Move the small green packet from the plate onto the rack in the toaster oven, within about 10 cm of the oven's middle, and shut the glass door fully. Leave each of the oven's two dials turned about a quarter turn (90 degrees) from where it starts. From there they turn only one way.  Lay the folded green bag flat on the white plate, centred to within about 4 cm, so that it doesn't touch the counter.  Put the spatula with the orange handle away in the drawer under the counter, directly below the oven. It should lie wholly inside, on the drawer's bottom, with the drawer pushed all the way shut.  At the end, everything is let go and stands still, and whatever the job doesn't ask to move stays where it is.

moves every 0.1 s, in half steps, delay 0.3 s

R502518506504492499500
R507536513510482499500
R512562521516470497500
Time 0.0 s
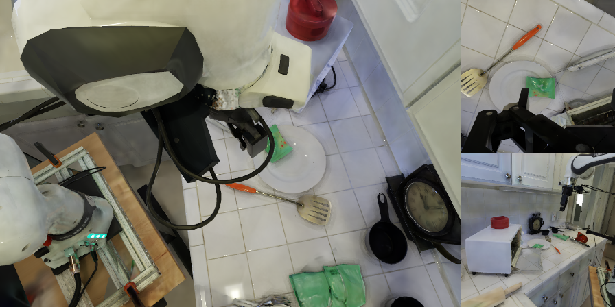C567 R501602306503599515442489581088e383536265

R516584528522462496500
R512568523518470496500
R513572525520468495500
R515572531523464494500
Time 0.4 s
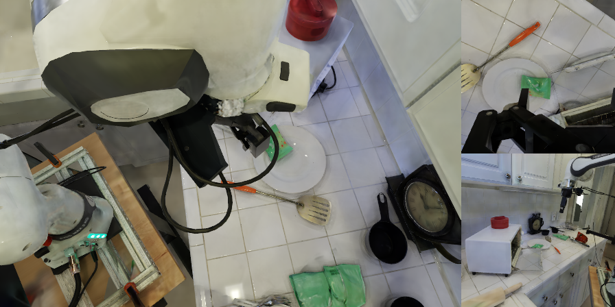C567 R502606308502598519435487575088e384536264

R511556526520470495500
R513566525521468494500
R515572529523464494500
R513558525520470495500
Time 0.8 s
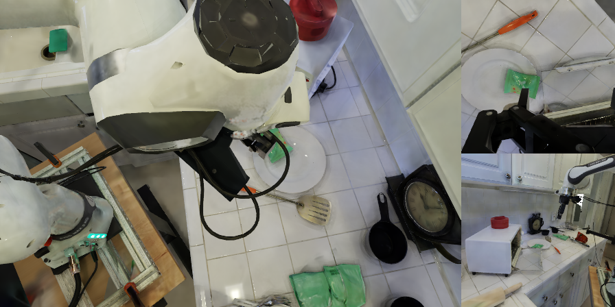C567 R504617311499596527423481562088e388535264

R516566526520468495500
R519572529521464493500
R517558524517472494500
R519568523519468493500
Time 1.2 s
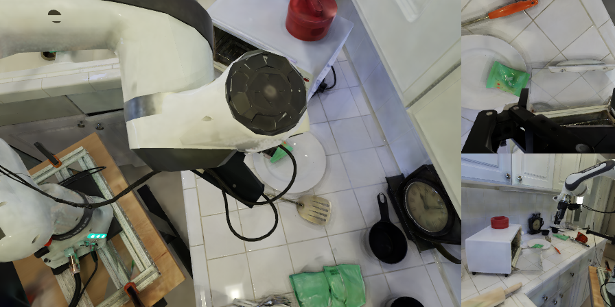C567 R505627314495593536415477547088e394535265

R519574525521464493500
R518558521517472494500
R524566521517470494500
R528570524518464491500
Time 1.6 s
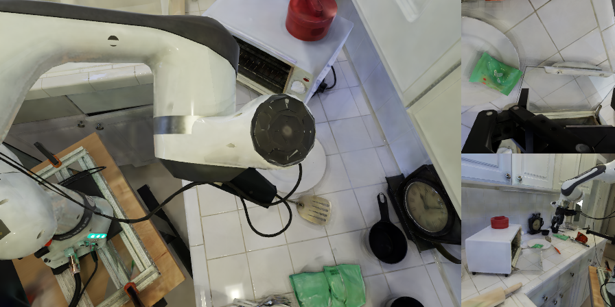C567 R506636318489590543408475530088e401534268

R528554520514472493500
R528564520515468495500
R528568524518462496500
R524550519516468497500
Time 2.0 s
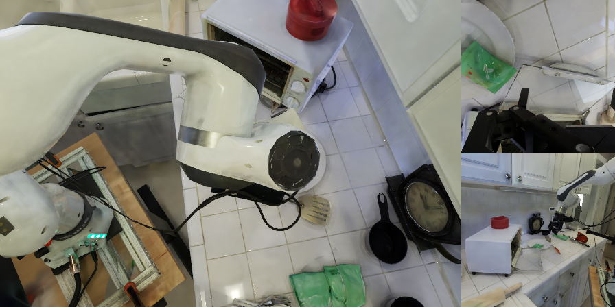C567 R507646322485585550404475513088e410535275

R538554516516464497500
R547556519520460495500
R567554521524456496500
R583556517524454496500
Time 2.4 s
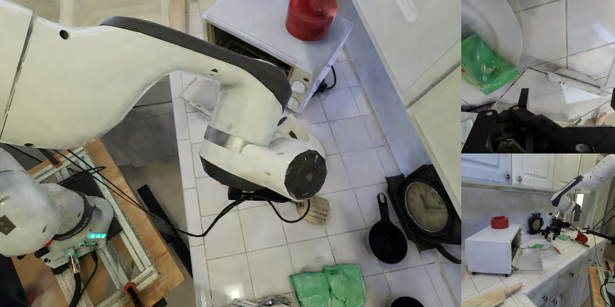C567 R509655325479582553403477496088e421538286

R570544513518464498500
R570536513516468498500
R566524513515470499500
R564512513516472498500
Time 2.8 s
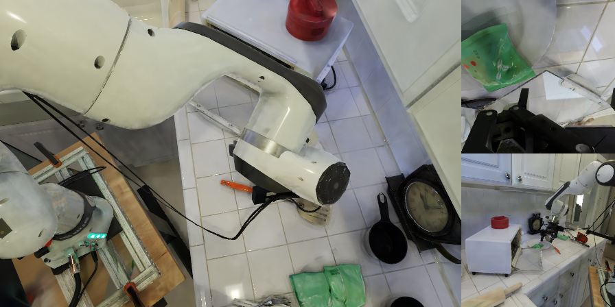C567 R515662327470577556405481475088e434545297

R559508511516476498500
R544504510513482500500
R537504508513486500500
R531502508511488500500
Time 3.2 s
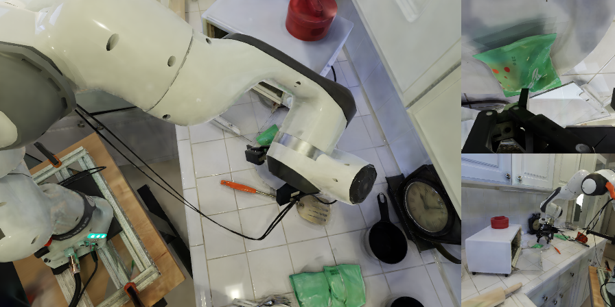C567 R523667329463575555409484461088e446554303

R529500509511488500500
R526498508511488500500
R526498508511488500500
R524498508511490500500
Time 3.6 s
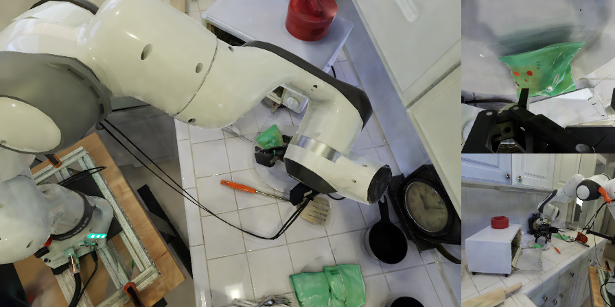C567 R528669329460573555412486455088e451560304

R522498507511490500500
R515498507511494500500
R511496507509496501500
R506494506507496502500
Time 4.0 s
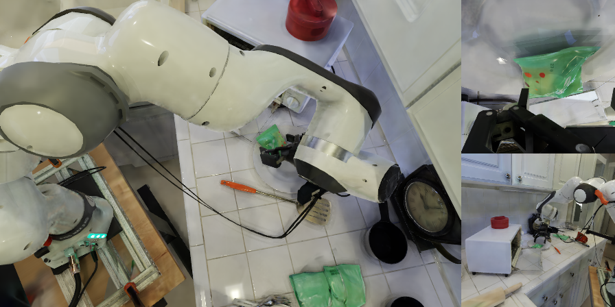C567 R531670330458572555414487450088e455563304

R504490505507498502500
R504490505507498502500
R501490504507498502500
R503492503507498502500
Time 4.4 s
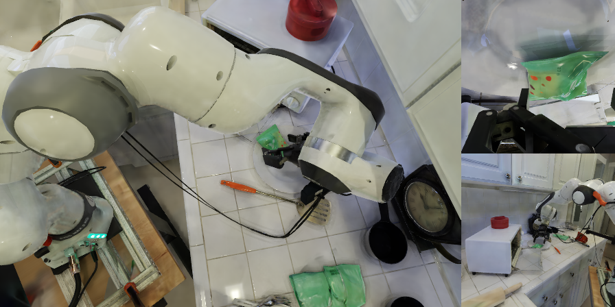C567 R532671330457572554415488449088e456565304

R503496501
hold
hold
hold
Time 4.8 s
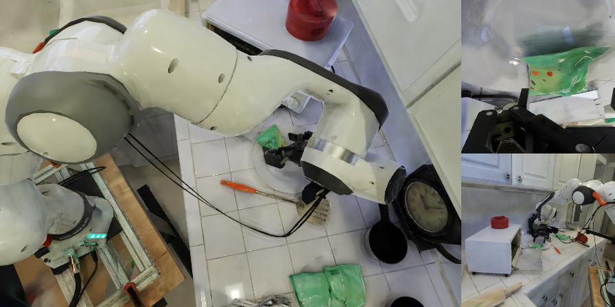C567 R532669330456570556415488448088e457566303

hold
hold
hold
hold
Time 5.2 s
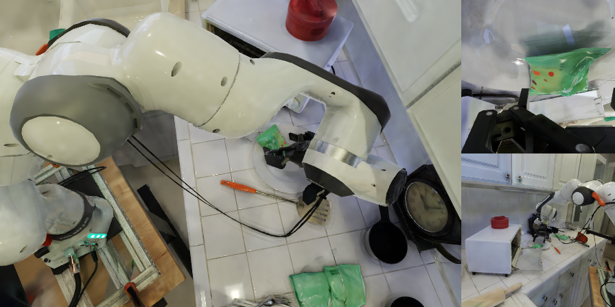C567 R533669330455569557416489448088e458566303

R501512502499502498500
R502524506501502496500
R502528506
R501534504
R503534501
R504534501
R504532501
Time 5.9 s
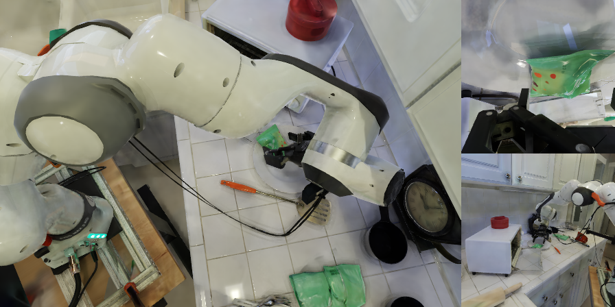C567 R532671331455569557416489447088e458567303

R506530498
R506530498
R506526498
R506520498
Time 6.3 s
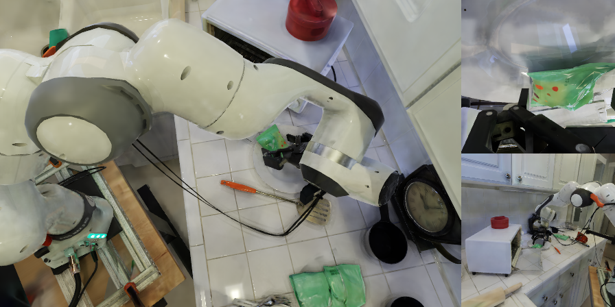C567 R532674332455569557416489447088e459569304

R506514498
R508510497
R508508497
R504506499
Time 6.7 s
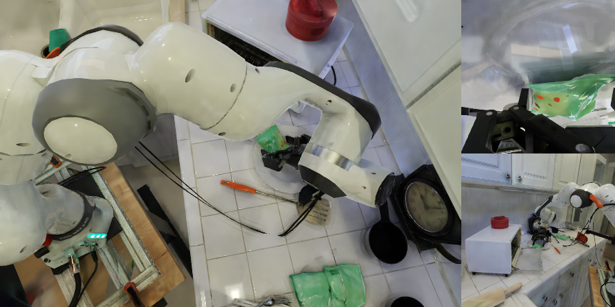C567 R532677332455569557416489447088e460570304

hold
hold
R496498501
R496498501
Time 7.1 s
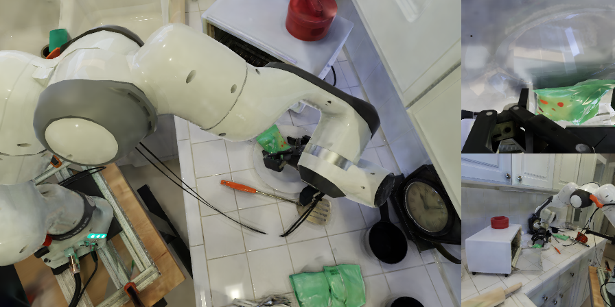C567 R533678331457570557415490448088e460570304

R496496501
R496496501
R496496501
R497498499
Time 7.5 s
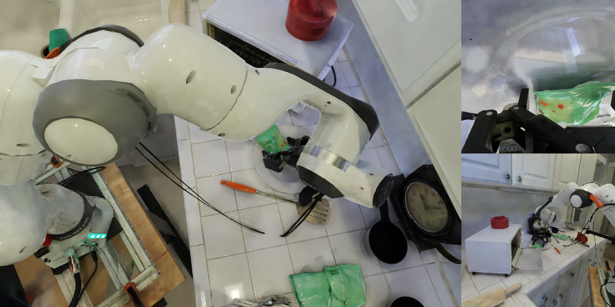C567 R533678331457570557415490448088e460570304

R497498499
hold
hold
hold
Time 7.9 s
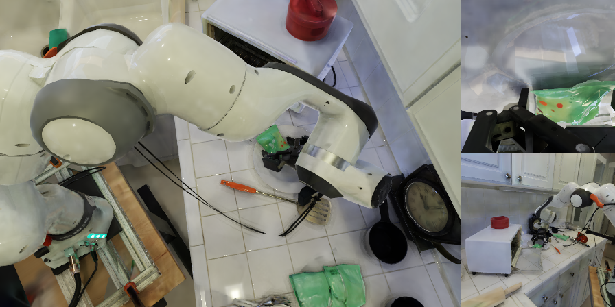C567 R533678331457570557415491448088e459569304

hold
R502500499500498500460
R502500499500498500460
R502500499500498500460
R499504498498498501460
R499504498498498501460
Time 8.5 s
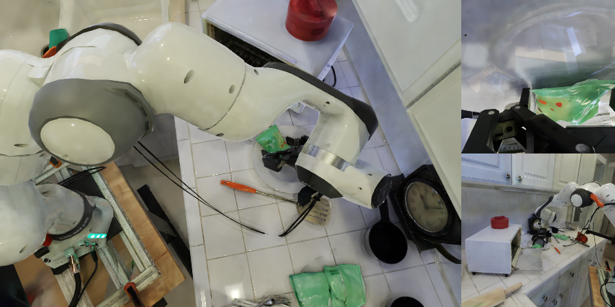C567 R533678332458570558415491448082e459569304

R499504498498498501460
R499504496
R499504496
R501504497
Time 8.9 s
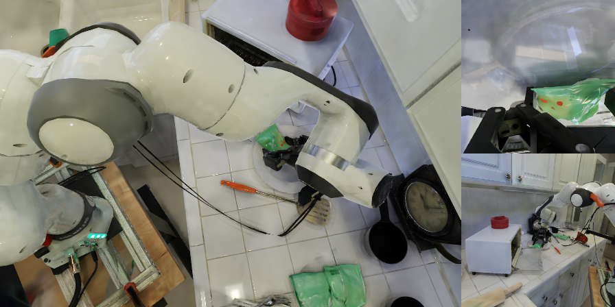C567 R533677332458570558415491448078e459569304

hold
R504482488
R509462478
R501436478
R491412482
R485420488
R485438495504504505490
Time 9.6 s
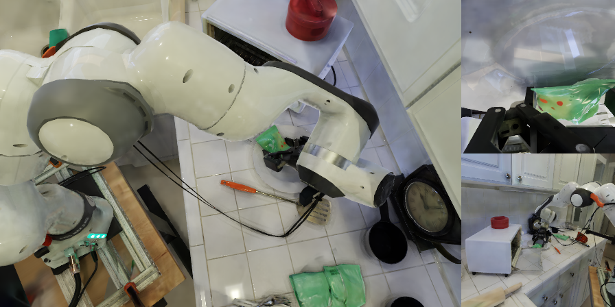C567 R533677330457571556416491447078e459568303

R484460497502504506490
R482478498503504508490
R482484498503504508490
R485484499503504508490
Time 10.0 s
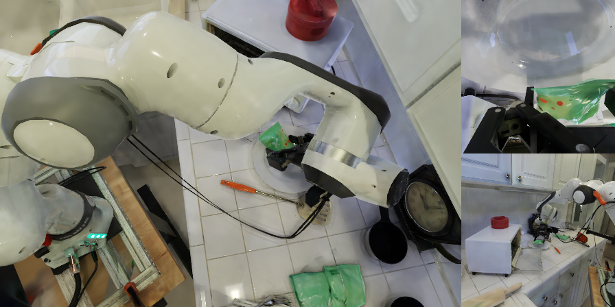C567 R534669329458572556416493446078e457565302

R489482500502504506490
R494484500
R498486501
R499492503
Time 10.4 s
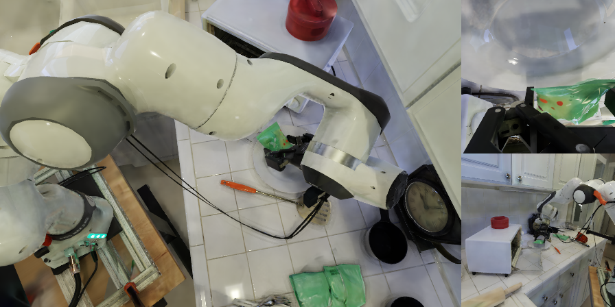C567 R532668328457571556416491447078e457564301

hold
hold
R501504502
R503504501
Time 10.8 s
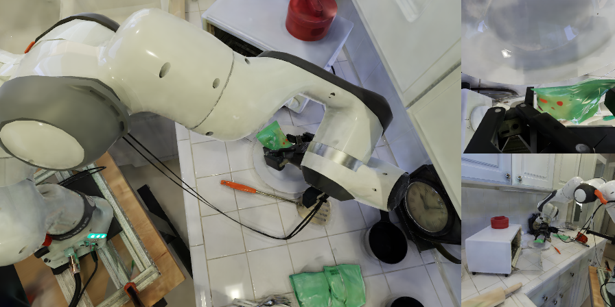C567 R532666328457570557415490448078e456563301

R503504503
R503504503
R503504503
R503504503
R503504503
R503504503
R503504503
R503504503
R503504501
R504504501
R504504501
R504504501
R504502499
R504502499
R504500499
R504500499
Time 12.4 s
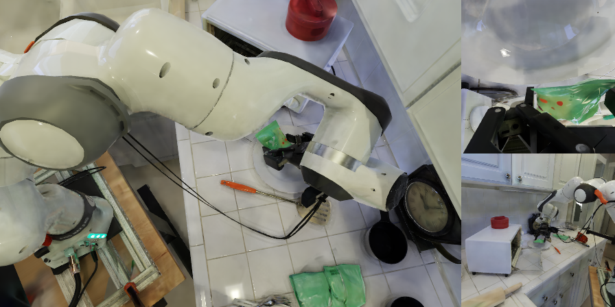C567 R531666328457569557415490448078e456563301

R497494510501510497490
R492490520506520498490
R479482535508534499490
R463470545511546500490
R449460554513552502490
R439452556515556501490
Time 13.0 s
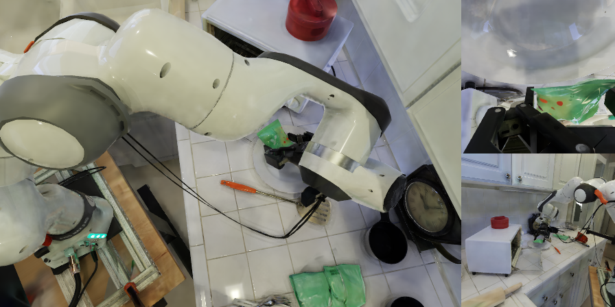C567 R533667330460569560413492452078e455562301

R432450560515558501490
R427452562516558503490
R420454569516556503490
R419458576516556503490
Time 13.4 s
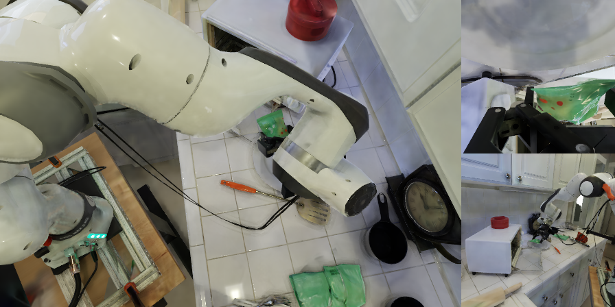C567 R531664338476565572404495473078e447555300

R428466555511540502490
R428468555512538504490
R434468558512540504490
R443472548510536503490
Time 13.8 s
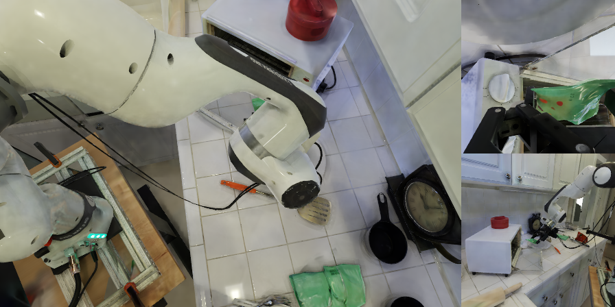C567 R526660349498559581400497499078e435545298

R445474560509532501490
R452474568508528499490
R460476567508524499490
R477484572504516499490
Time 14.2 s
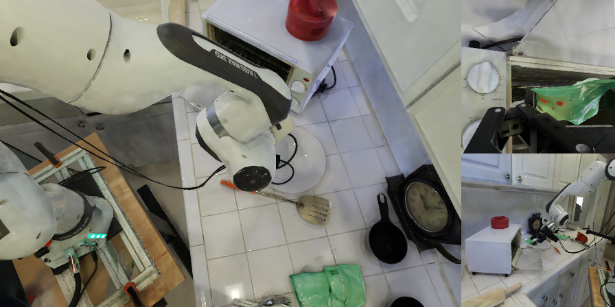C567 R520658359513554583402495518078e426541296

R493490575502510499490
R502492559499506498490
R519496565
R528504573
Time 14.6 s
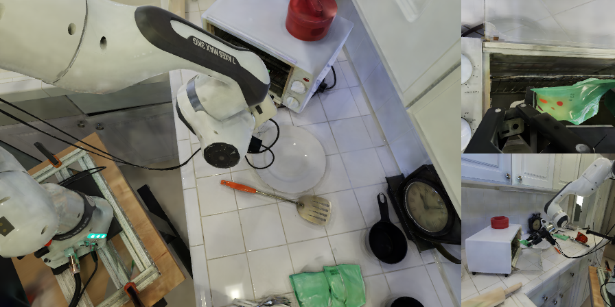C567 R516655371522551583405493530078e422539296

R528508562
R531512570
R532514571
R530512566
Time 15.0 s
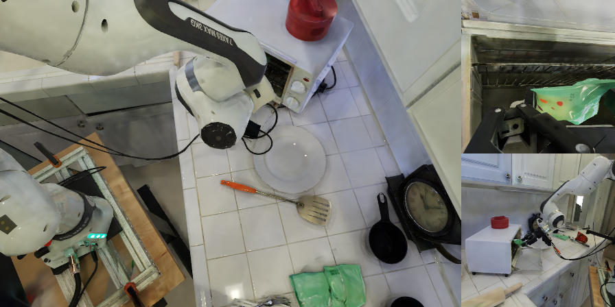C567 R517654381524550583405494531078e423540300

R528514562
R525516553
R522514545
R520514538
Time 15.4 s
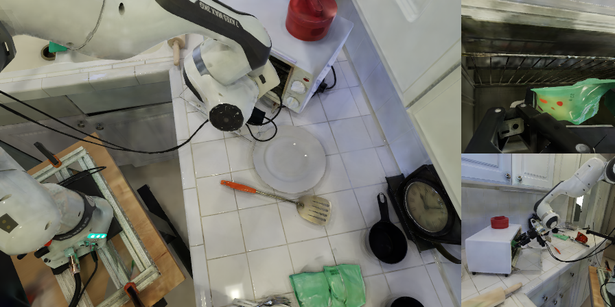C567 R521654390524550583405494531078e426543306

R517510530
R512512521
R510516516
R507518513
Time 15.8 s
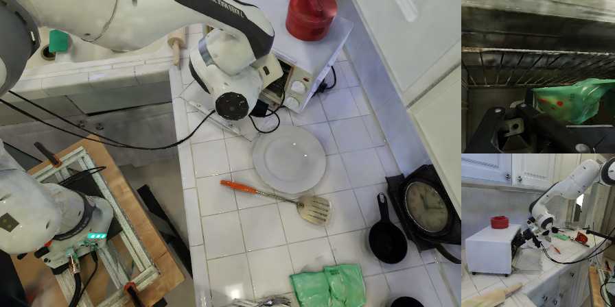C567 R523656397524550583405494531078e428546311

R507520513
R505518513
R503514509
R503508508
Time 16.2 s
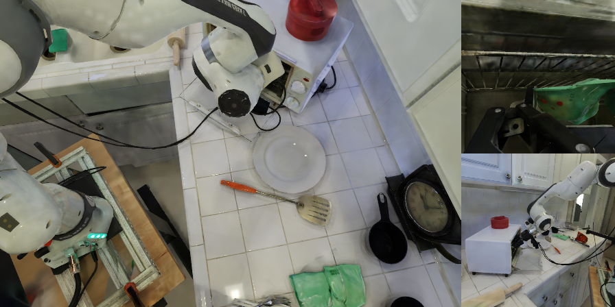C567 R525658399524550583405494531078e429548313

R501504504
hold
hold
hold
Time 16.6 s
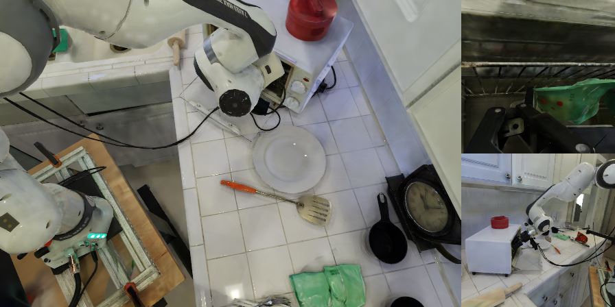C567 R525660400524551583405493532078e430549314

R501500502497500499514
R501500502499500498510
R500500500499500498510
R501502497500500500506
R501502497
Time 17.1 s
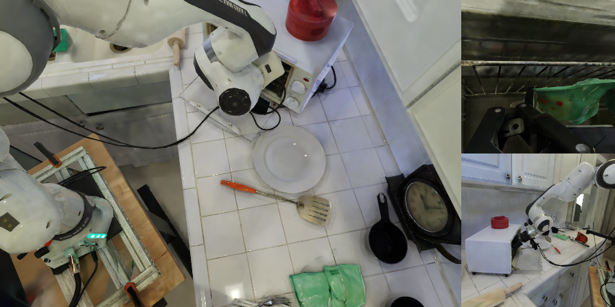C567 R525660401524551582405494532080e430549315

hold
hold
hold
hold
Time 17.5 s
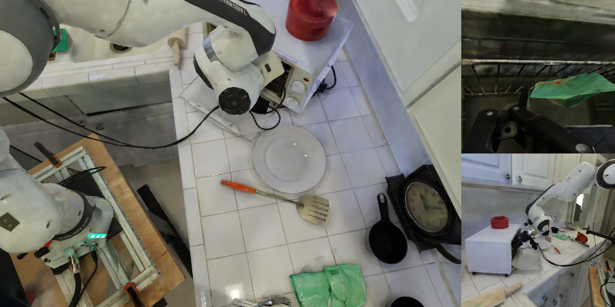C567 R525660401524551582405494532087e430549315

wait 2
R496486482
R490474467
R479464442497500499500
R465456419
R460456423497496499500
R451460416496494499500
R446466409494494500500
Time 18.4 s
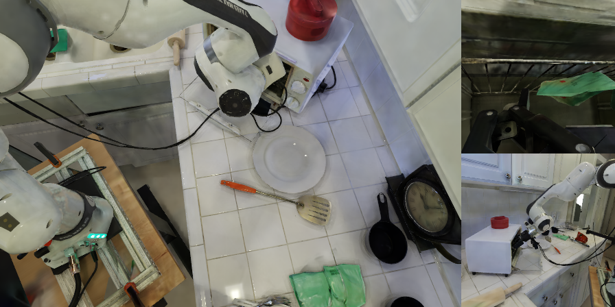C567 R526659397526552582406495533087e430548313

R442474404492494501500
R440478398492494501500
R439478394492494501500
R442480396494492500500
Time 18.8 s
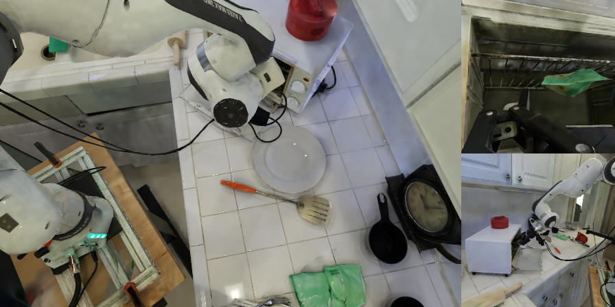C567 R524655386526554580405497532087e426543306

R443484395494492500460
R446490396494494502460
R445494401496494501460
R448498402497492503460
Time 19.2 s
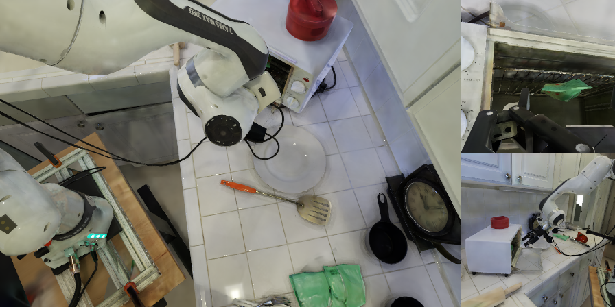C567 R519655372525558578405499531086e421539298

R448502402499492503460
R451504405499492503460
R452504407501490504460
R451504409503490503464
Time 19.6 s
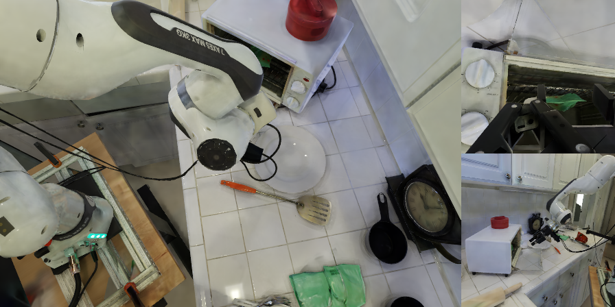C567 R516656357524562575405501530051e418537291

R452504413503490503474
R455512416503492503484
R457520420503492503493
R460520436503492503500
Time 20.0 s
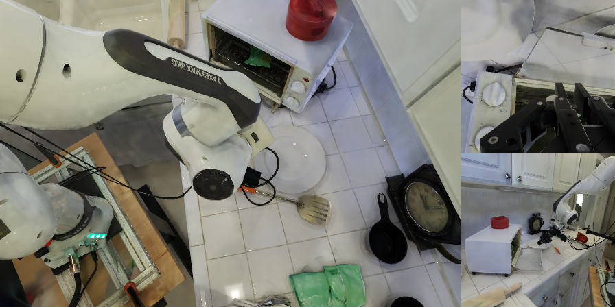C567 R513660342522565573404501528011e416536286

R466532459505492502500
R472540482505492502500
R479546495504492505500
R485542501504494505500
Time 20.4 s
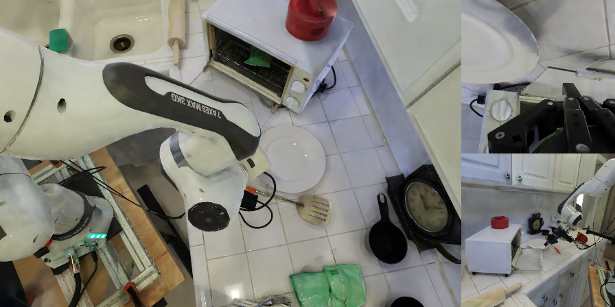C567 R510664330521566572404501527000e416536283

R491536505505498502500
R500526506507498502500
R503520509506498500500
R503516509506498500500
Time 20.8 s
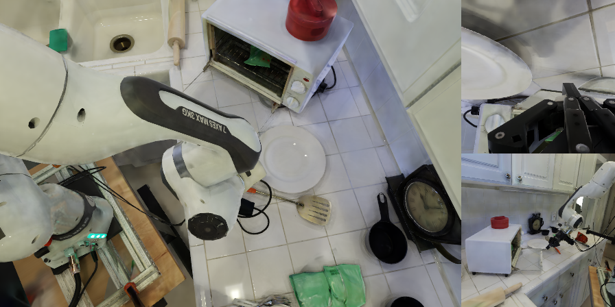C567 R508670328518567572403500524000e419537285

R503514509506500500500
R501514510507500502500
R500514513507500502500
R500510513507498502500
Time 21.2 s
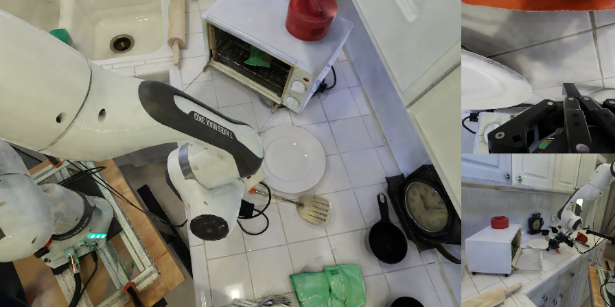C567 R508675328518568571403501524000e423538288

R500504513507498502500
R500500511506498500500
R500496511506498500500
R498494511506500500500
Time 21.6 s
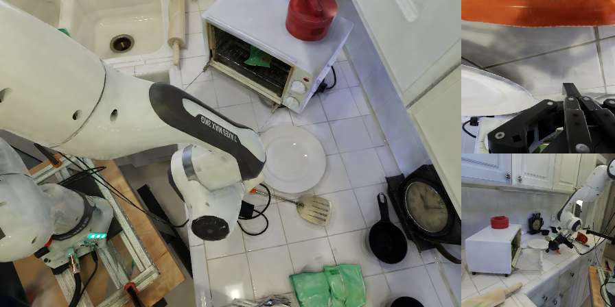C567 R508677328518568571403500524000e425539290

R498492511509500501500
R497494510506500500500
R498496505
hold
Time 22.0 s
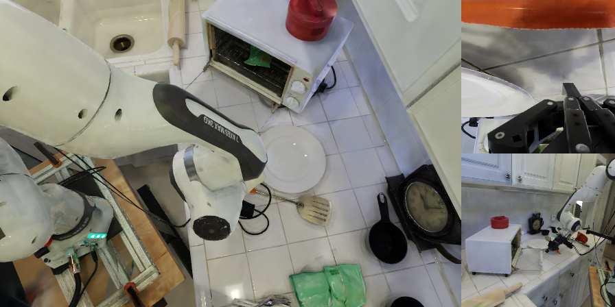C567 R508677328518567572403500524000e426540290

hold
hold
R500504511
R503508520
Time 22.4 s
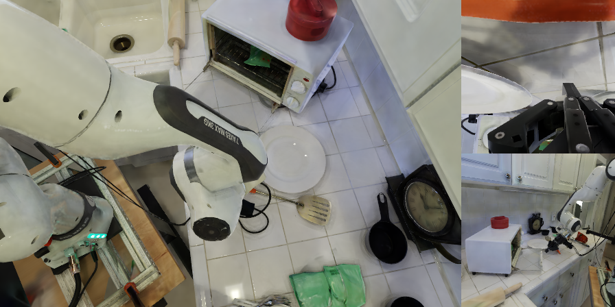C567 R508677329518565573403500524000e426540290

R506508530
R511510532
R517508534
R519506536
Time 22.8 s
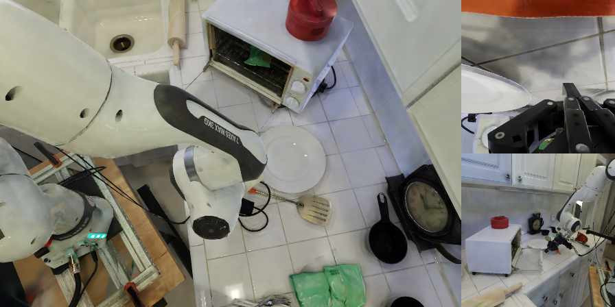C567 R508677331518565574403500524000e426540291

R517500530
R515496524498500501500
R512488515501500502500
R510480511503502501500
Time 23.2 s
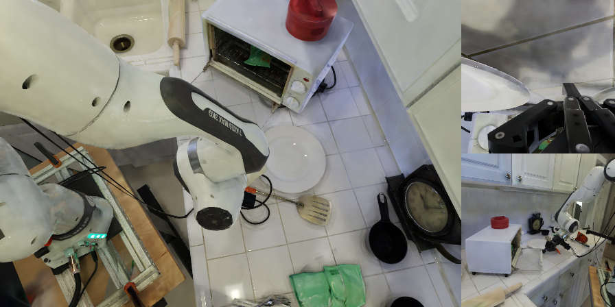C567 R510677336518564575403500524000e428541293

R512466515506502500500
R515452518510502499500
R518436521515502499500
R520420527518502498500
R527404533520502497500
R529392541521502494500
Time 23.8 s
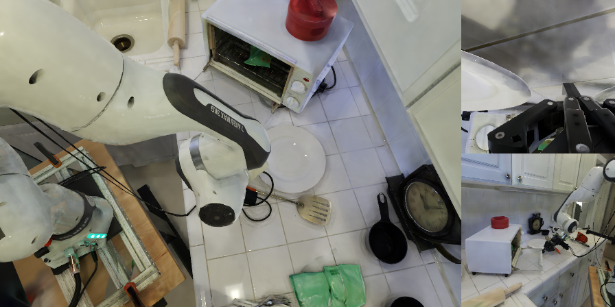C567 R510677337518564575403500523000e428541293

R535382549520502495500
R536378553518500498500
R541376562515500499500
R543378572511500500500
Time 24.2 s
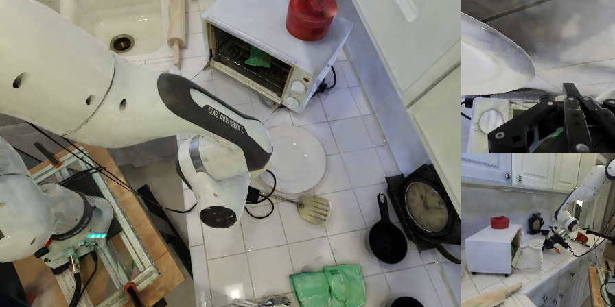C567 R512671339519559579403500523000e426540291

R546386581506498500500
R547394585
R550408586
R549420584
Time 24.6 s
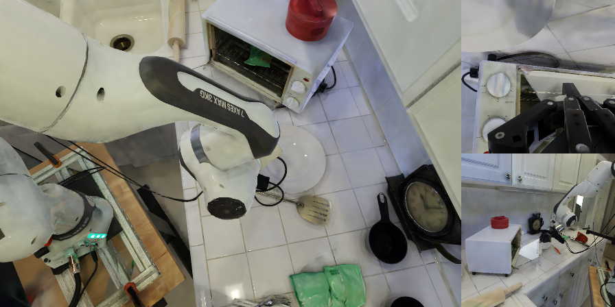C567 R518657346521553582403500524000e422538289

R536442566
R536456559
R535468551495502504500
R533478544493502505500
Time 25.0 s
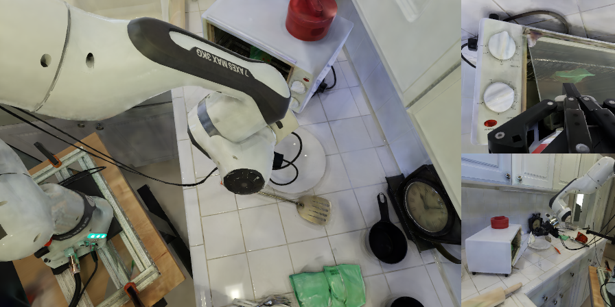C567 R525646356520551584403501523000e421538290

R533482544492502503500
R532486542492502503500
R527490535492502503500
R524492532492502503500
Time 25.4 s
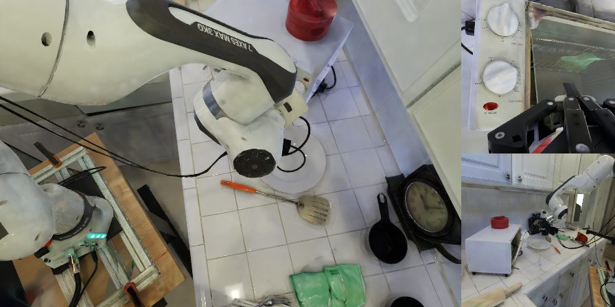C567 R528641362520550584403500523000e422538291

R523494528492502503500
R520496527492502503500
R520496527492504503500
R520496527492504503500
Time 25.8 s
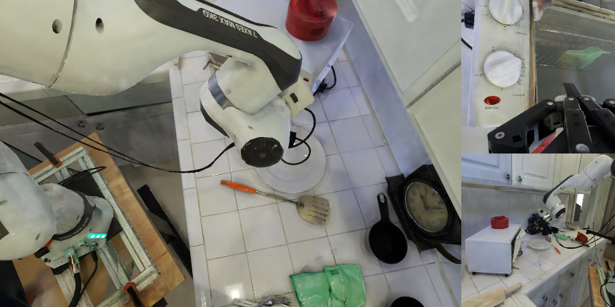C567 R531640366519550584403500522000e423539293

R520496527492504503500
R519496523494504502500
R515498518494502502500
R512498515494504502500
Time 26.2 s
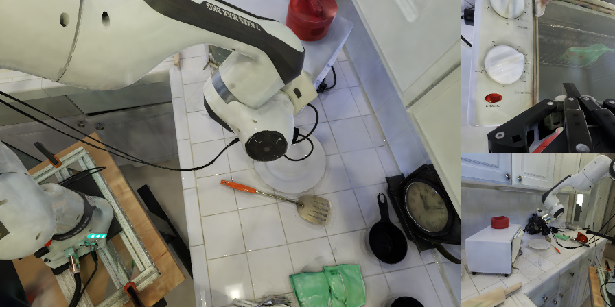C567 R533639369519550584403500522000e424540295

R511500513494504502500
R510500511494504502500
R510500511494504502500
R508500510494502502500
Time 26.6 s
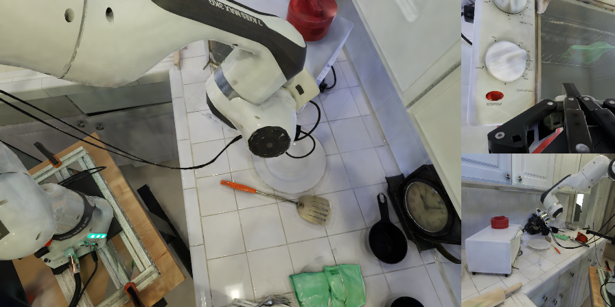C567 R534639370519550584402500522000e425540296

R507498508
R507498508
R507498508
R507498508
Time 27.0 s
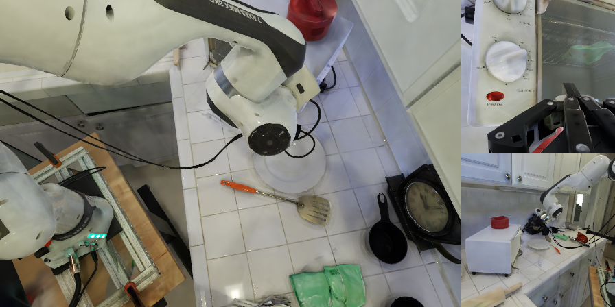C567 R534639370519551584403499523000e425540296

R504500499502506506500
R502502489508512512500
R499504473516520522500
R493506458525526527500
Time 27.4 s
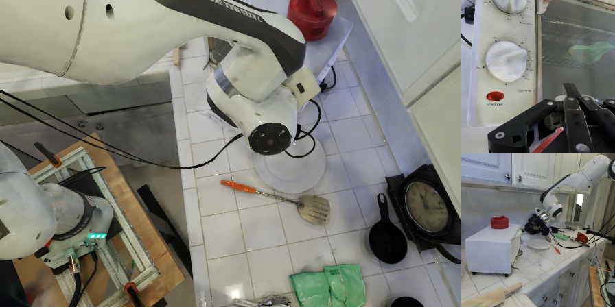C567 R534639370519551584403499523000e425540296

R487508445530528532500
R478510438534528535500
R476508439536526536526
R479504446536526536526
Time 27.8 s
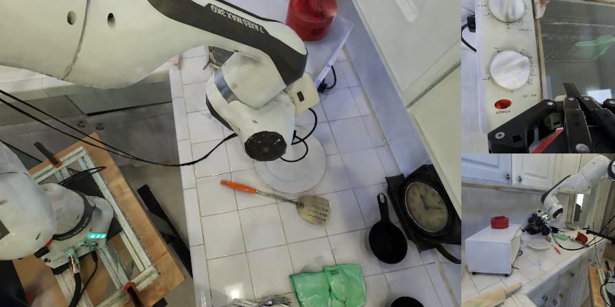C567 R535640368523548585406488532000e425540295

R487500458538528535524
R496500470538528535514
R501504478536528536505
R506508481536528536500
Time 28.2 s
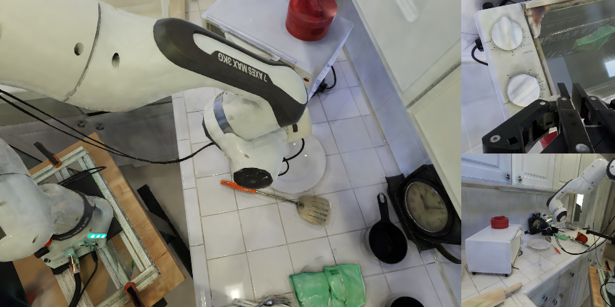C567 R535642360528539588415467542016e426540294

R510512480535528534500
R512512479535528534500
R513512478535528534500
R513512478537528533500
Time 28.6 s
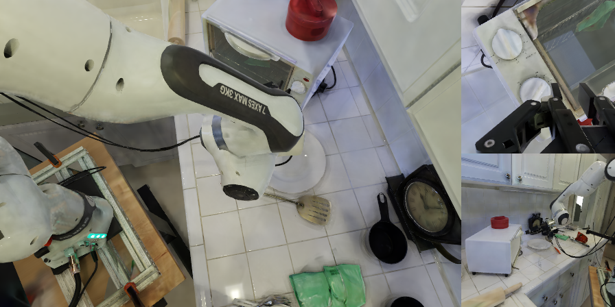C567 R537643358536529589430446546026e428541294

R513512478537528533500
R512512479537528533500
R512510485532524531500
R512508492529520528500
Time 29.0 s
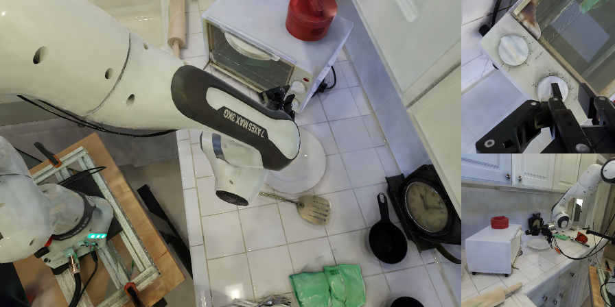C567 R541645355545522587447428546026e431542295

R512502504521514518500
R512500511514508510500
R511498513510504505500
R513498512507502502500
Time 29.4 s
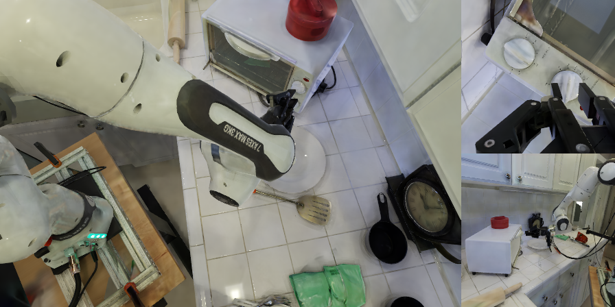C567 R544647354553517583464416540026e433544297

R512500511
R510500509
R510500509
R510502509
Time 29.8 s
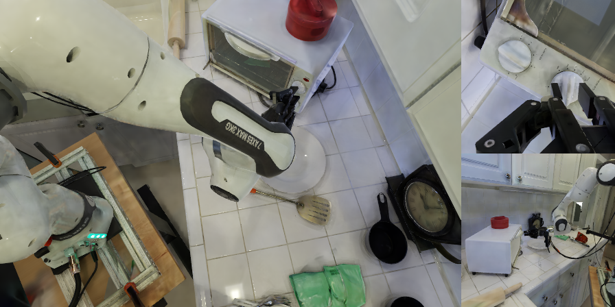C567 R546647357554516583467413538026e434545298

R508502510
R506502504
R503502503
R503502503
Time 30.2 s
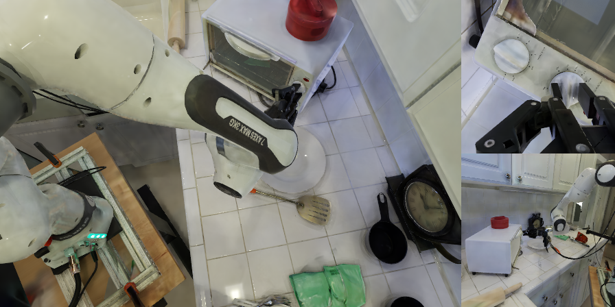C567 R547647359554515583467413537026e435546299

R503502503
R503502503
R503502503
R503502503
R503502503
R503502503501500502474
R503502503501500502474
R503502503501500502476
R501504504501500502486
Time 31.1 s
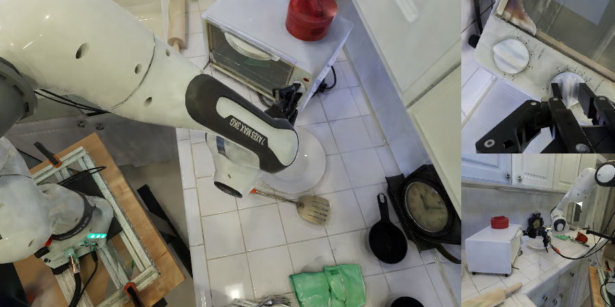C567 R547647359554515583467413537025e435546299

R499500503501500502491
R499500503500500500491
R499500503500500500491
hold
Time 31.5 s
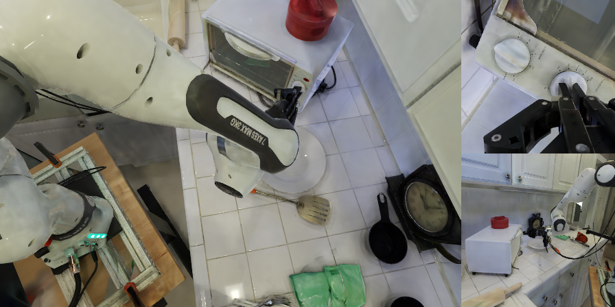C567 R548647359554515583468413537009e435546299

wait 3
R499500503505502509491
R499500503512504517491
R499500504519506529491
R499500504526508537491
R500500506528508543491
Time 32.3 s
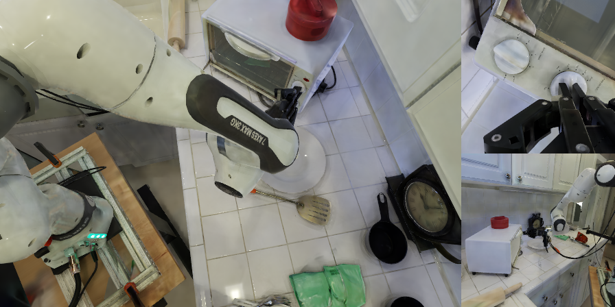C567 R548647359554515583470412536009e435546299

R500498506531508546491
R500498506532510548491
R500498506532510548491
R500498506532510548491
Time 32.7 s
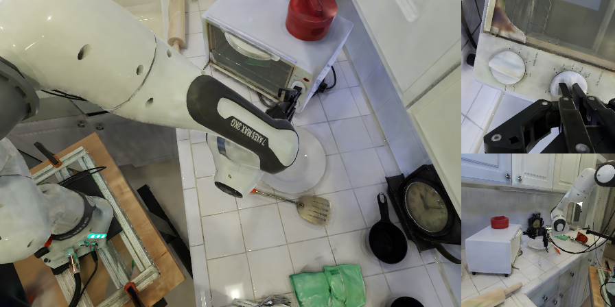C567 R548647359554515583487404525009e435546299

R500498506530510549491
R500498506530510549491
R500498506530510549491
R500498506530510549491
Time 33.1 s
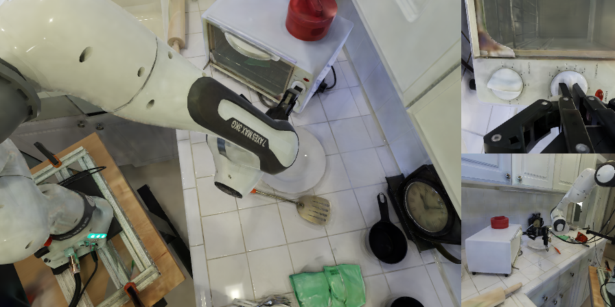C567 R547647359554514583511401510009e436546298

R500498506530510549491
R500498506530510549491
R500498506530510549491
R500498506530510549491
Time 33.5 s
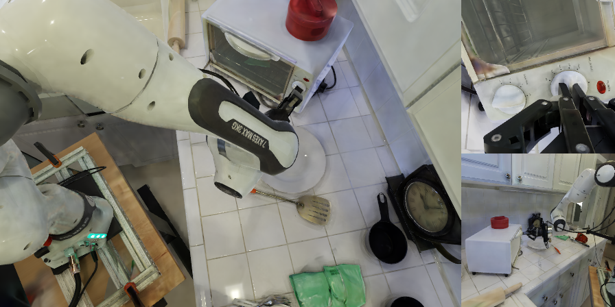C567 R547647359555514583534406493009e436546298

R500498506529510551491
R502498506529510551491
R502498506529510551491
R502496506528510549491
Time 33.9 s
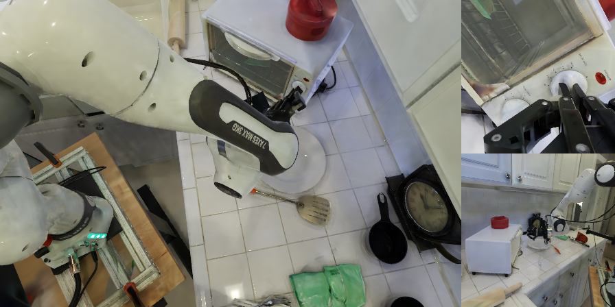C567 R547648359555514582555419477009e436546297

R502496506528508549491
R502496506524508544491
R502496506522506539492
R502496506514504527518
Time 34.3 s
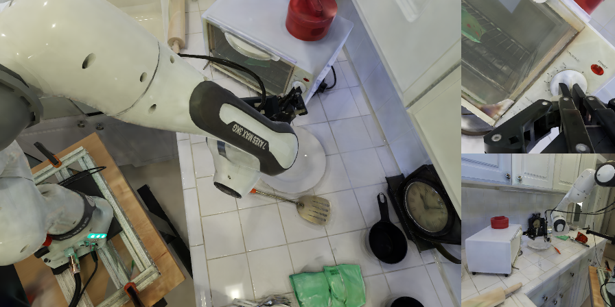C567 R547648359555514582571439463008e436546297

R502496506506502517518
R502496506501502510518
R502494506500500506509
R503490503
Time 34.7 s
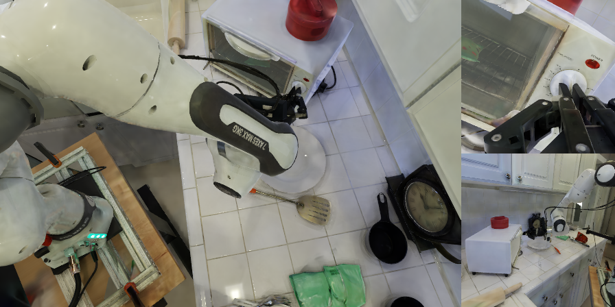C567 R547648359555514582578457455012e437546297

R503490503
R503490503
R503490503
R503490503
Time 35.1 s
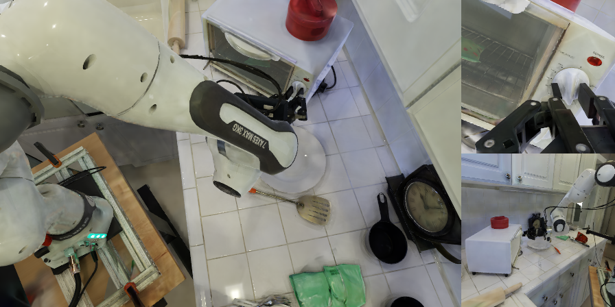C567 R547649359555515582579459454026e437546297

R503490503
R503490503
R491490486
R478490469
R469498456501502508500
R458508443503502516500
R457524452508506529500
R460534465512506538500
R467544480514508544500
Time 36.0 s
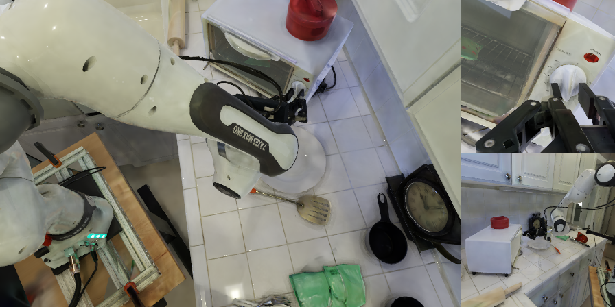C567 R547649357556516581579460454026e437546296

R473552489513508548500
R478560493512508551500
R483566493512508553500
R491558499510508545500
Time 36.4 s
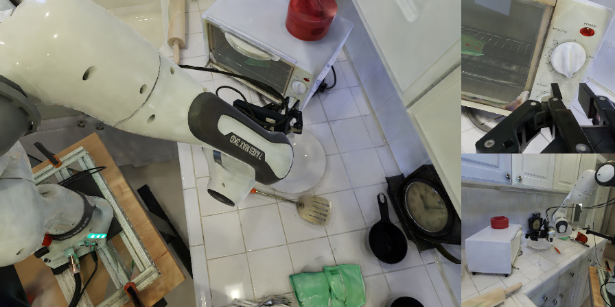C567 R544654353556520580582477448026e437546296

R501550504507506538500
R508532512502504525500
R511520513501502515500
R510510511499500509500
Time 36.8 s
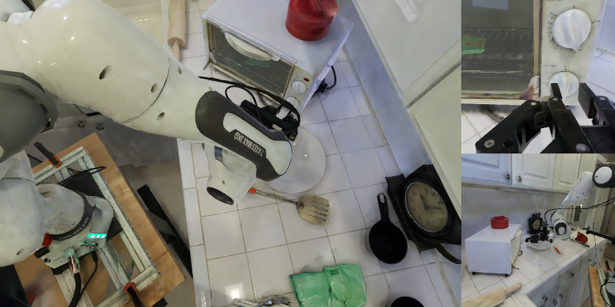C567 R542662354555527579582500443026e439548297

R507506508498500507500
R506506506498500505500
R503506503
R504506505
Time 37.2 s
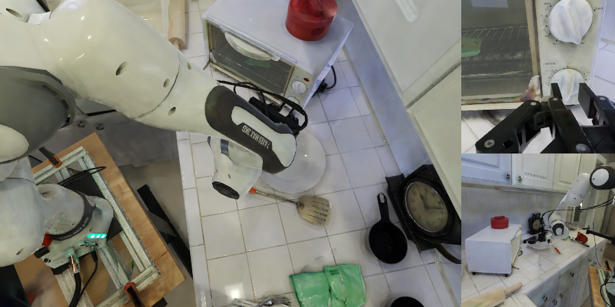C567 R545665357554529579581507442026e442550299

R504506505
R504506505
R501506502
R499504503
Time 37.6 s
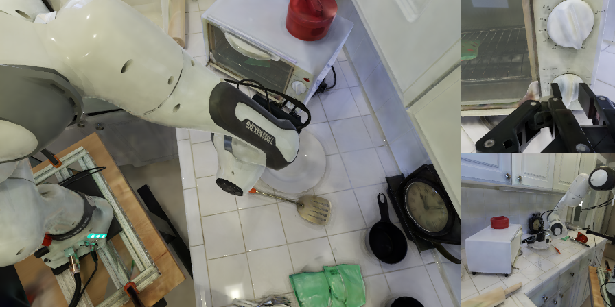C567 R546665359553529579582507443026e442550300

R499504503
R499502503
R499502503
R499502503
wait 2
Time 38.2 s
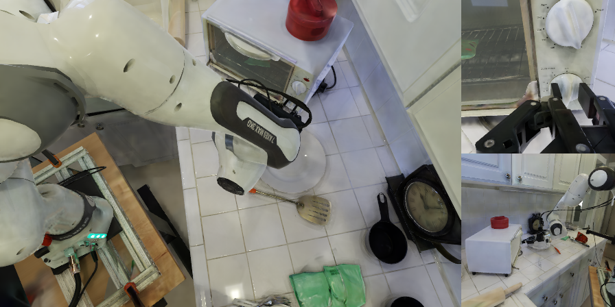C567 R547665359553530579581507442026e443551300

R497500503
R497498503
R497498503
R497498503500498500474
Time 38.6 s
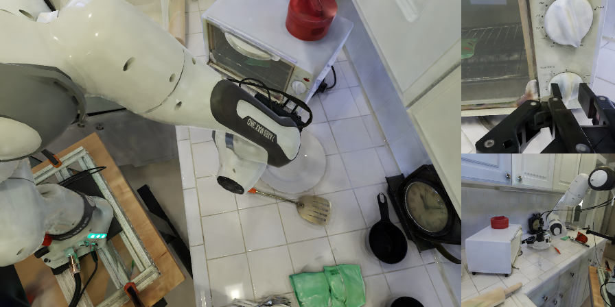C567 R547666359553531579581508442026e443551300

R497498503500498500474
R497498503500498500476
R498496505500498500486
R499496503500498500492
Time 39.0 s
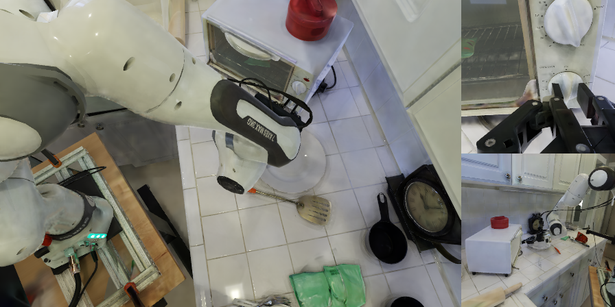C567 R547666359554532578581508442019e443551300

R499496503500498500492
R499496503499498498492
R499496503
R499496503
R499496503
R499496503
R501496502505502507492
R501496504512506515492
R501496504518510527492
R502496506525512536492
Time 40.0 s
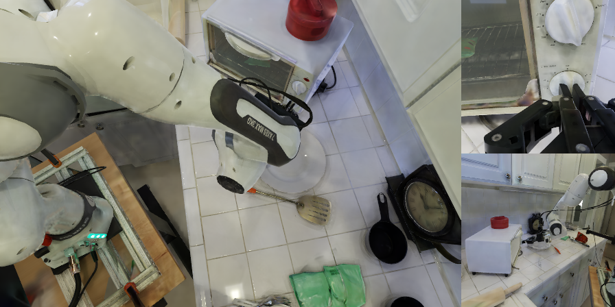C567 R546666359553532578581509442008e443551300

R502496506527514541492
R502496506531516544492
R502496506531518544492
R505496507531518546492
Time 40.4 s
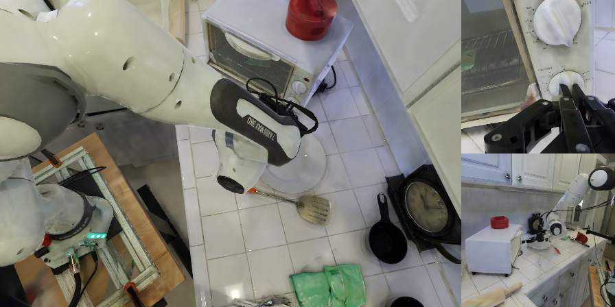C567 R546666359553532579576524439008e443551300

R505496507531518546492
R505496507531518546491
R505496507531518546491
R505496507531520546491
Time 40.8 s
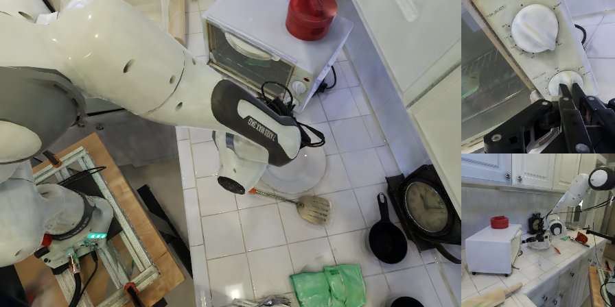C567 R546666359552532579562549439008e443551299

R506496506531520546491
R506496506531520546491
R506496506531518546491
R506496506531518546491
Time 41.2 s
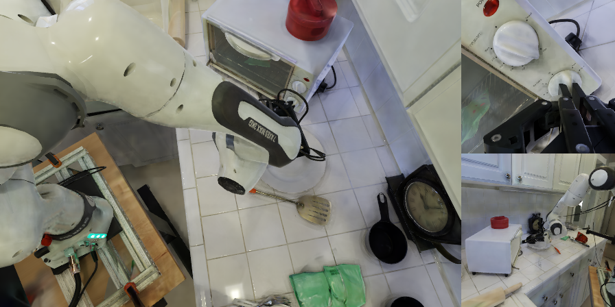C567 R546666359552532579543570443009e443551298

R506496506531518546491
R506496506529518547491
R506496506529518545491
R508498506529518545491
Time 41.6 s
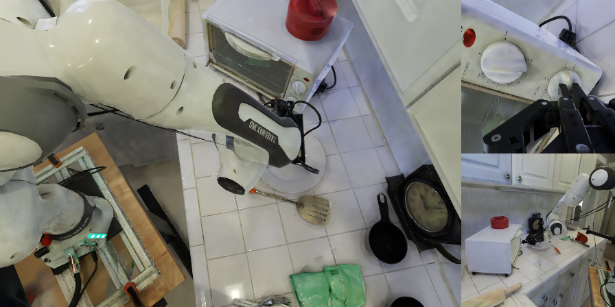C567 R546666359552532579520586452009e443551297

R508498506529518545491
R508498506529518545491
R508498506527516539491
R508498506523514534491
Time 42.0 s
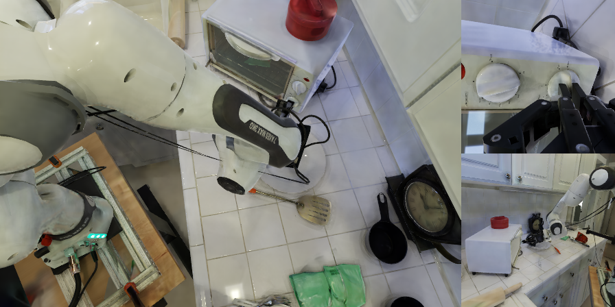C567 R546665360552532579495594465009e443550297

R508498506514508522517
R508498506509504514517
R508498506504502505517
R509492507503500501510
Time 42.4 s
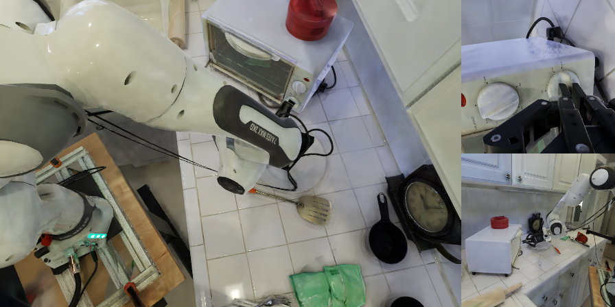C567 R546665360552532579474594479009e444550296

R512484509
R512484509
R512484509
R512484509
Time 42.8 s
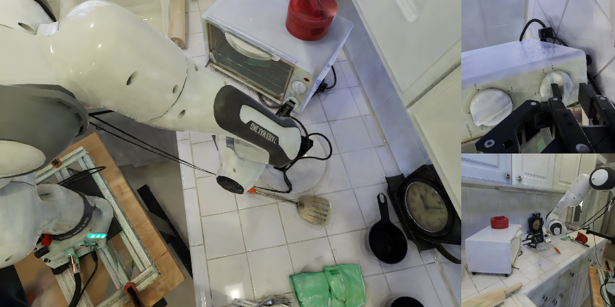C567 R545667359551534579468593481026e444551296

R512484509
R512484509
R512484509
R502480493
R489476476
R477460459
R465446443
R457428433
R452418430
R455432444
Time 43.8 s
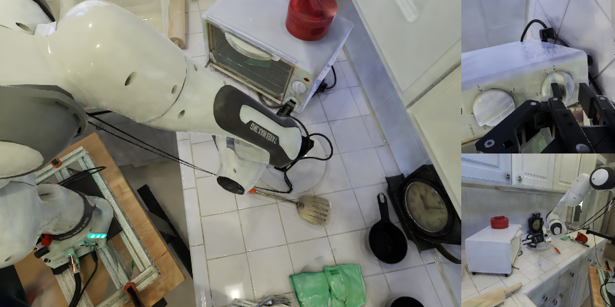C567 R545666358551534579468593481026e443550295

R460452459
R464474470
R469488477
R473494478
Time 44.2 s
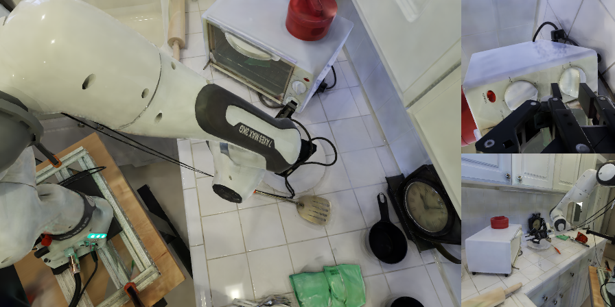C567 R544657352552533579469593481026e437545292

R476494479
R480490480
R486486486
R493488492
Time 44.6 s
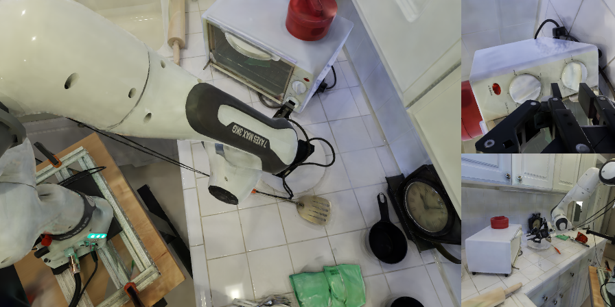C567 R542656351551534579468593481026e435544291

R497492499
hold
R503502503
R503504503
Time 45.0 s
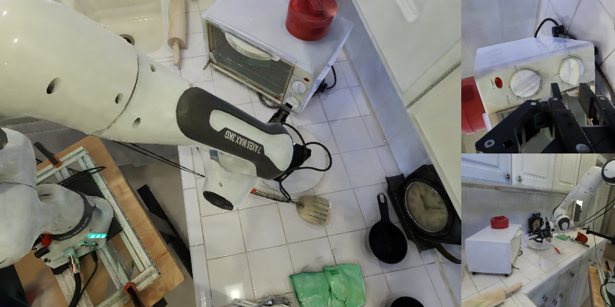C567 R539655349551533579469593482026e433543289

R503506503
R504506501
R504506501
R504506501
R504506501
R504506501
R504504501
R505504502
R505502502
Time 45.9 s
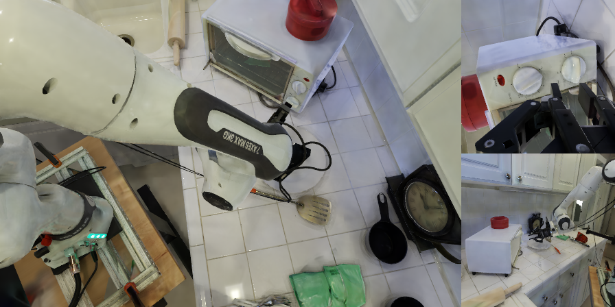C567 R539654349551532580469593482026e432542289

R505500502
R504500501
hold
hold
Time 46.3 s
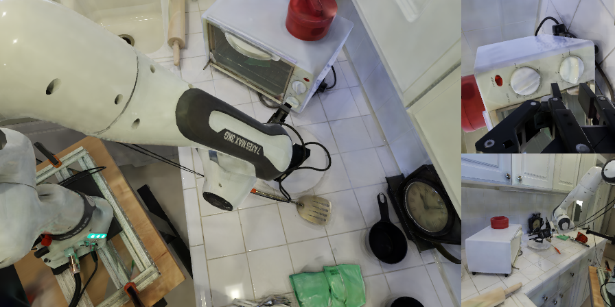C567 R539655349551532580469593482026e433543289

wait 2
R500498500476486462500
R500498500452472424500
R500498500437462399500
R498500501448468419500
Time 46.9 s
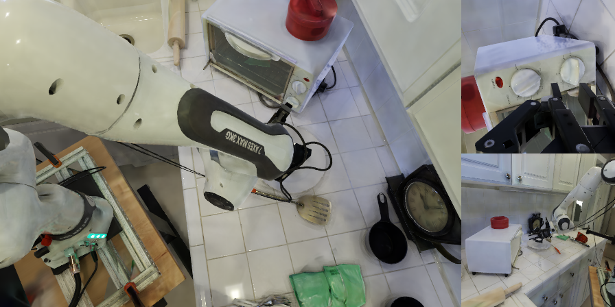C567 R540655349551532580471594480026e433543290

R497500503443466412500
R497500503437464406500
R497500503449472423500
R497500503444468416500
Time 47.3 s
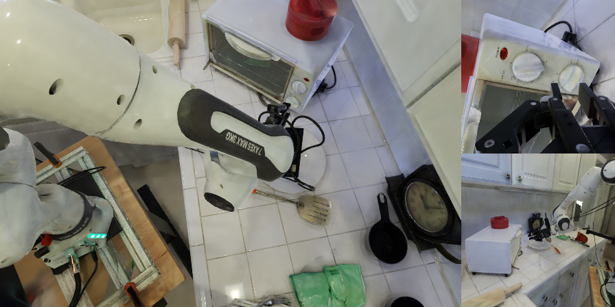C567 R540655349552532579516588455026e433543290

R498500501439466407500
R498500501452472424500
R498500501447470417500
R499500503442466408500
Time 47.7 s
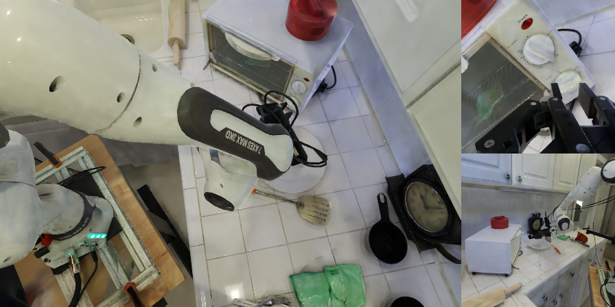C567 R540655349552532579558555440026e433543290

R499500503452474426500
R499500503446470415500
R499500503441466406500
R499500503452474424500
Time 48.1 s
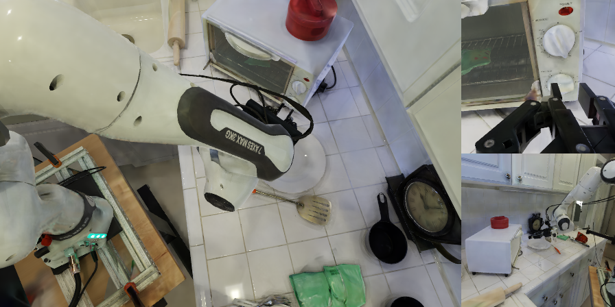C567 R540656348552532579583505444026e433543291

R498502501446470415500
R499500503438466403500
R498500501431462391500
R498500501446470415500
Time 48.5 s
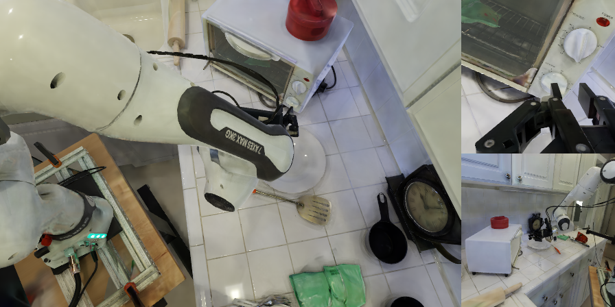C567 R540656348552531580582456464026e433543291

R501496478460478448540
R504492458468484475540
R507484432467484486540
R510474414463482492540
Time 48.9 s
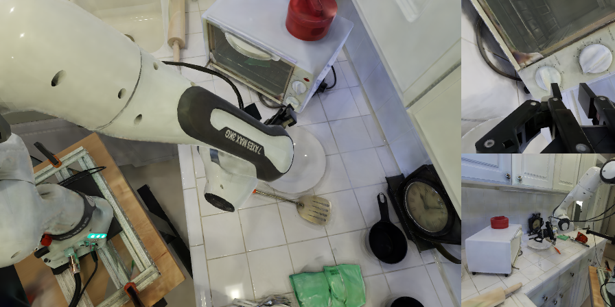C567 R540655348552531580555417496027e433543292

R508472421466486495540
R508468416467488497531
R507470413465488498522
R506476421468490501513
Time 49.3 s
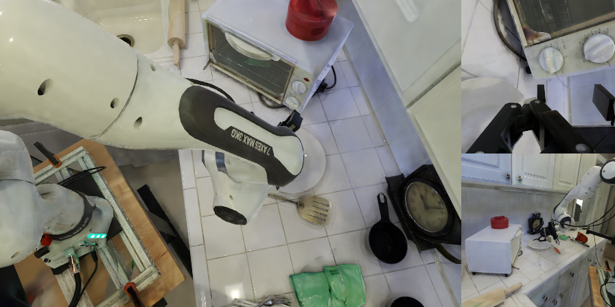C567 R542655339546538580546412515061e432542290

R508478416468490499500
R509482412466490499500
R507486419470492498500
R510490414468490499500
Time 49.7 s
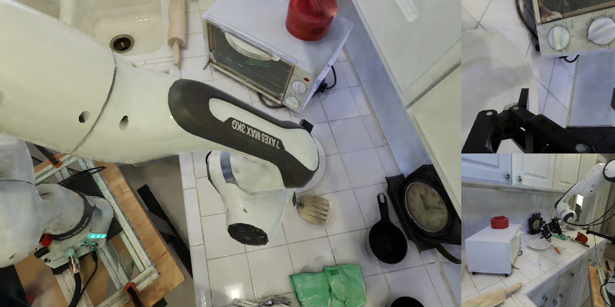C567 R543652327541550577541415533088e429541287

R510494409467490497500
R512496415469490496500
R515500412469490496500
R516506409467490497500
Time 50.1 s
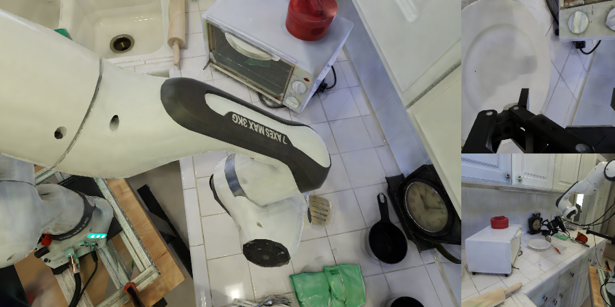C567 R544652315535561571536421549088e428540284

R516508414467490497500
R519514410467490497500
R522518407464490496500
R525520408466490495500
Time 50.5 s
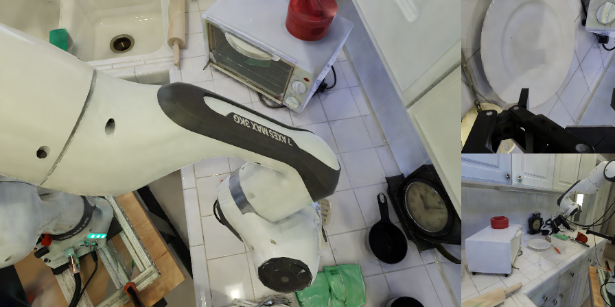C567 R545652302531570564530429564088e429540283

R526522406466488493500
R527522403466486493500
R526520406466486493500
R525520404465486491500
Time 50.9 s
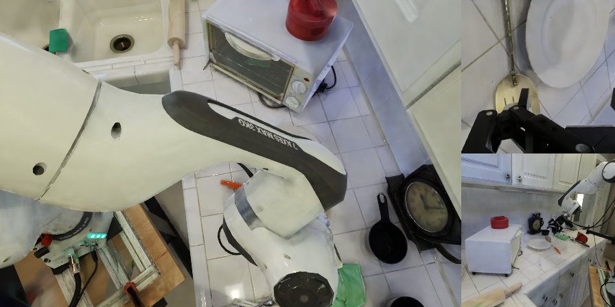C567 R546655289527579555525439576088e430541282

R527520403463484492500
R527518408465484491500
R528518405465484491500
R529518403465484491500
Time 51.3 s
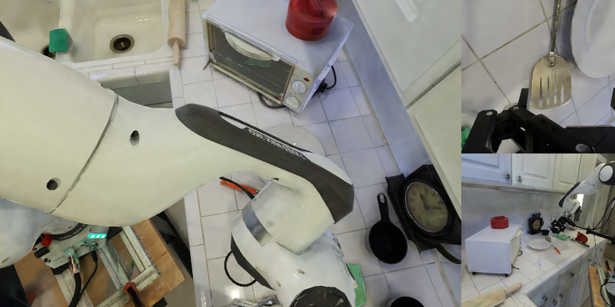C567 R547659276525586544517452586088e434542281

R528516407465484491500
R528516405465484491500
R529516403465482491500
R528514407465484491500
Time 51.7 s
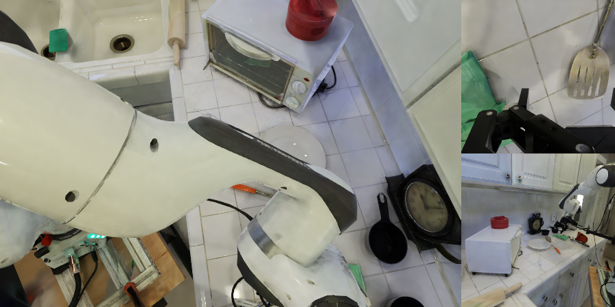C567 R548662262523592532508466594088e437544281

R532518412468484492500
R534520424471486491500
R537520436476488492500
R534518446478490493500
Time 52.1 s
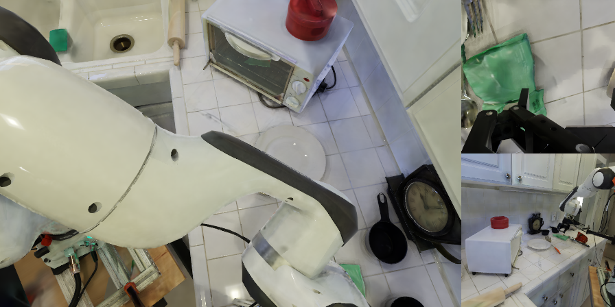C567 R550665249523596519500480598088e441547281

R533516456483492493500
R532512465485494493500
R532510471487496494500
R532508478489496493500
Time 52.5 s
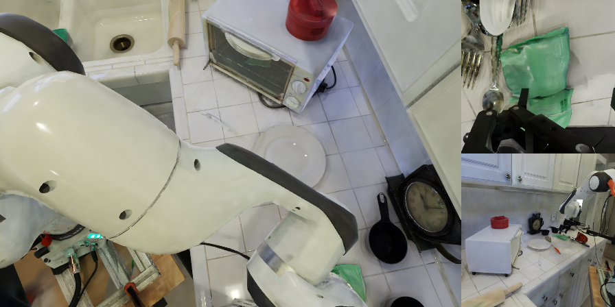C567 R552669240523597511494490599088e445549281

R531506480491496493500
R529504481491496493500
R530504483491498493500
R528502488493498492500
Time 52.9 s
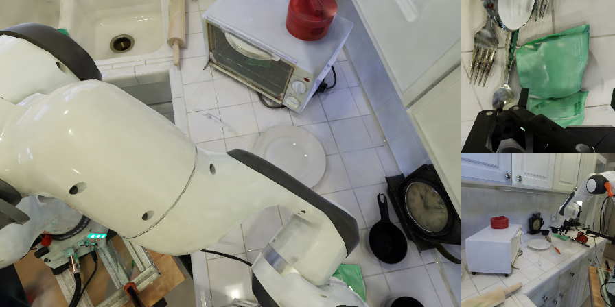C567 R554672237523597507491495599088e448552282

R524498491495498493500
R524494496495500493500
R522492496497500492500
R521490499497500492500
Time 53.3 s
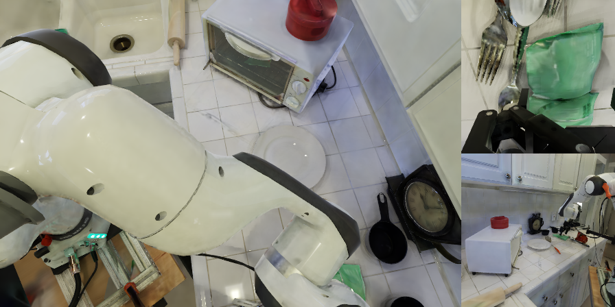C567 R555674235523597505490497599088e450553282

R521490499497500492500
R517492500498500494500
R511494500
R504498501
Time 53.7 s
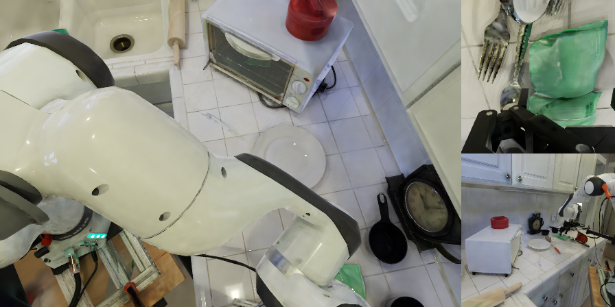C567 R556674234524597504490498599088e450554282

hold
hold
hold
hold
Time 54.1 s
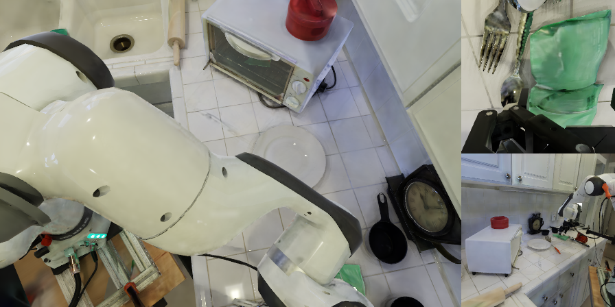C567 R558673234526597503490499599088e450554281

R500516500
R500528500
R502532499
R502536499
R504532499
R504528501
R504520501
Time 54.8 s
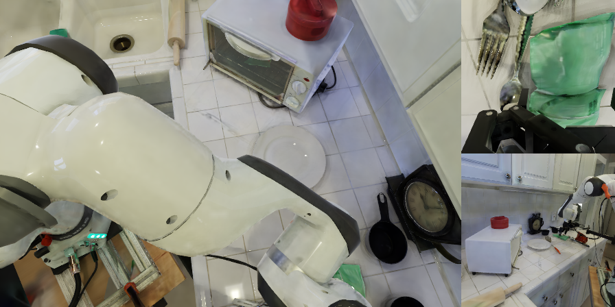C567 R558676234525597503490499599088e451555281

R506518500
R506518500
R506520500
R506520500
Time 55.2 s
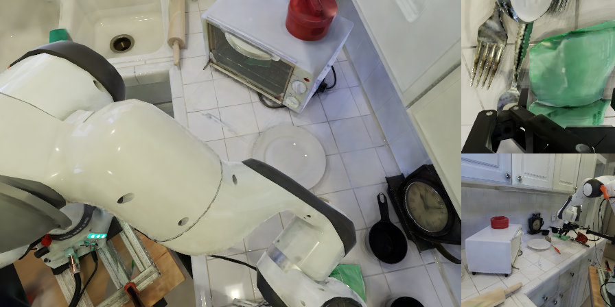C567 R557680234525597503490500599088e453557281

R506514500
R506510500
R506504500
R506502500
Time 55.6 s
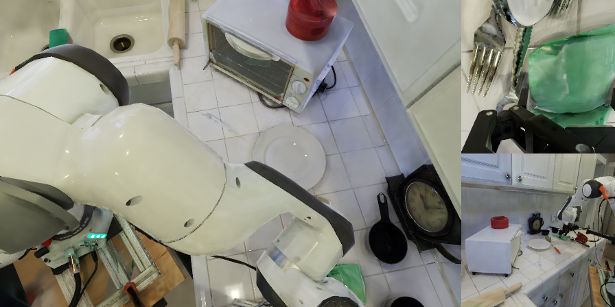C567 R557682234525597503490500599088e454558281

R506502500
R506502500
R504502501
R504502499
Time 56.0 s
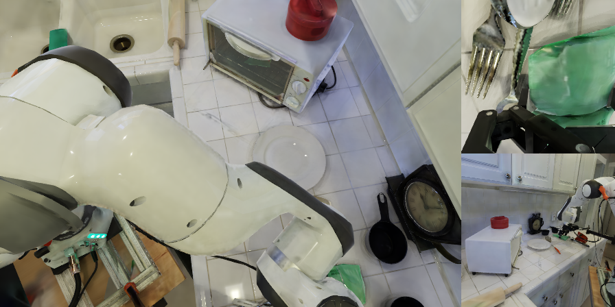C567 R557683234525597503490500599088e455558281

hold
hold
hold
hold
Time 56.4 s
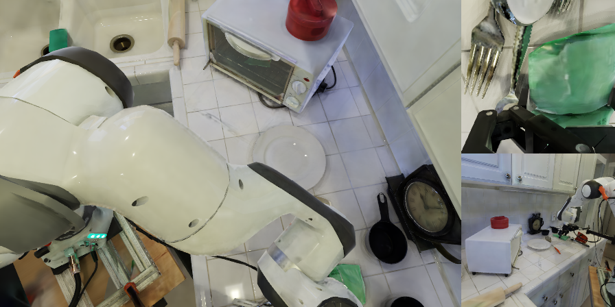C567 R558683234526597503490499599088e455558281

hold
R498500501500500500460
R498500501500500500460
R498500501500500500460
R494504500500500500460
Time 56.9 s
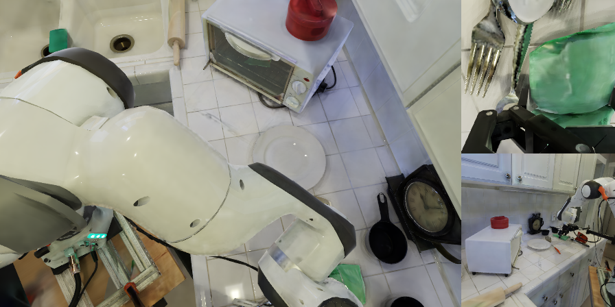C567 R558683234526597503490499599087e455559281

R489510500501500502460
R489510500501500502460
R487510500501500502460
R487510500501500502460
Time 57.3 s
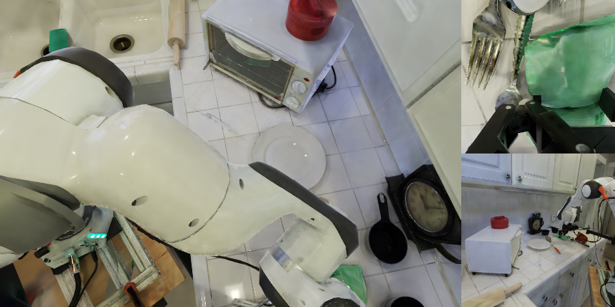C567 R560682234527596503490499599064e455558281

R487510500
R487510500
R487510500
R487510500
R487488500
R487468500
R487442500
R488418502
R487402507
R486396514
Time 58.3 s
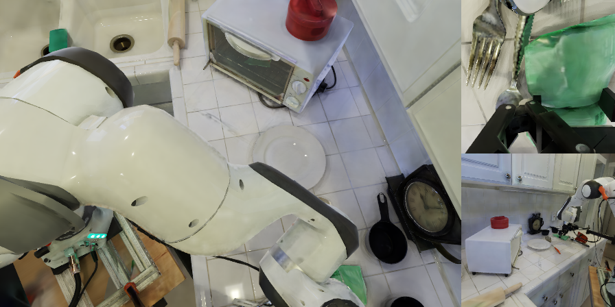C567 R560681234527596503490499599064e454558281

R484420514
R482448515502502506490
R479470512502502506490
R479484512502502506490
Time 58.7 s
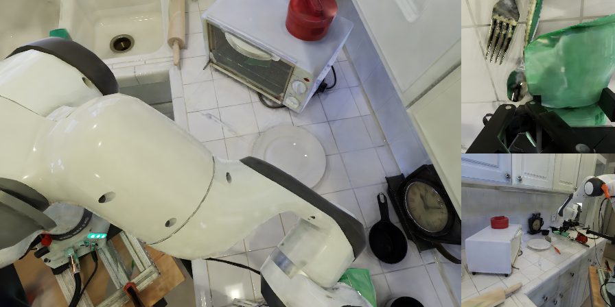C567 R561671232528596503489500599064e451555280

R479486512502502506490
R481484511502502506490
R484484510
R488484508
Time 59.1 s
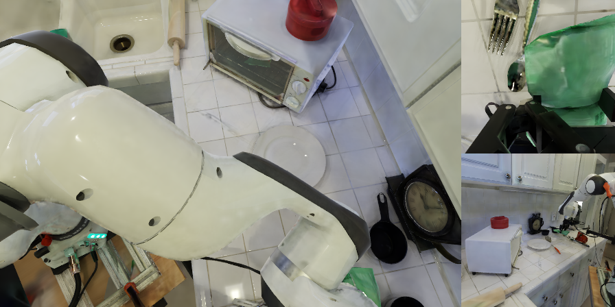C567 R560668233528596503489500599064e449553280

R493490505
R496496501
hold
R501504497
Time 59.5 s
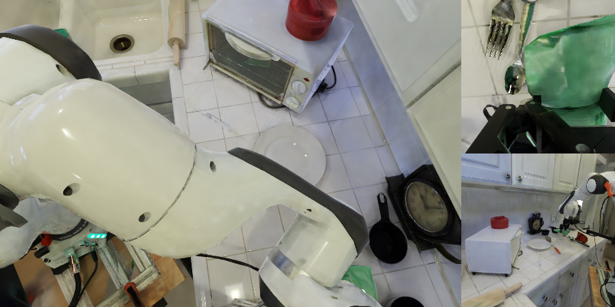C567 R558666234526596504489499599064e448552281

R503504497
R504502499
R504502499
R504502499
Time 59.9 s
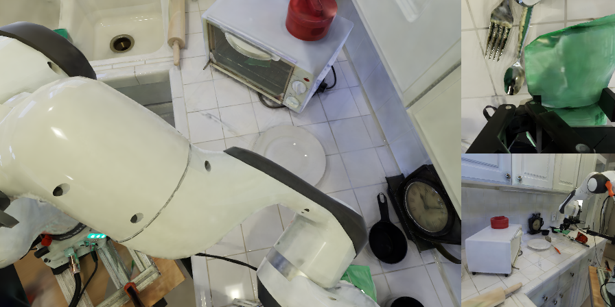C567 R558666234526597504490499599064e447551281

R504502499
R504502499
R504502499
R504502499
R504502499
R504502499
R504502499
R504502499
R504502499
R499502526498496501490
R494502553498492501490
R488502579500490500490
R481502596500490500490
R474496599501492497490
R468492601501492496490
R465488599502490495490
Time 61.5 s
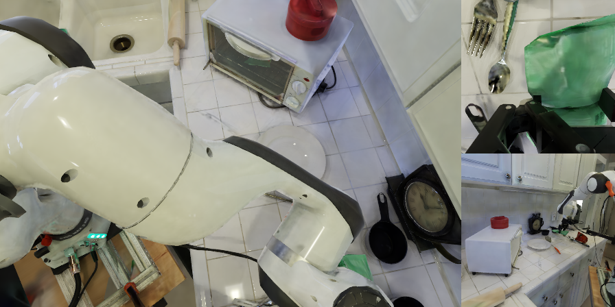C567 R558667241524597504485499599064e446551283

R463486600502490495490
R463486598503490497490
R463488598503490497490
R463488598503490497490
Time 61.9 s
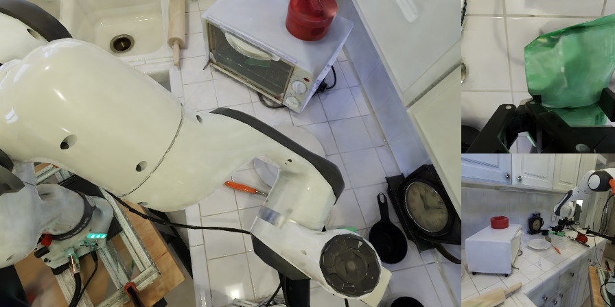C567 R556668256524597505479500598064e443549287

R465488598502492495490
R465490598502492495490
R465490598502492495490
R465490598503490497490
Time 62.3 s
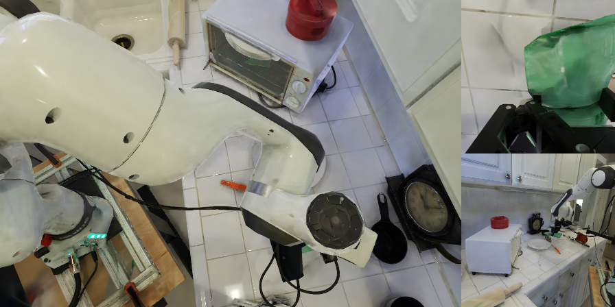C567 R553668271523597507473499596064e439546289

R467488597501490497490
R468488594501490497490
R468488594502490495490
R468490594502492495490
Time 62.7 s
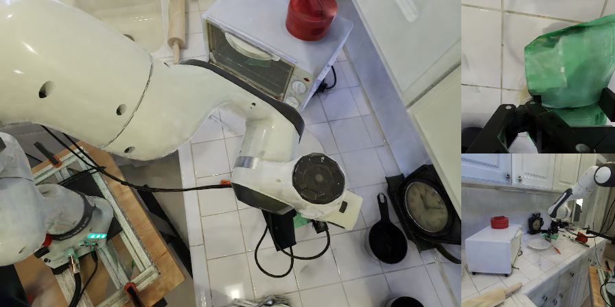C567 R550669286523597509467499594064e436545292

R467490592503492497490
R468494590503492497490
R471498580503492497490
R475500568503494497490
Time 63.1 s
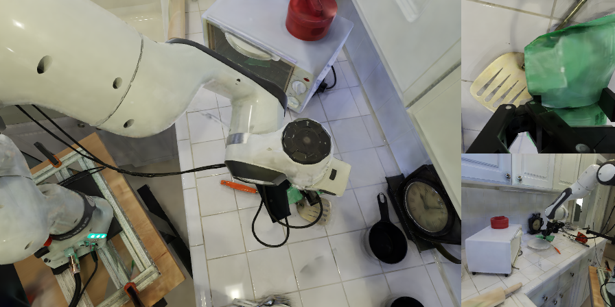C567 R547669301522597510461500592063e434544294

R480500545
R485508529
R489516517
R489522512501500496490
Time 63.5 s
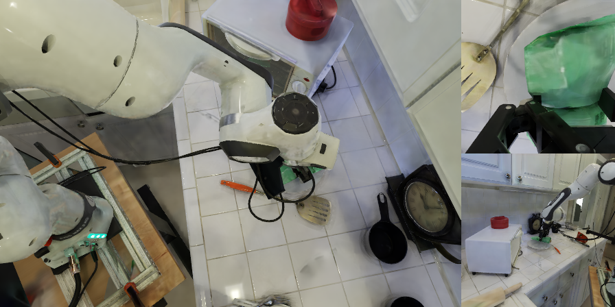C567 R544669314521597512457499590063e432544297

R493520509
R494520508
R498520505
R498520505
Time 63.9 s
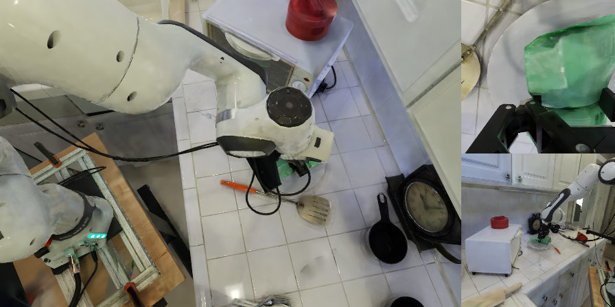C567 R542671317522597512455499589063e432544298

R499520504
R499520504
R499516503
R500510500
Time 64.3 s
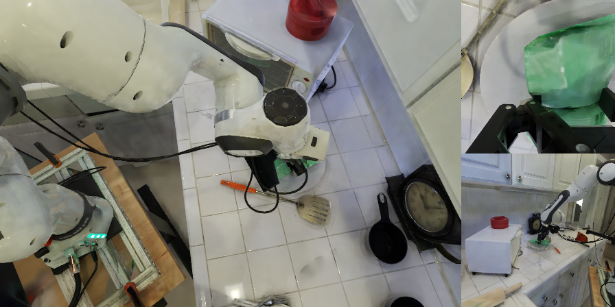C567 R542674318522597511455500589063e434545299

R501504497
hold
hold
hold
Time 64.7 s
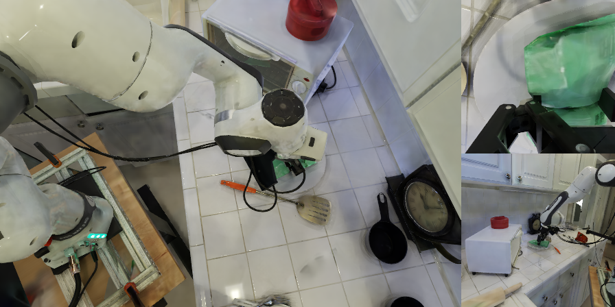C567 R542676319522597511455500589063e435546300

hold
hold
R496500499
R496500499
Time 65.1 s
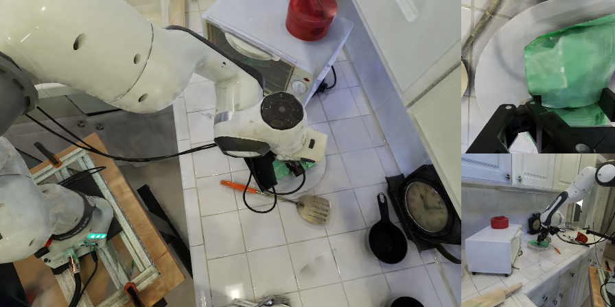C567 R542676318523597512456499590063e435546300

R496500499
R496500499501500502524
R496500499501500502524
R496500499501500502524
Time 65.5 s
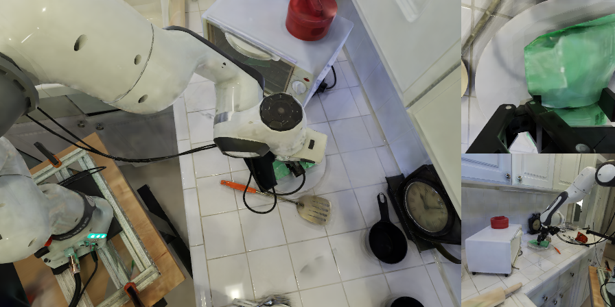C567 R542676318524596512456499590063e435546299

R496498501500500500518
R501494504500500500509
R503492503
R503492503
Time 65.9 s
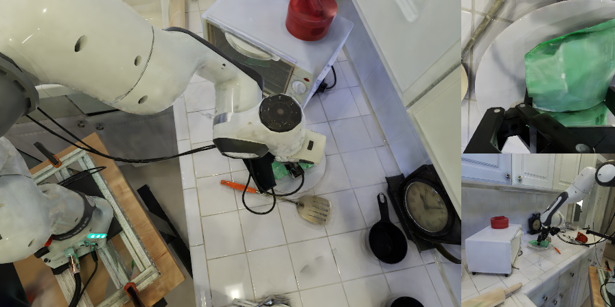C567 R542677318523597512456499590083e435546299

R503494503
R501496502
hold
hold
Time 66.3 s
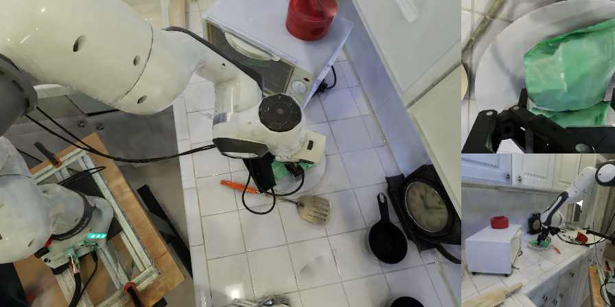C567 R542677318523596512456499590088e435546299

hold
R494478500
R489454500
R469432507500506500500
R444420516501510502500
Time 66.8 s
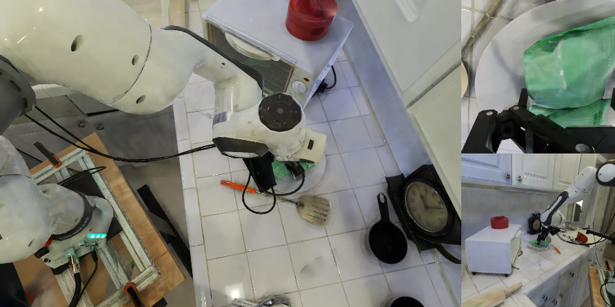C567 R542676318523596512456499590088e434545299

R419438529501516504500
R402460541503520503500
R395480546503522503500
R418492531501518504500
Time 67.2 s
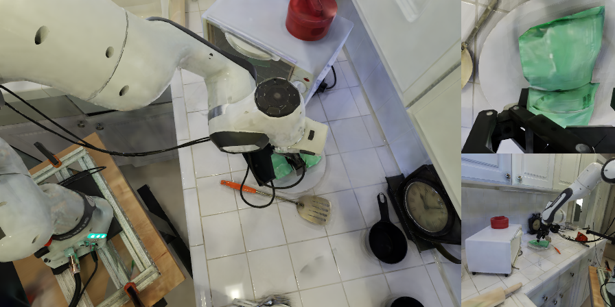C567 R540668320525596511457501590088e429542296

R424494531502520499500
R428492530501522497500
R422490538501524497500
R435490532503518497500
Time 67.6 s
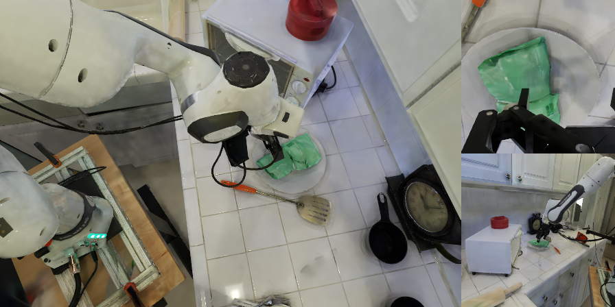C567 R527664328524597509465500594088e420538291

R432490535503516497500
R428490536503516497500
R419490542503518497500
R434492534503514497500
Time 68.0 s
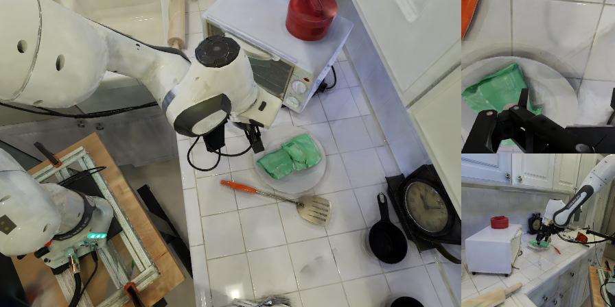C567 R517663333525597506474501597088e415536288

R429492532501512497473
R425492529499512498473
R416494532497512499474
R432494522497510499485
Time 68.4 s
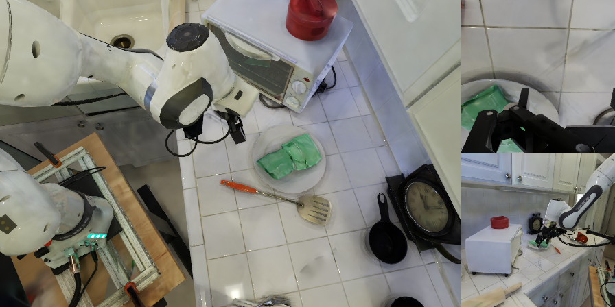C567 R507663340527596505480500598086e410535284

R428494519496508499495
R425496516495506498500
R414498520493506498500
R429498515495506498500
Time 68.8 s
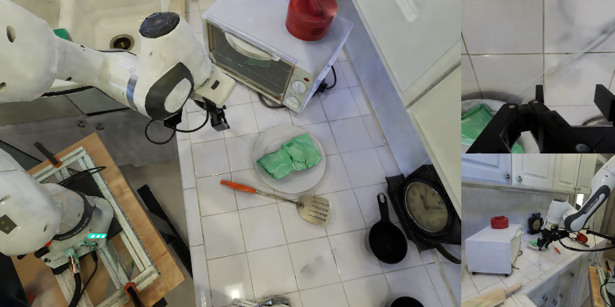C567 R496662346529596504484500599059e406534282

R427498515495504498500
R424498514493502498500
R415500518492500496500
R430498512492500496500
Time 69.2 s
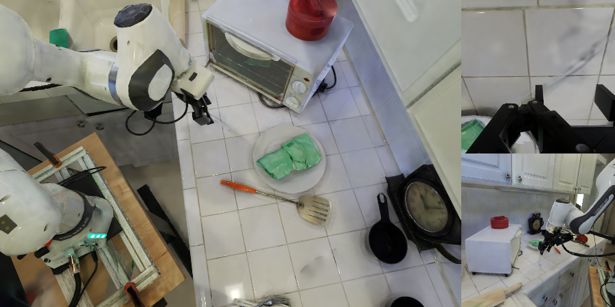C567 R485663350529596502485502599060e402533280

R428498513492498496500
R426500512492498496500
R416500515492496494500
R432500512492498496500
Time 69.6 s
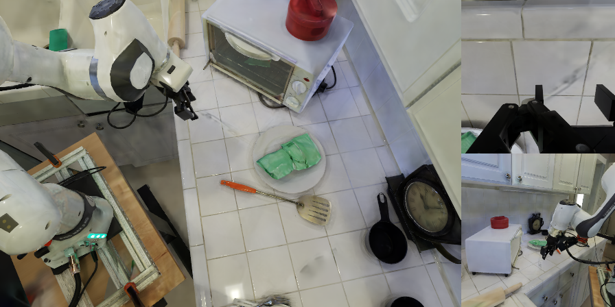C567 R474664354530595500484505599060e398533279

R430500512492496494500
R428500513492496494500
R417502517492496494500
R433500513492498496500
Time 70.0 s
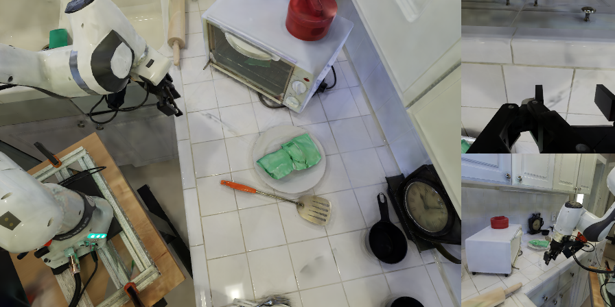C567 R462664357531595499480508598060e395533277

R433512515494498496500
R434524517494498496500
R425536522492498494500
R443532518492498496500
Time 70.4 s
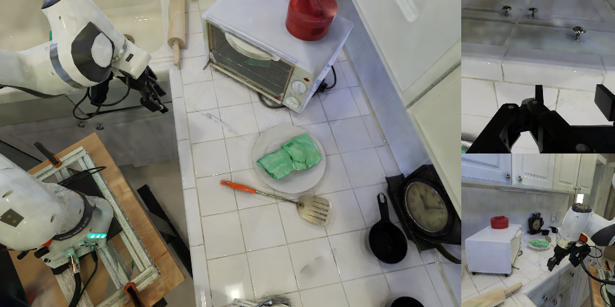C567 R452665361534594497477512597060e393533277

R468554518492500496500
R491572516494500496500
R503594520496500495500
R502582525
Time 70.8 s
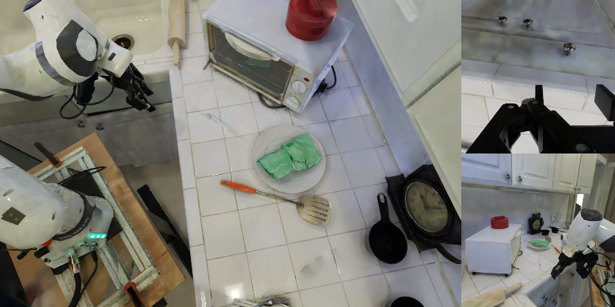C567 R442669363536593496475514596060e392533280

R510590528
R518592532501502502500
R524602532
R517588530
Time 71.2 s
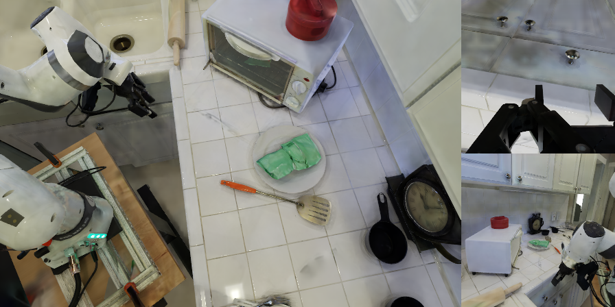C567 R441678363540591494474518595060e397534289

R515596529504502505500
R519600529503502503500
R525608527
R518592521
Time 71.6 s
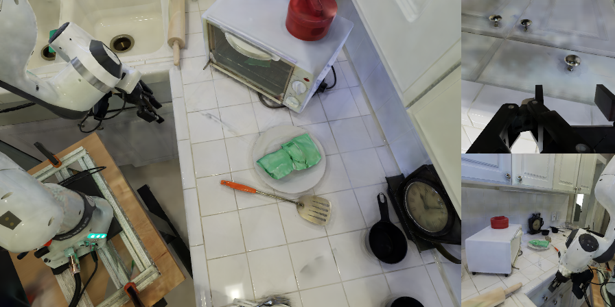C567 R444689364542590494474519595060e406537301

R518590521502504506500
R517584519
R517576517
R515570514
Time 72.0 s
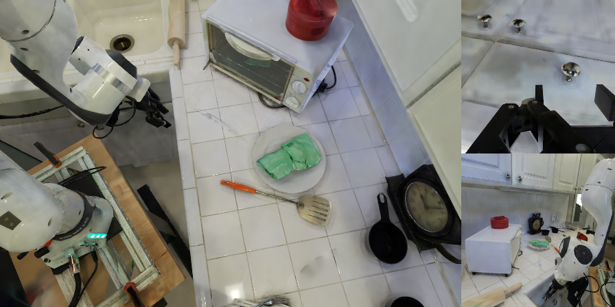C567 R448700366544590494474519595060e415542312

R513562512
R510554511
R506542511
R505538509
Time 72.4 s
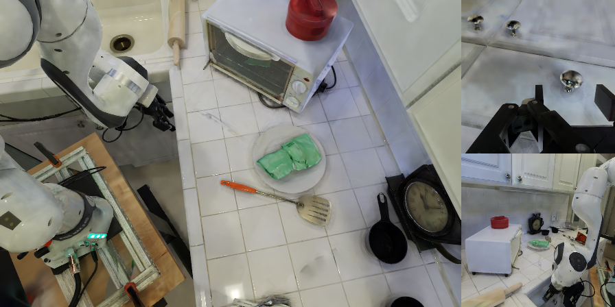C567 R451708366544590494475518595060e421547319

R505536507
R504536505
R504538505
R504538505
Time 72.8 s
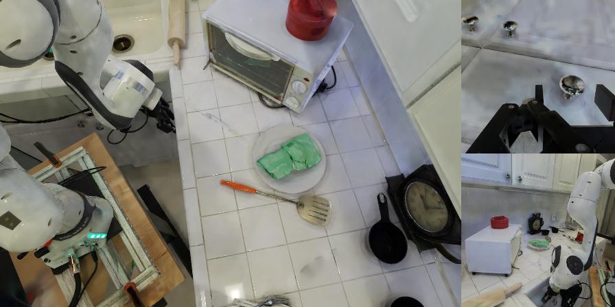C567 R452712367544590494475518595060e424550323

R502534506
R500528506
R498524505
R498520505
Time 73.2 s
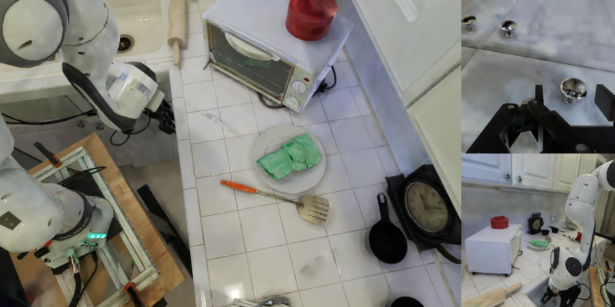C567 R453714367544590494475518595060e425552324

R497518503
R497518503
R497516503
R499514503
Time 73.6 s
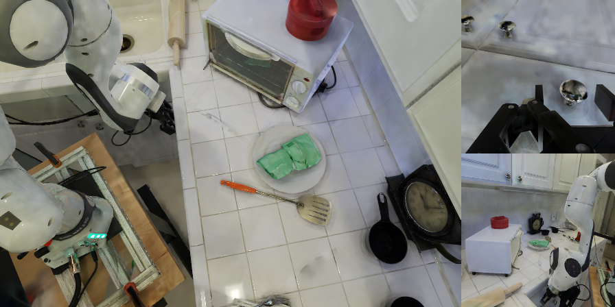C567 R454715367543590494475518595060e426553325

R499508503
hold
hold
hold
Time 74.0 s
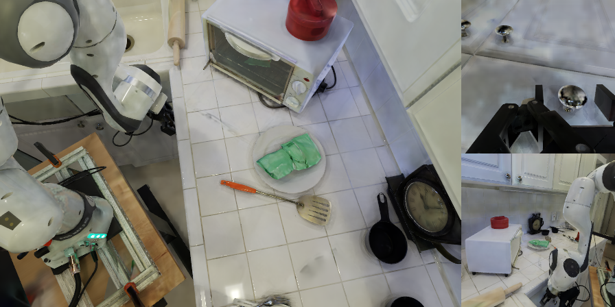C567 R453717367542591495475517595060e427554326

R500496500
R499496498
R499496498
R499496498
R499496498
R499496498
R499496498
R499496498
R499496498
R499496498
R499496498
R499496498
R499496498
R501496497
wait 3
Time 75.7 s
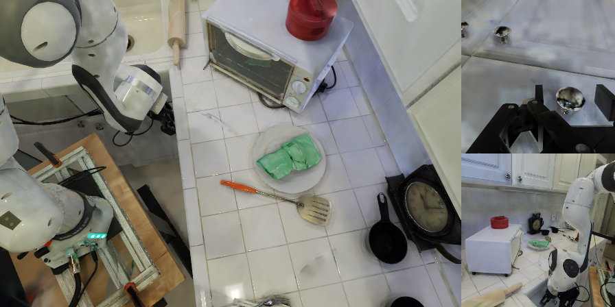C567 R453718368541591495475517595060e427555327

hold
hold
R500502500499500498460
R500502500499498498460
R500502500499498498460
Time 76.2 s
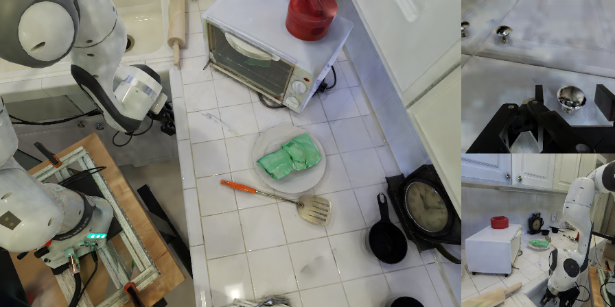C567 R453717367541591495475517595060e427555326

R500502500499500498460
R502502499499500498462
R503502497499500498469
R503502497499500498469
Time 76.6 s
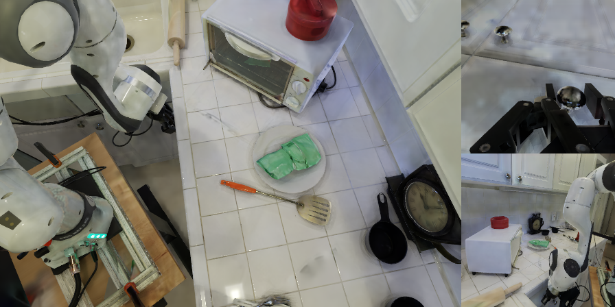C567 R453717368542591495475517595034e427555326

R503502497499500498469
R503502497
R503502497
R503502497
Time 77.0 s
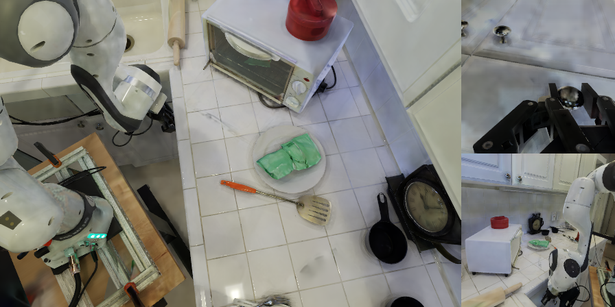C567 R453717368542591495474516595031e426555326

R503502497
R476502494499502503490
R451502488498502505490
R422502483497504510490
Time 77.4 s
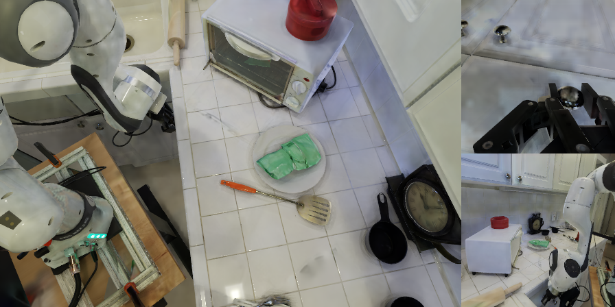C567 R453717368542591496474516595031e426555326

R393502479496504514490
R399502479496504514490
R388502478495504517490
R384502478496504518490
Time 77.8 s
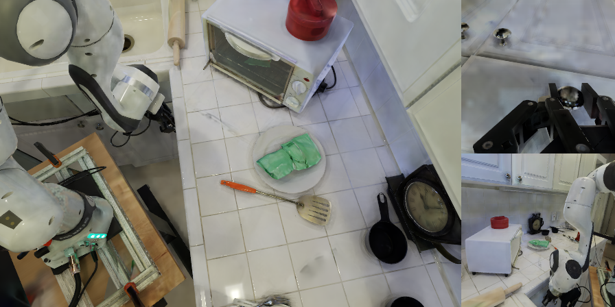C567 R450717367542591495474517595031e425554327

R402502480495504517490
R395502480496504518490
R388502478496504518490
R404502481496504518490
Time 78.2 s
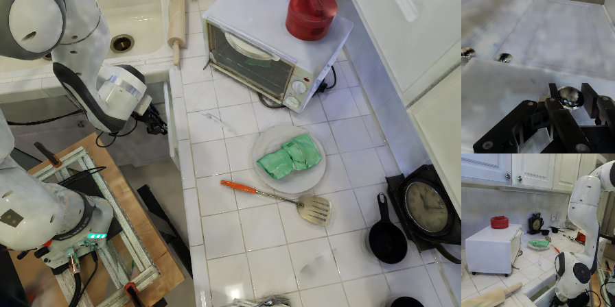C567 R439717365538592494475517595031e422553327

R395502478496504518490
R386502479497504520490
R402502480496504518490
R397502479497504520490
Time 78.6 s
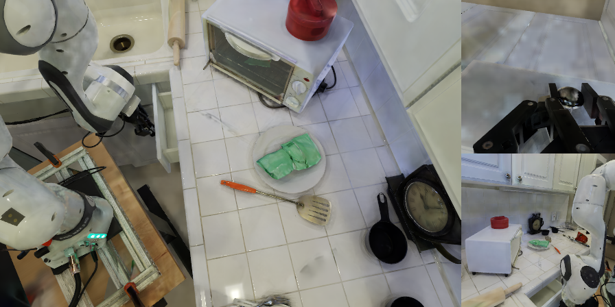C567 R428717364534594492475517595031e420552327

R402502480499504520490
R406502480499504520490
R416502483499504520490
R420502484499504520490
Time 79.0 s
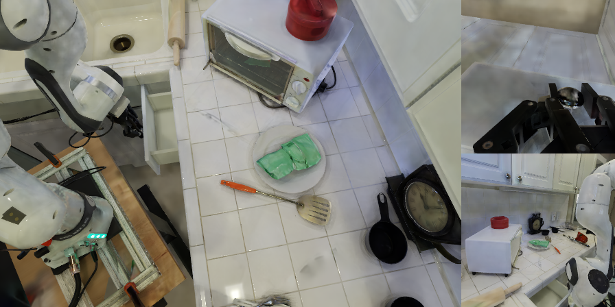C567 R419717362531595490475518595031e417551327

R427502486498504518490
R431502486498504518490
R436502487498504518490
R438502486500504517490
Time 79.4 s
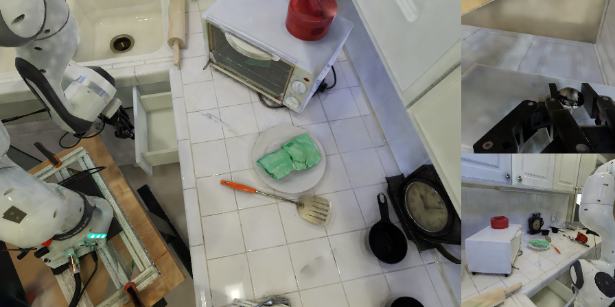C567 R412717361529595490475518595031e416551328

R438502488500504517490
R438504488500504517490
R440504487500504517490
R445504488499504515490
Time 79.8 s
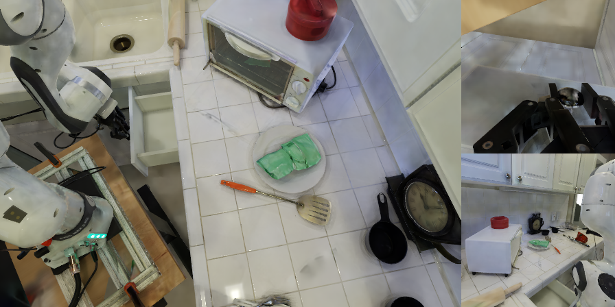C567 R408717360527596489475518595031e415551328

R449504488499504515490
R454504489499504515490
R456504490499504515490
R456504490499504515490
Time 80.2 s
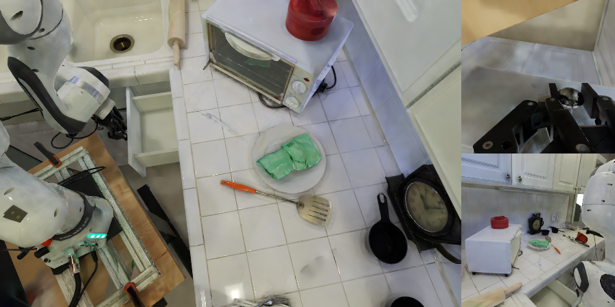C567 R406717360526596489475518595031e414551328

R456504490499504515490
R456504490499504515490
R458504489499504515490
R458504489499504515524
R458504489499504515524
R458504489499504515524
R461502497500504513517
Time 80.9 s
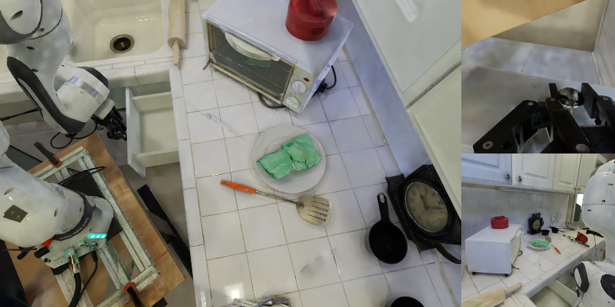C567 R406717360526596489475518595031e414551328

R474498511501502510508
R489498517
R498498513
R504500511
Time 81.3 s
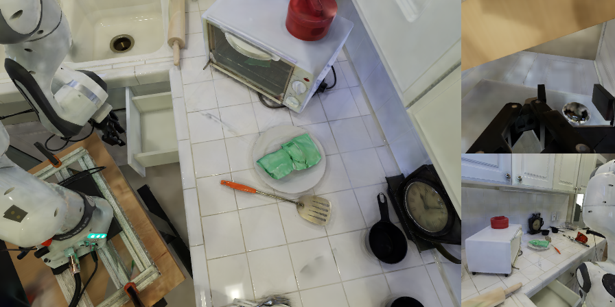C567 R401718357522597488476518595055e414551328

R505500509
R505500507
R503500503
hold
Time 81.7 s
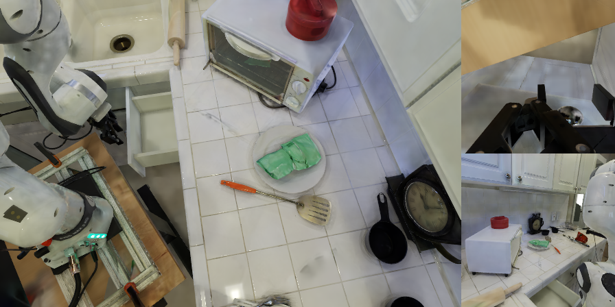C567 R400718358519597488475516596055e414551328

R502472499499500503500
R504444499498502507500
R509406501497502510500
R518376496500502511500
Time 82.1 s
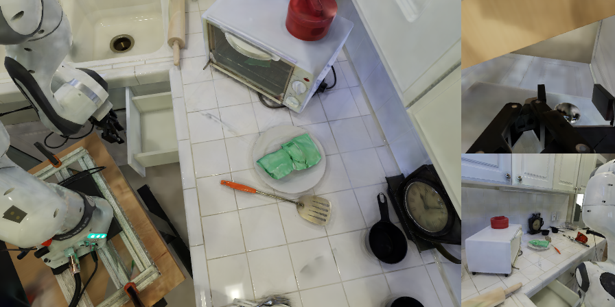C567 R400717359519597488475516595055e414550327

R532356489501500508500
R545348478501500504500
R574354459502504499500e317430308
R598358446501510496500e321452309
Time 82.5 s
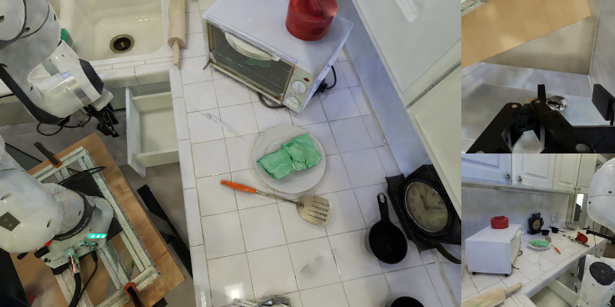C567 R398708362508599485477516596055e412545318

R584390451502508493500e359472349
R585410453504508492500
R579430453504510492500
R579440448501514496500
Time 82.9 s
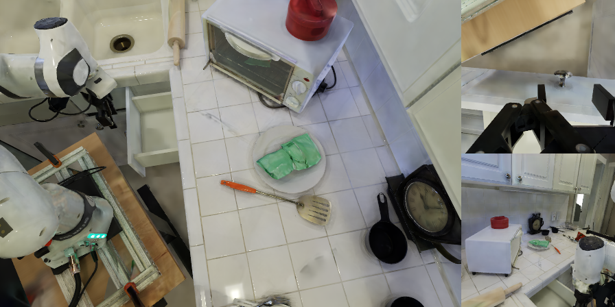C567 R405691361501599486480514597055e397536299

R559454458499512498500
R558452460499512498500
R562450459499514498500
R571444456500516500500
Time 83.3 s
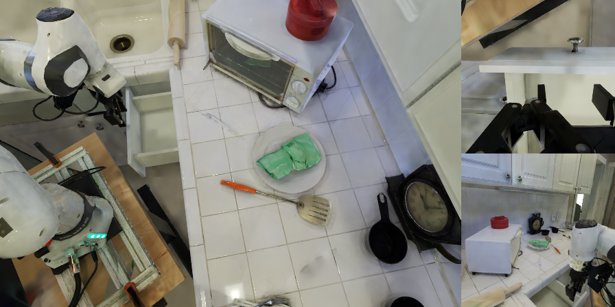C567 R418681356503599489485511598055e386534286

R556454461500512500500
R557456458500512500500
R559458456500514500500
R569456448501516502500
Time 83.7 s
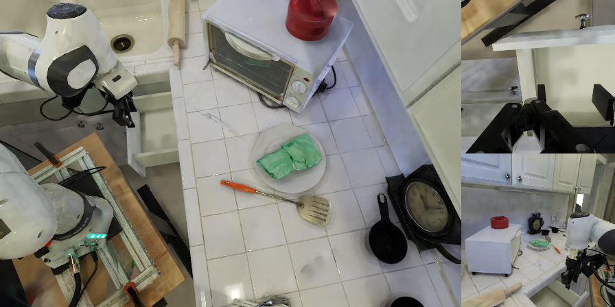C567 R428675353502599490492510599055e382534280

R554464455500512500500
R557468452500510500500
R560470449498510501500
R570470441498512501500
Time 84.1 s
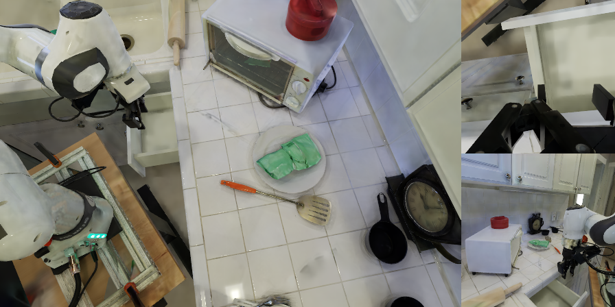C567 R437671349501600493499507600055e380535277

R556476448496510501500
R557478446496508499500
R561482444496508499500
R571482438497510499500
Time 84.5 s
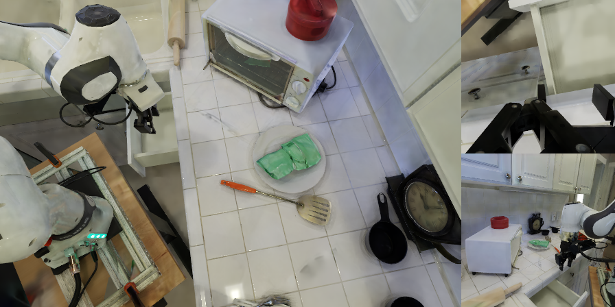C567 R447668343501600495505505600055e379535276

R557484450498508501500
R560488449498508501500
R565492449498508501500
R575496443498508501500
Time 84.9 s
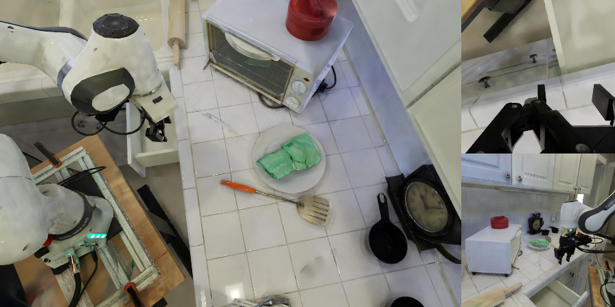C567 R456667336501600496510504599055e380535276

R560500455498506501500
R565502456498506501500
R569504454498506501500
R581504448498508501500
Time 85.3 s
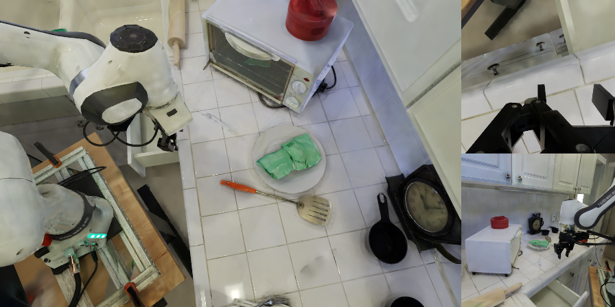C567 R465665329501600497515503599055e381535277

R566504458498506501500
R569506456498506501500
R572506453498506501500
R583506447500508500500
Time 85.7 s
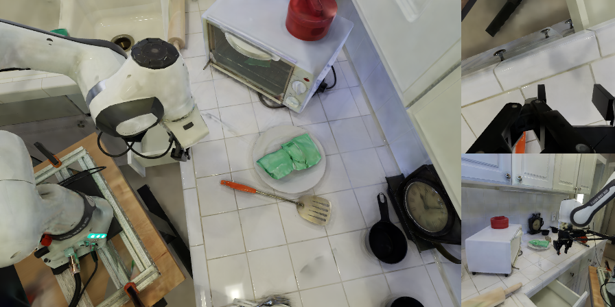C567 R474665322501600498519502598055e386534279

R567506455498506501500
R569506454498506501500
R572508453498508501500
R582506445498508501500
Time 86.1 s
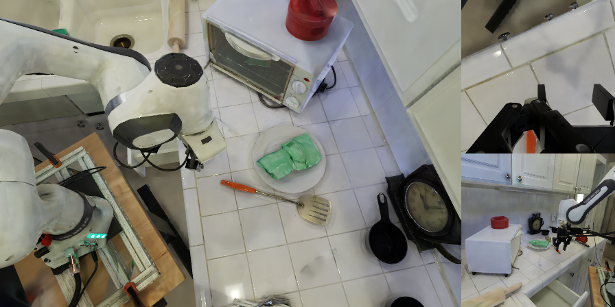C567 R484665316501600500523500597055e392533280

R567506455498506501500
R568514452498506501500
R570522452498506501500
R566524453498506501500
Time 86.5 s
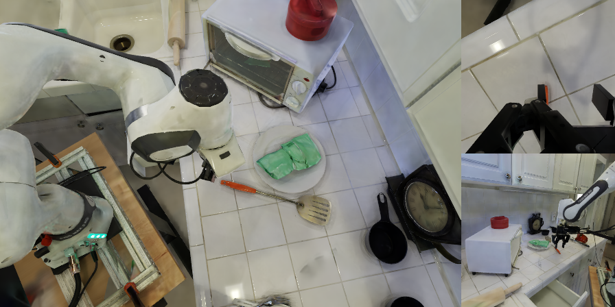C567 R493666309501600502527498596055e399533281

R553538458
R538546469
R526550478
R517546488
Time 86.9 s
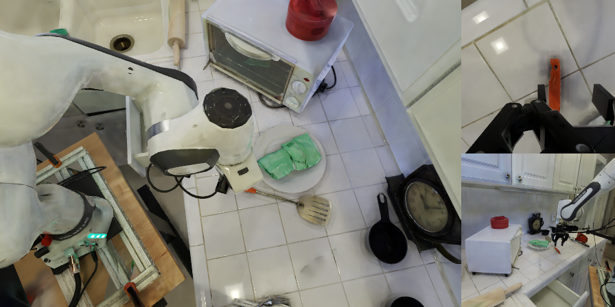C567 R502668303501600502530498595055e406534282

R512540492
R509532495
R507524495
R508520497
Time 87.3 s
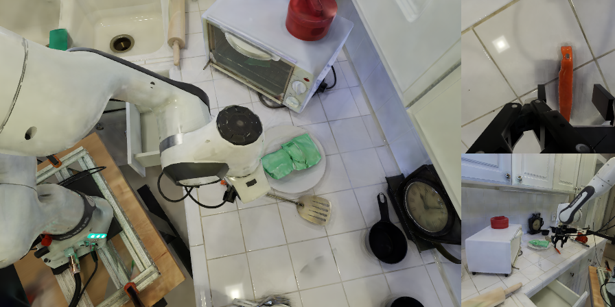C567 R505674299501600502531498595055e413535283

R506518498
R506520498
R506522498
R504516499
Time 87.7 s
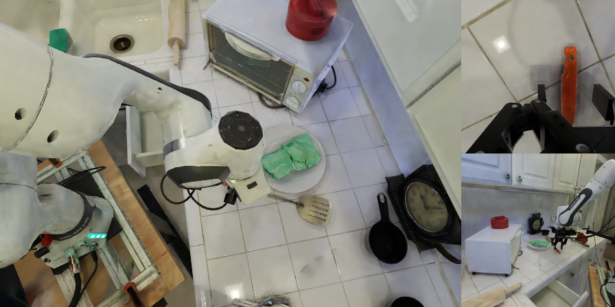C567 R505678299501600501531498595055e417536284

R504512499
R504506499
R504504499
R504502499
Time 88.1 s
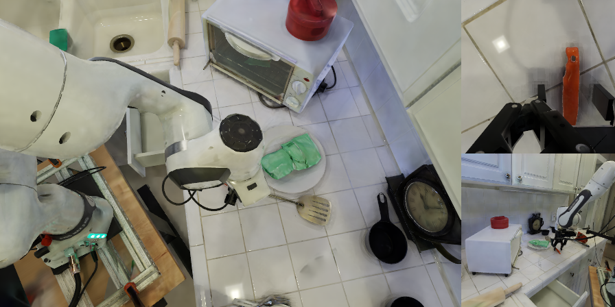C567 R505680299501600501531499595055e419537284

R504502499
R504502499
hold
hold
hold
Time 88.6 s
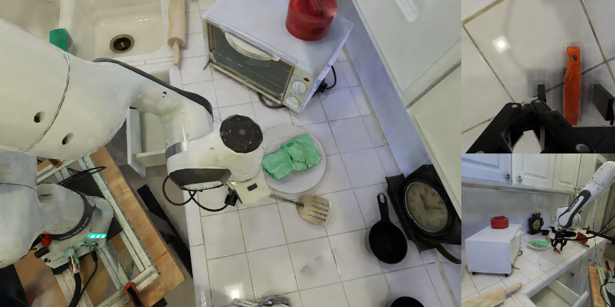C567 R506680299501600501531499595055e419537284

hold
hold
hold
hold
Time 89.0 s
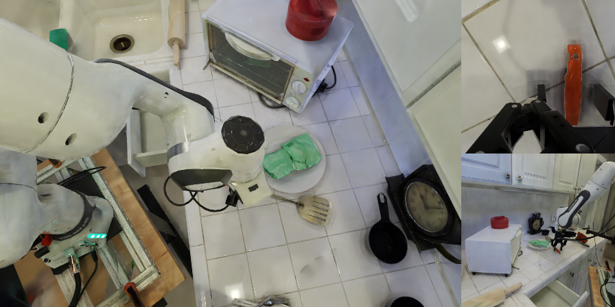C567 R506681299501600501531499595055e420537285

hold
R497498499500502500460
R498498501500500500460
R498498501500500500460
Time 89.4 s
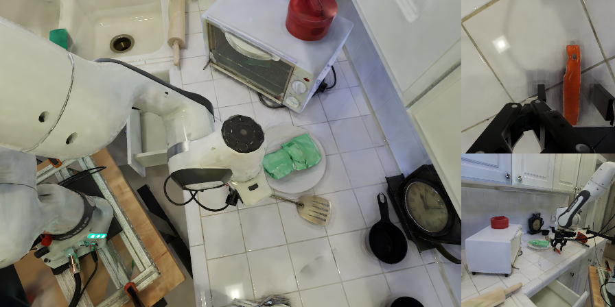C567 R506681299501600501531499595055e420537285

R498498501500500500460
R498498501500500500467
R498498501500500500477
R498498501500500500483
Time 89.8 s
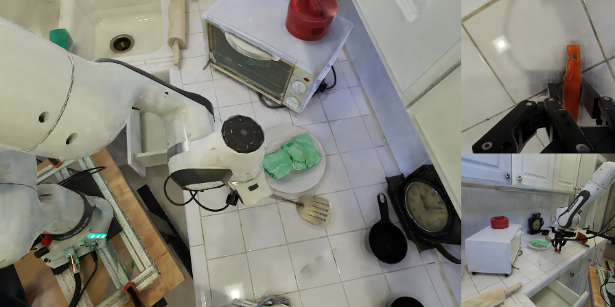C567 R506681299501600501531499595028e420537285

R498500501500500500483
R498498501500500500483
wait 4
R497478499
R497458499
R487428498
R477406495
R470400494
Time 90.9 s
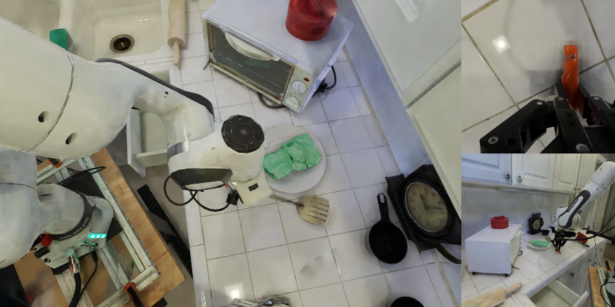C567 R506680299501600501531499595017e419537284

R463404492
R467434491
R473464489
R480486490
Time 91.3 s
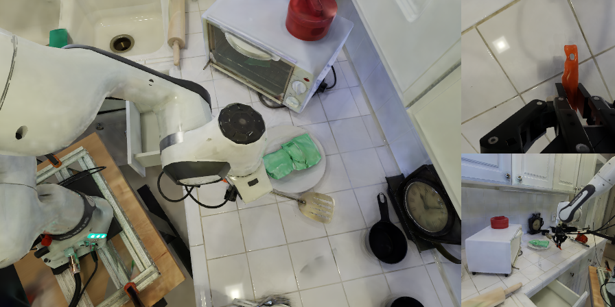C567 R505669299500600502531498595017e411535282

R486498490
R490502491
R494500489
R495498491
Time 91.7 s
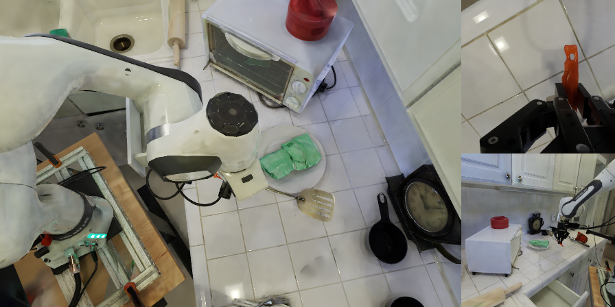C567 R502663299501600503531497595017e403534280

R497496492
R499496496
R499496496
hold
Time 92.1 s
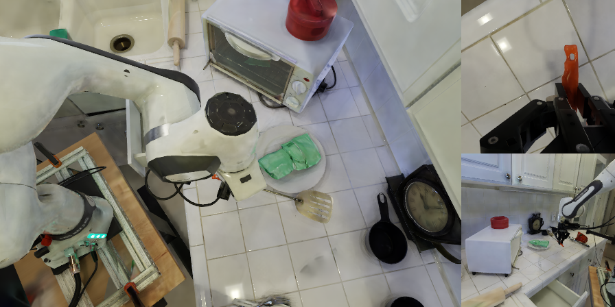C567 R501663299501600502531498595017e403534280

hold
hold
hold
hold
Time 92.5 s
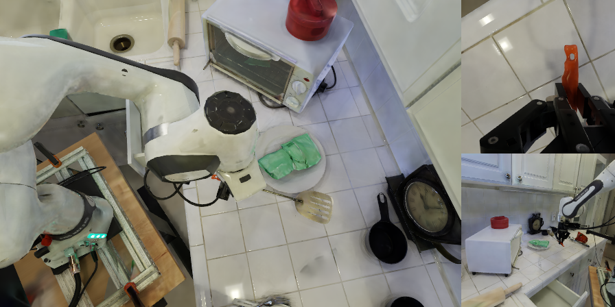C567 R501663298501600501531499595017e402533280

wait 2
R480500522500498500490
R460498544500494500490
R441496561500492500490
R431494574500490500490
R426490577502490499490
R444490556502494499490
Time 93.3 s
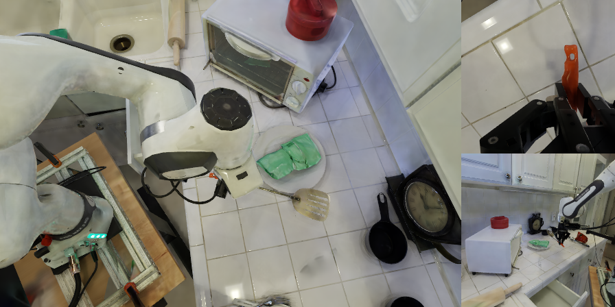C567 R498663301500600501529499596017e400533280

R444490556502494499490
R441492559504494501490
R434492572504492501490
R447494559505494502490
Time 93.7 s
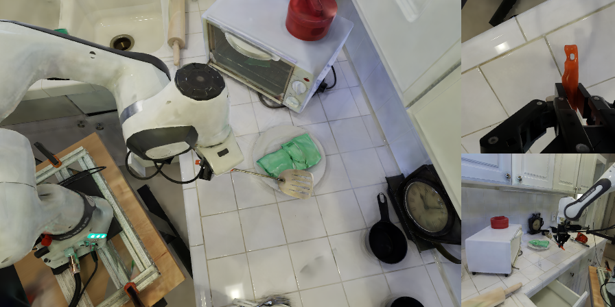C567 R489663310500600499524501597017e394533280

R444492563505494502490
R441492566507494502490
R432492577507494502490
R444492564507496502490
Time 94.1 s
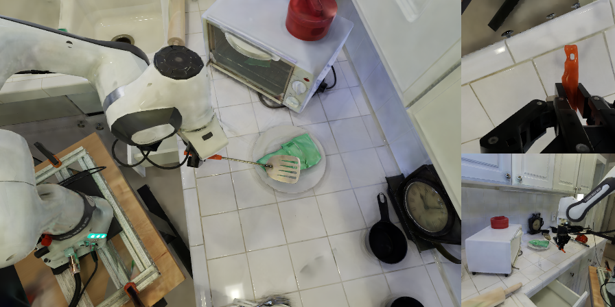C567 R482662317500600498519502598017e389534279

R440492564505496502490
R438490565505494502490
R428492572505494502490
R442492559505496502490
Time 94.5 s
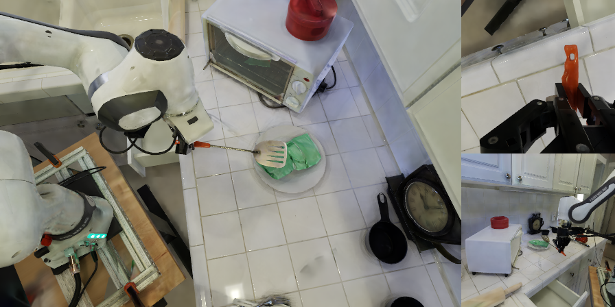C567 R474662325500600499515501599017e385534278

R436492559506496504490
R432492558506496504490
R420492567506494506490
R437492554506496504490
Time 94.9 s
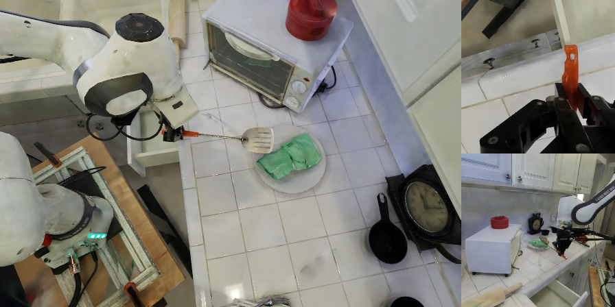C567 R466661333500600498512502599017e381535277

R431492552506496506490
R424490550506498506490
R412490557507496508490
R429492546506498506490
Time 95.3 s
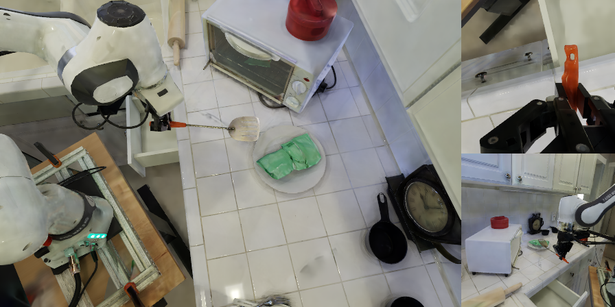C567 R457661340499600498508502600017e379535275

R424492544505498509490
R419492542505500509490
R406492546506498511490
R425492540505500509490
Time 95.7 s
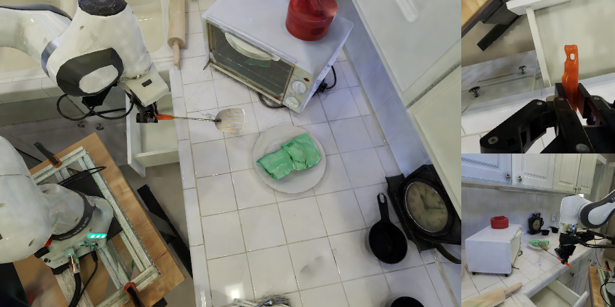C567 R447660345496600499506501600017e376536272

R419490535506500511490
R414490533506500511490
R402492535507500513490
R422492530506500511490
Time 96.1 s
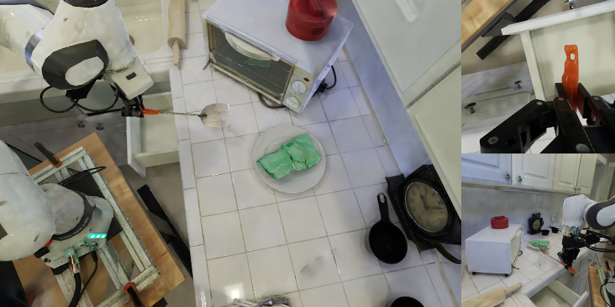C567 R436660350493600499505502600017e375537270

R416492528506502511490
R412492527507502513490
R398492530505502515490
R418490525507502513490
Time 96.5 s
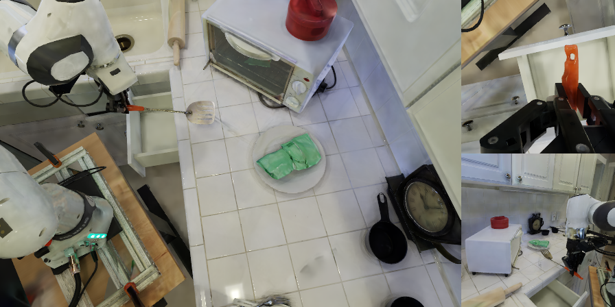C567 R426660353489599499504501600017e373538267

R415490524505502513490
R409490526505502513490
R396490529505502515490e492508477
R415492524505502513490e492506484
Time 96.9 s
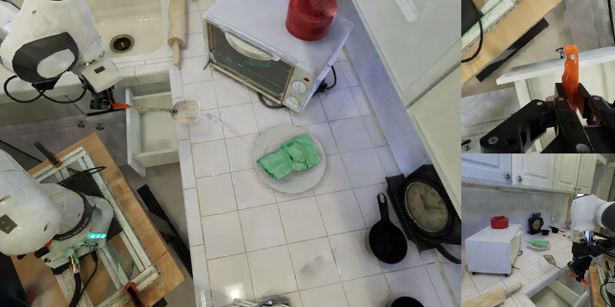C567 R415660355485599500504501600017e373539264

R415496524505502515490
R411500525506502517490
R401504527506502521490
R412524527505502526490
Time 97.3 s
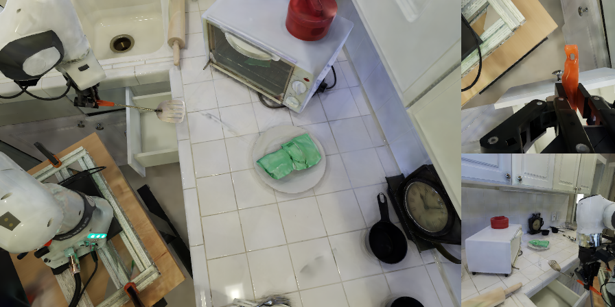C567 R403660357480598500504501600017e372539261

R430540525504502530490
R450550526504502530490
R465552527504500528490
R477548530505500526490
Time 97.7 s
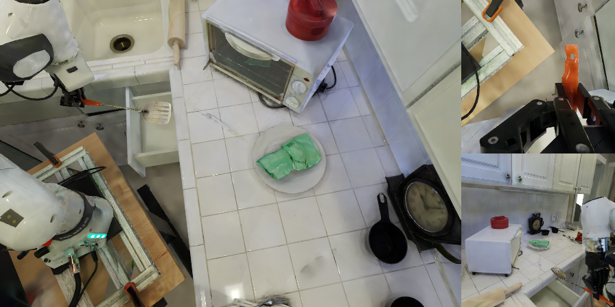C567 R392661358473596501504500600017e373539261

R481540530506500521490
R486532533507502519490
R486526533506502517490
R489520534507502514490
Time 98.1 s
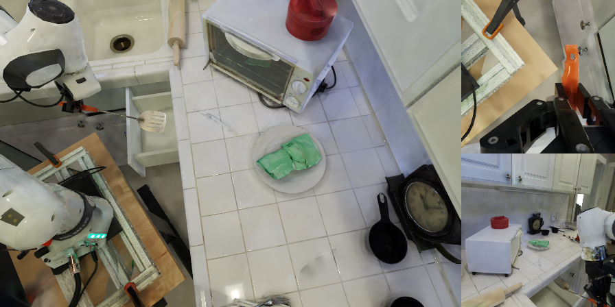C567 R388668358463593500504502600017e378536268

R489520534507502514490
R491520533507502514490
R492516532507502513490
R494512532506502511490
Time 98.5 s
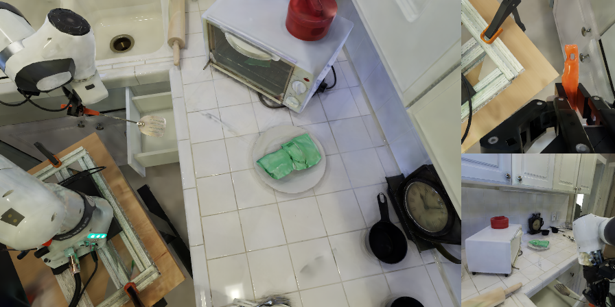C567 R387672358457590500504502600017e383535275

R496508531506502506490
R496504531506504506490
R497502529508504504490
R497502529508504504490
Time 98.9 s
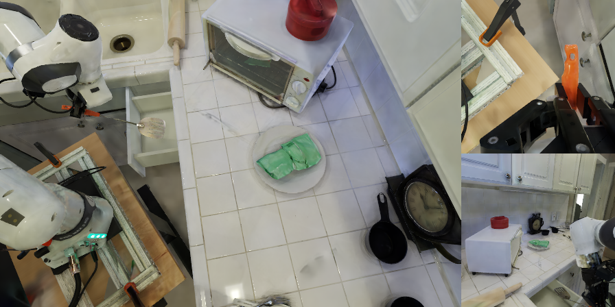C567 R386674359454589500504502600017e385534278

R497502522505502502490
R496502514
R496502508
R499502503
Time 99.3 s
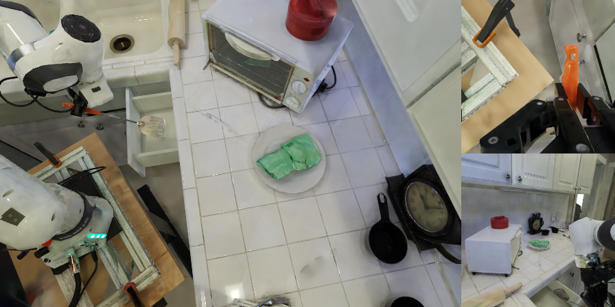C567 R386674361453588502505500600017e386534280

hold
hold
hold
hold
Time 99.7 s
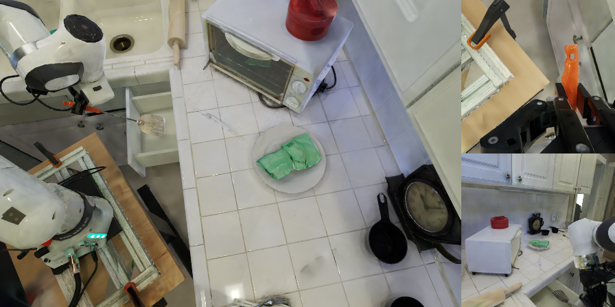C567 R386675363452588503505499600017e388534281

R522512503501500502490
R544526505
R567542510
R582552511
R571546509
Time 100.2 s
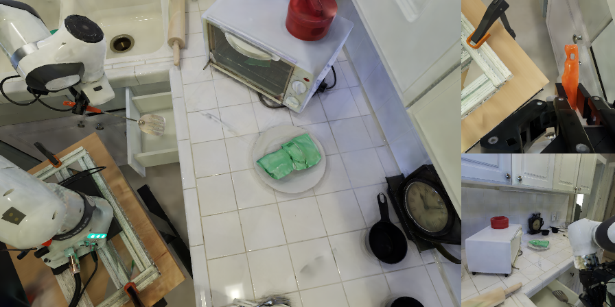C567 R387675363452588504505499600017e389534283

R574546512
R579546512496496499490
R565538511
R572540511497496497490
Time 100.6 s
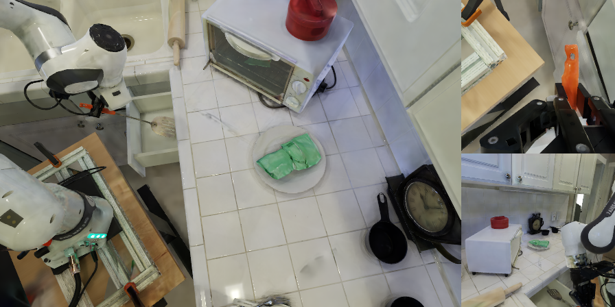C567 R396680364452587505507497600017e395534290

R576542511
R565536509
R571538509497498497490
R577542509
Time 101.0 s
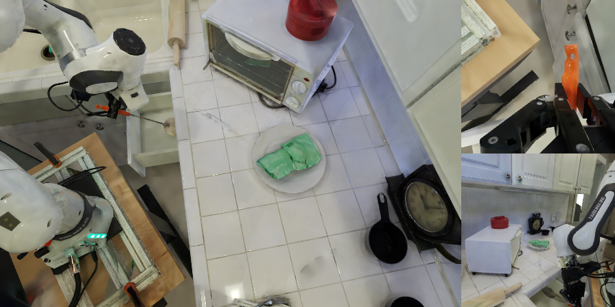C567 R406686366453588505506498600017e403536298

R566536506
R571540509496496495490
R577544509496496495490
R562536508496496495490
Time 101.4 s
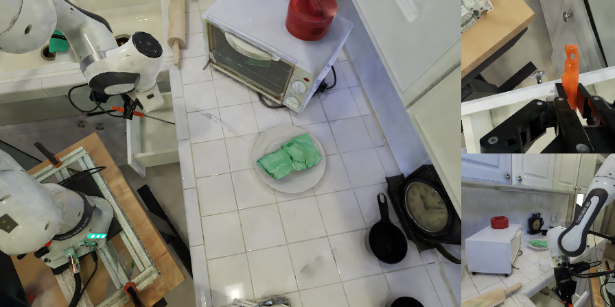C567 R416690368454589505507498600017e410538304

R555550506497496486490
R548562504496496476490
R532574501495496463490
R515580499493498458490
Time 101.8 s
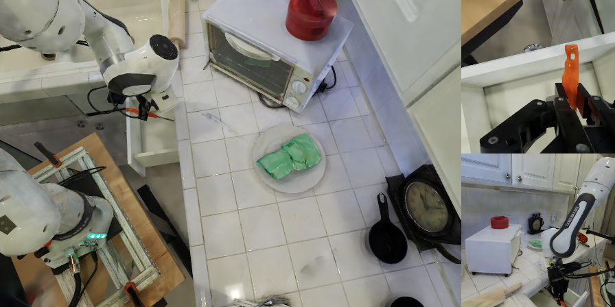C567 R426695369457590504507498600017e416541309

R501582496494500453490
R493580492493500451490
R492556490494500466490
R492550490497500473490
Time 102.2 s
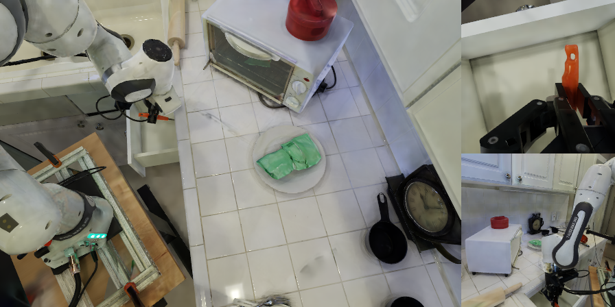C567 R433706371474596504505498600017e419545316

R499544492497500480490
R506538492498500484490
R503538490498500488490
R500534494499500490490
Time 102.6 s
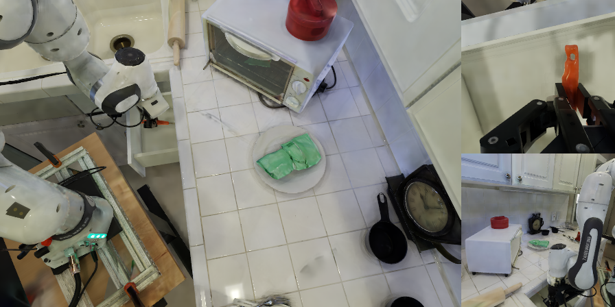C567 R431715371492600502504499600017e415550326

R499530496498502494490
R497526499499502496490
R496524501
R499522503
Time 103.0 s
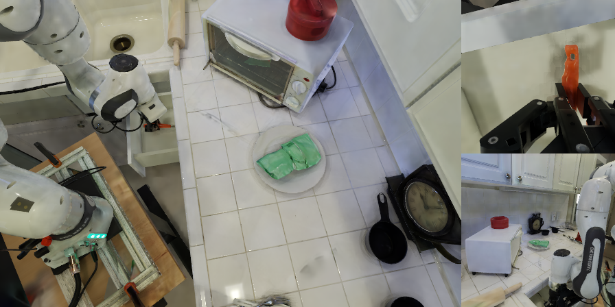C567 R432720370499600501504499600017e413554332

R496522501
R494522502
R494516502
R492512503
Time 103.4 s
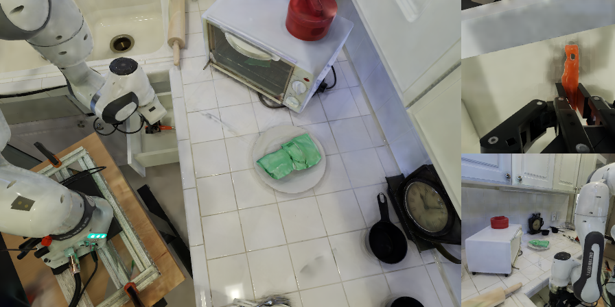C567 R432723369500600501504499600017e413557335

R492506503
R492504501
R492502501
R492502501
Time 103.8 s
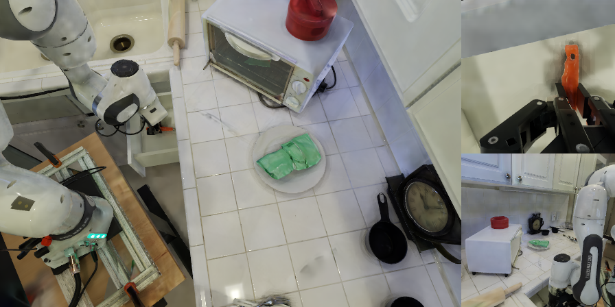C567 R433725369501600501504499600017e414558337

R492502501
R494502500
R495502498
R495502498
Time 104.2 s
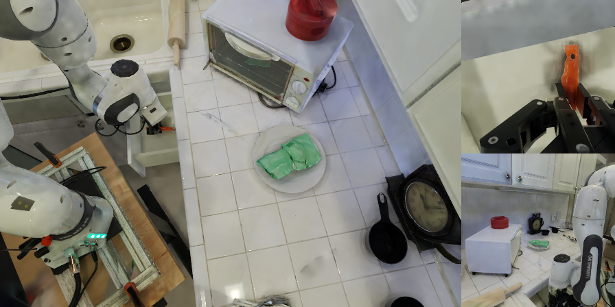C567 R433725370501600501505499600017e414559337

R496502495
R496502495
R496502495
R496502495
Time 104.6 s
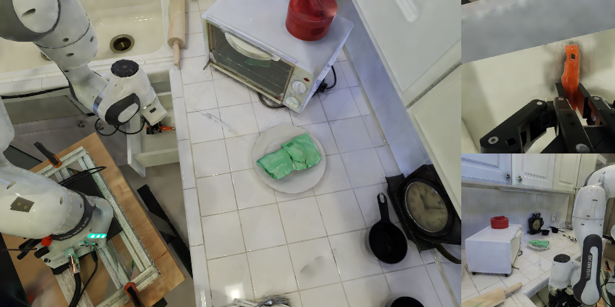C567 R432725370500600501505499600017e415559337

R497500497
hold
hold
hold
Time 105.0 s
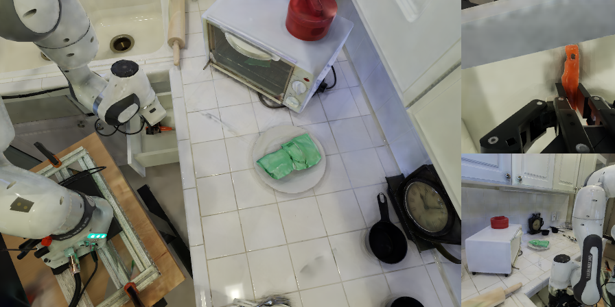C567 R432725370500600501505499600017e415559337

R501498497499500498528
R501498497499500498528
R502498499499500498528
R503498501499500498520
R503498503499500498511
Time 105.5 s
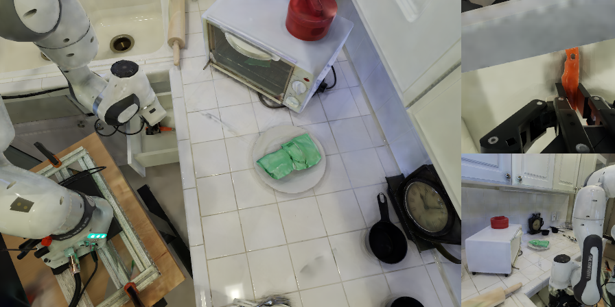C567 R432726370500600501505499600021e415559337

R503498503
R503498503
R503498503
R503498503
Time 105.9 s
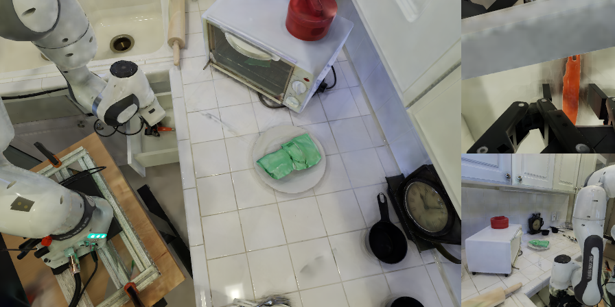C567 R431726369500600501505499600045e414559337

R503498503
hold
hold
hold
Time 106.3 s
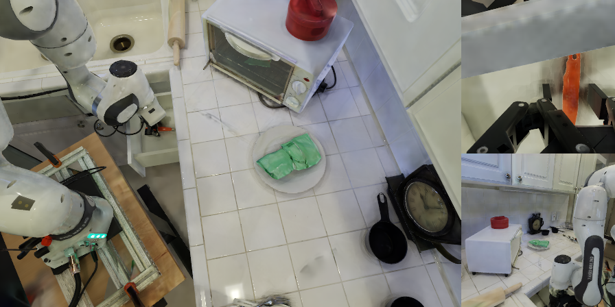C567 R432726369501600500505500600045e414559337

R497472499
R499444496
R496410495
R490382491501498502500
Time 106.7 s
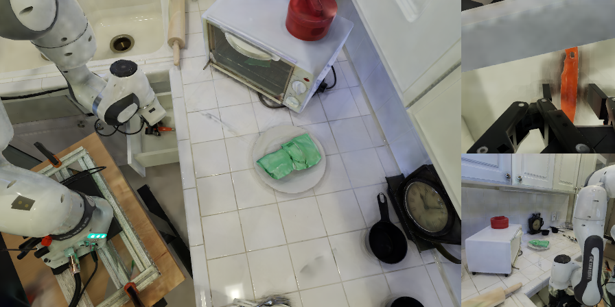C567 R432725370501600501505499600045e413558337

R479358484500496506500
R470344477501492508500
R454340467499488509467
R441342459499486509467
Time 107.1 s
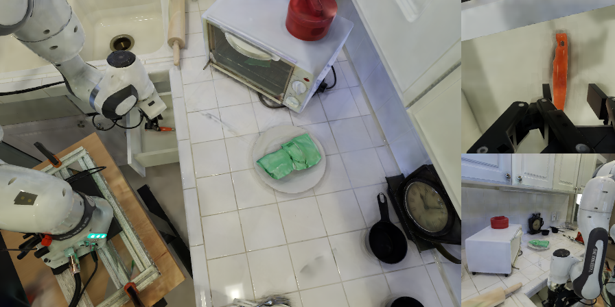C567 R434716371502600501504499600045e409552330

R417382453496486506469
R404422451495488504479
R398456452492488501489
R397482456491488499500
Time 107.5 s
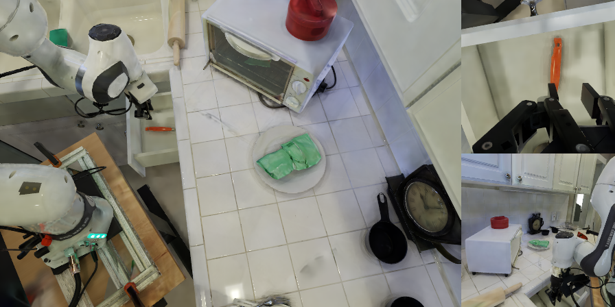C567 R429695370499600499498501600028e404539310

R399492460490488497500
R402498463490486495500
R433496473492490496500
R437506473492490496500
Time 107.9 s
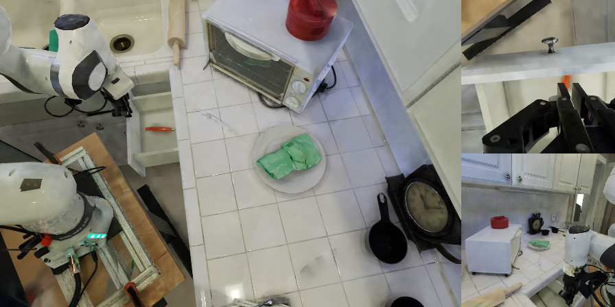C567 R415688365498600495493505600011e402535295

R437518473492490496500
R433524473492490494500
R450552480492492496500
R470576487494496496500
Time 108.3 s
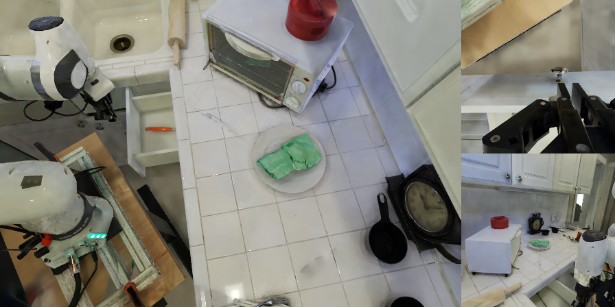C567 R403689361500600491487509599011e400534294

R490584495
R499594503
R501594508
R500588513
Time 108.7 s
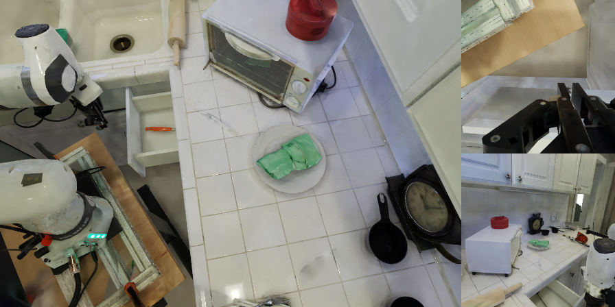C567 R396694357502599488484513598011e397536299

R501576515
R501566515
R500554513
R498546513
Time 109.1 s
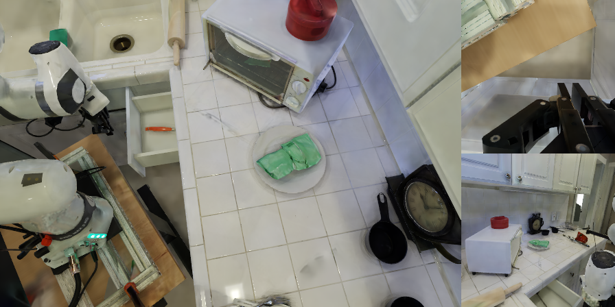C567 R396705356503599487484514598011e395540313

R498538511
R498534511
R497532510
R497532510
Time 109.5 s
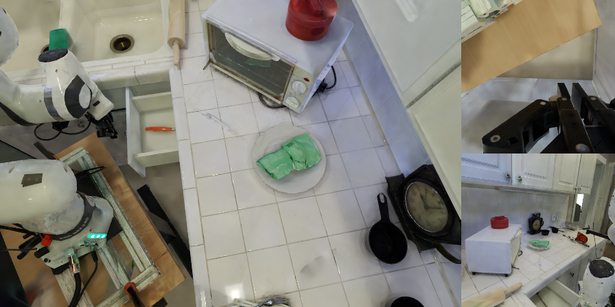C567 R397712357504599486485514598011e393544321

R497532510
R497526510
R496520508
R496514508
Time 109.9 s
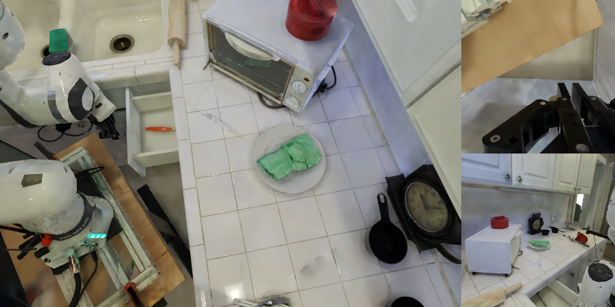C567 R397715357504599486485514598011e393547325

R496510508
R496508508
R496508508
R498508505
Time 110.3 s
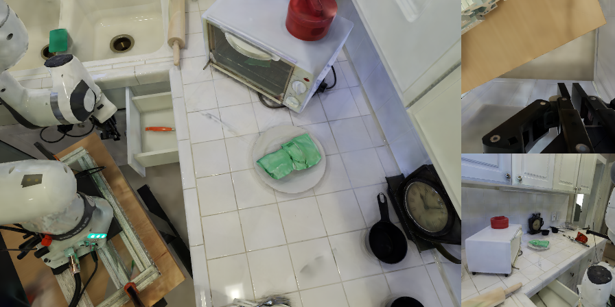C567 R397717357504599486485515598011e393548327

R499508503
R500506500
R500502500
hold
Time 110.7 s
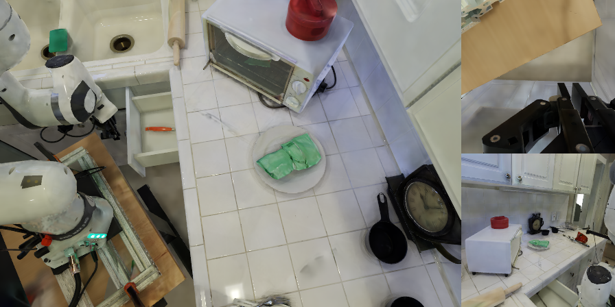C567 R396717358503599487485513598011e393549328

hold
hold
hold
hold
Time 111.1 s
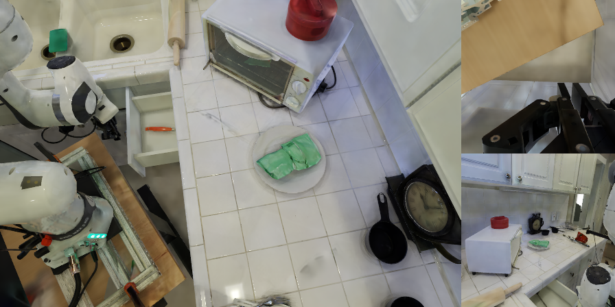C567 R396718358503599487484513598011e394549329

R509498501
R518498502
R527498503
R534498505
R538500506
R543500506
R562500508501498491500
R580500510501496485500
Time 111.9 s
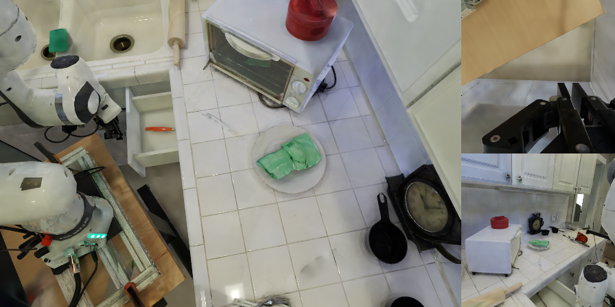C567 R399718359502599488484513598011e395549329

R596502513503494478500
R610502516503494473500
R590502515503496478500
R593502516502498476500
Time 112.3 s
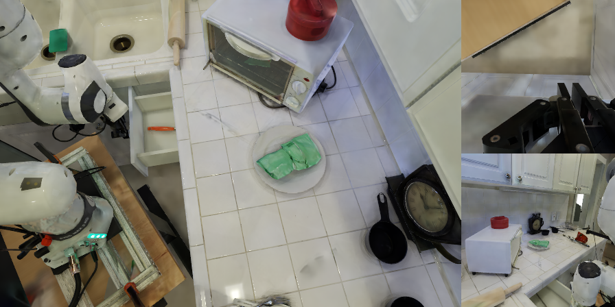C567 R406718360505599488484512598011e396550330

R596502519504498475500
R580502516503498478500
R586502516505498477500
R591502518504498475500
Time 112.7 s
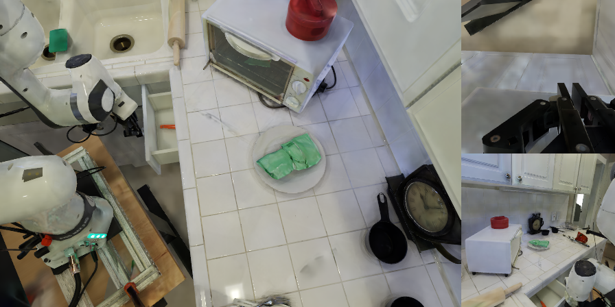C567 R418718361515598490483513598011e391551331

R594502520504498475500
R596502519503498473500
R591500518504498475500
R584500517504498475500
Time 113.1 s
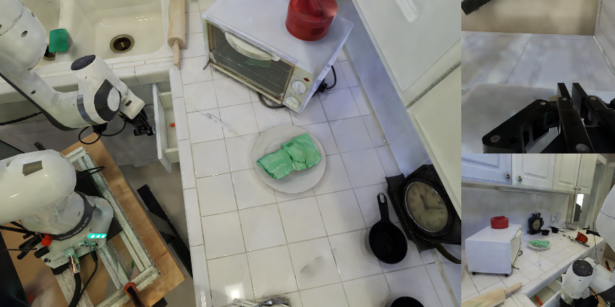C567 R428718363524597492483513598011e386554334

R576500516503498480500
R569498516501500480500
R560498515501500485500
R553496513502500489500
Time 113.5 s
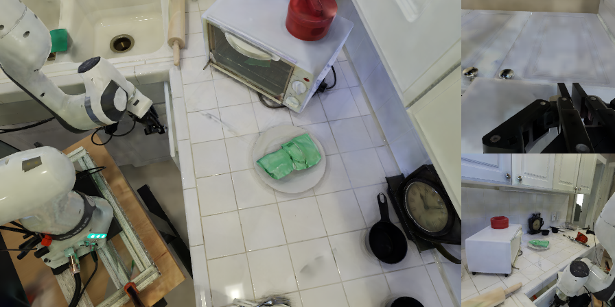C567 R438718365533594493483513598011e382559338

R549496512503500490500
R547494513504500492500
R549494512502500493500
R549494512502500495500
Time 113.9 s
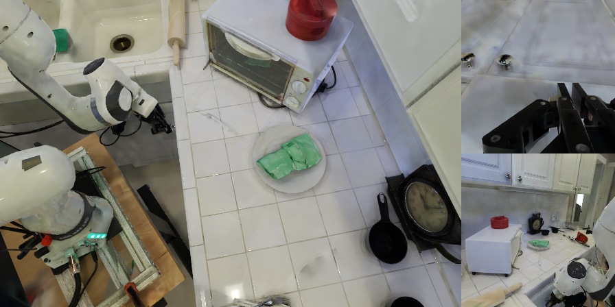C567 R444719366537593493483514598011e380562341

R549494512
R548492510
R544492510
R542492511
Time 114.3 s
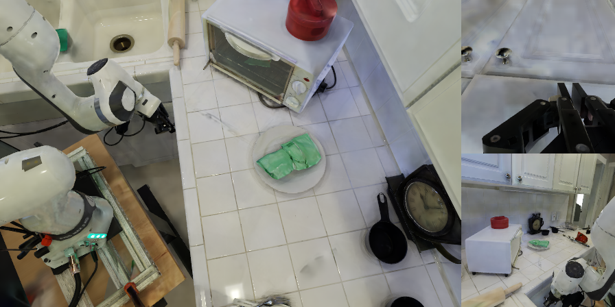C567 R448719366539592494484513598011e380564342

R542492511501496496500
R544492510500498494500
R544492510500498494500
R544492510
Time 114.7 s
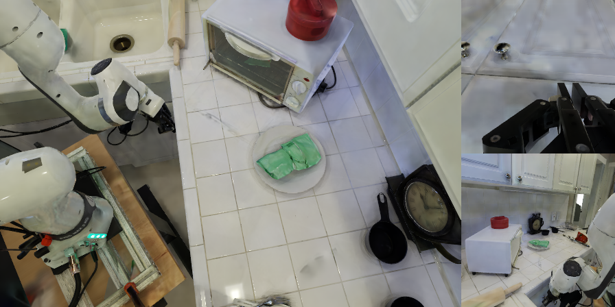C567 R450719366539592494484513598011e382564343

R544492510
R544490510
R544490510
R544490510
R544490510
R544490510
R520486508500500500500
R497480503498500507500
R468468501497502516540
R442456499497502522540
R436418504496504529540
R436382506494504536540
R447368506494504536540
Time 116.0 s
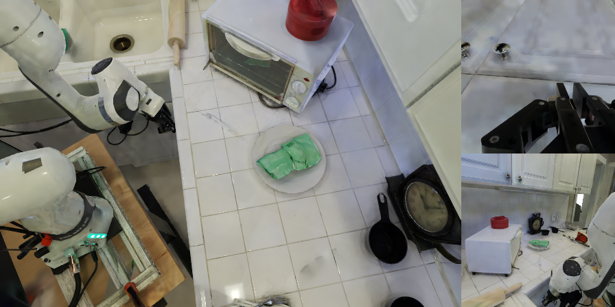C567 R449719367537593494484513598018e383562341

R457366505496502536540
R468400499499502526537
R478436491500500517528
R483466483499498509518
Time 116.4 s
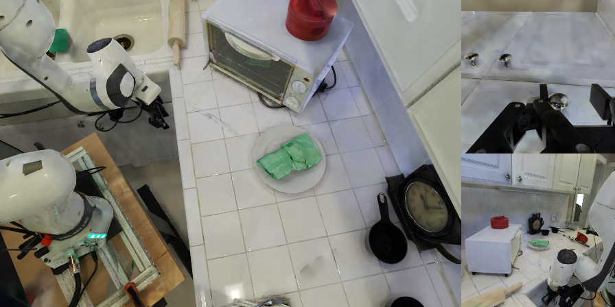C567 R443707370525596490485514598055e391550329

R486486479495498504509
R491492480494498502500
R494492483
R494492489
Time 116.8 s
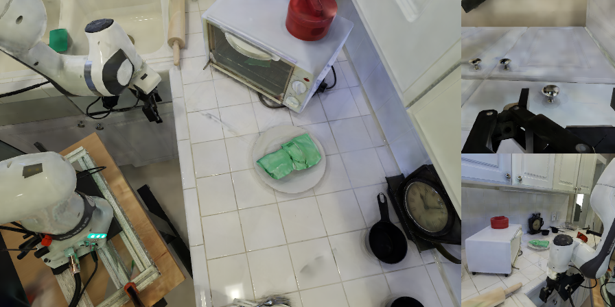C567 R440698371517598492485511598088e398542317

R496490495
R497492497
R499496498
hold
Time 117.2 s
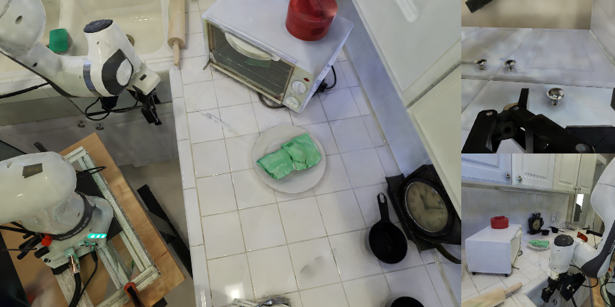C567 R439698369517598489483513598088e398541316

R504502499
R504502501
R504502501
R503502501
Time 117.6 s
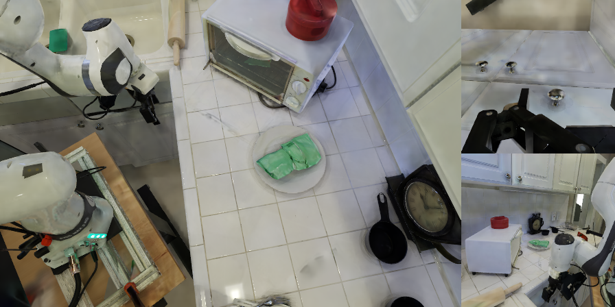C567 R439697369516598490483513598088e399541314

hold
hold
hold
hold
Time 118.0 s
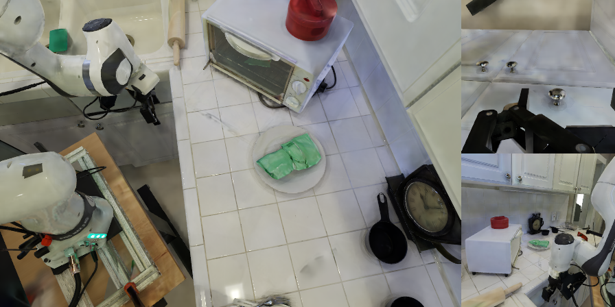C567 R439697369516598489484513598088e399541314

hold
hold
hold
hold
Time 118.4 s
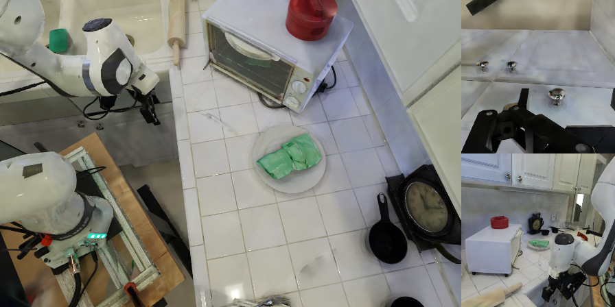C567 R439697369516598489484513598088e399541314

hold
hold
hold
hold
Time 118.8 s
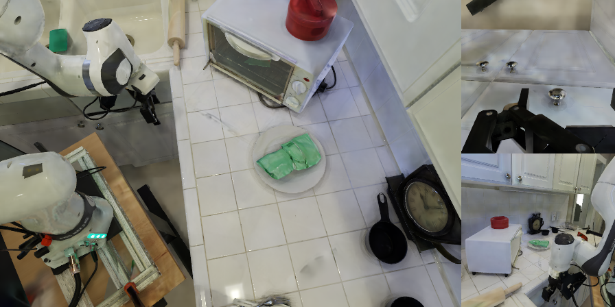C567 R439697369516598489484513598088e399541314

hold
hold
R501500504
R501500504
R501500504
done
